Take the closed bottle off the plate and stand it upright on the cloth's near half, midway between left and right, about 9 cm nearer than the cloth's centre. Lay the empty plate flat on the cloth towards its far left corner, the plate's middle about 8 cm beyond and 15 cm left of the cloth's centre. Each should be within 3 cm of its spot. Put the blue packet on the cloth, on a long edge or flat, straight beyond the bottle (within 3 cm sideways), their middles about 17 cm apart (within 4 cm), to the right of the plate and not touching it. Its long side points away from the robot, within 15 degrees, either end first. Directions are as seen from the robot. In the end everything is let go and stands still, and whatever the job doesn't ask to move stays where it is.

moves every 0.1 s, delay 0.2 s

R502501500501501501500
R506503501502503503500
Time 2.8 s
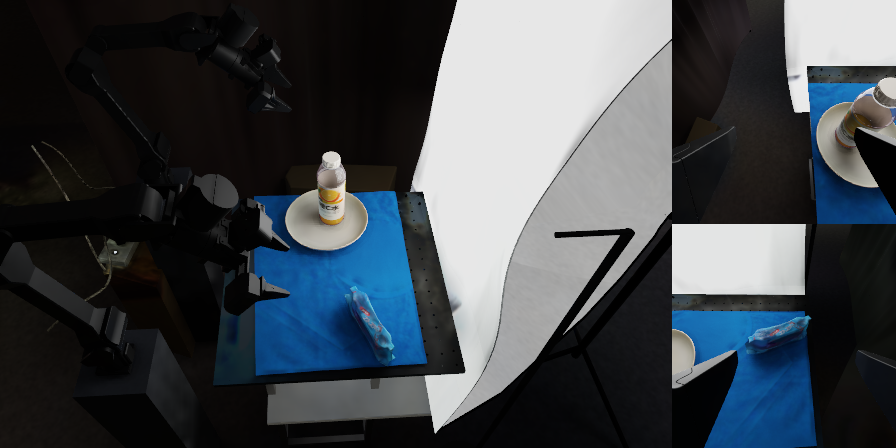C549 R478669372577563507507502400087 L471670494574567507508501400087

R512505503505507506500
R518508504507510508500
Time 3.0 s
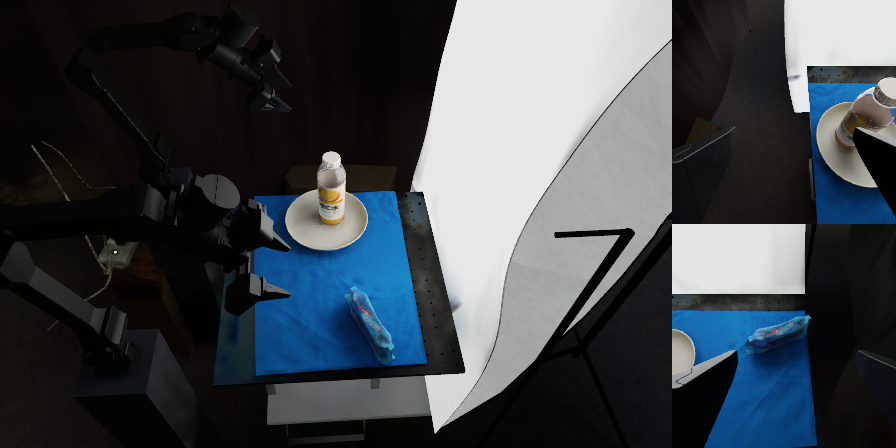C549 R479669372576564507506503400087 L471670494574567507508501400086

R523513506508513511500
R527517507508516512500
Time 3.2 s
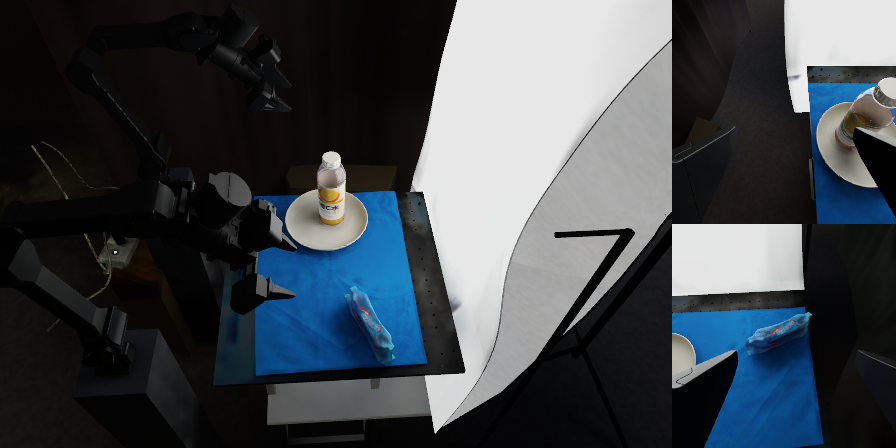C549 R482670373574568505501507400087 L471670494574567507508501400086

R530522509508519514500
R531526511507520514500
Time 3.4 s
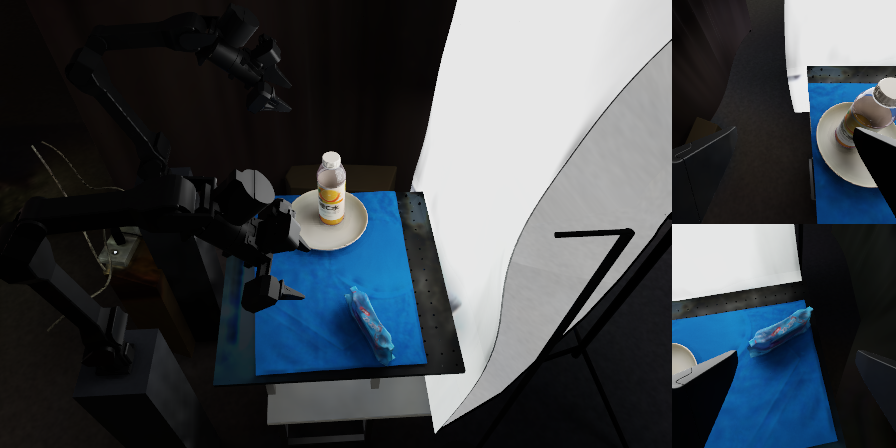C549 R488674375567574501487513402087 L471670494574567507508501400086

R531531513505522513500
R530535514504523512500
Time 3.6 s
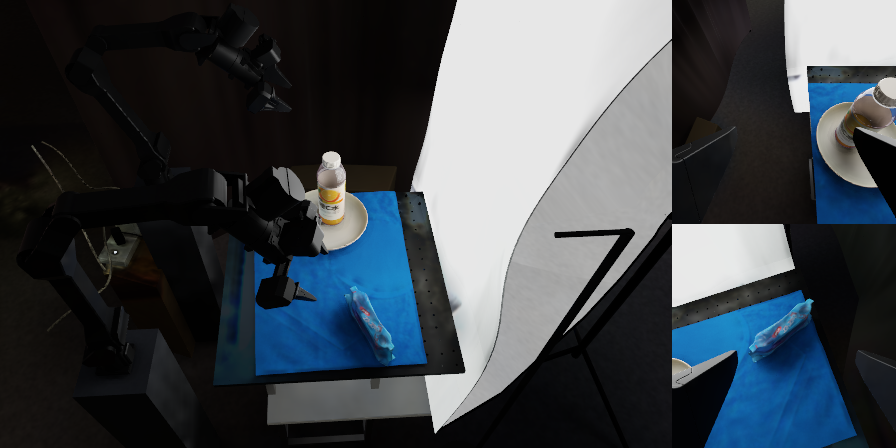C549 R494680377559581496472516405087 L471670494574567507508501400086

R527537515502523511500
R523539515501522510500
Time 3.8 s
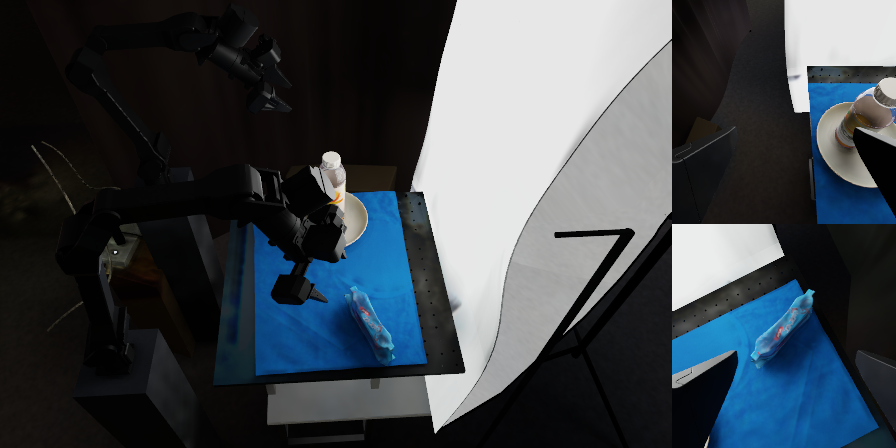C549 R499685379553585491460515410087 L471670494574567507508501400086

R520540515499520508500
R516538514498518506500
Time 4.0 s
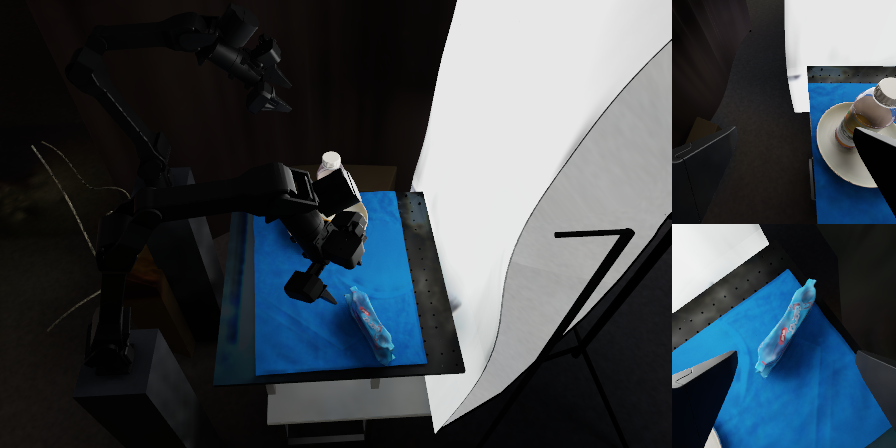C549 R505695383542589482442511419087 L471670494574567507508501400086

R512534512498516505500
R508528509498513503500
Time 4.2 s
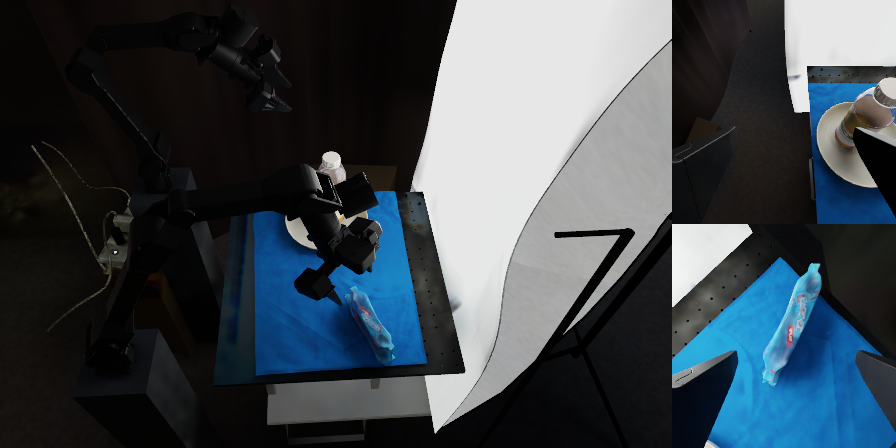C549 R508703386535590476432507427087 L471670494574567507508501400086

R505522506498510502500
R503513503498506501500
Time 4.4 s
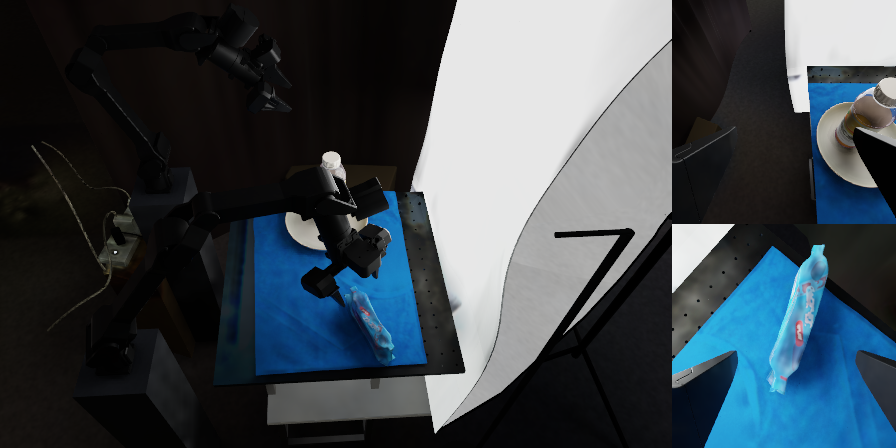C549 R510709388530591471425504434087 L471670494574567507508501400086

R502504502
hold
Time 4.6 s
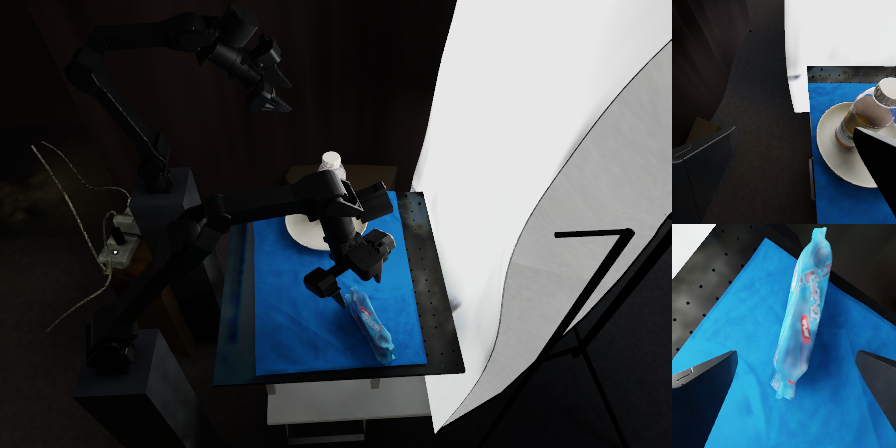C549 R510713389528591468422502438087 L471670494574567507508501400086

hold
hold
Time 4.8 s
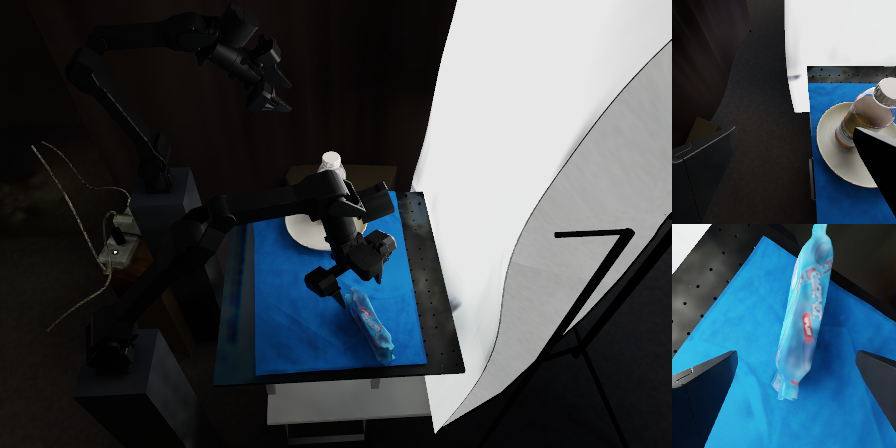C549 R511712389528591468422502438087 L471670494574567507508501400086

hold
hold
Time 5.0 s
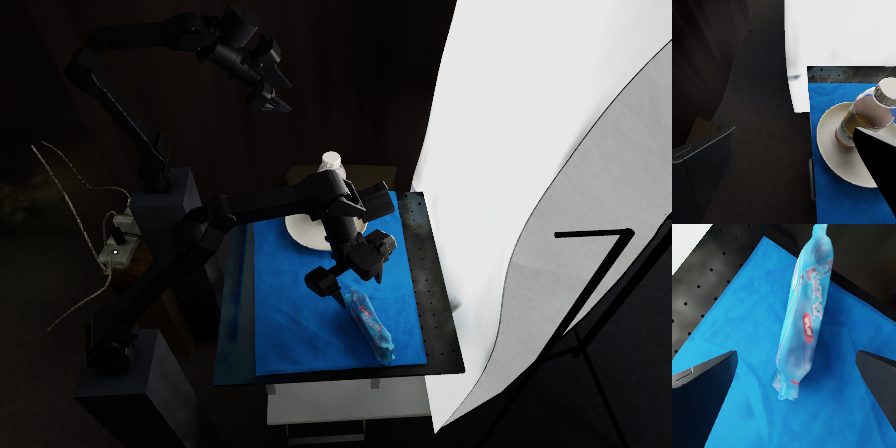C549 R511712389528591468422502438087 L471670494574567507508501400086

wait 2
R502505496500500500483
R504510492500500500483
R504512491500500500495
R504511492500499499505
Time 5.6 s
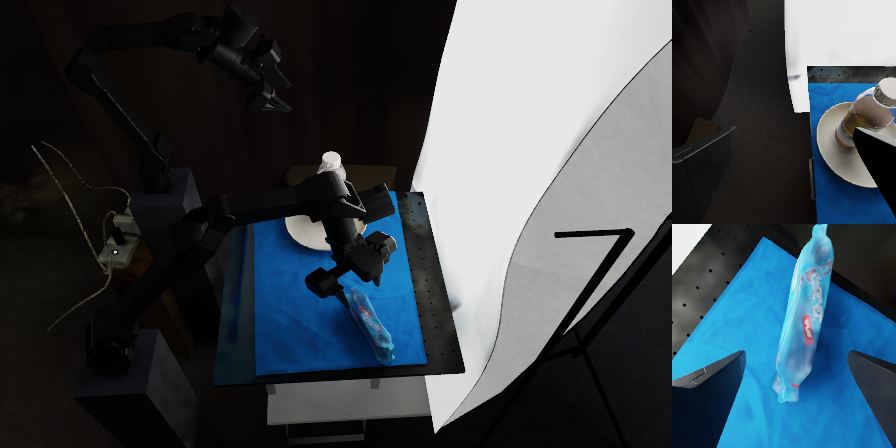C549 R511714388528590468421502438064 L471670494574567507508501400086

R503507495
R503508496
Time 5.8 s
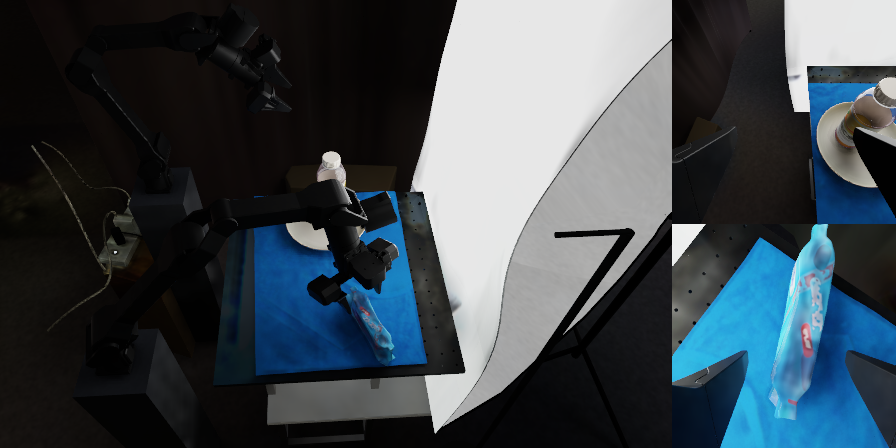C549 R512717386528590468422502438070 L471670494574567507508501400086

R504510496
R504514496
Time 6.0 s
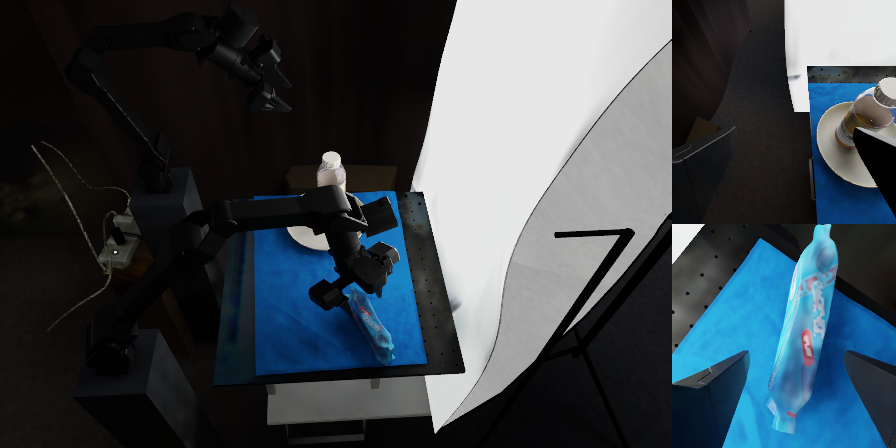C549 R513718385529590468422503437069 L471670494574567507508501400086

R504515495
R504514496
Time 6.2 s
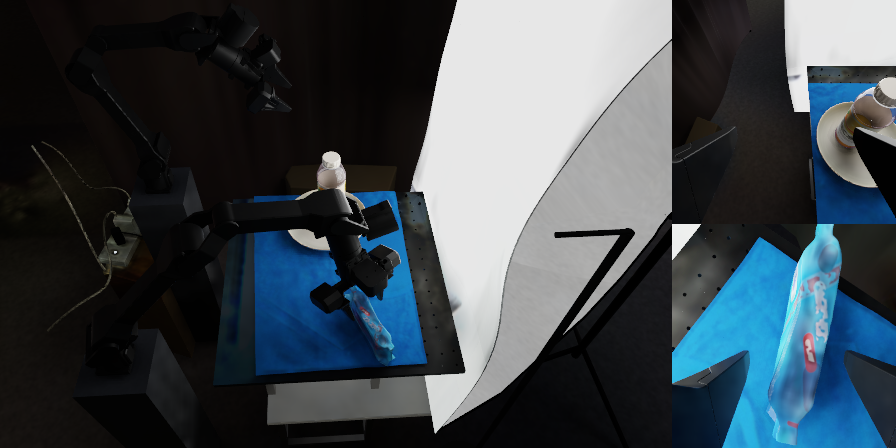C549 R513720385529590468422503438069 L471670494574567507508501400086

R503510497
R502507498
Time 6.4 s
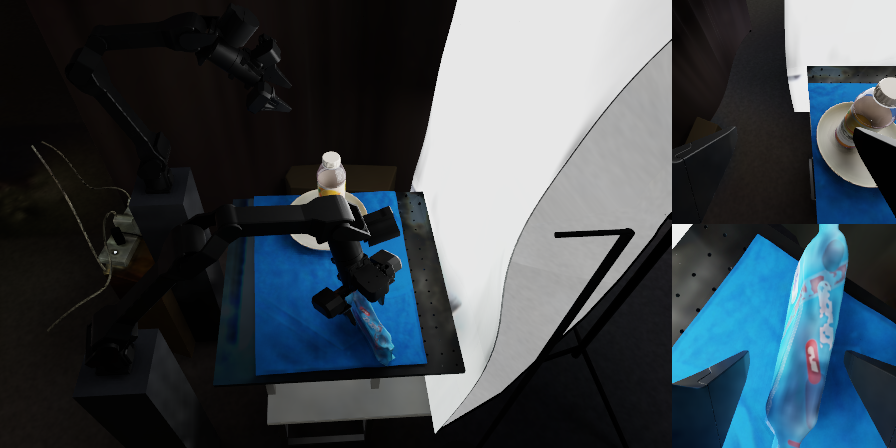C549 R514723384529590468422503438069 L471670494574567507508501400086

R501506498
R500504499500500500460
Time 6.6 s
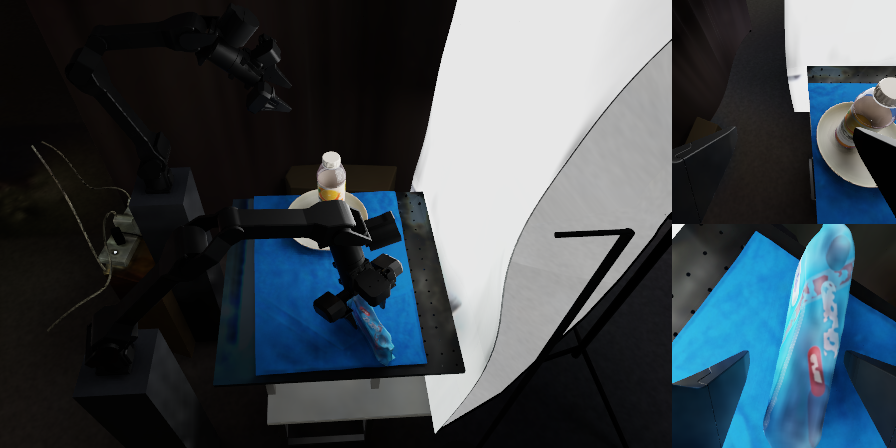C549 R515725383529590468422503438069 L471670494574567507508501400086

R500501499500500500460
R500500500500500500460
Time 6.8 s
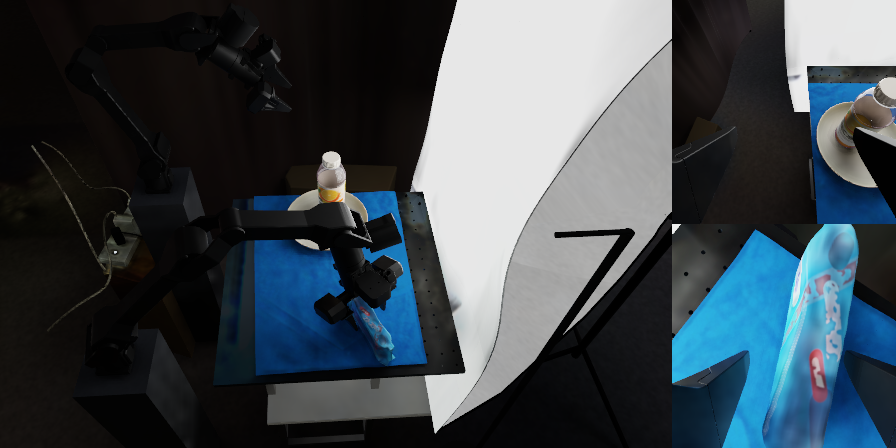C549 R515726383529590468422503438062 L471670494574567507508501400086

R500500500500500500467
R500500500500500500475
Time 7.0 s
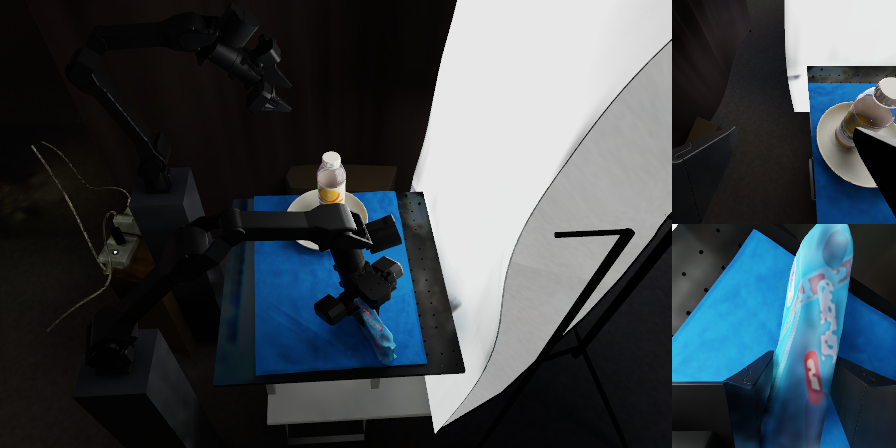C549 R515726382529590468422503438026 L471670494574567507508501400086

R500500500500500500476
R500500500500500500476
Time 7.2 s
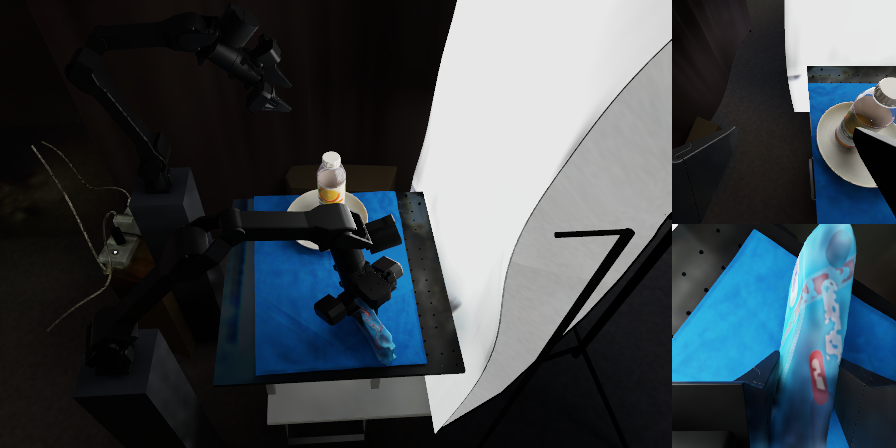C549 R515726382529590468422503438024 L471670494574567507508501400086

R500500500500500500476
R500494500
R499488500
R499485500
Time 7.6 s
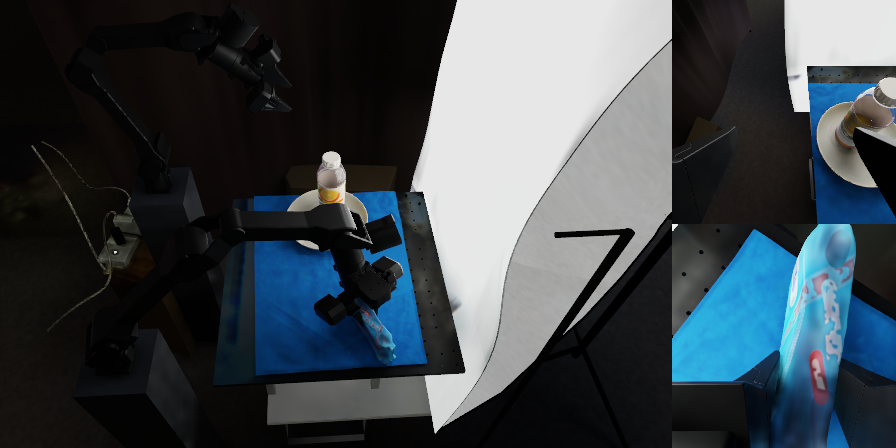C549 R515725382529590468422503438024 L471670494574567507508501400086

R500484500
R500484500
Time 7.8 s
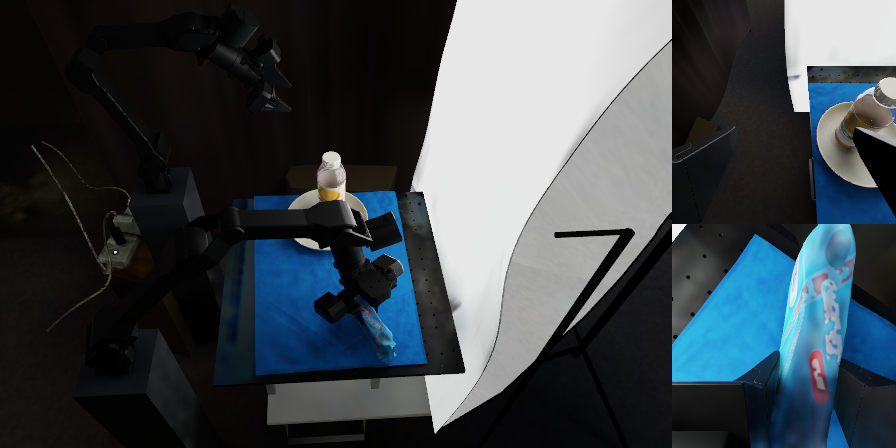C549 R515722382529590468422503438024 L471670494574567507508501400086

R499485500
R499486500
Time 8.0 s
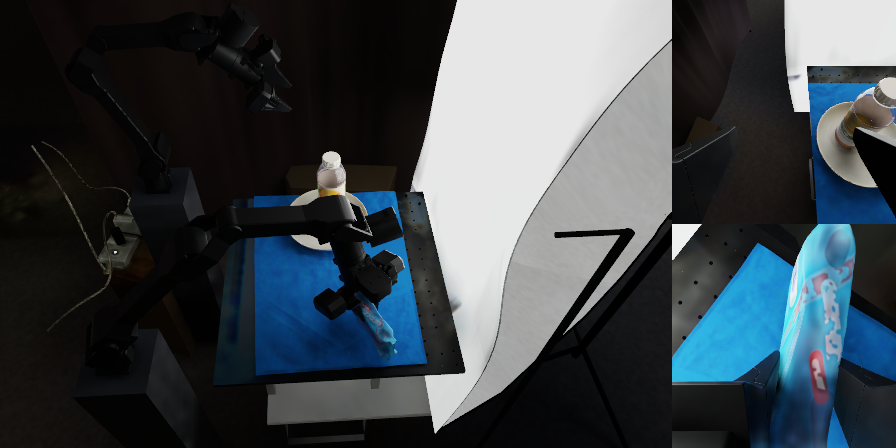C549 R515719383529590468422503438024 L471670494574567507508501400086

R500488500
R500494500
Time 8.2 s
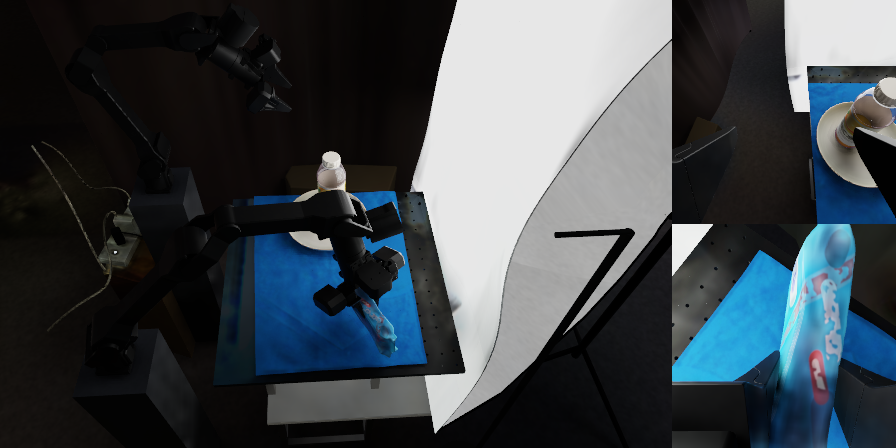C549 R515717382529590468422503438024 L471670494574567507508501400086

hold
hold
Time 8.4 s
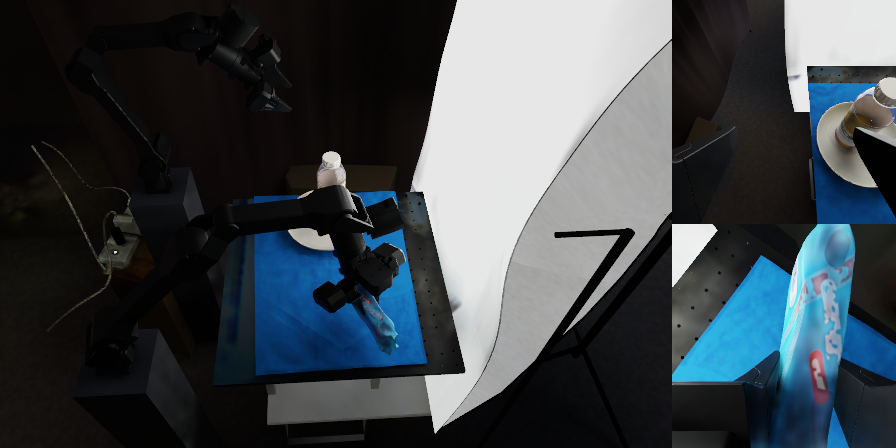C549 R515714382529590468422503438024 L471670494574567507508501400086

hold
hold
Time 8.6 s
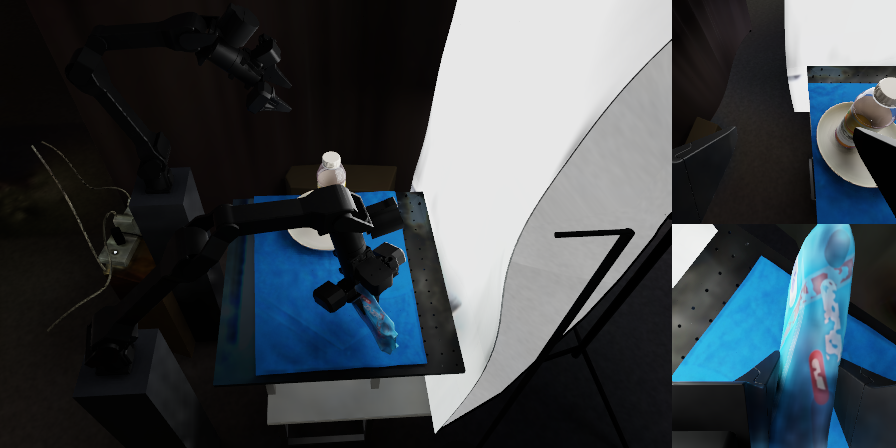C549 R515714382529590468422503438024 L471670494574567507508501400086

R500501502500498501490
R501502508500494501490
R501503516501488502490
R501506524501482502490
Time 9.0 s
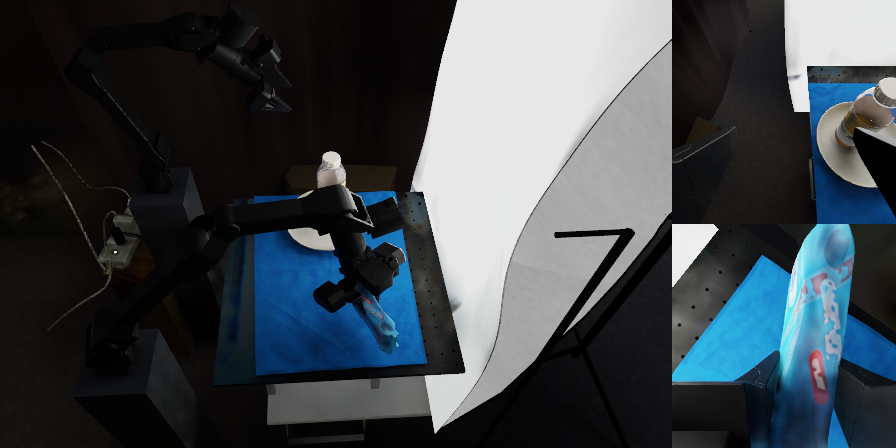C549 R515715383529591469424502435024 L471670494574567507508501400086

R502506530501477502490
R502506535500473502490
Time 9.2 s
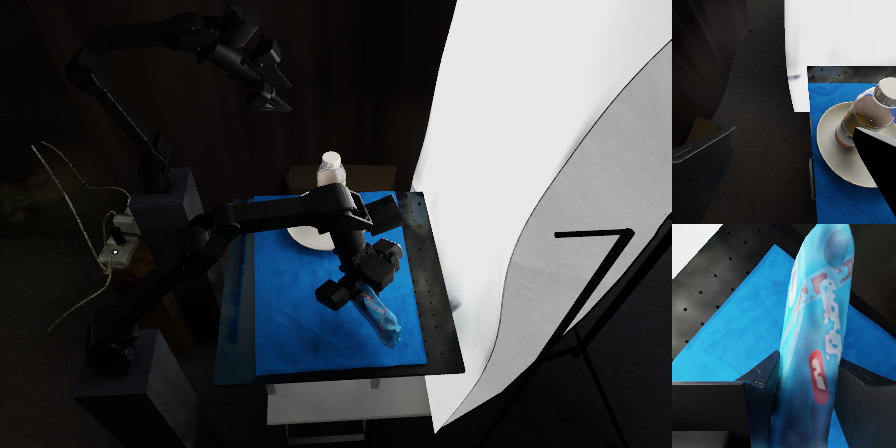C549 R515716388531591473432501427024 L471670494574567507508501400086

R500506539500470501490
R499506540500469500490
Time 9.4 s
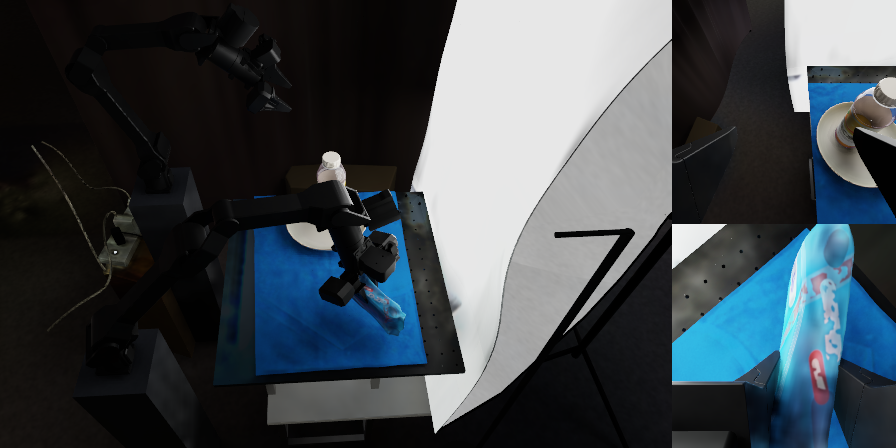C549 R516717395534592480446501416024 L471670494574567507508501400086

R498506540500468500490
R497504539499469499490
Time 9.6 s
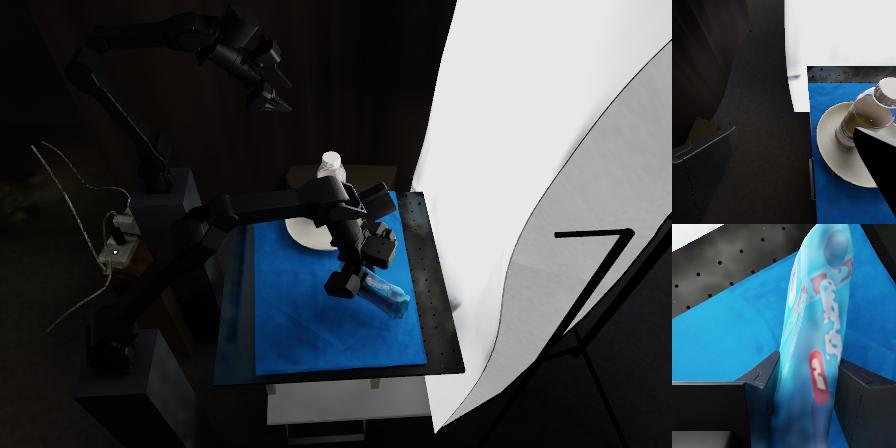C549 R515719403537592488466501406024 L471670494574567507508501400086

R496503537499471498490
R495502533499474497490
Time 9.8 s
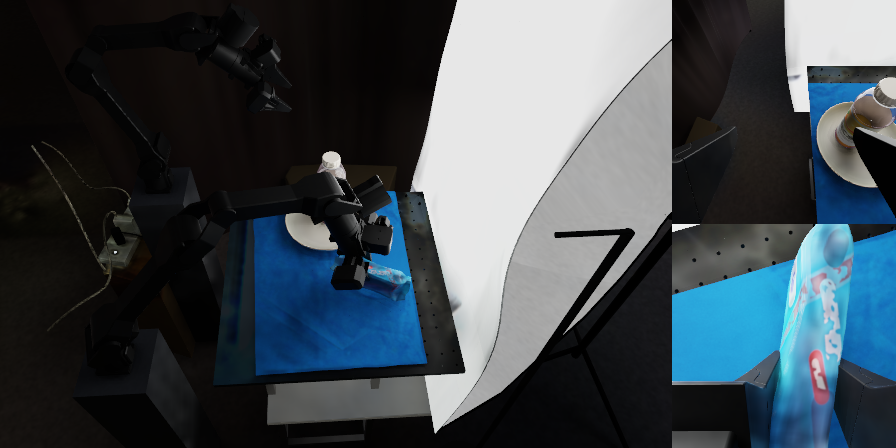C549 R514720411538592496487501401024 L471670494574567507508501400086

R495501528499478497490
R496502520499484498490
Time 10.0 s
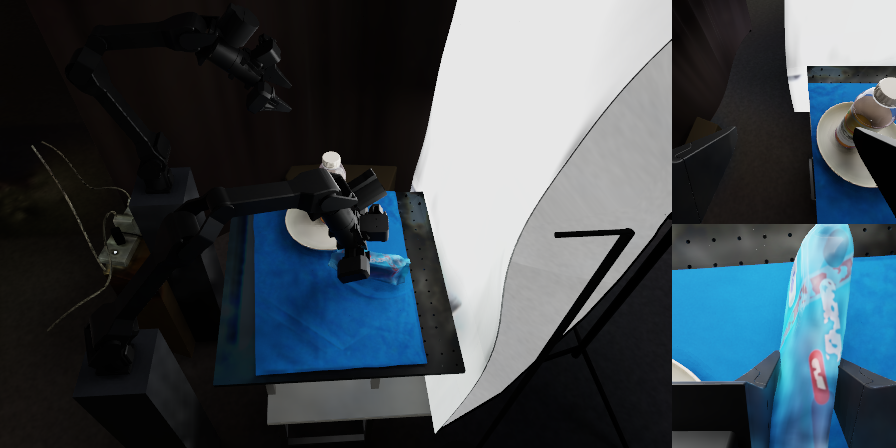C549 R513720418540592503506501400024 L471670494574567507508501400086

R497501512500490499490
R499500504500496500490
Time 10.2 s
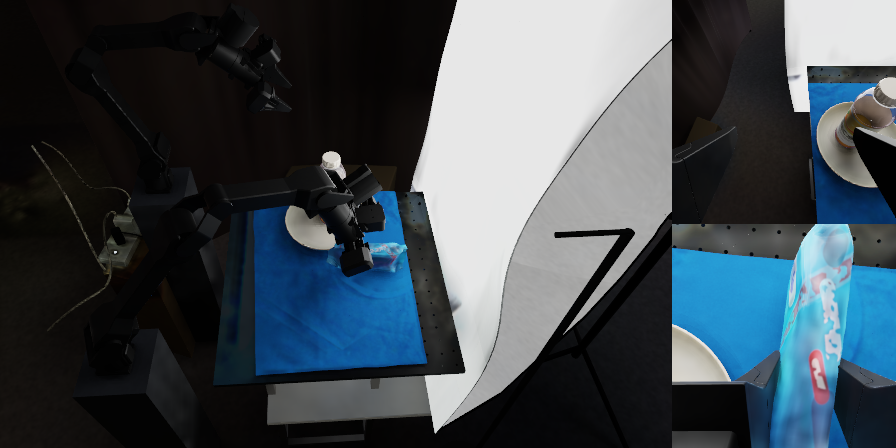C549 R512721422541591508519500402024 L471670494574567507508501400086

hold
hold
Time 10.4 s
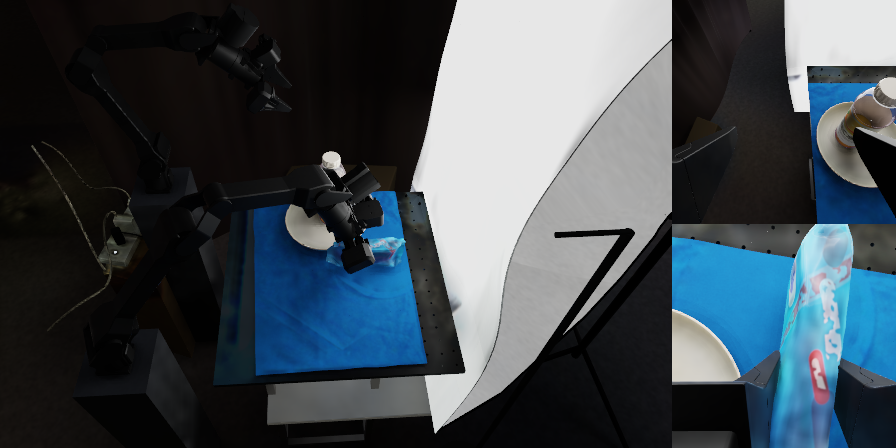C549 R512721423541591509522500402024 L471670494574567507508501400086

hold
hold
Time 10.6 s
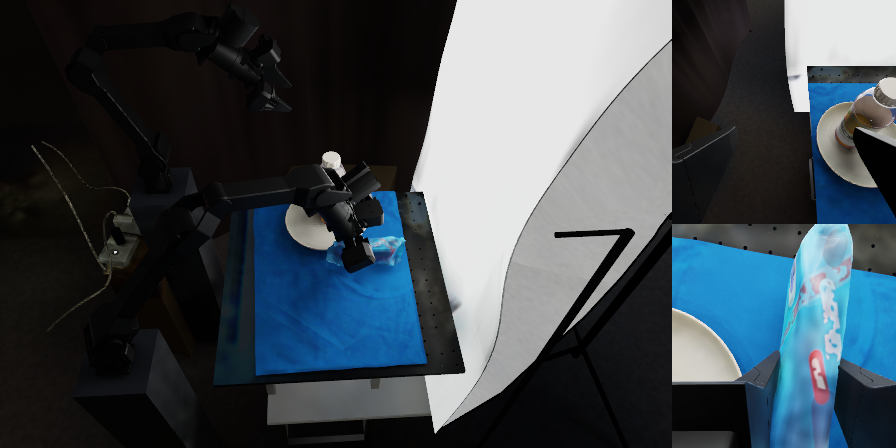C549 R512721423540591509522500403024 L471670494574567507508501400086

R500502500
R500504500
R501505500
R501505500
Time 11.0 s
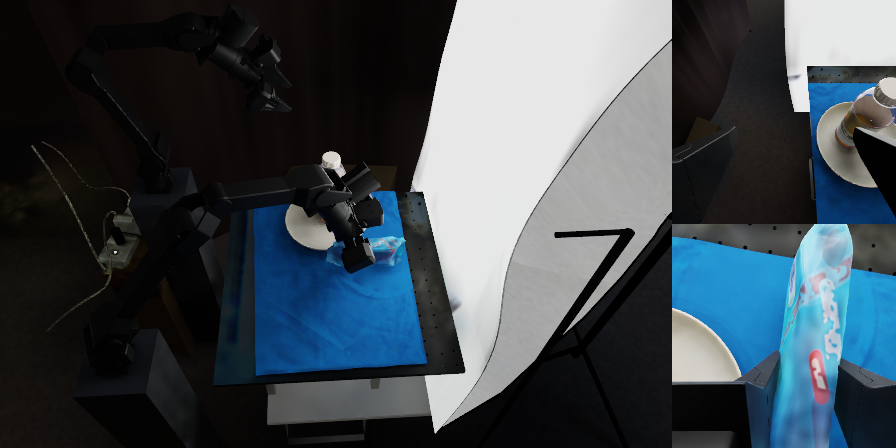C549 R512721423540591509522500403024 L471670494574567507508501400086

R500504500501501499490
R500505500
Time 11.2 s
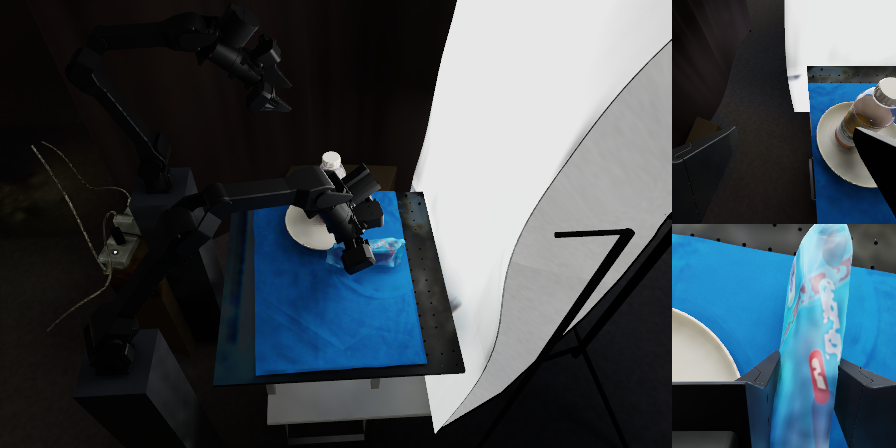C549 R512722423540591509522500402024 L471670494574567507508501400086

R501504500
R500503500
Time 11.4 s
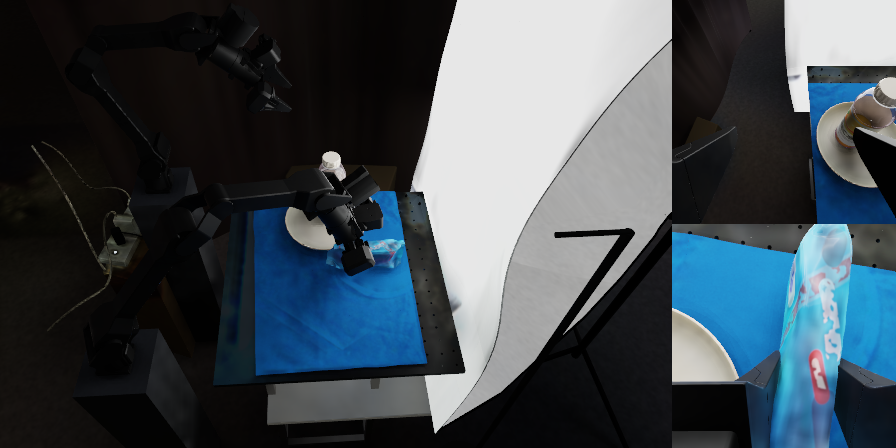C549 R512724423541591510522501402024 L471670494574567507508501400086

R500504500
R500505500
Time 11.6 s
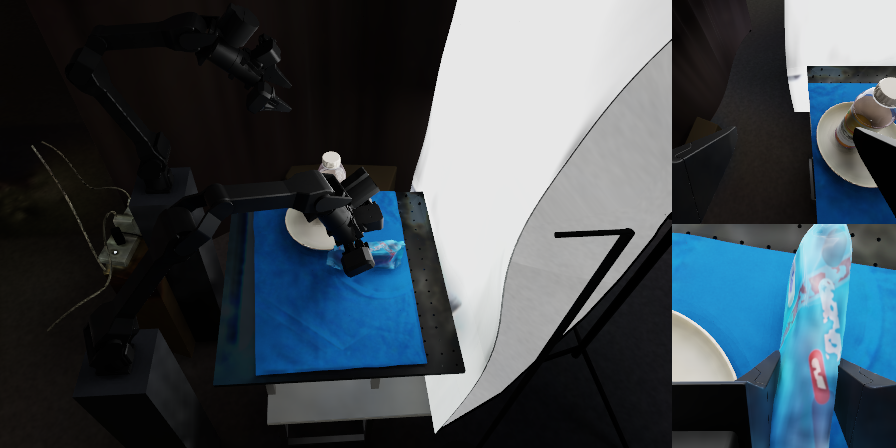C549 R512724423541591510522501402024 L471670494574567507508501400086

R501502500
hold
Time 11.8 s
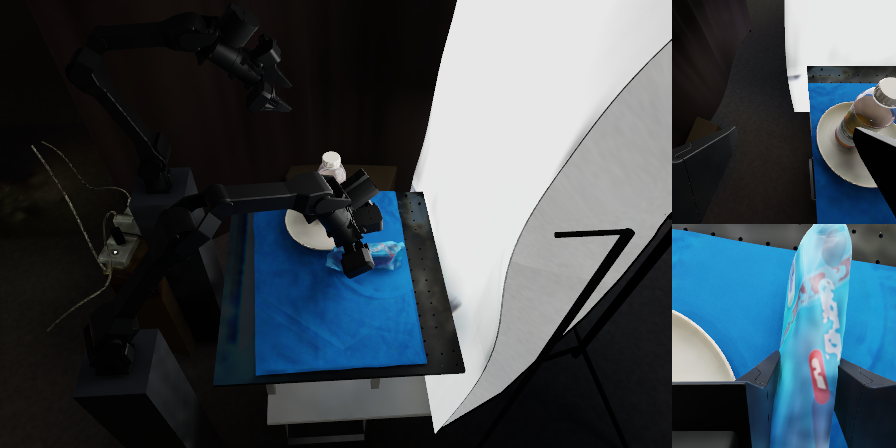C549 R512725423541591510522501402023 L471670494574567507508501400086

hold
hold
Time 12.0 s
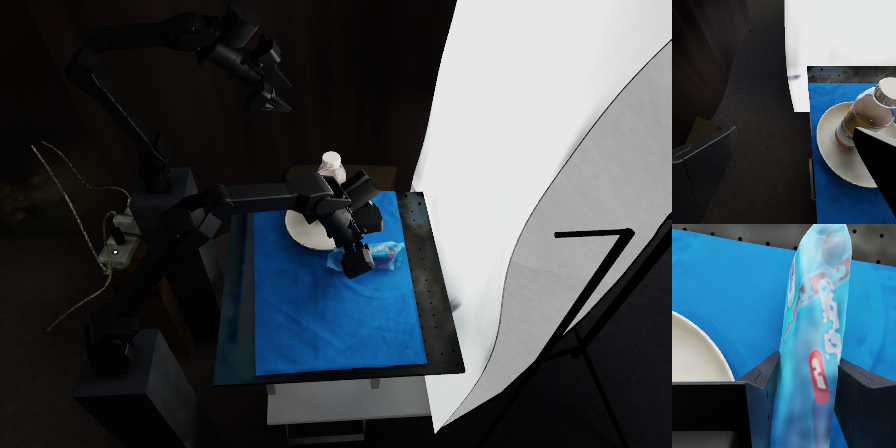C549 R512725423541591510521501402023 L471670494574567507508501400086

hold
R500500500500500500540
R499500500500500500540
R495496500500500500540
R491492500500500500537
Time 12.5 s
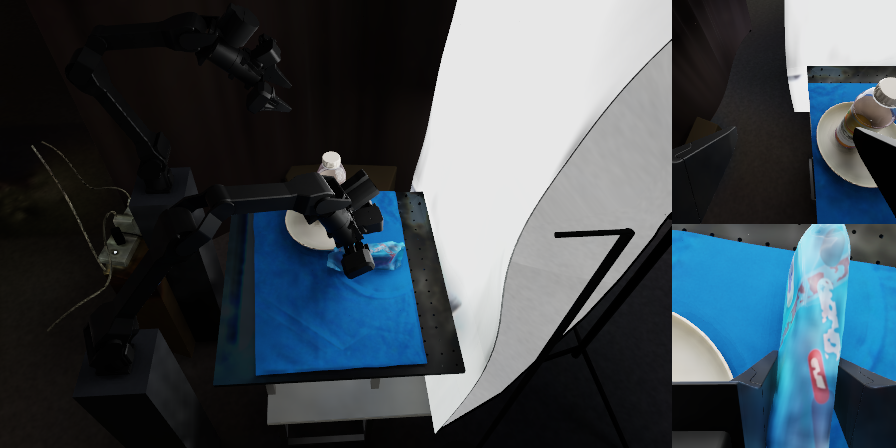C549 R512725423541591510521501402038 L471670494574567507508501400086

R490489500500500500518
R490489499500500500508
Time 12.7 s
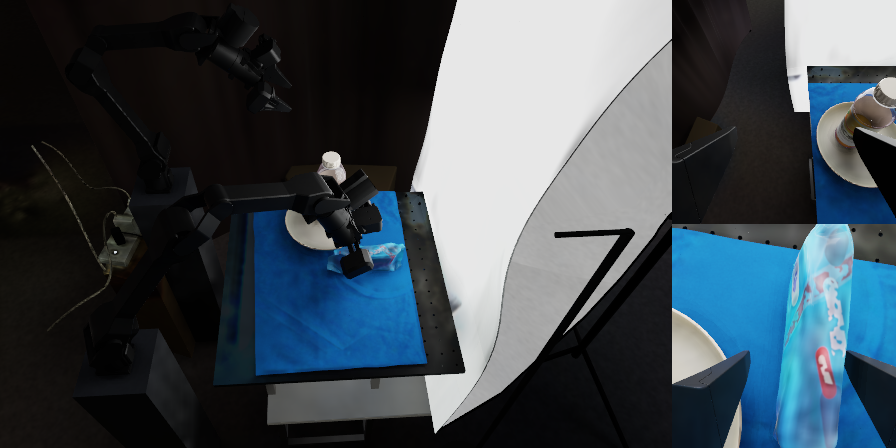C549 R511724423541591510522501402073 L471670494574567507508501400086

R489489499
R489489500
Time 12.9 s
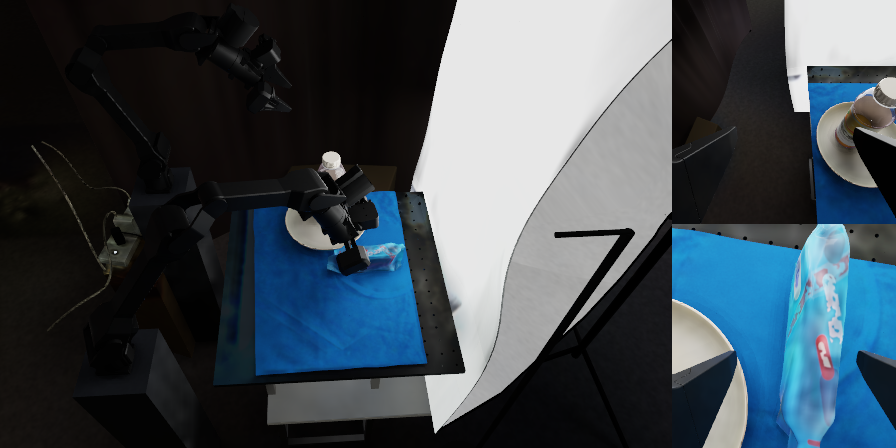C549 R509721423541591510522501402087 L471670494574567507508501400086

R490490499
R491492499
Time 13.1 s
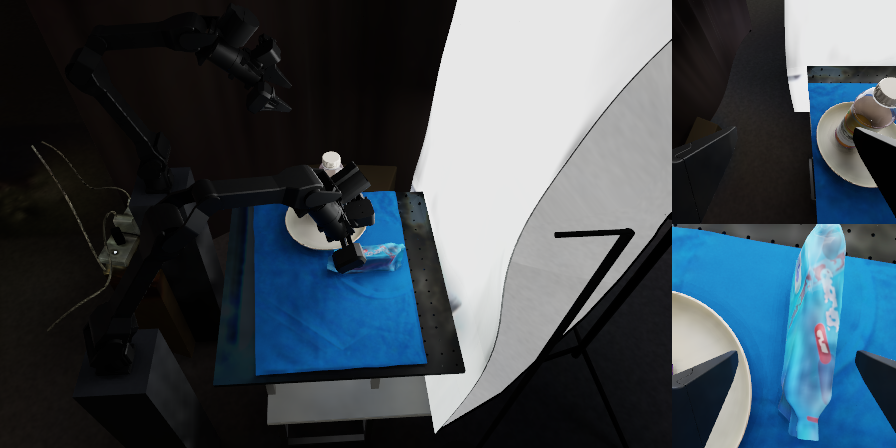C549 R507719423541590510522501402086 L471670494574567507508501400086

R491491500
R490491499
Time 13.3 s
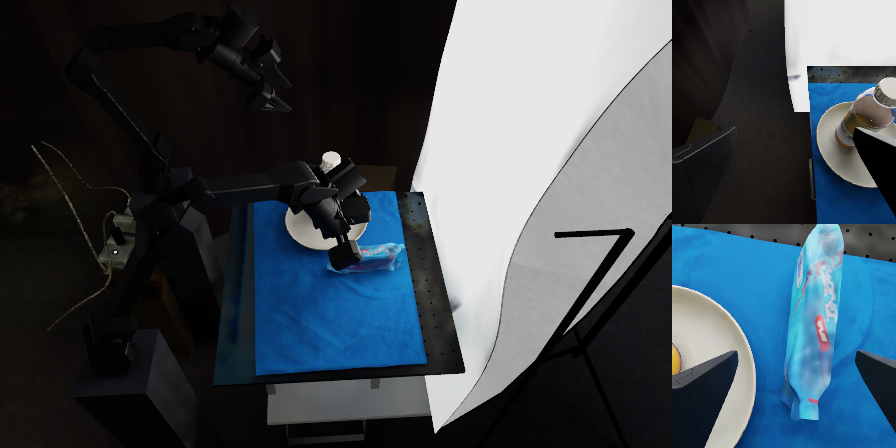C549 R505717423541590510522501402086 L471670494574567507508501400086

R490490499
R490490500500499501500
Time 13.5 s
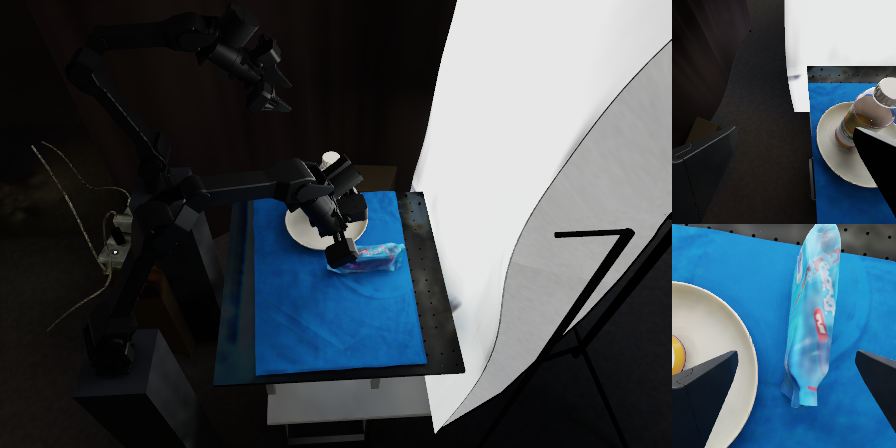C549 R504716423541590510522501402086 L471670494574567507508501400086

R489490499
R489489499
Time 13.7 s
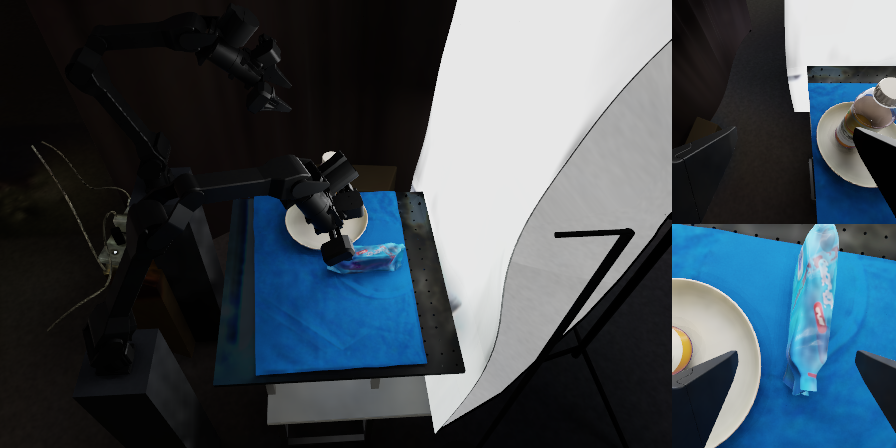C549 R501713423541591510522501402086 L471670494574567507508501400086

R490489499
R491491500
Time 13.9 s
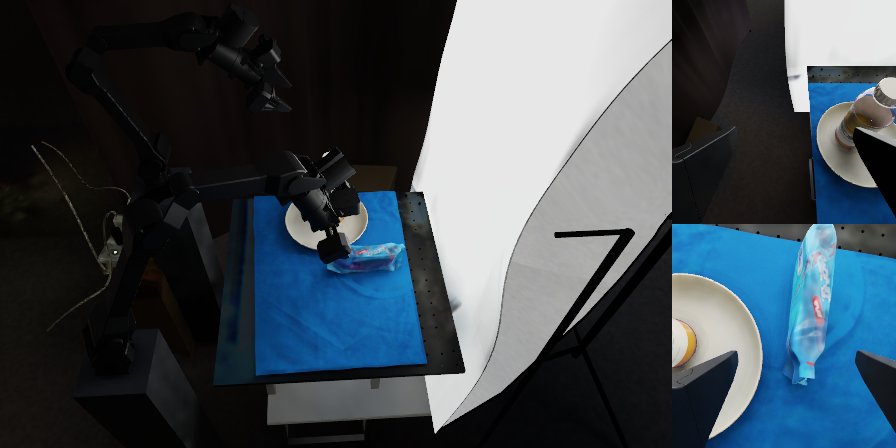C549 R499710423541591510523500403086 L471670494574567507508501400086

R495495500
R499499499
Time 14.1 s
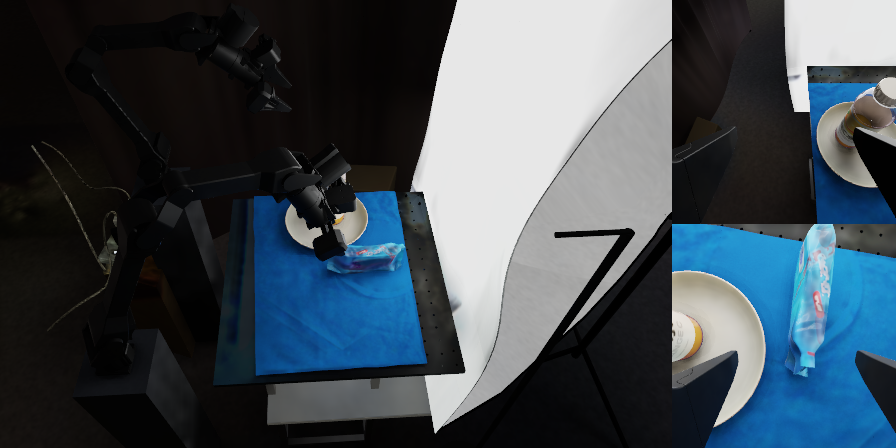C549 R497708423541591510523501403086 L471670494574567507508501400086

R500501499
hold
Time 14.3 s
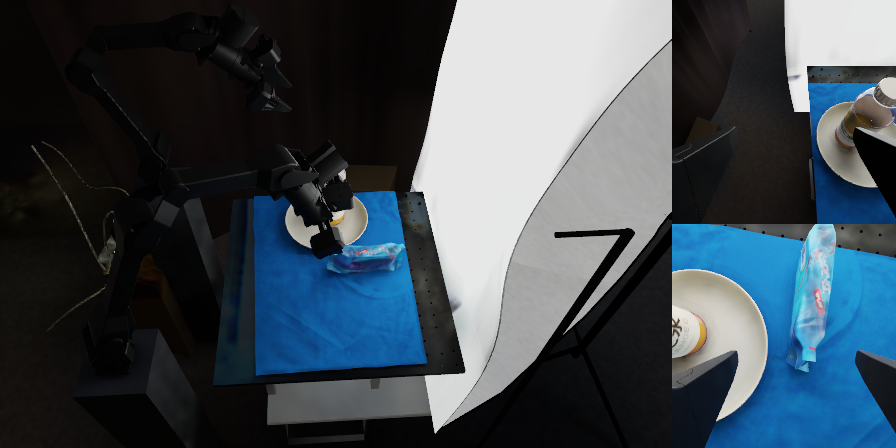C549 R497708423541591510523501403086 L471670494574567507508501400086

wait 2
R500500502
R500499506502497498500
R500498511504494495500
R499498516506491493500
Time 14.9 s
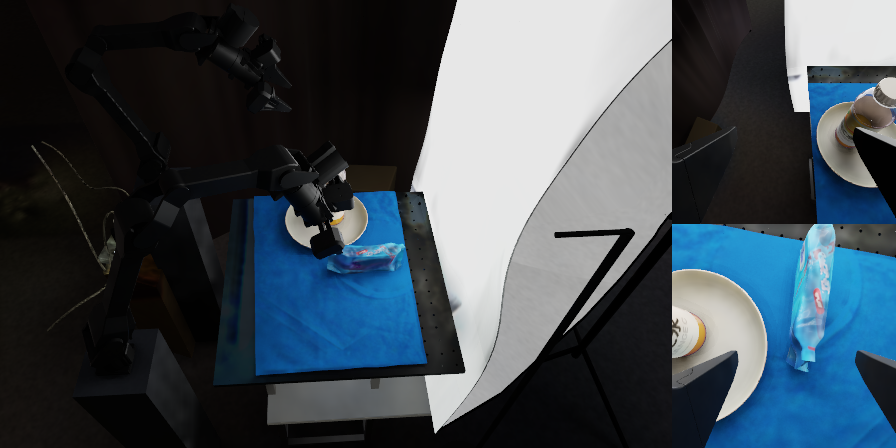C549 R497708423541590511523501403086 L471670494574567507508501400086

R498496519508488491500
R496494522510486489500
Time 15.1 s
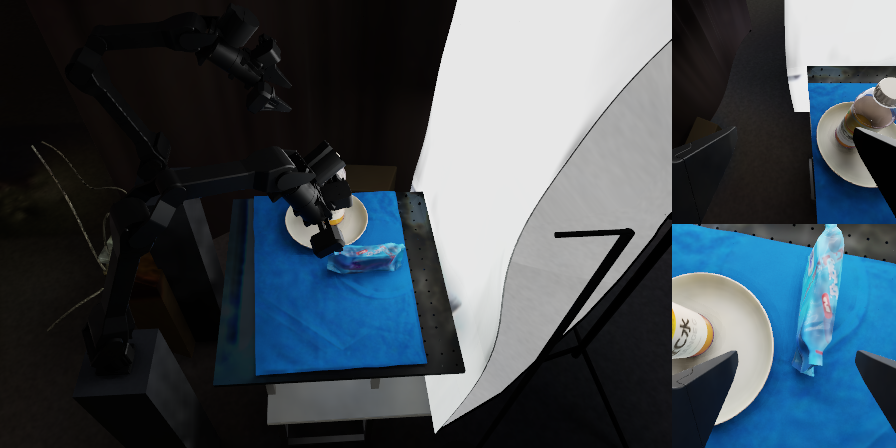C549 R497708426545588517529504404086 L471670494574567507508501400086

R494491523510484487500
R491489523510483485500
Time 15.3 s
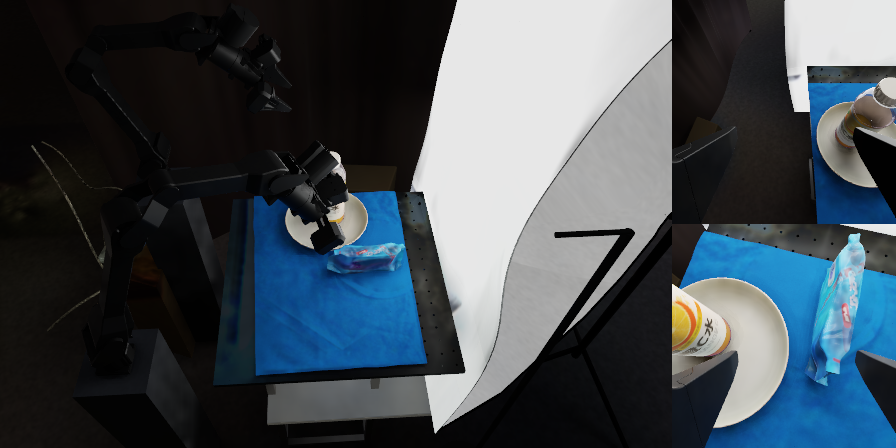C549 R496707430549583527538508408086 L471670494574567507508501400086

R487488522510483484500
R485487520510484484500
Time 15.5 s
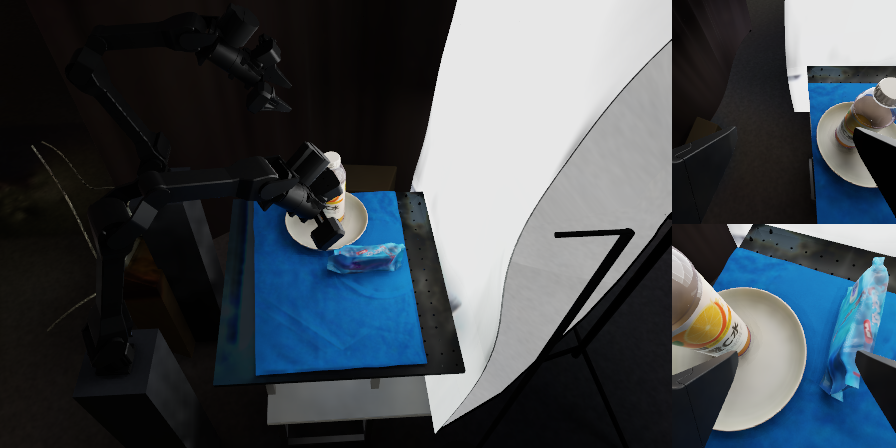C549 R494704435553575539550510414086 L471670494574567507508501400086

R483487518508484484500
R481487514507485485500
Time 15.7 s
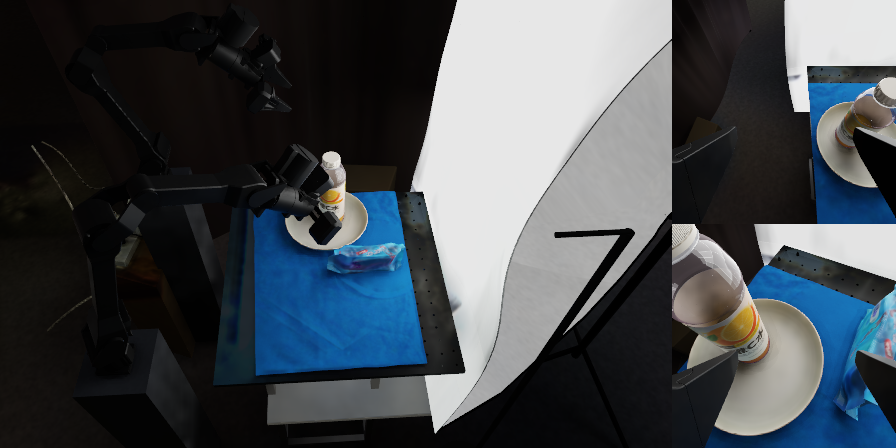C549 R491702439556566550560510421086 L471670494574567507508501400086

R482488511506487486500
R484490508506489488500
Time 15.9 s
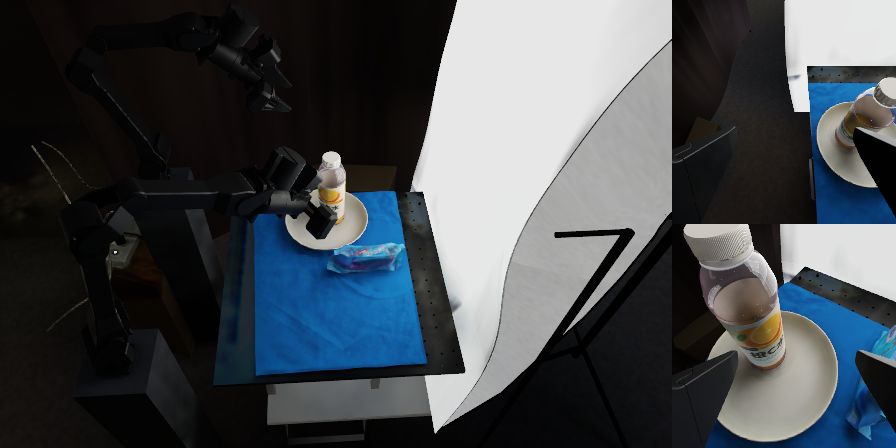C549 R488699442556557559569506428086 L471670494574567507508501400086

R487492506504492491500
R491495503502495495500
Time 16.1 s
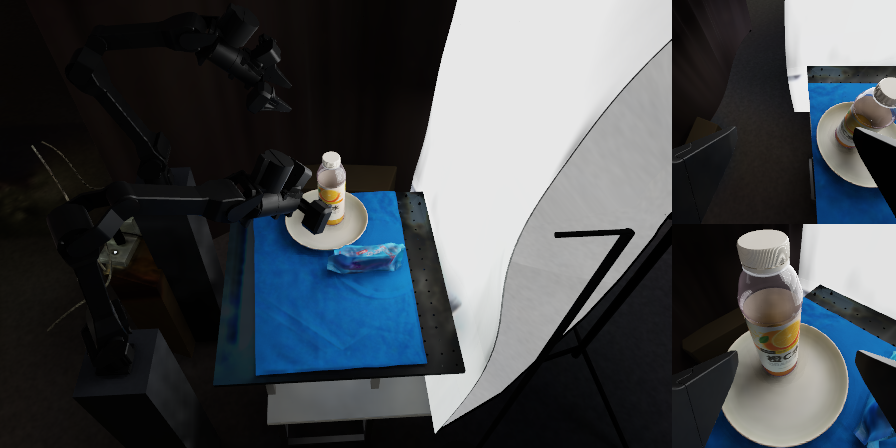C549 R485698444556552565574504433086 L471670494574567507508501400086

R496498501501498498500
hold
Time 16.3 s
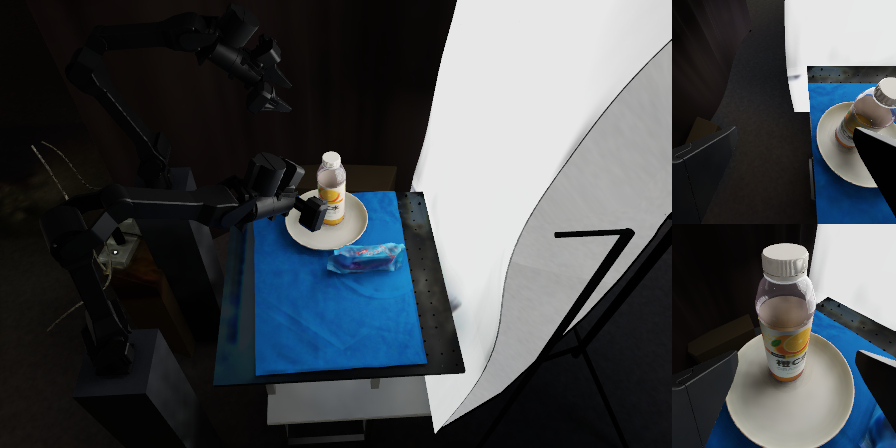C549 R482696445555546569578501437086 L471670494574567507508501400086

hold
hold
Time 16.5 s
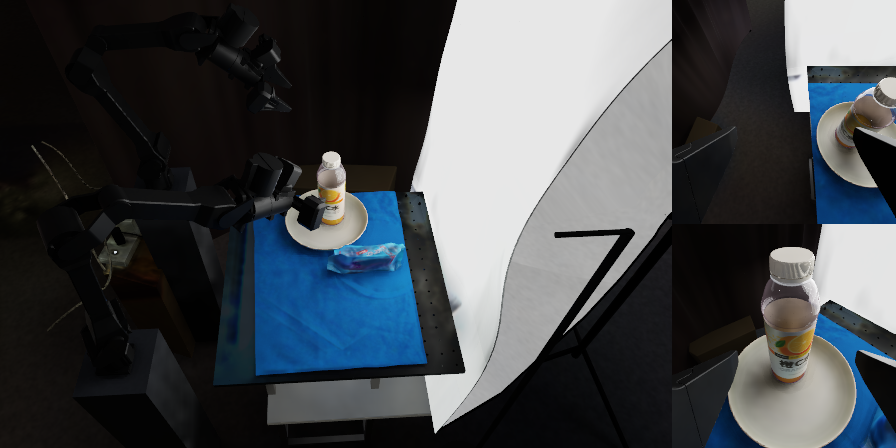C549 R482696445555546570578501437086 L471670494574567507508501400086

hold
R504502505
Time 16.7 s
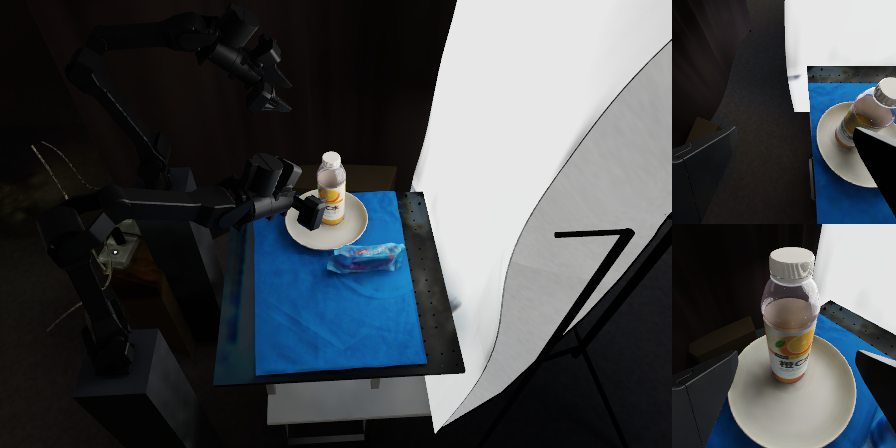C549 R482696445555546570578501437086 L471670494574567507508501400086

R507505509
R508507510
R508507510
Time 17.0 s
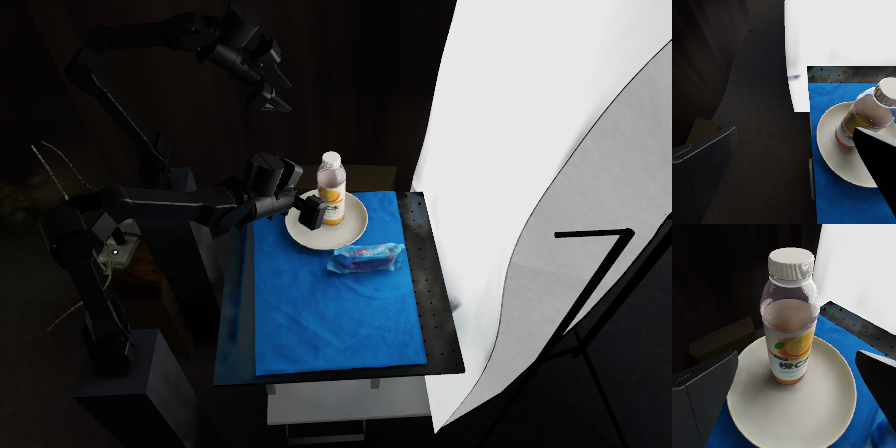C549 R483697447555546570578501438086 L471670494574567507508501400086

R509507511
R506504508
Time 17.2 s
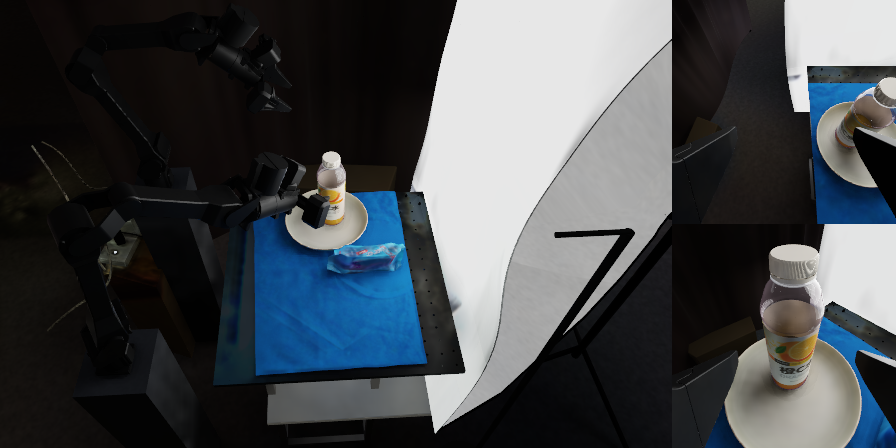C549 R485698449555546570578501438086 L471670494574567507508501400086

R506504508
R507506509
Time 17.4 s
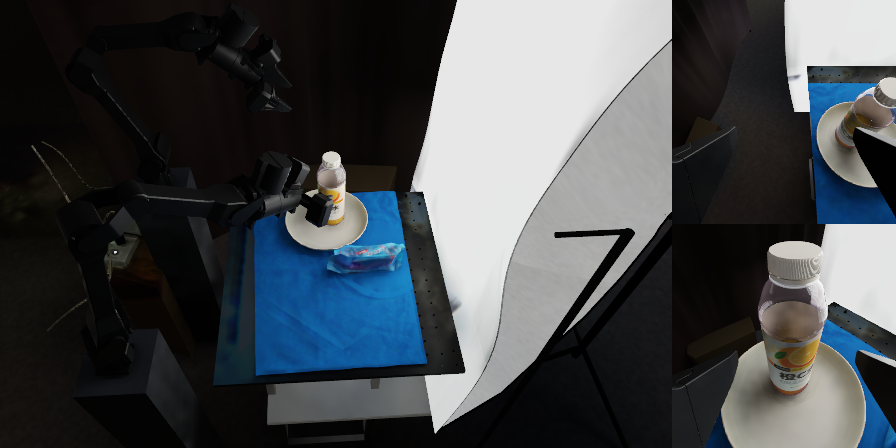C549 R486699451555546570578501438086 L471670494574567507508501400086

R508507510
R508506511
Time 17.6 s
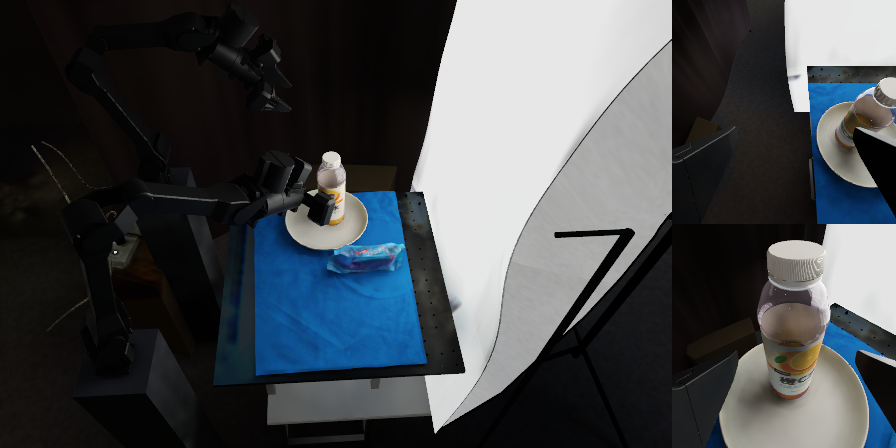C549 R487700452555546570578501438086 L471670494574567507508501400086

R509507511
R506505507
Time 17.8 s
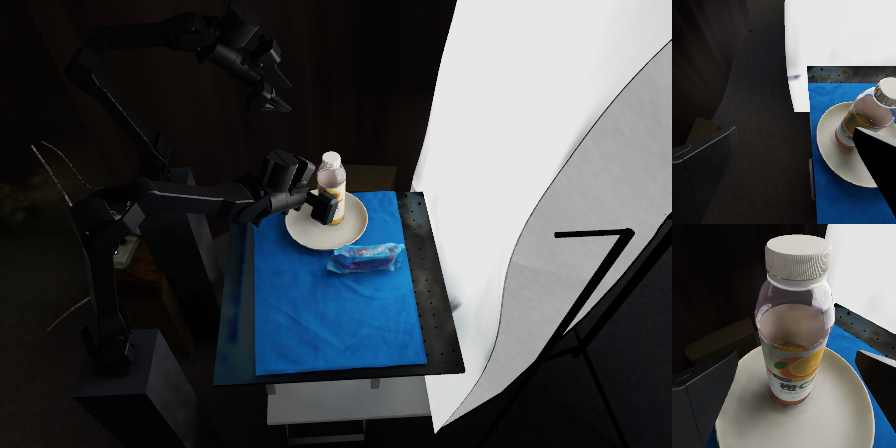C549 R489701454555546570578501438086 L471670494574567507508501400086

R505505507
R507506509
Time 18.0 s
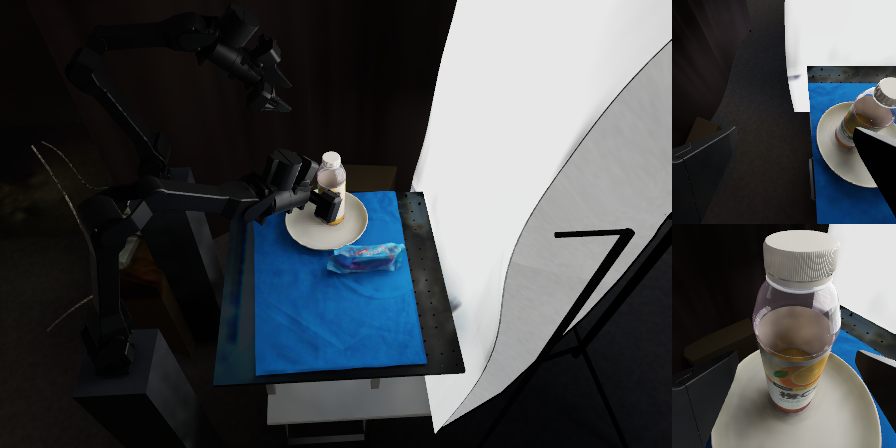C549 R490703456555546570578501438086 L471670494574567507508501400086

R508507511
R509507511
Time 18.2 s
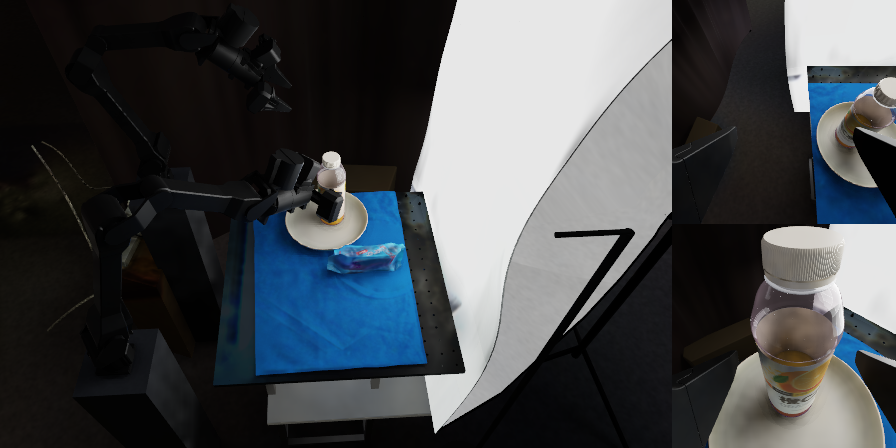C549 R491704457555546570578501438086 L471670494574567507508501400086

R509507510
R509507510
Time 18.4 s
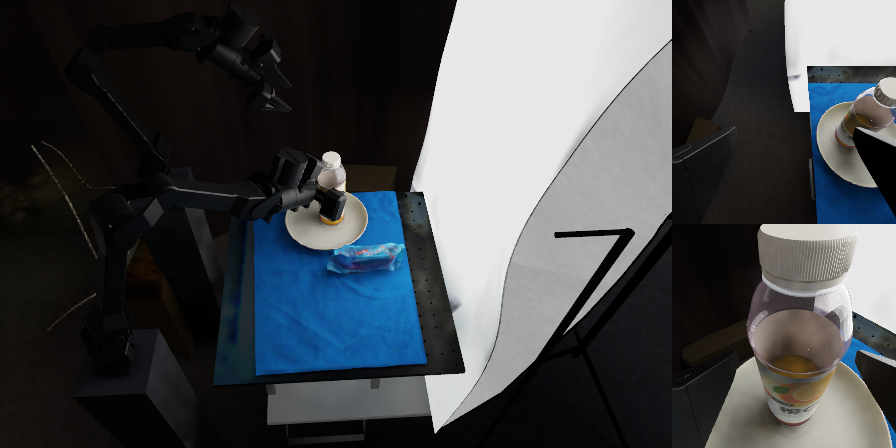C549 R493705460555546570578501438086 L471670494574567507508501400086

R507506509
R505503507
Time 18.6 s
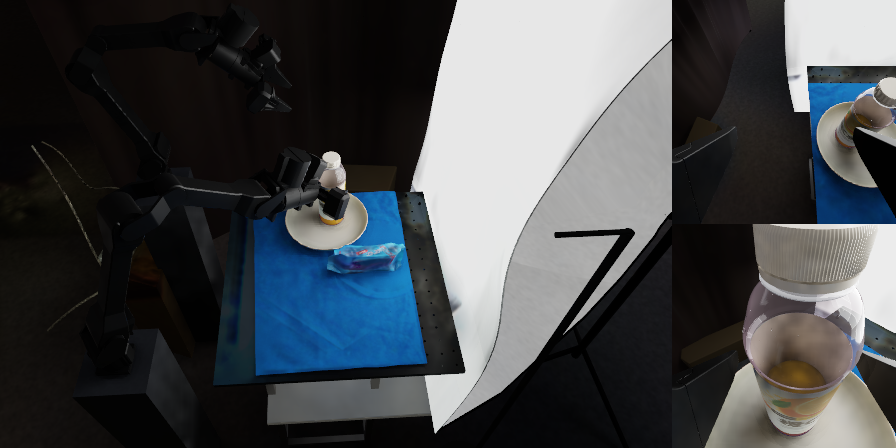C549 R495706461555546570578501438086 L471670494574567507508501400086

R504503505
R502503503500500499460
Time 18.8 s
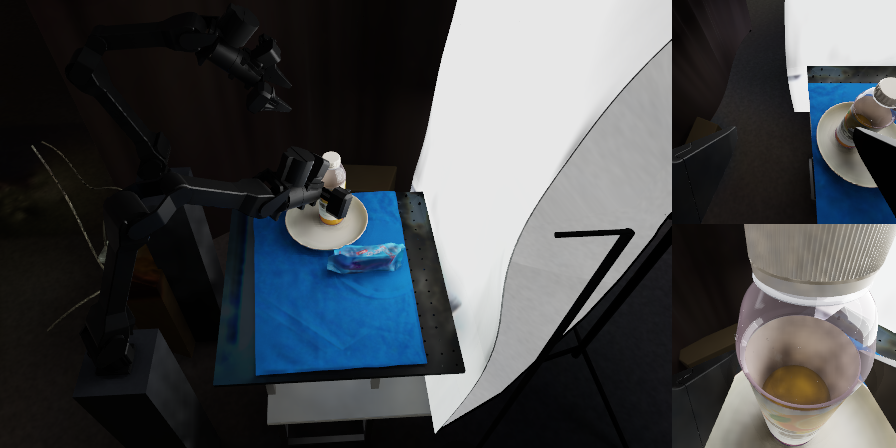C549 R496707463555546570578501438086 L471670494574567507508501400086

R501502501500500499460
R500501499500500500460
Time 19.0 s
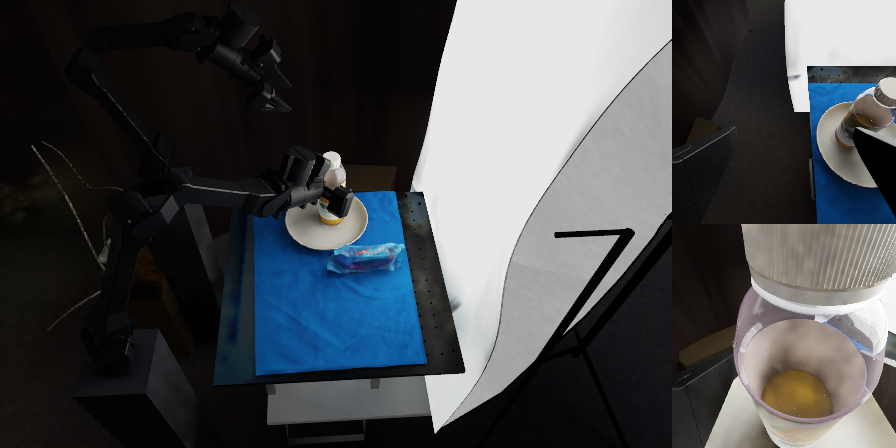C549 R497708464555546570578501438071 L471670494574567507508501400086

R500501500500500501460
R500501500500500500460
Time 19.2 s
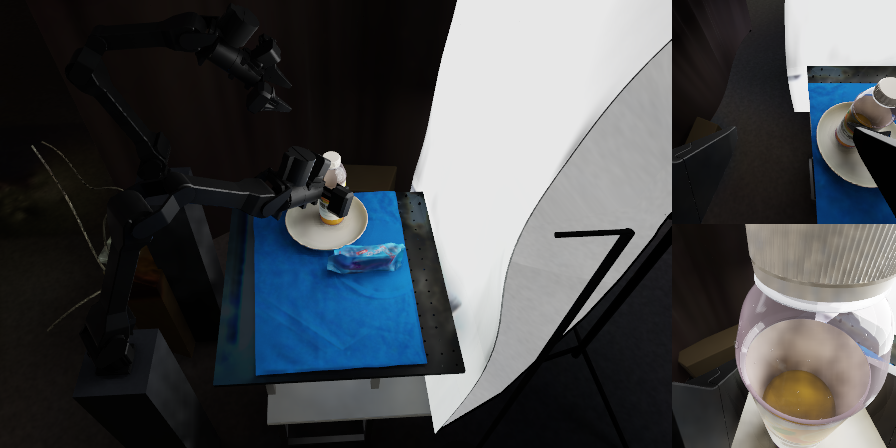C549 R496708464555545570578501438061 L471670494574567507508501400086

R500501499499500500460
R500495499
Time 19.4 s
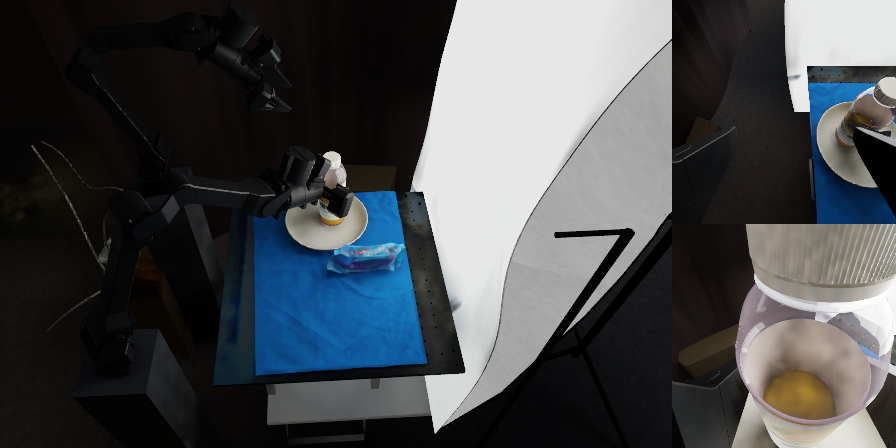C549 R497708464555545570578501438060 L471670494574567507508501400086

R499488500
R500484500
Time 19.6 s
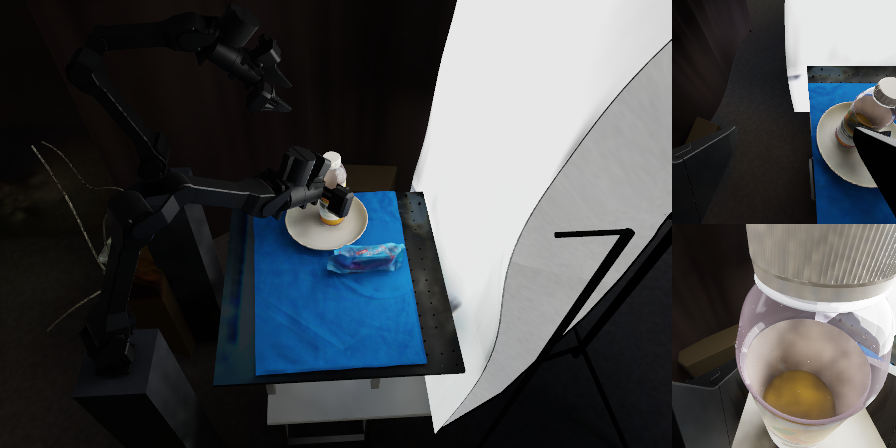C549 R496708464555546570578501438060 L471670494574567507508501400086

R500481501
R500481500
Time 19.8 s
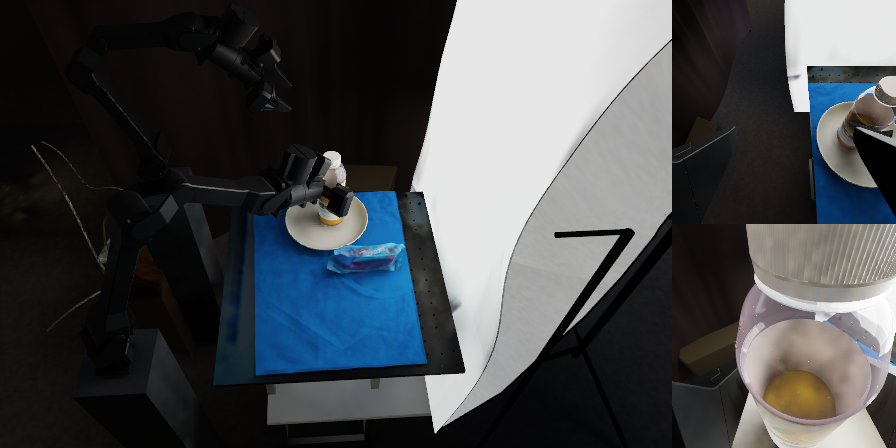C549 R496706464555547570578501438060 L471670494574567507508501400086

R500482500
R500482500
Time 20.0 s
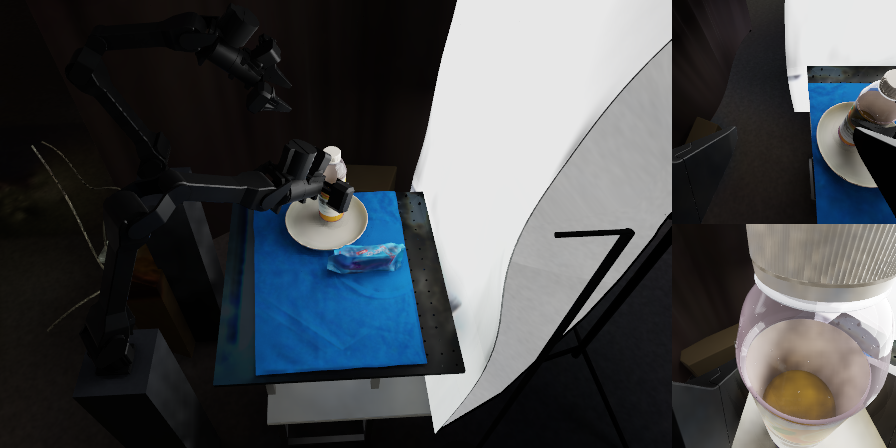C549 R496703464555547570578501438060 L471670494574567507508501400086

R500482500
R500488500
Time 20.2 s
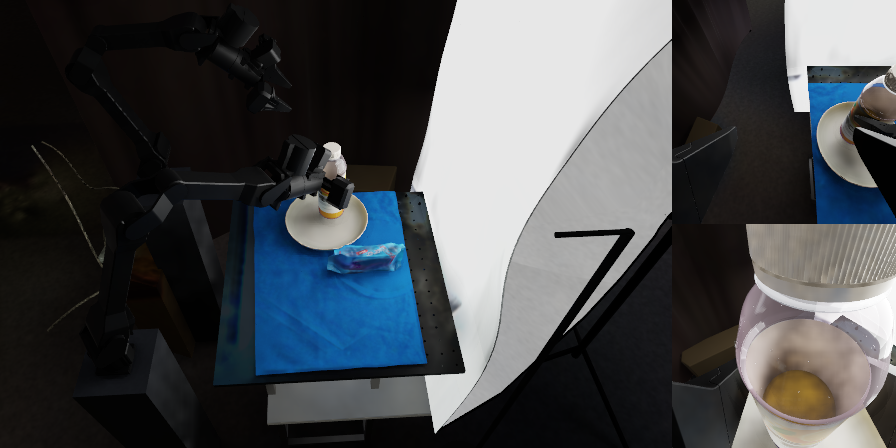C549 R496700464555547570578501438060 L471670494574567507508501400086

R500495500
R500498501
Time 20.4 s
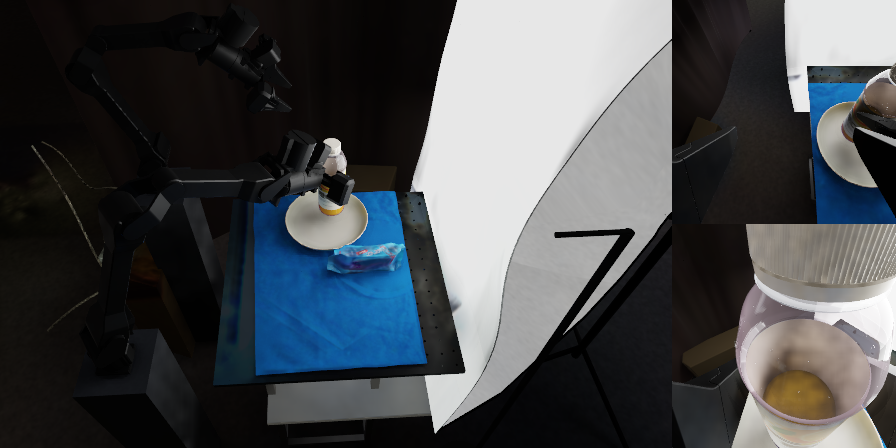C549 R496698464555547570578501438060 L471670494574567507508501400086

R500497500
R500497500
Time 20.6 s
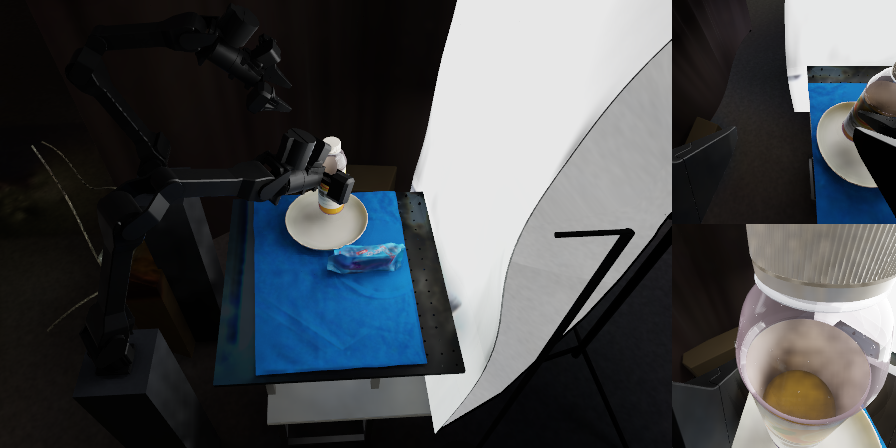C549 R496697464555547570578501438060 L471670494574567507508501400086

R500498501
R500498500
R500498500
R500498500
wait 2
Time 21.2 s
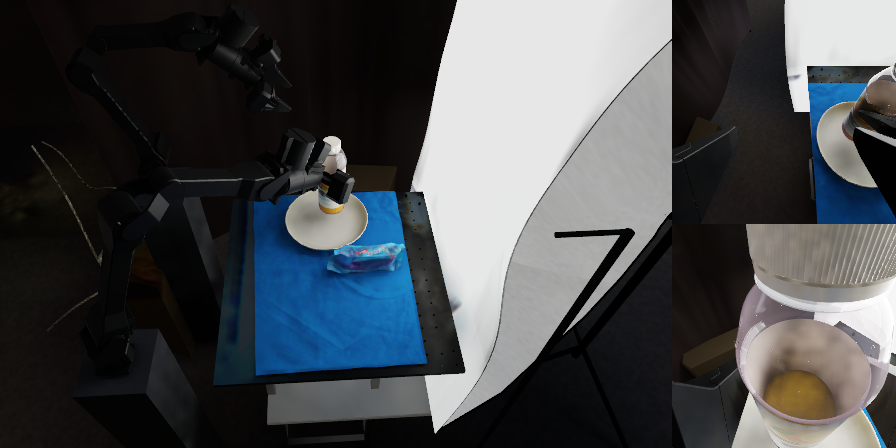C549 R496697464555546570578501438060 L471670494574567507508501400086

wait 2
R498500497500501500490
R495496488500503500490
R491496474500506500490
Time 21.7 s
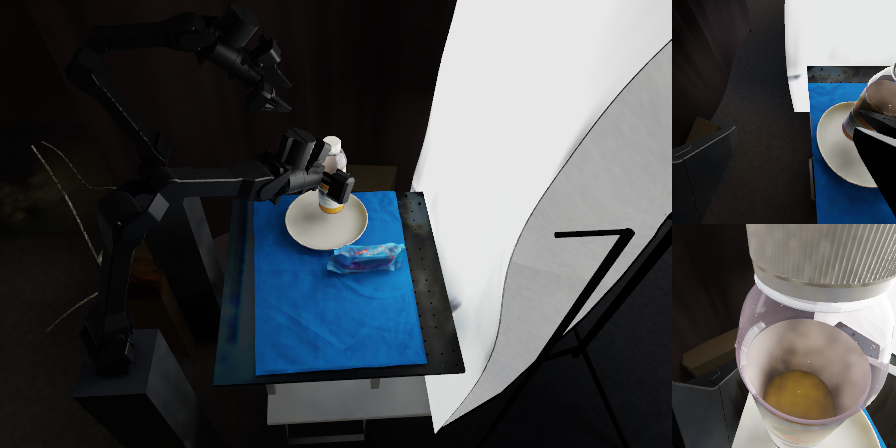C549 R496697463555546570578501438060 L471670494574567507508501400086

R485496462500508500490
R479499454500510501490
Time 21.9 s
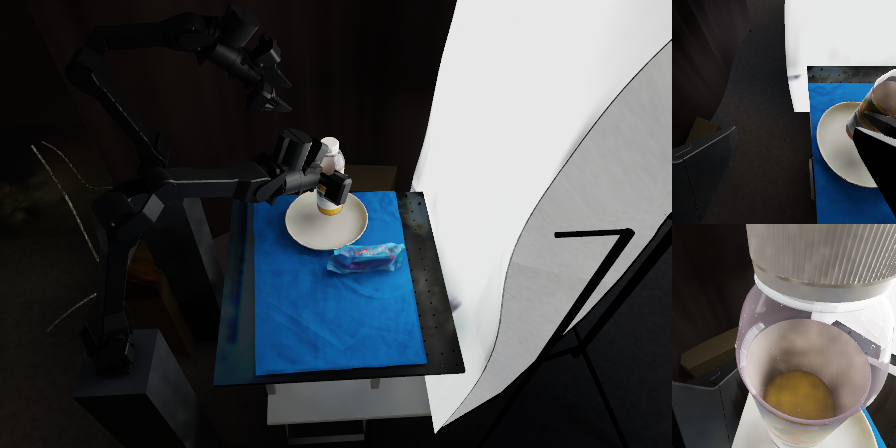C549 R494695459557546568576500435060 L471670494574567507508501400086

R475502449500511501490
R472505446500512501490
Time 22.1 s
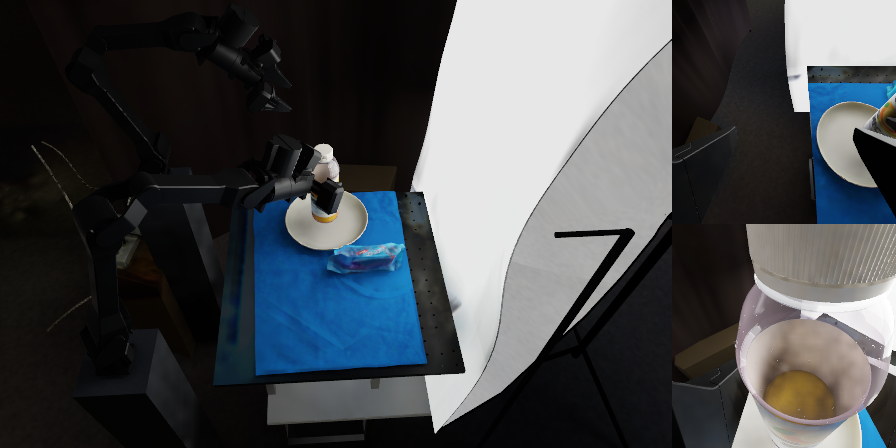C549 R490694450562546564572500430060 L471670494574567507508501400086

R471509447500512501490
R472511452500511501490
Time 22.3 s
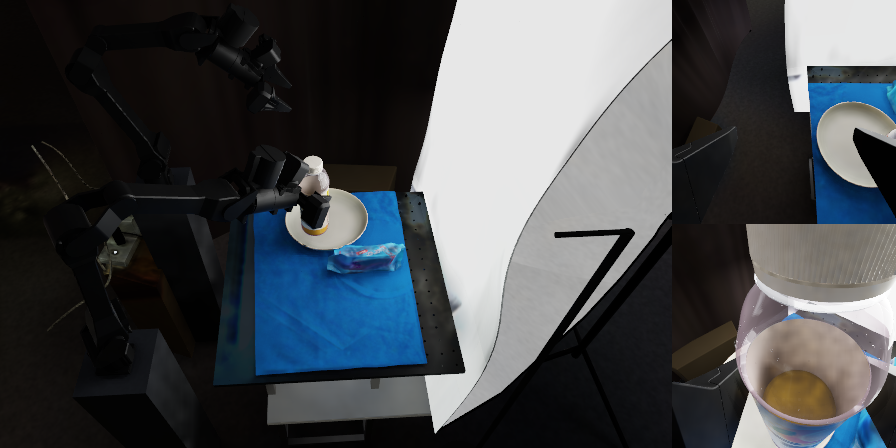C549 R486695442566546560567501426060 L471670494574567507508501400086

R475513459500510500490
R480512469500507500490
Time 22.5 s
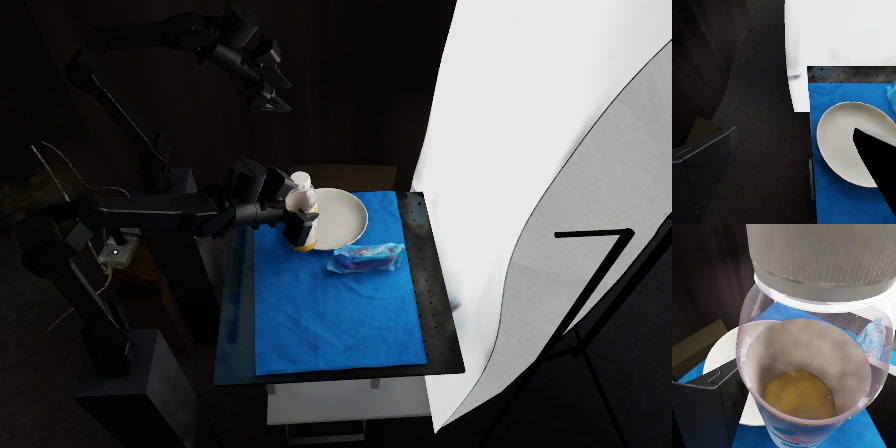C549 R480696431570547554561501421060 L471670494574567507508501400086

R488508481500504500490
R495503492
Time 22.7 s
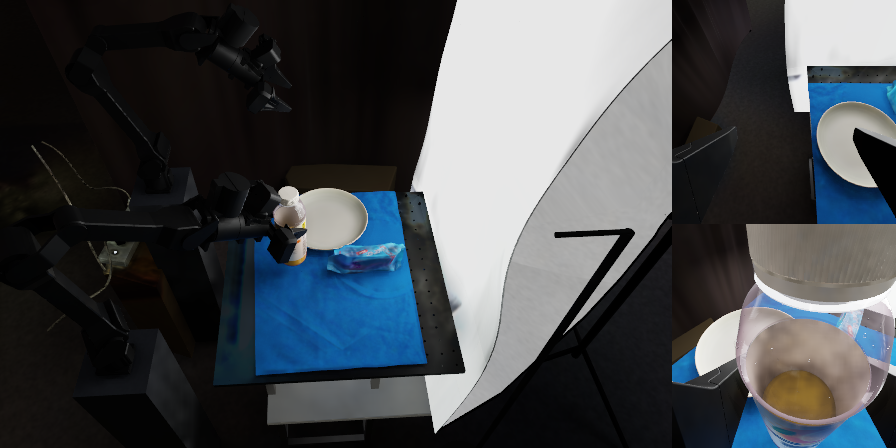C549 R476698424573546549556500417060 L471670494574567507508501400086

R499500498
hold
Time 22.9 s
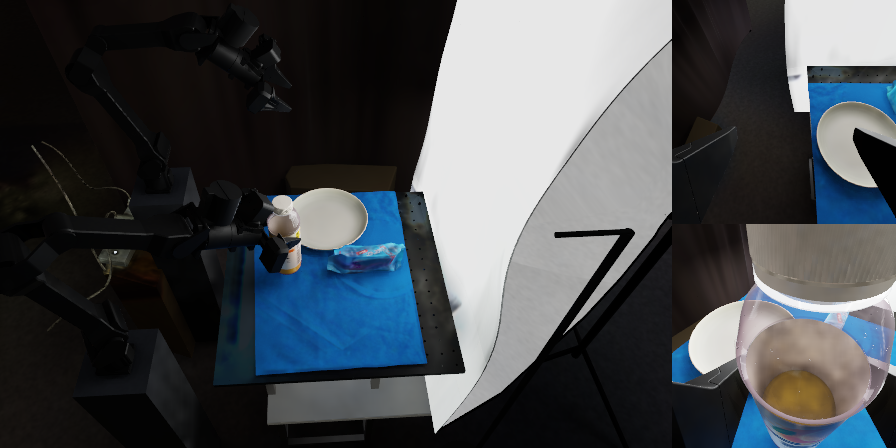C549 R474699420575546548554500416060 L471670494574567507508501400086

hold
hold
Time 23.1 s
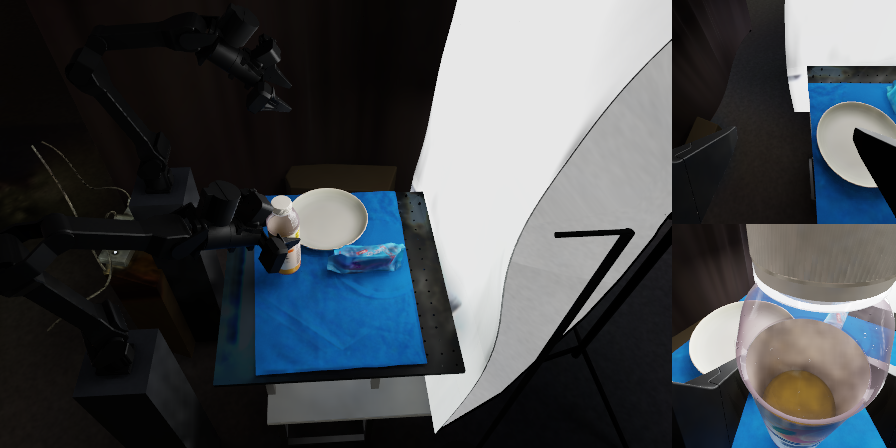C549 R474699420575546548554500416060 L471670494574567507508501400086

hold
L500501499
L501504497497499501500
L502508495494497501500
L503512492491495502500
L504515489489494503500
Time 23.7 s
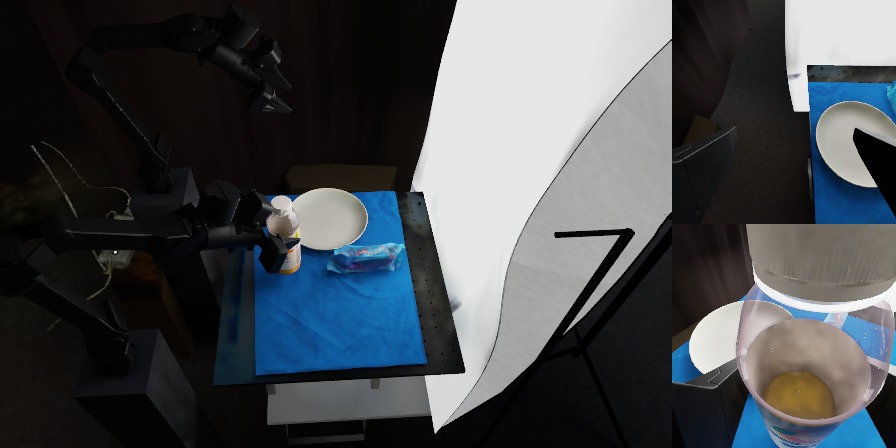C549 R474699420575546548554500416060 L471671494573568506510498401086

L504519487487492504500
L504522485485491504500
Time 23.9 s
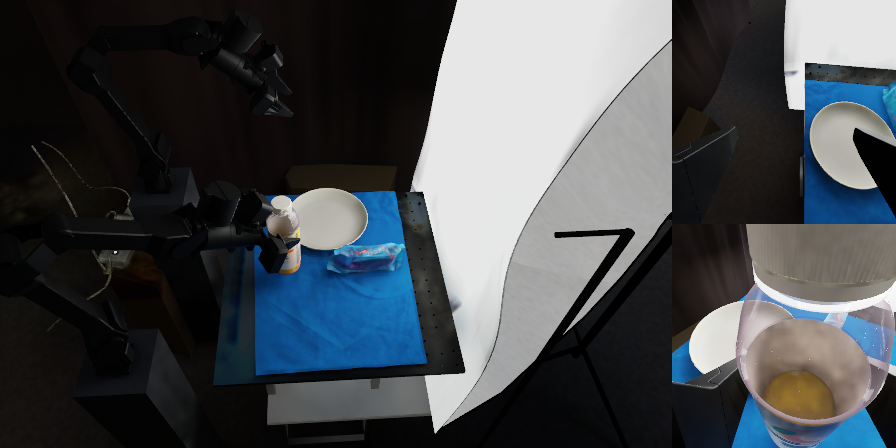C549 R474699420575546548554500416060 L472674492572570504515491401086

L503524483483490505500
L502526482483489506500
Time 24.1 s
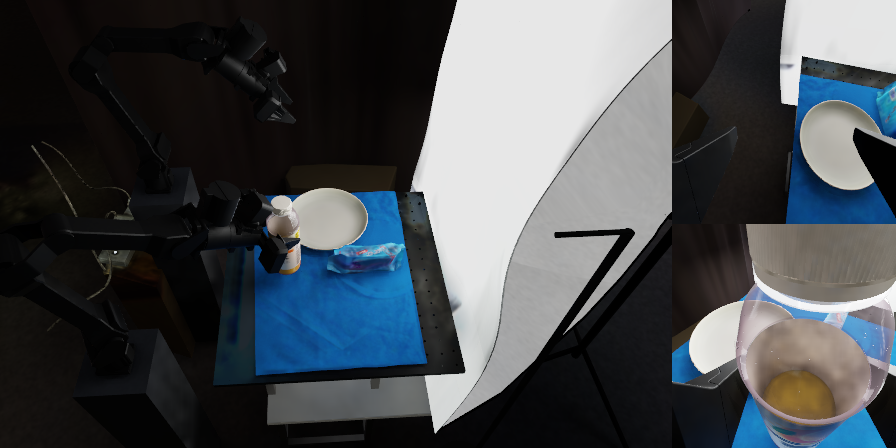C549 R474699420575546548554500416060 L472679489570572502521482404086

L501528480482487507500
L500529479482486507500
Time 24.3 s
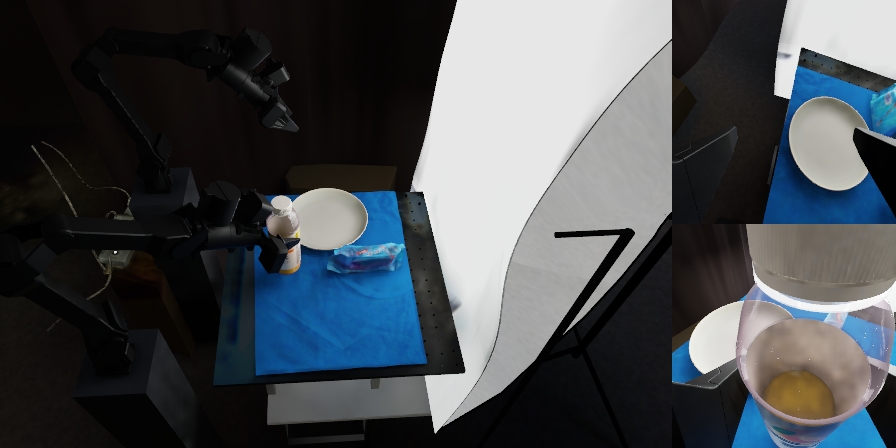C549 R474699420575546548554500416060 L473683486567574500528474407086

L499530479482486507500
L497530480483485508500
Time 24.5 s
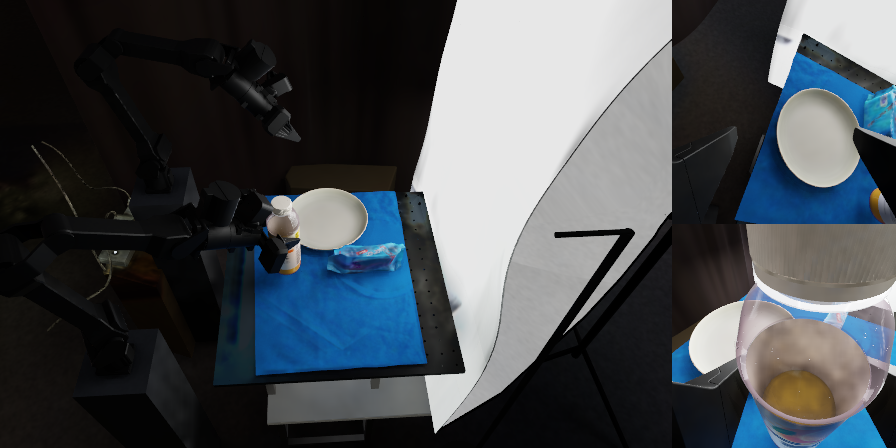C549 R474699420575546548554500416060 L473690481563578496541463417086

L495529480484485509500
L494529480484485509500
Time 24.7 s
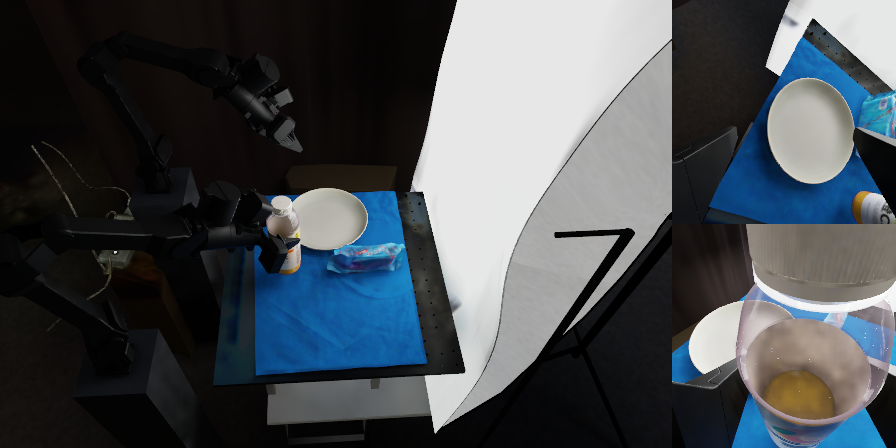C549 R474699420575546548554500416060 L472696478559580494551456426086

L494528481485485508500
L493526483487485508500
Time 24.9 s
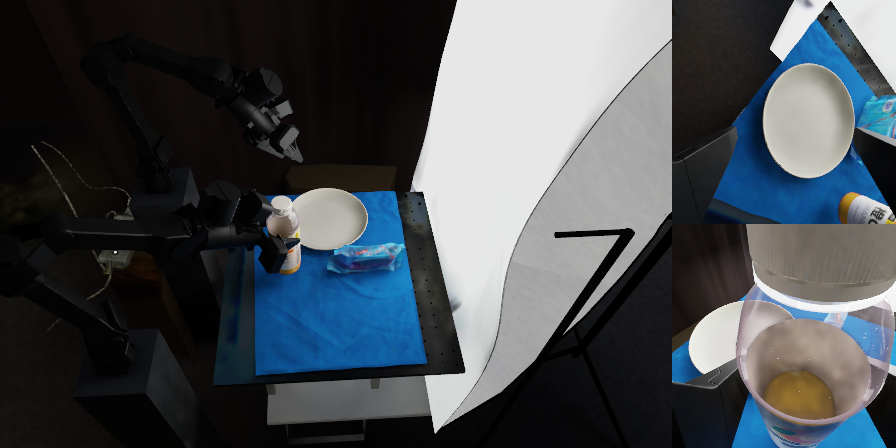C549 R474699420575546548554500416060 L470702474555583491562453437086

L492524484488486508500
L491522486490487508500
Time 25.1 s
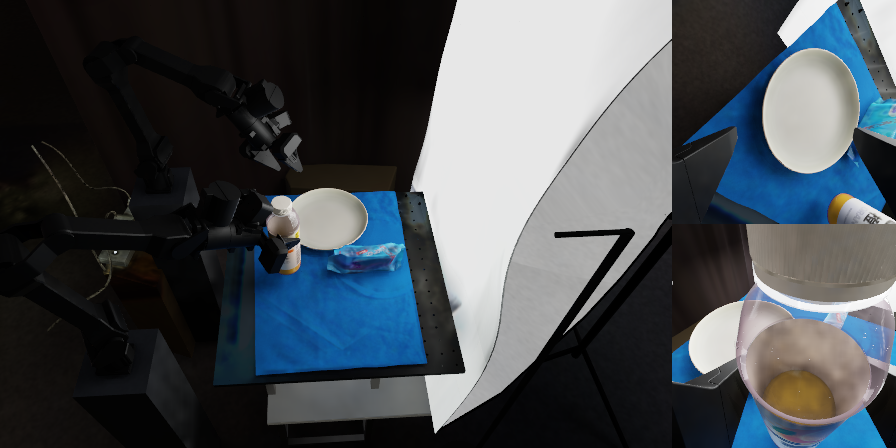C549 R474699420575546548554500416060 L469706471552585490569451446086

L491520488491488507500
L492517490493489506500
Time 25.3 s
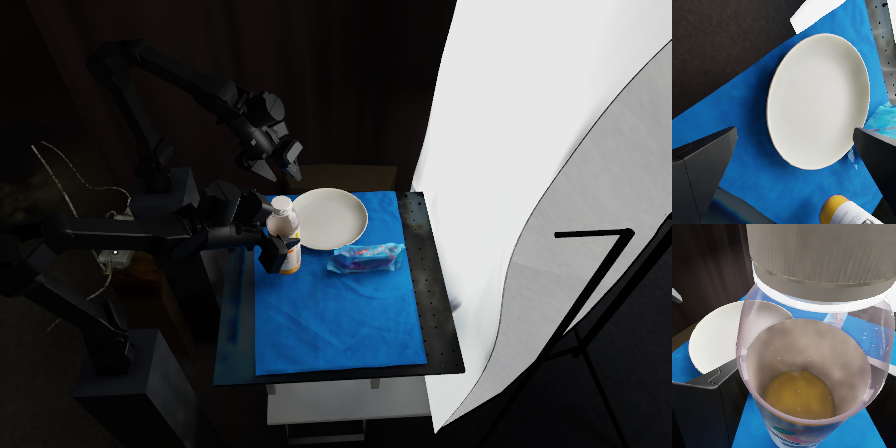C549 R474699420575546548554500416060 L467712467548587488578452459086

L494514492494491505500
L495510494496494503500
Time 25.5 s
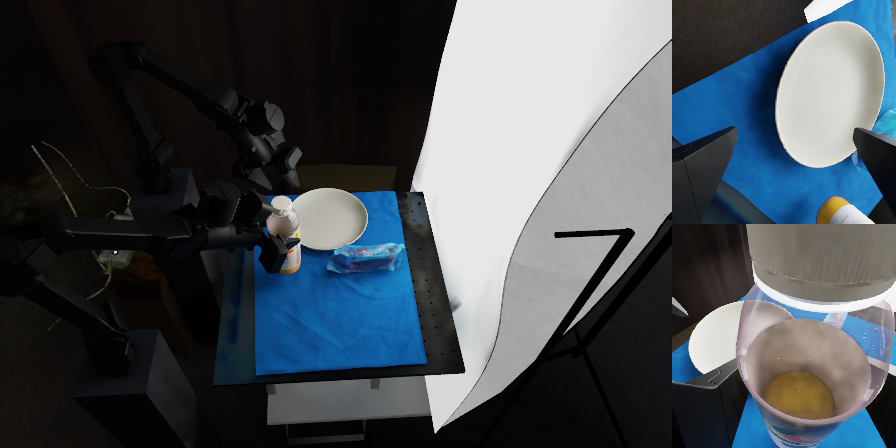C549 R474699420575546548554500416060 L466715466545588487581453466086

L497506497498497502500
L499502499
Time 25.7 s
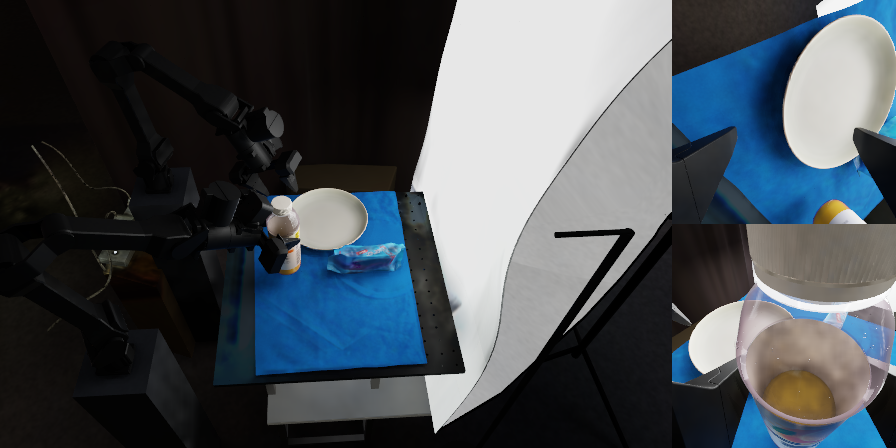C549 R474699420575546548554500416060 L464718464543589487585455474086

hold
hold
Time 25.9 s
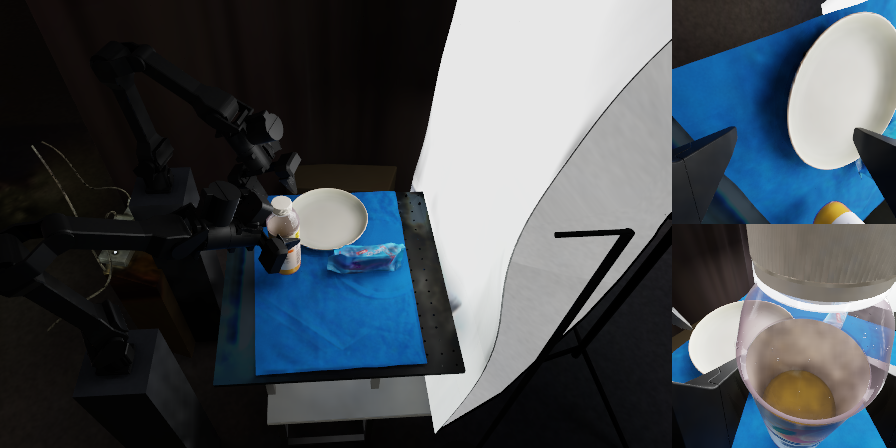C549 R474699420575546548554500416060 L464718464543589487586455475086

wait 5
L502505499500500500460
L504512498499500500460
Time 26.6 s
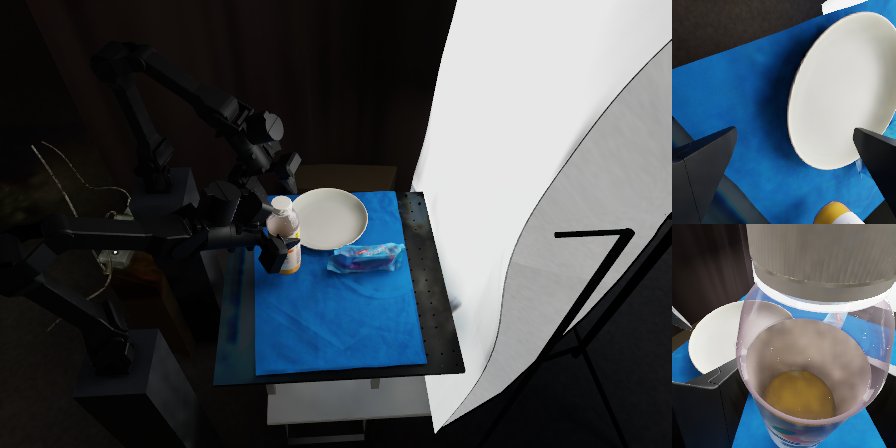C549 R474699420575546548554500416060 L464718464543589487586455475086

L505515498499500500460
L505514498500500499477
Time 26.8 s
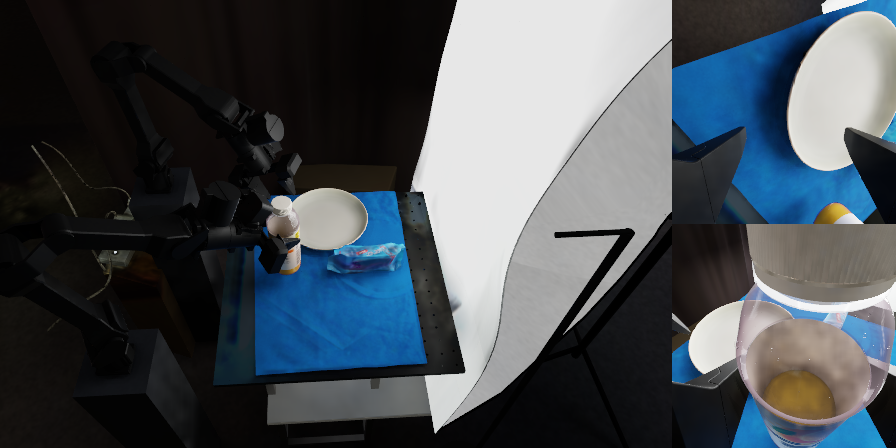C549 R474699420575546548554500416060 L465720464543589487586455475051

L503510498
L504510498
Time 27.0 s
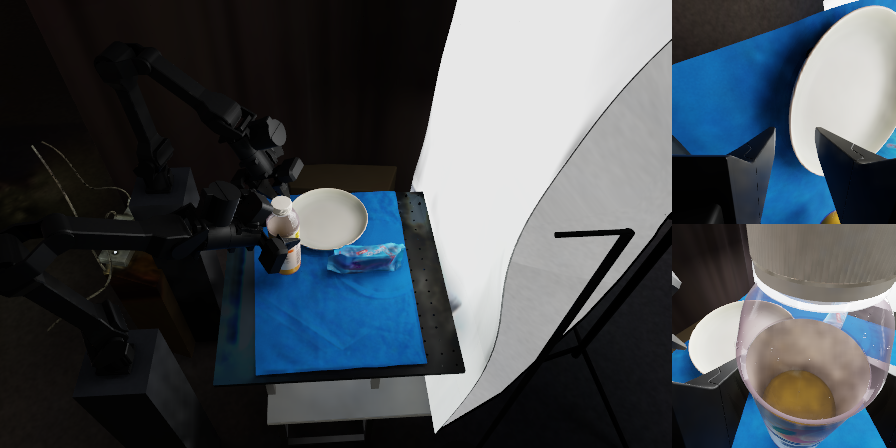C549 R474699420575546548554500416060 L466723463543589486585455475029

L506511499
L507513498
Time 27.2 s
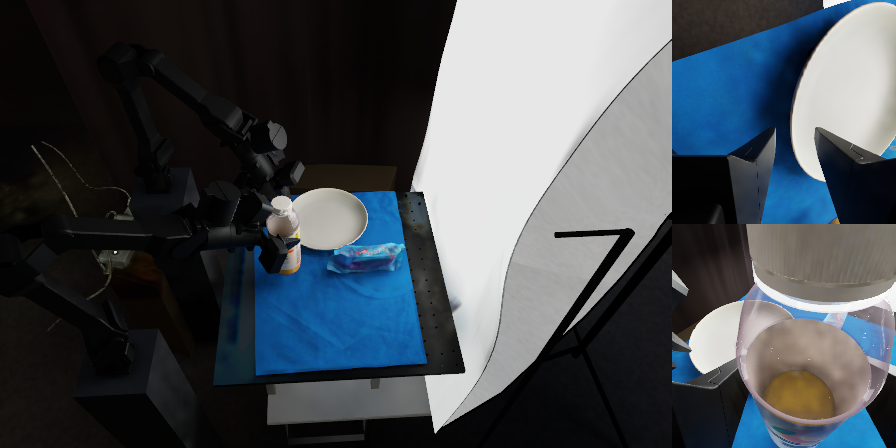C549 R474699420575546548554500416060 L466725463544589486585454475027

L506513498
L505512498
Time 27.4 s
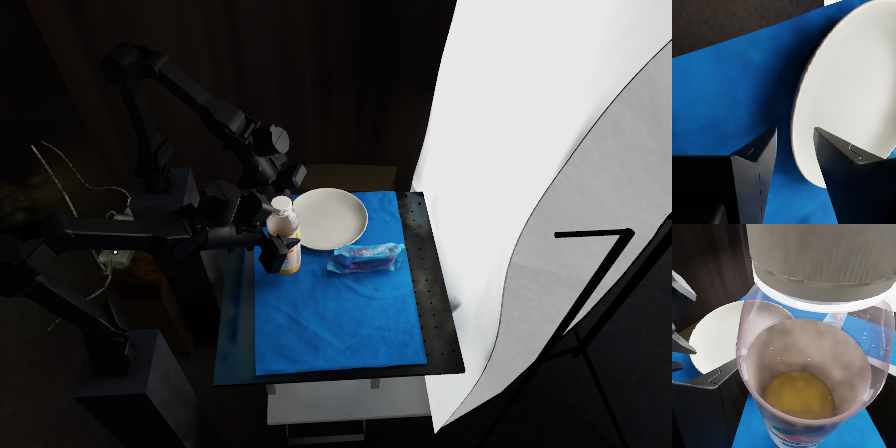C549 R474699420575546548554500416060 L468727462544589486585454475027

L504511498
L504509499
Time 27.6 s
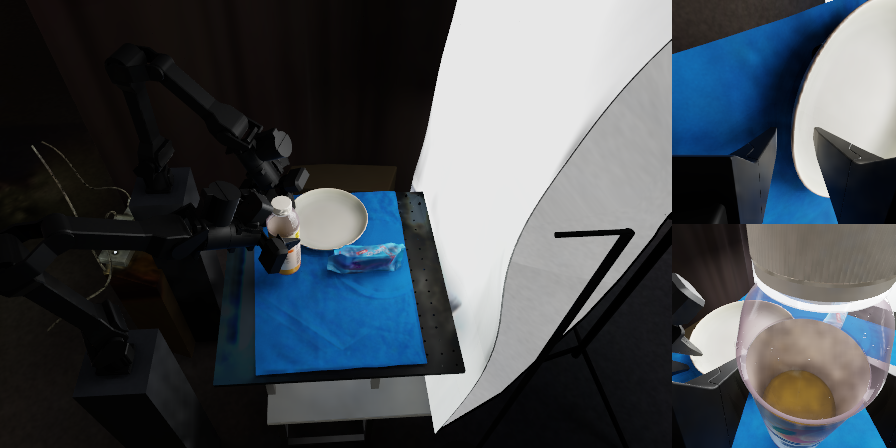C549 R474699420575546548554500416060 L469730462544589486585454475027

L503507499
L502503499500500500473
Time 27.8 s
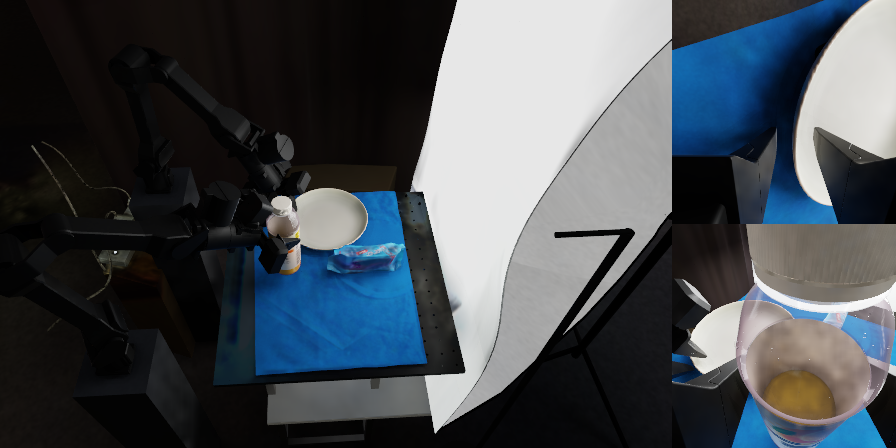C549 R474699420575546548554500416060 L469731462544589486585454475027

L500501500500500500473
L500500500500500500487
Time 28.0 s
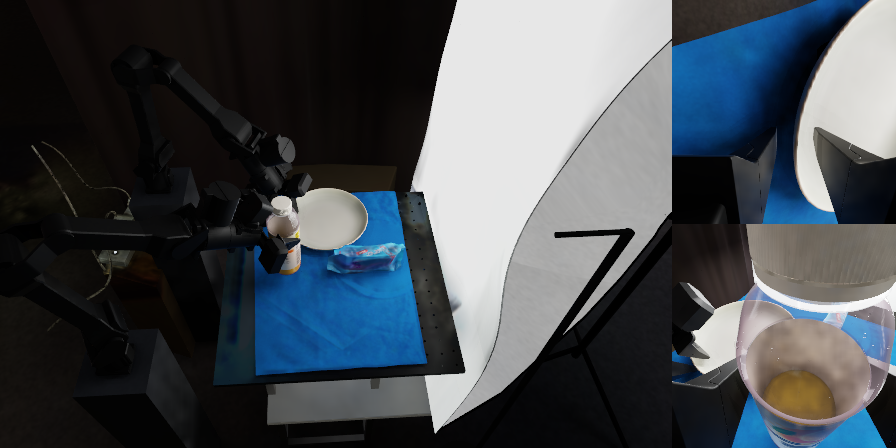C549 R474699420575546548554500416060 L470732462544589486585454475020

L499501500500500501494
L499501500500500501494
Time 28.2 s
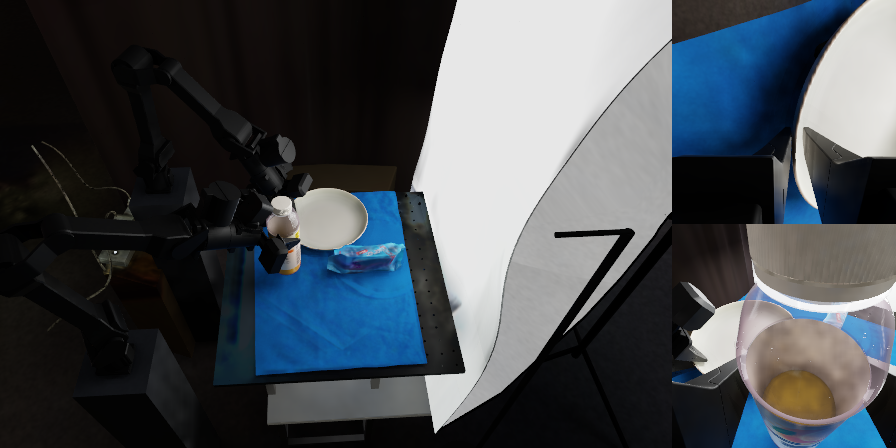C549 R474699420575546548554500416060 L470732462544589486585454475007

L500501500500500500494
L499495501499500496494
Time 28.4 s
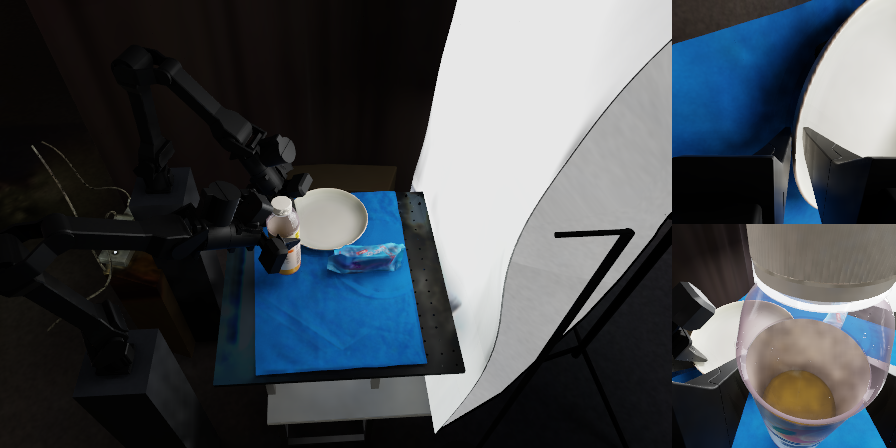C549 R474699420575546548554500416060 L470732462544589486585454475007

L498489501498500493494
L498485500497500492494
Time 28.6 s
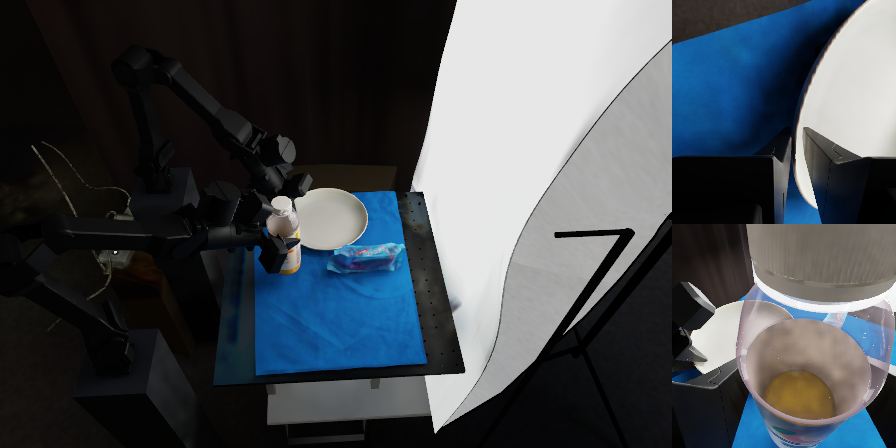C549 R474699420575546548554500416060 L470732462545588486584453475007

L498485500497500491494
L498484500497500490495
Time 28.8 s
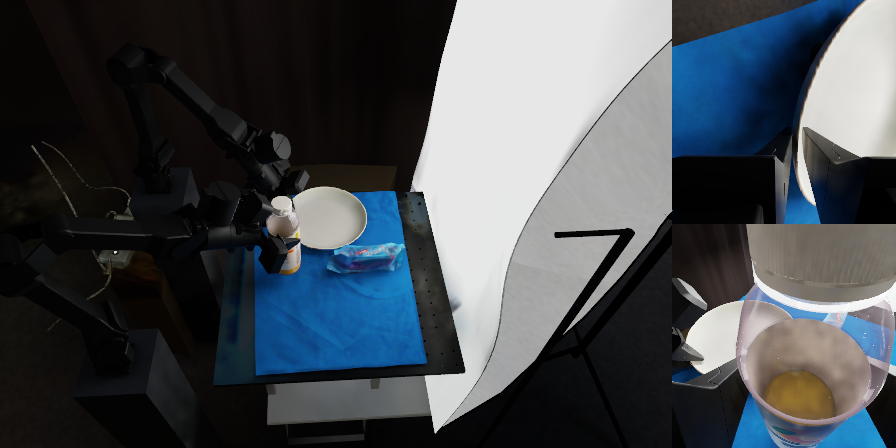C549 R474699420575546548554500416060 L470730462549586485582449476006

L499485500497500491495
L500490500498500495495
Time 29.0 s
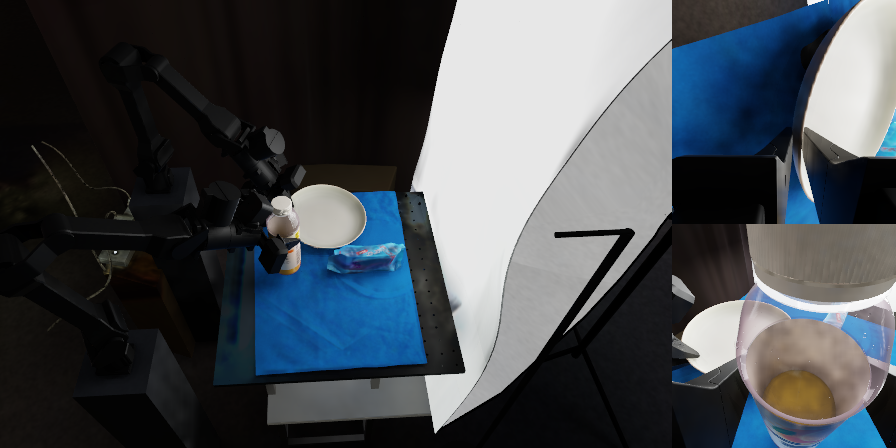C549 R474699420575546548554500416060 L469727462554583483579444477005

L501495500
hold
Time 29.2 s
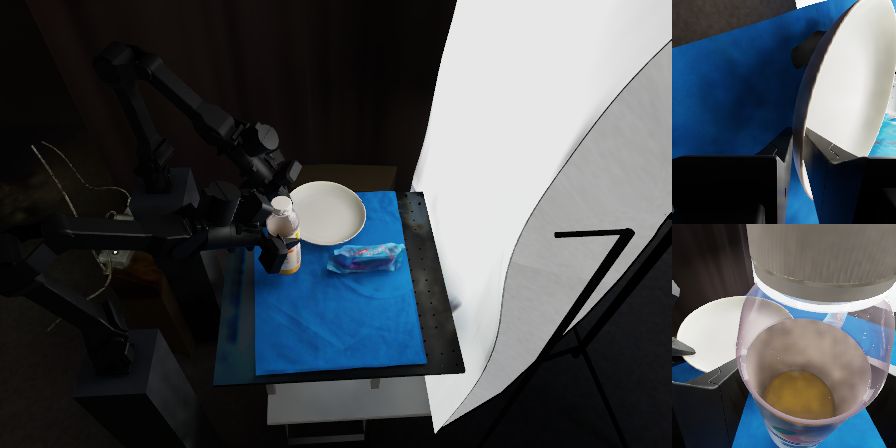C549 R474699420575546548554500416060 L469725462558579482576439478005

hold
L506499500
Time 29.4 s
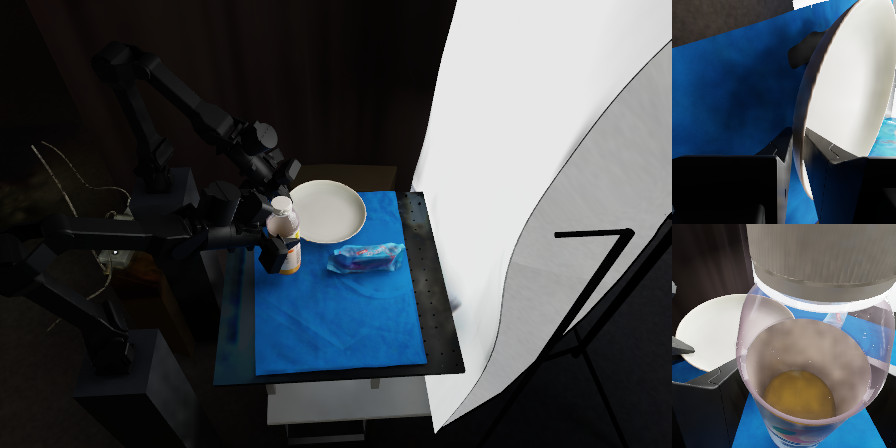C549 R474699420575546548554500416060 L469724462559579482576438478005

L522500502500498500495
L540501504501496501495
L549504506501495501495
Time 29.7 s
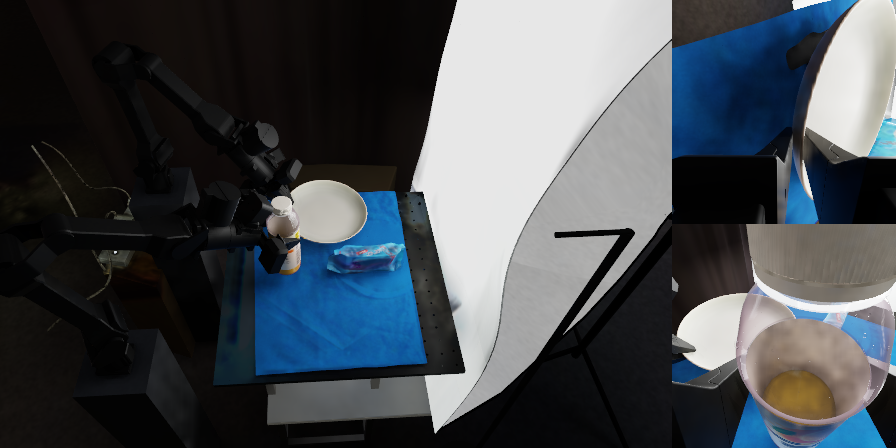C549 R474699420575546548554500416060 L472724462559579482576439479005

L546507507500495501495
L532507506500496501495
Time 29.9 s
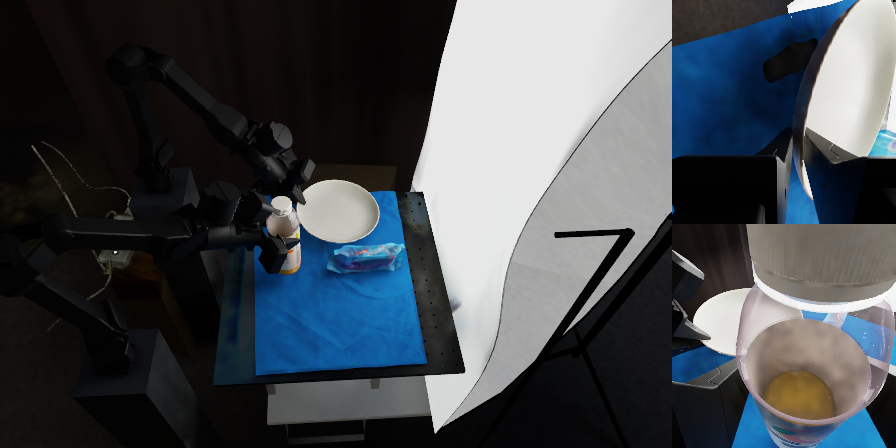C549 R474699420575546548554500416060 L482725463558580485578440481005

L515503502
L503500500
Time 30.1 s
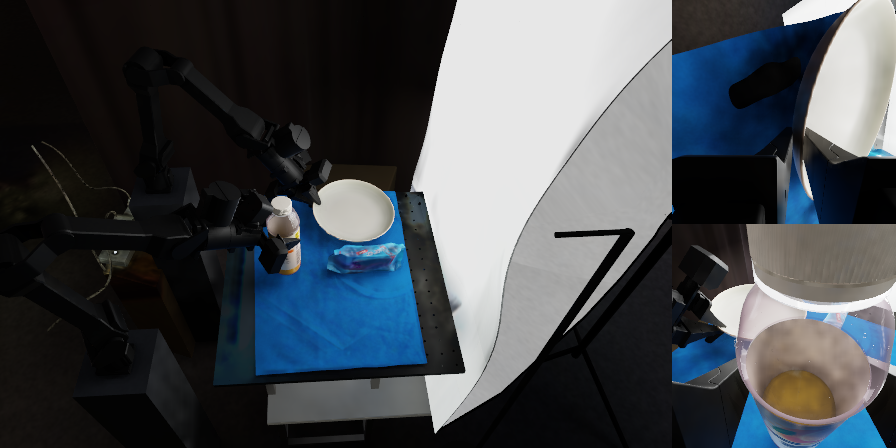C549 R474699420575546548554500416060 L489727465558580486579440484005

hold
hold
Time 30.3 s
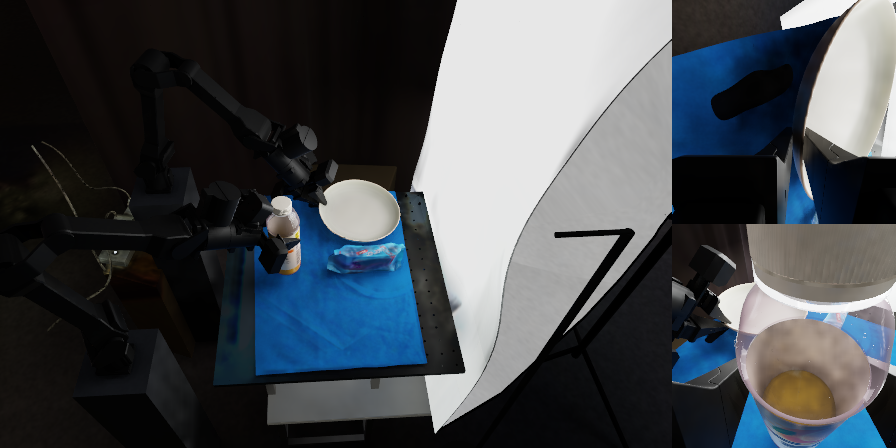C549 R474699420575546548554500416060 L490727465558580487579440484005

hold
R500505500 L500502500
R500508501 L500504500500501501495
R501509500 L501505501
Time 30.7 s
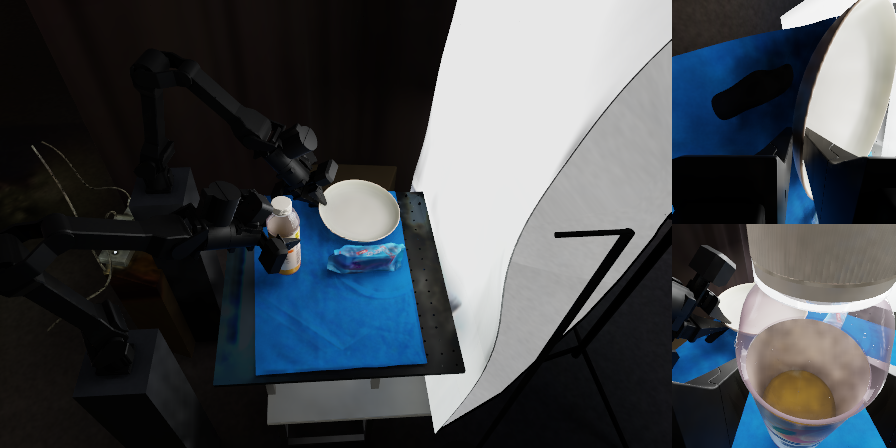C549 R474700420575546548554500416060 L490728465558580487579440484005

R501507500 L501505500501500501495
R501506500501501500490 L500505500
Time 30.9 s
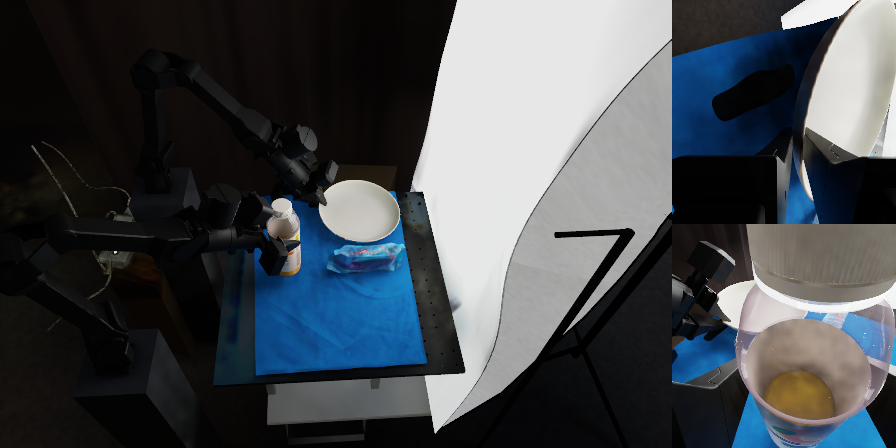C549 R474701420575546548554500416060 L490728465558581487579441484005

R501506500 L500503500500500501495
R500506501 L500504501
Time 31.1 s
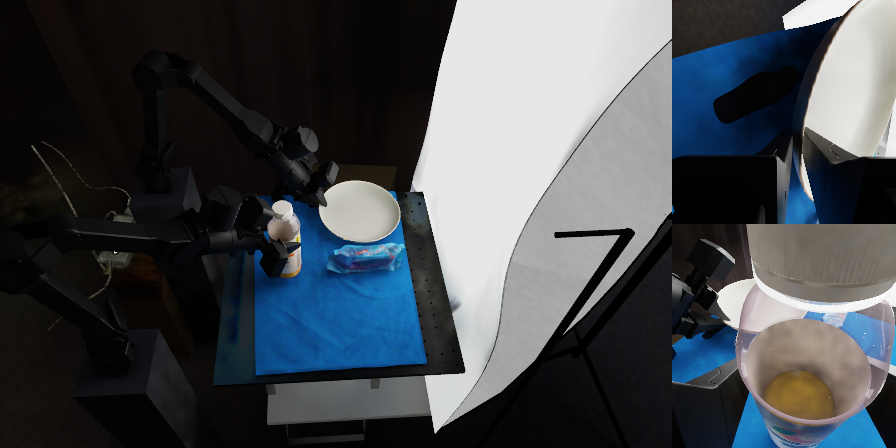C549 R474703420575546548553501415060 L490729465557581487579441483005

R500505500 L500504500
R500505500 L500503500500500501495
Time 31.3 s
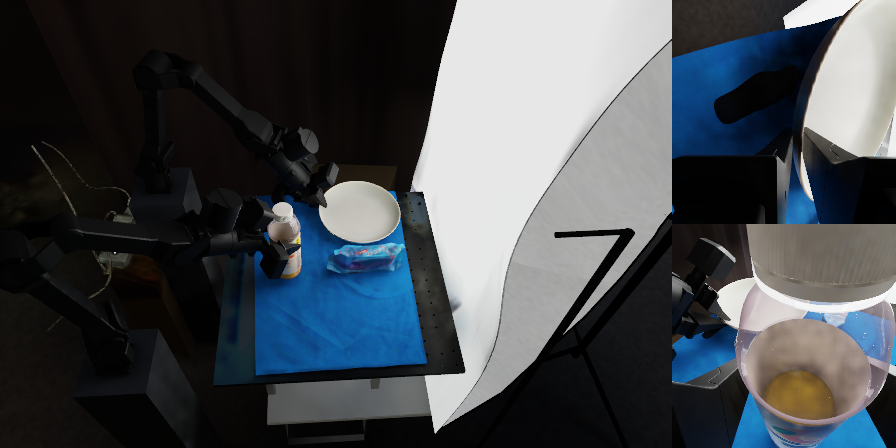C549 R474704420575546548553501415060 L490730465557581487580442483005

R501505500 L500503500
R500505500 L500503500500500501495
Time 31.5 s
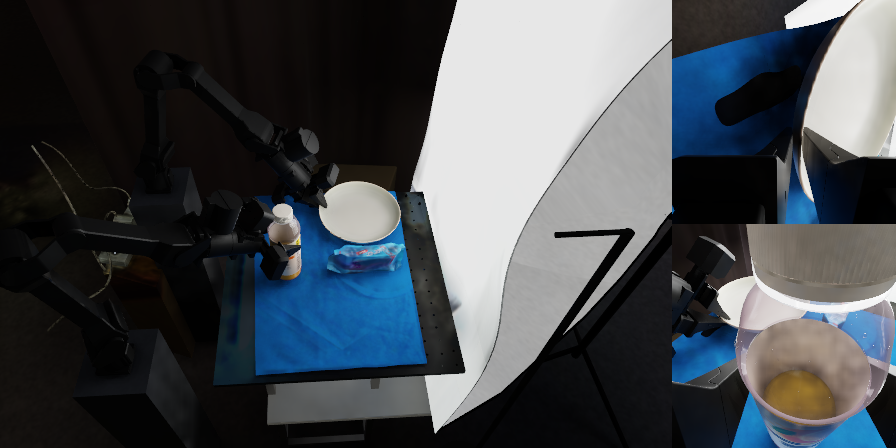C549 R474705420575546548553501415060 L490730465557581487580442483005

R500504500 L500503501
R500505500 L500503501501500501495
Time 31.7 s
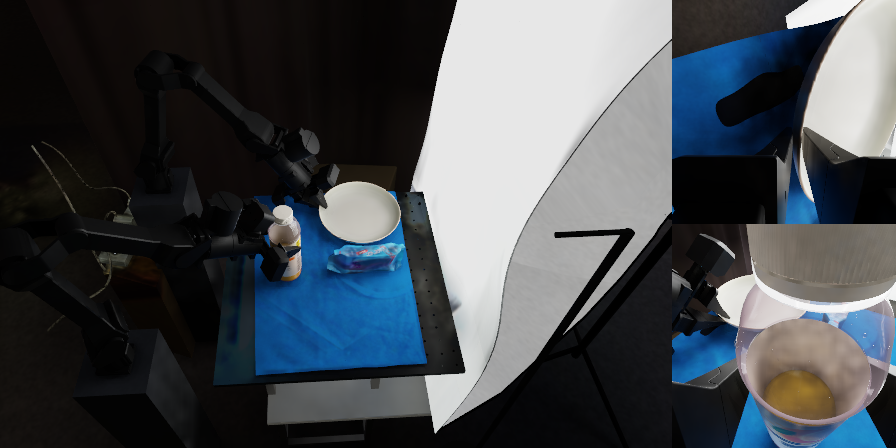C549 R474706420575546548553501415060 L490731465556582487580442483005

R500505501 L500503500
R501504501 L500503500
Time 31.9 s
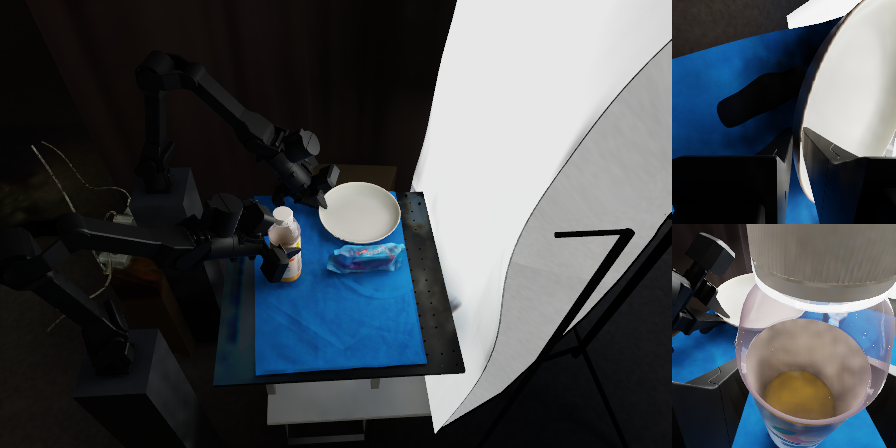C549 R474707420575546548553501415060 L490731465556582487580443483005

R501504500 L499504500500500502495
R500504500 L499504500
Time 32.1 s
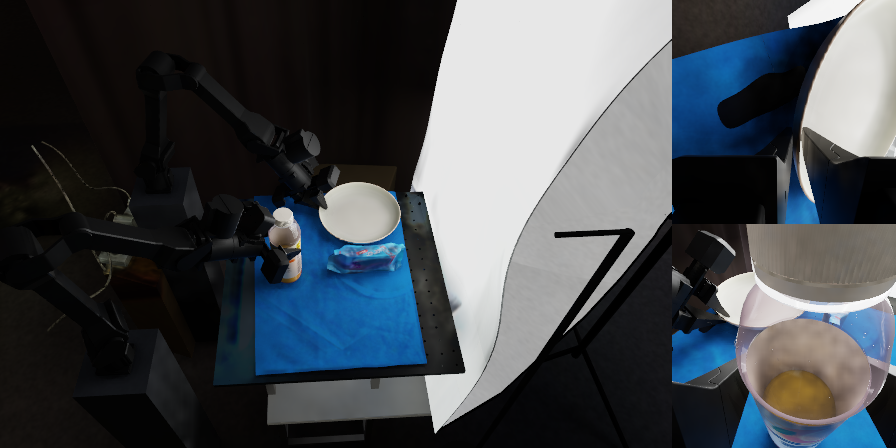C549 R474708421575546548553501415060 L490731465556582487580443483005

R500504500 L500503500
R500504500 L500502501
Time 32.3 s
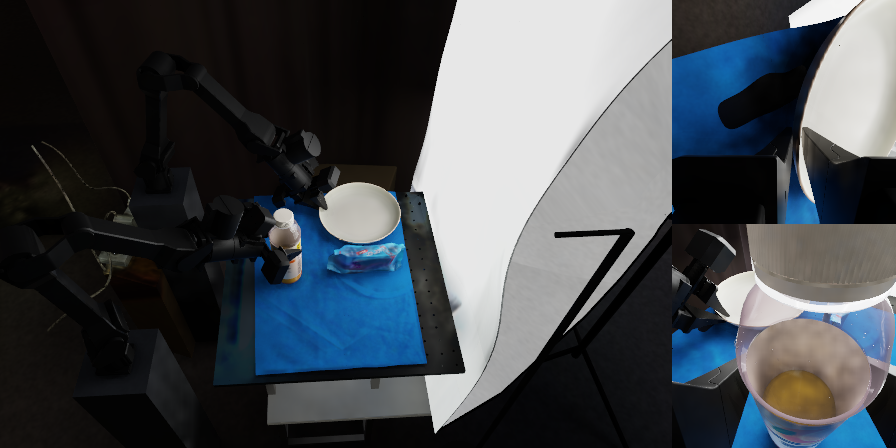C549 R474709421575546548553501415060 L490732465555583488581444483005

L500502501
hold
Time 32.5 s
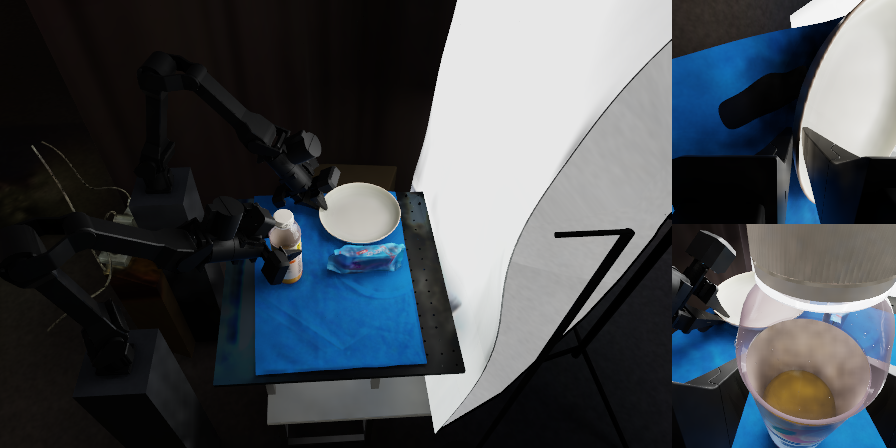C549 R474709421575545548553501415060 L490732465555583488581444483005

hold
hold
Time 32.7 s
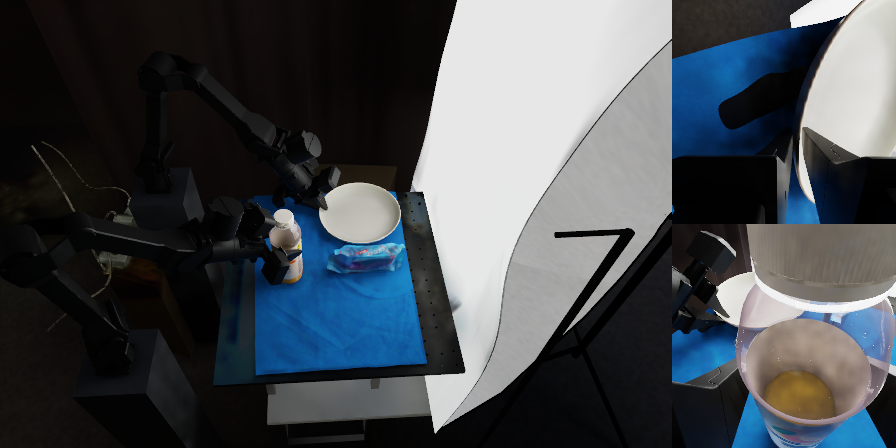C549 R474709421575545548553501415060 L490732465555583487581444483005

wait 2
R500501499500500500526 L499501500500500500515
R500500500500500500526 L499501500500500500515
R495498497500500500525 L496496500500500500514
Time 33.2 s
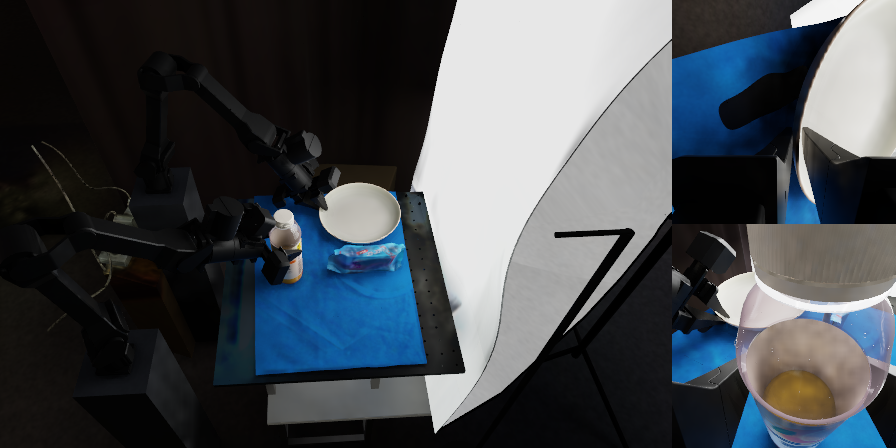C549 R474709421575545548553501415061 L490732465555583487581444483006

R491493494 L494489501
R489493493 L492486501
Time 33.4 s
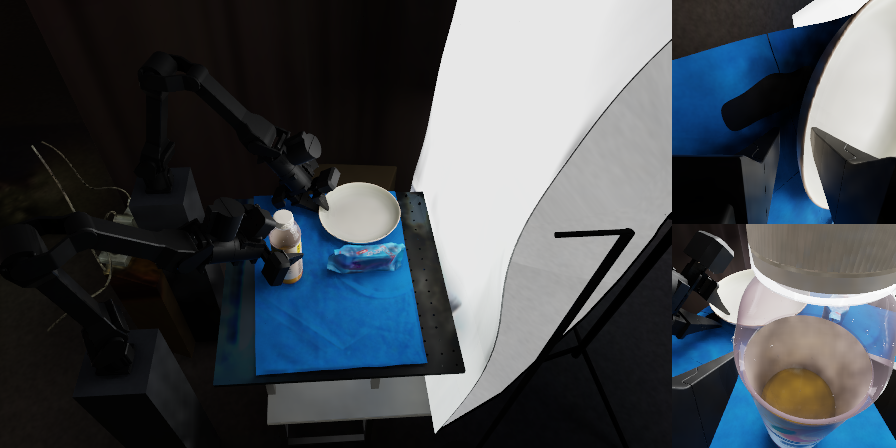C549 R473709420575546548553501415087 L489733465554583488582445483021

R489493493 L492486501
R489492493 L492487502
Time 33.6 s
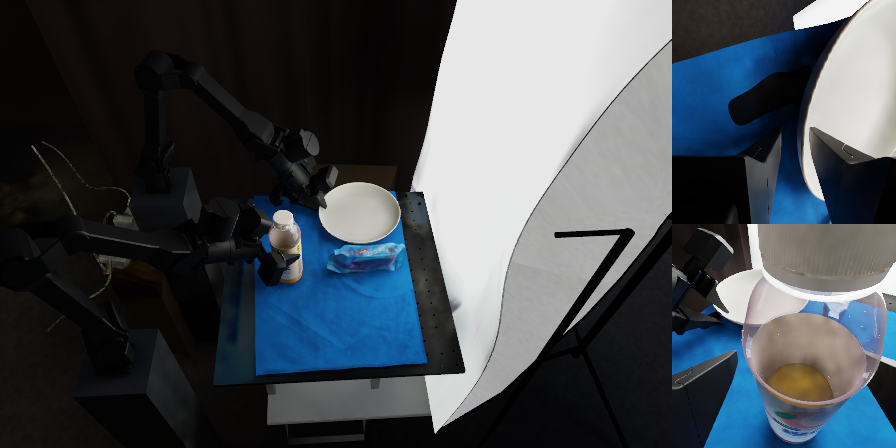C549 R471708419575546548553501415086 L488730466554583488582445483021

R489493493 L492488502
R490493493 L493489501
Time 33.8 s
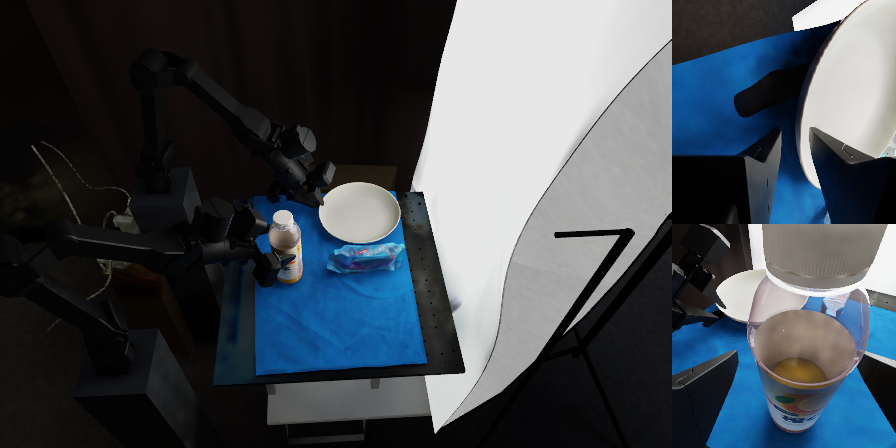C549 R469706417575546548553501415086 L486728466554583488582445483021

R492494495 L495490501
R492493495 L495489502500500500540
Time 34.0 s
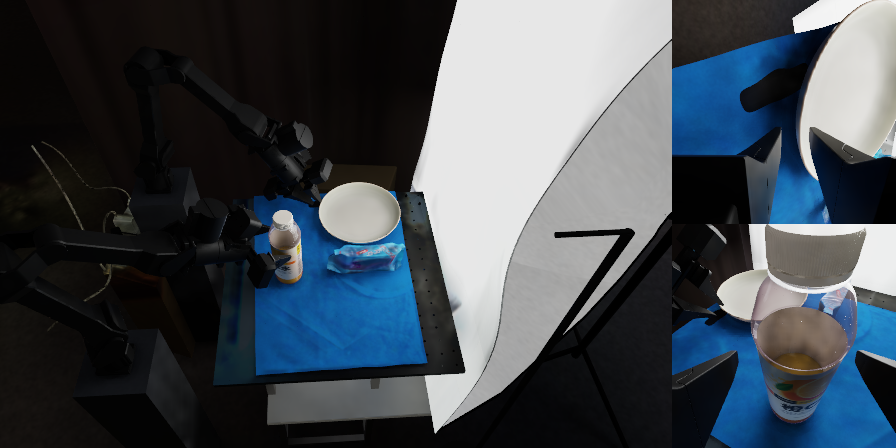C549 R467706416575546548553501415086 L485726466554583488582445483021

R491492494 L493488502500500500540
R490491494 L493485501500500500540
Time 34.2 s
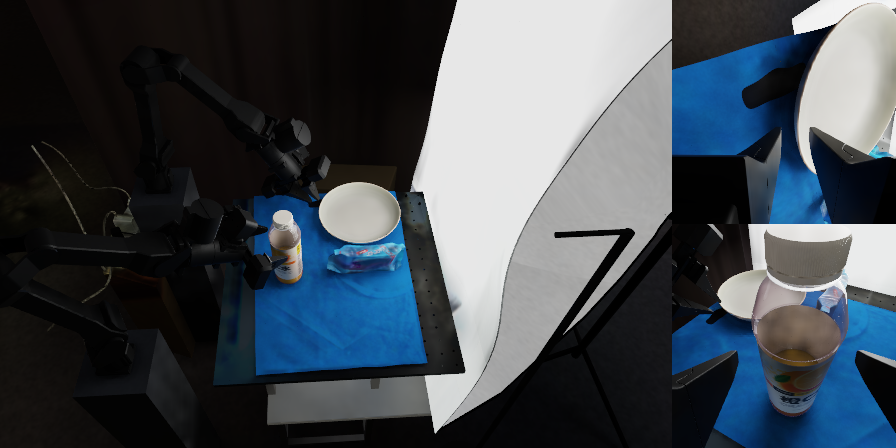C549 R465704415575546548553501415086 L483724466554584488582445483034

R490491494 L493486502500500499530
R490491494 L493486502500499499516
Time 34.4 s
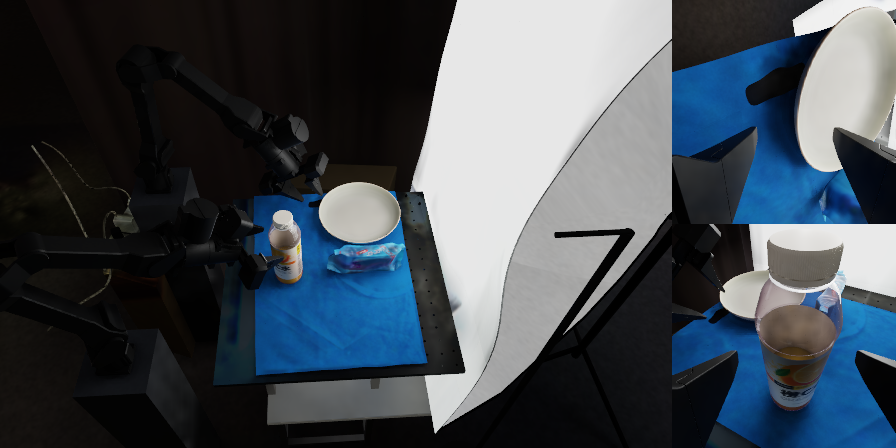C549 R464703414575546548553501415086 L482722467553584488582445483063

R489491494 L493486501
R489491493 L493485501
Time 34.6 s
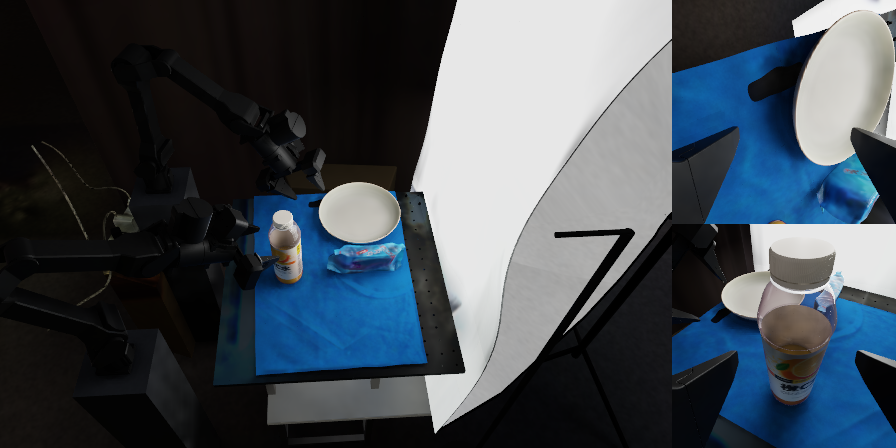C549 R461701412575546548553501415086 L480719467554583488582445483088

R494494496 L496490501
R498497499 L499495501
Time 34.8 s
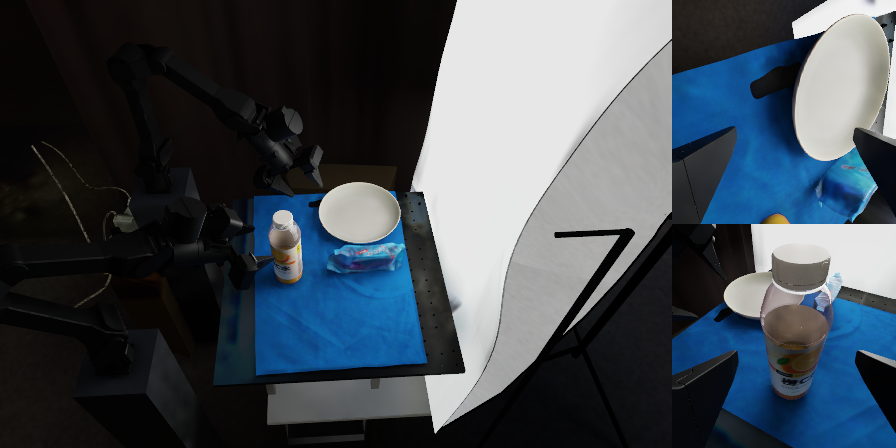C549 R459699411575546548553501415086 L479716467554584488582445483086

L501498500
L501498500
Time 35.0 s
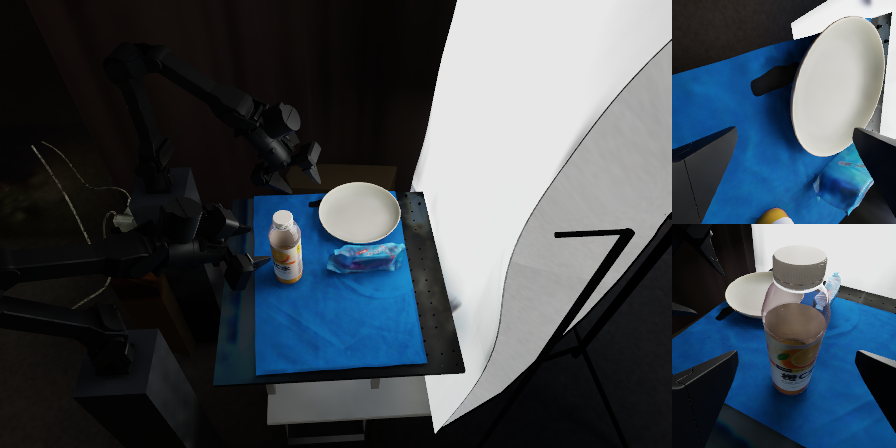C549 R459699411575546548553501415086 L478715467554584488582445483086

L501498500
hold
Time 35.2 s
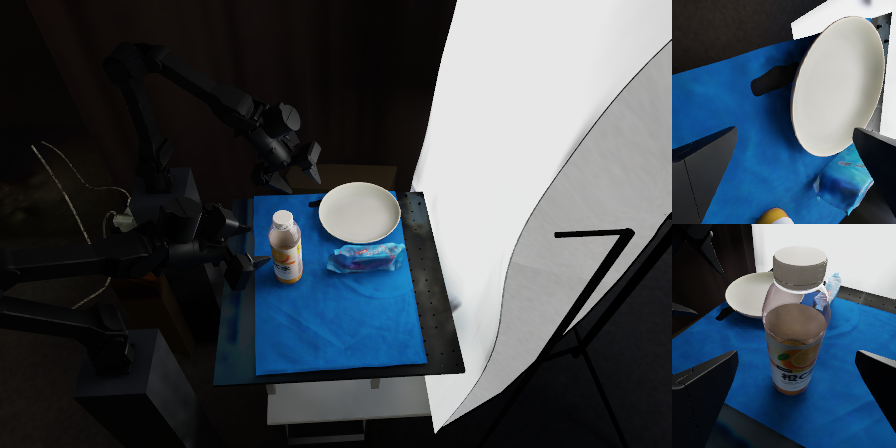C549 R459699411575546548553501415086 L479715467554584488582445483086

hold
hold
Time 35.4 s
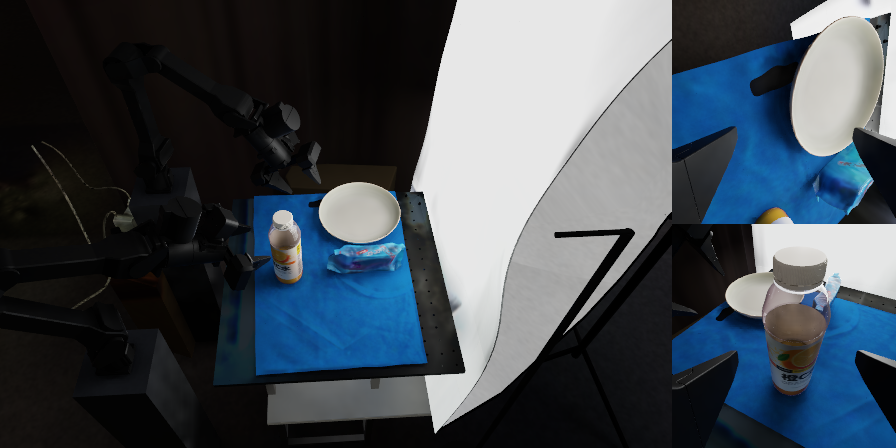C549 R459699411575546548553501415086 L479715467554583488582445483086

hold
hold
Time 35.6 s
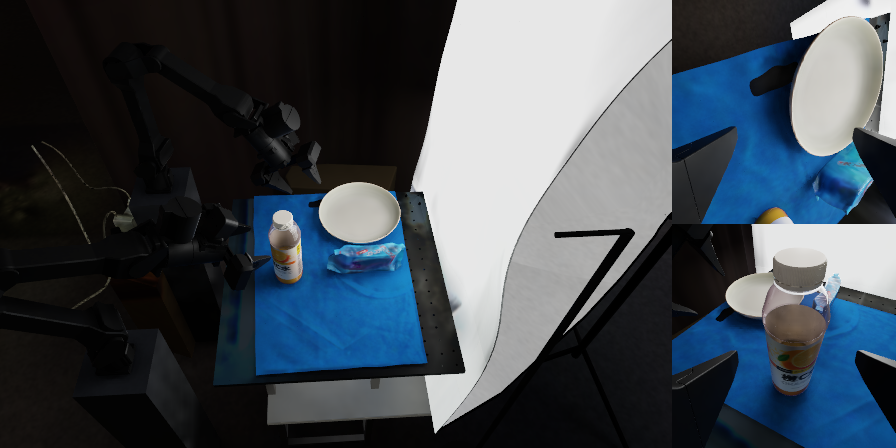C549 R459699411575545548553501415086 L479715467554583488582445483086

hold
hold
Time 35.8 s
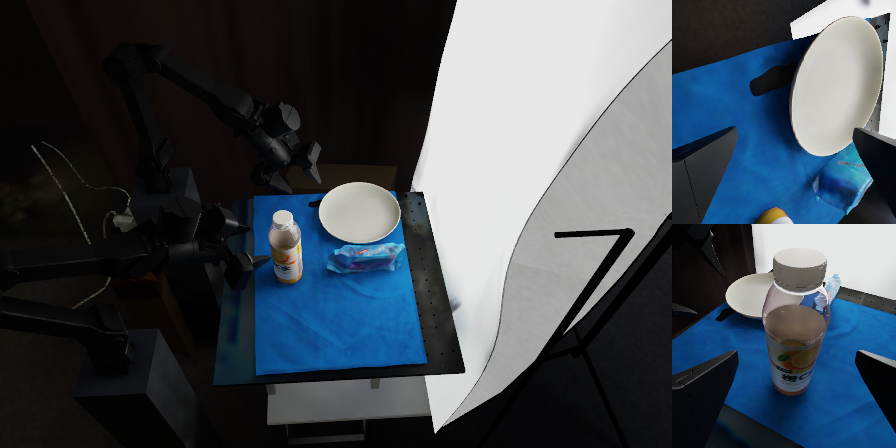C549 R459699411575545548553501415086 L479715467554583488582445483086

hold
hold
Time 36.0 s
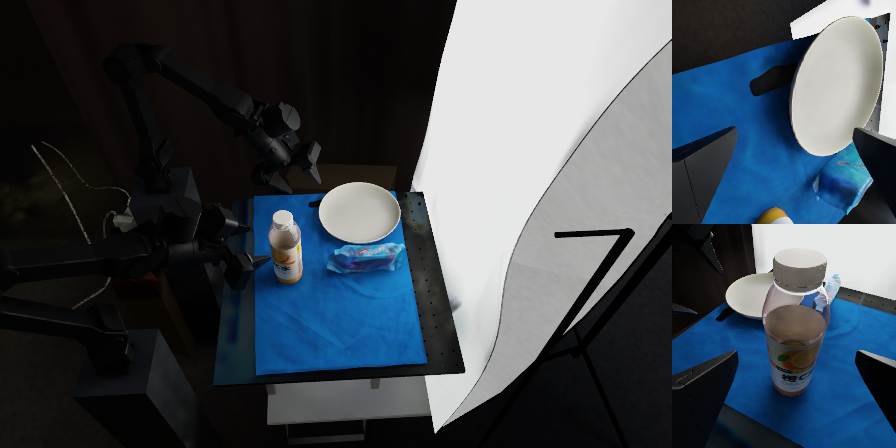C549 R459699411575545548553501415086 L479715467554583488582445483086

hold
hold
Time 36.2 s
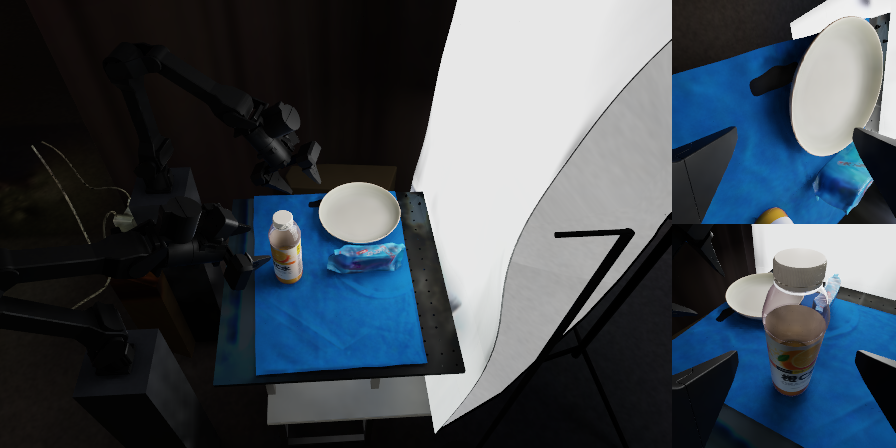C549 R459699411575545548553501415086 L479715467554583488582445483086

done
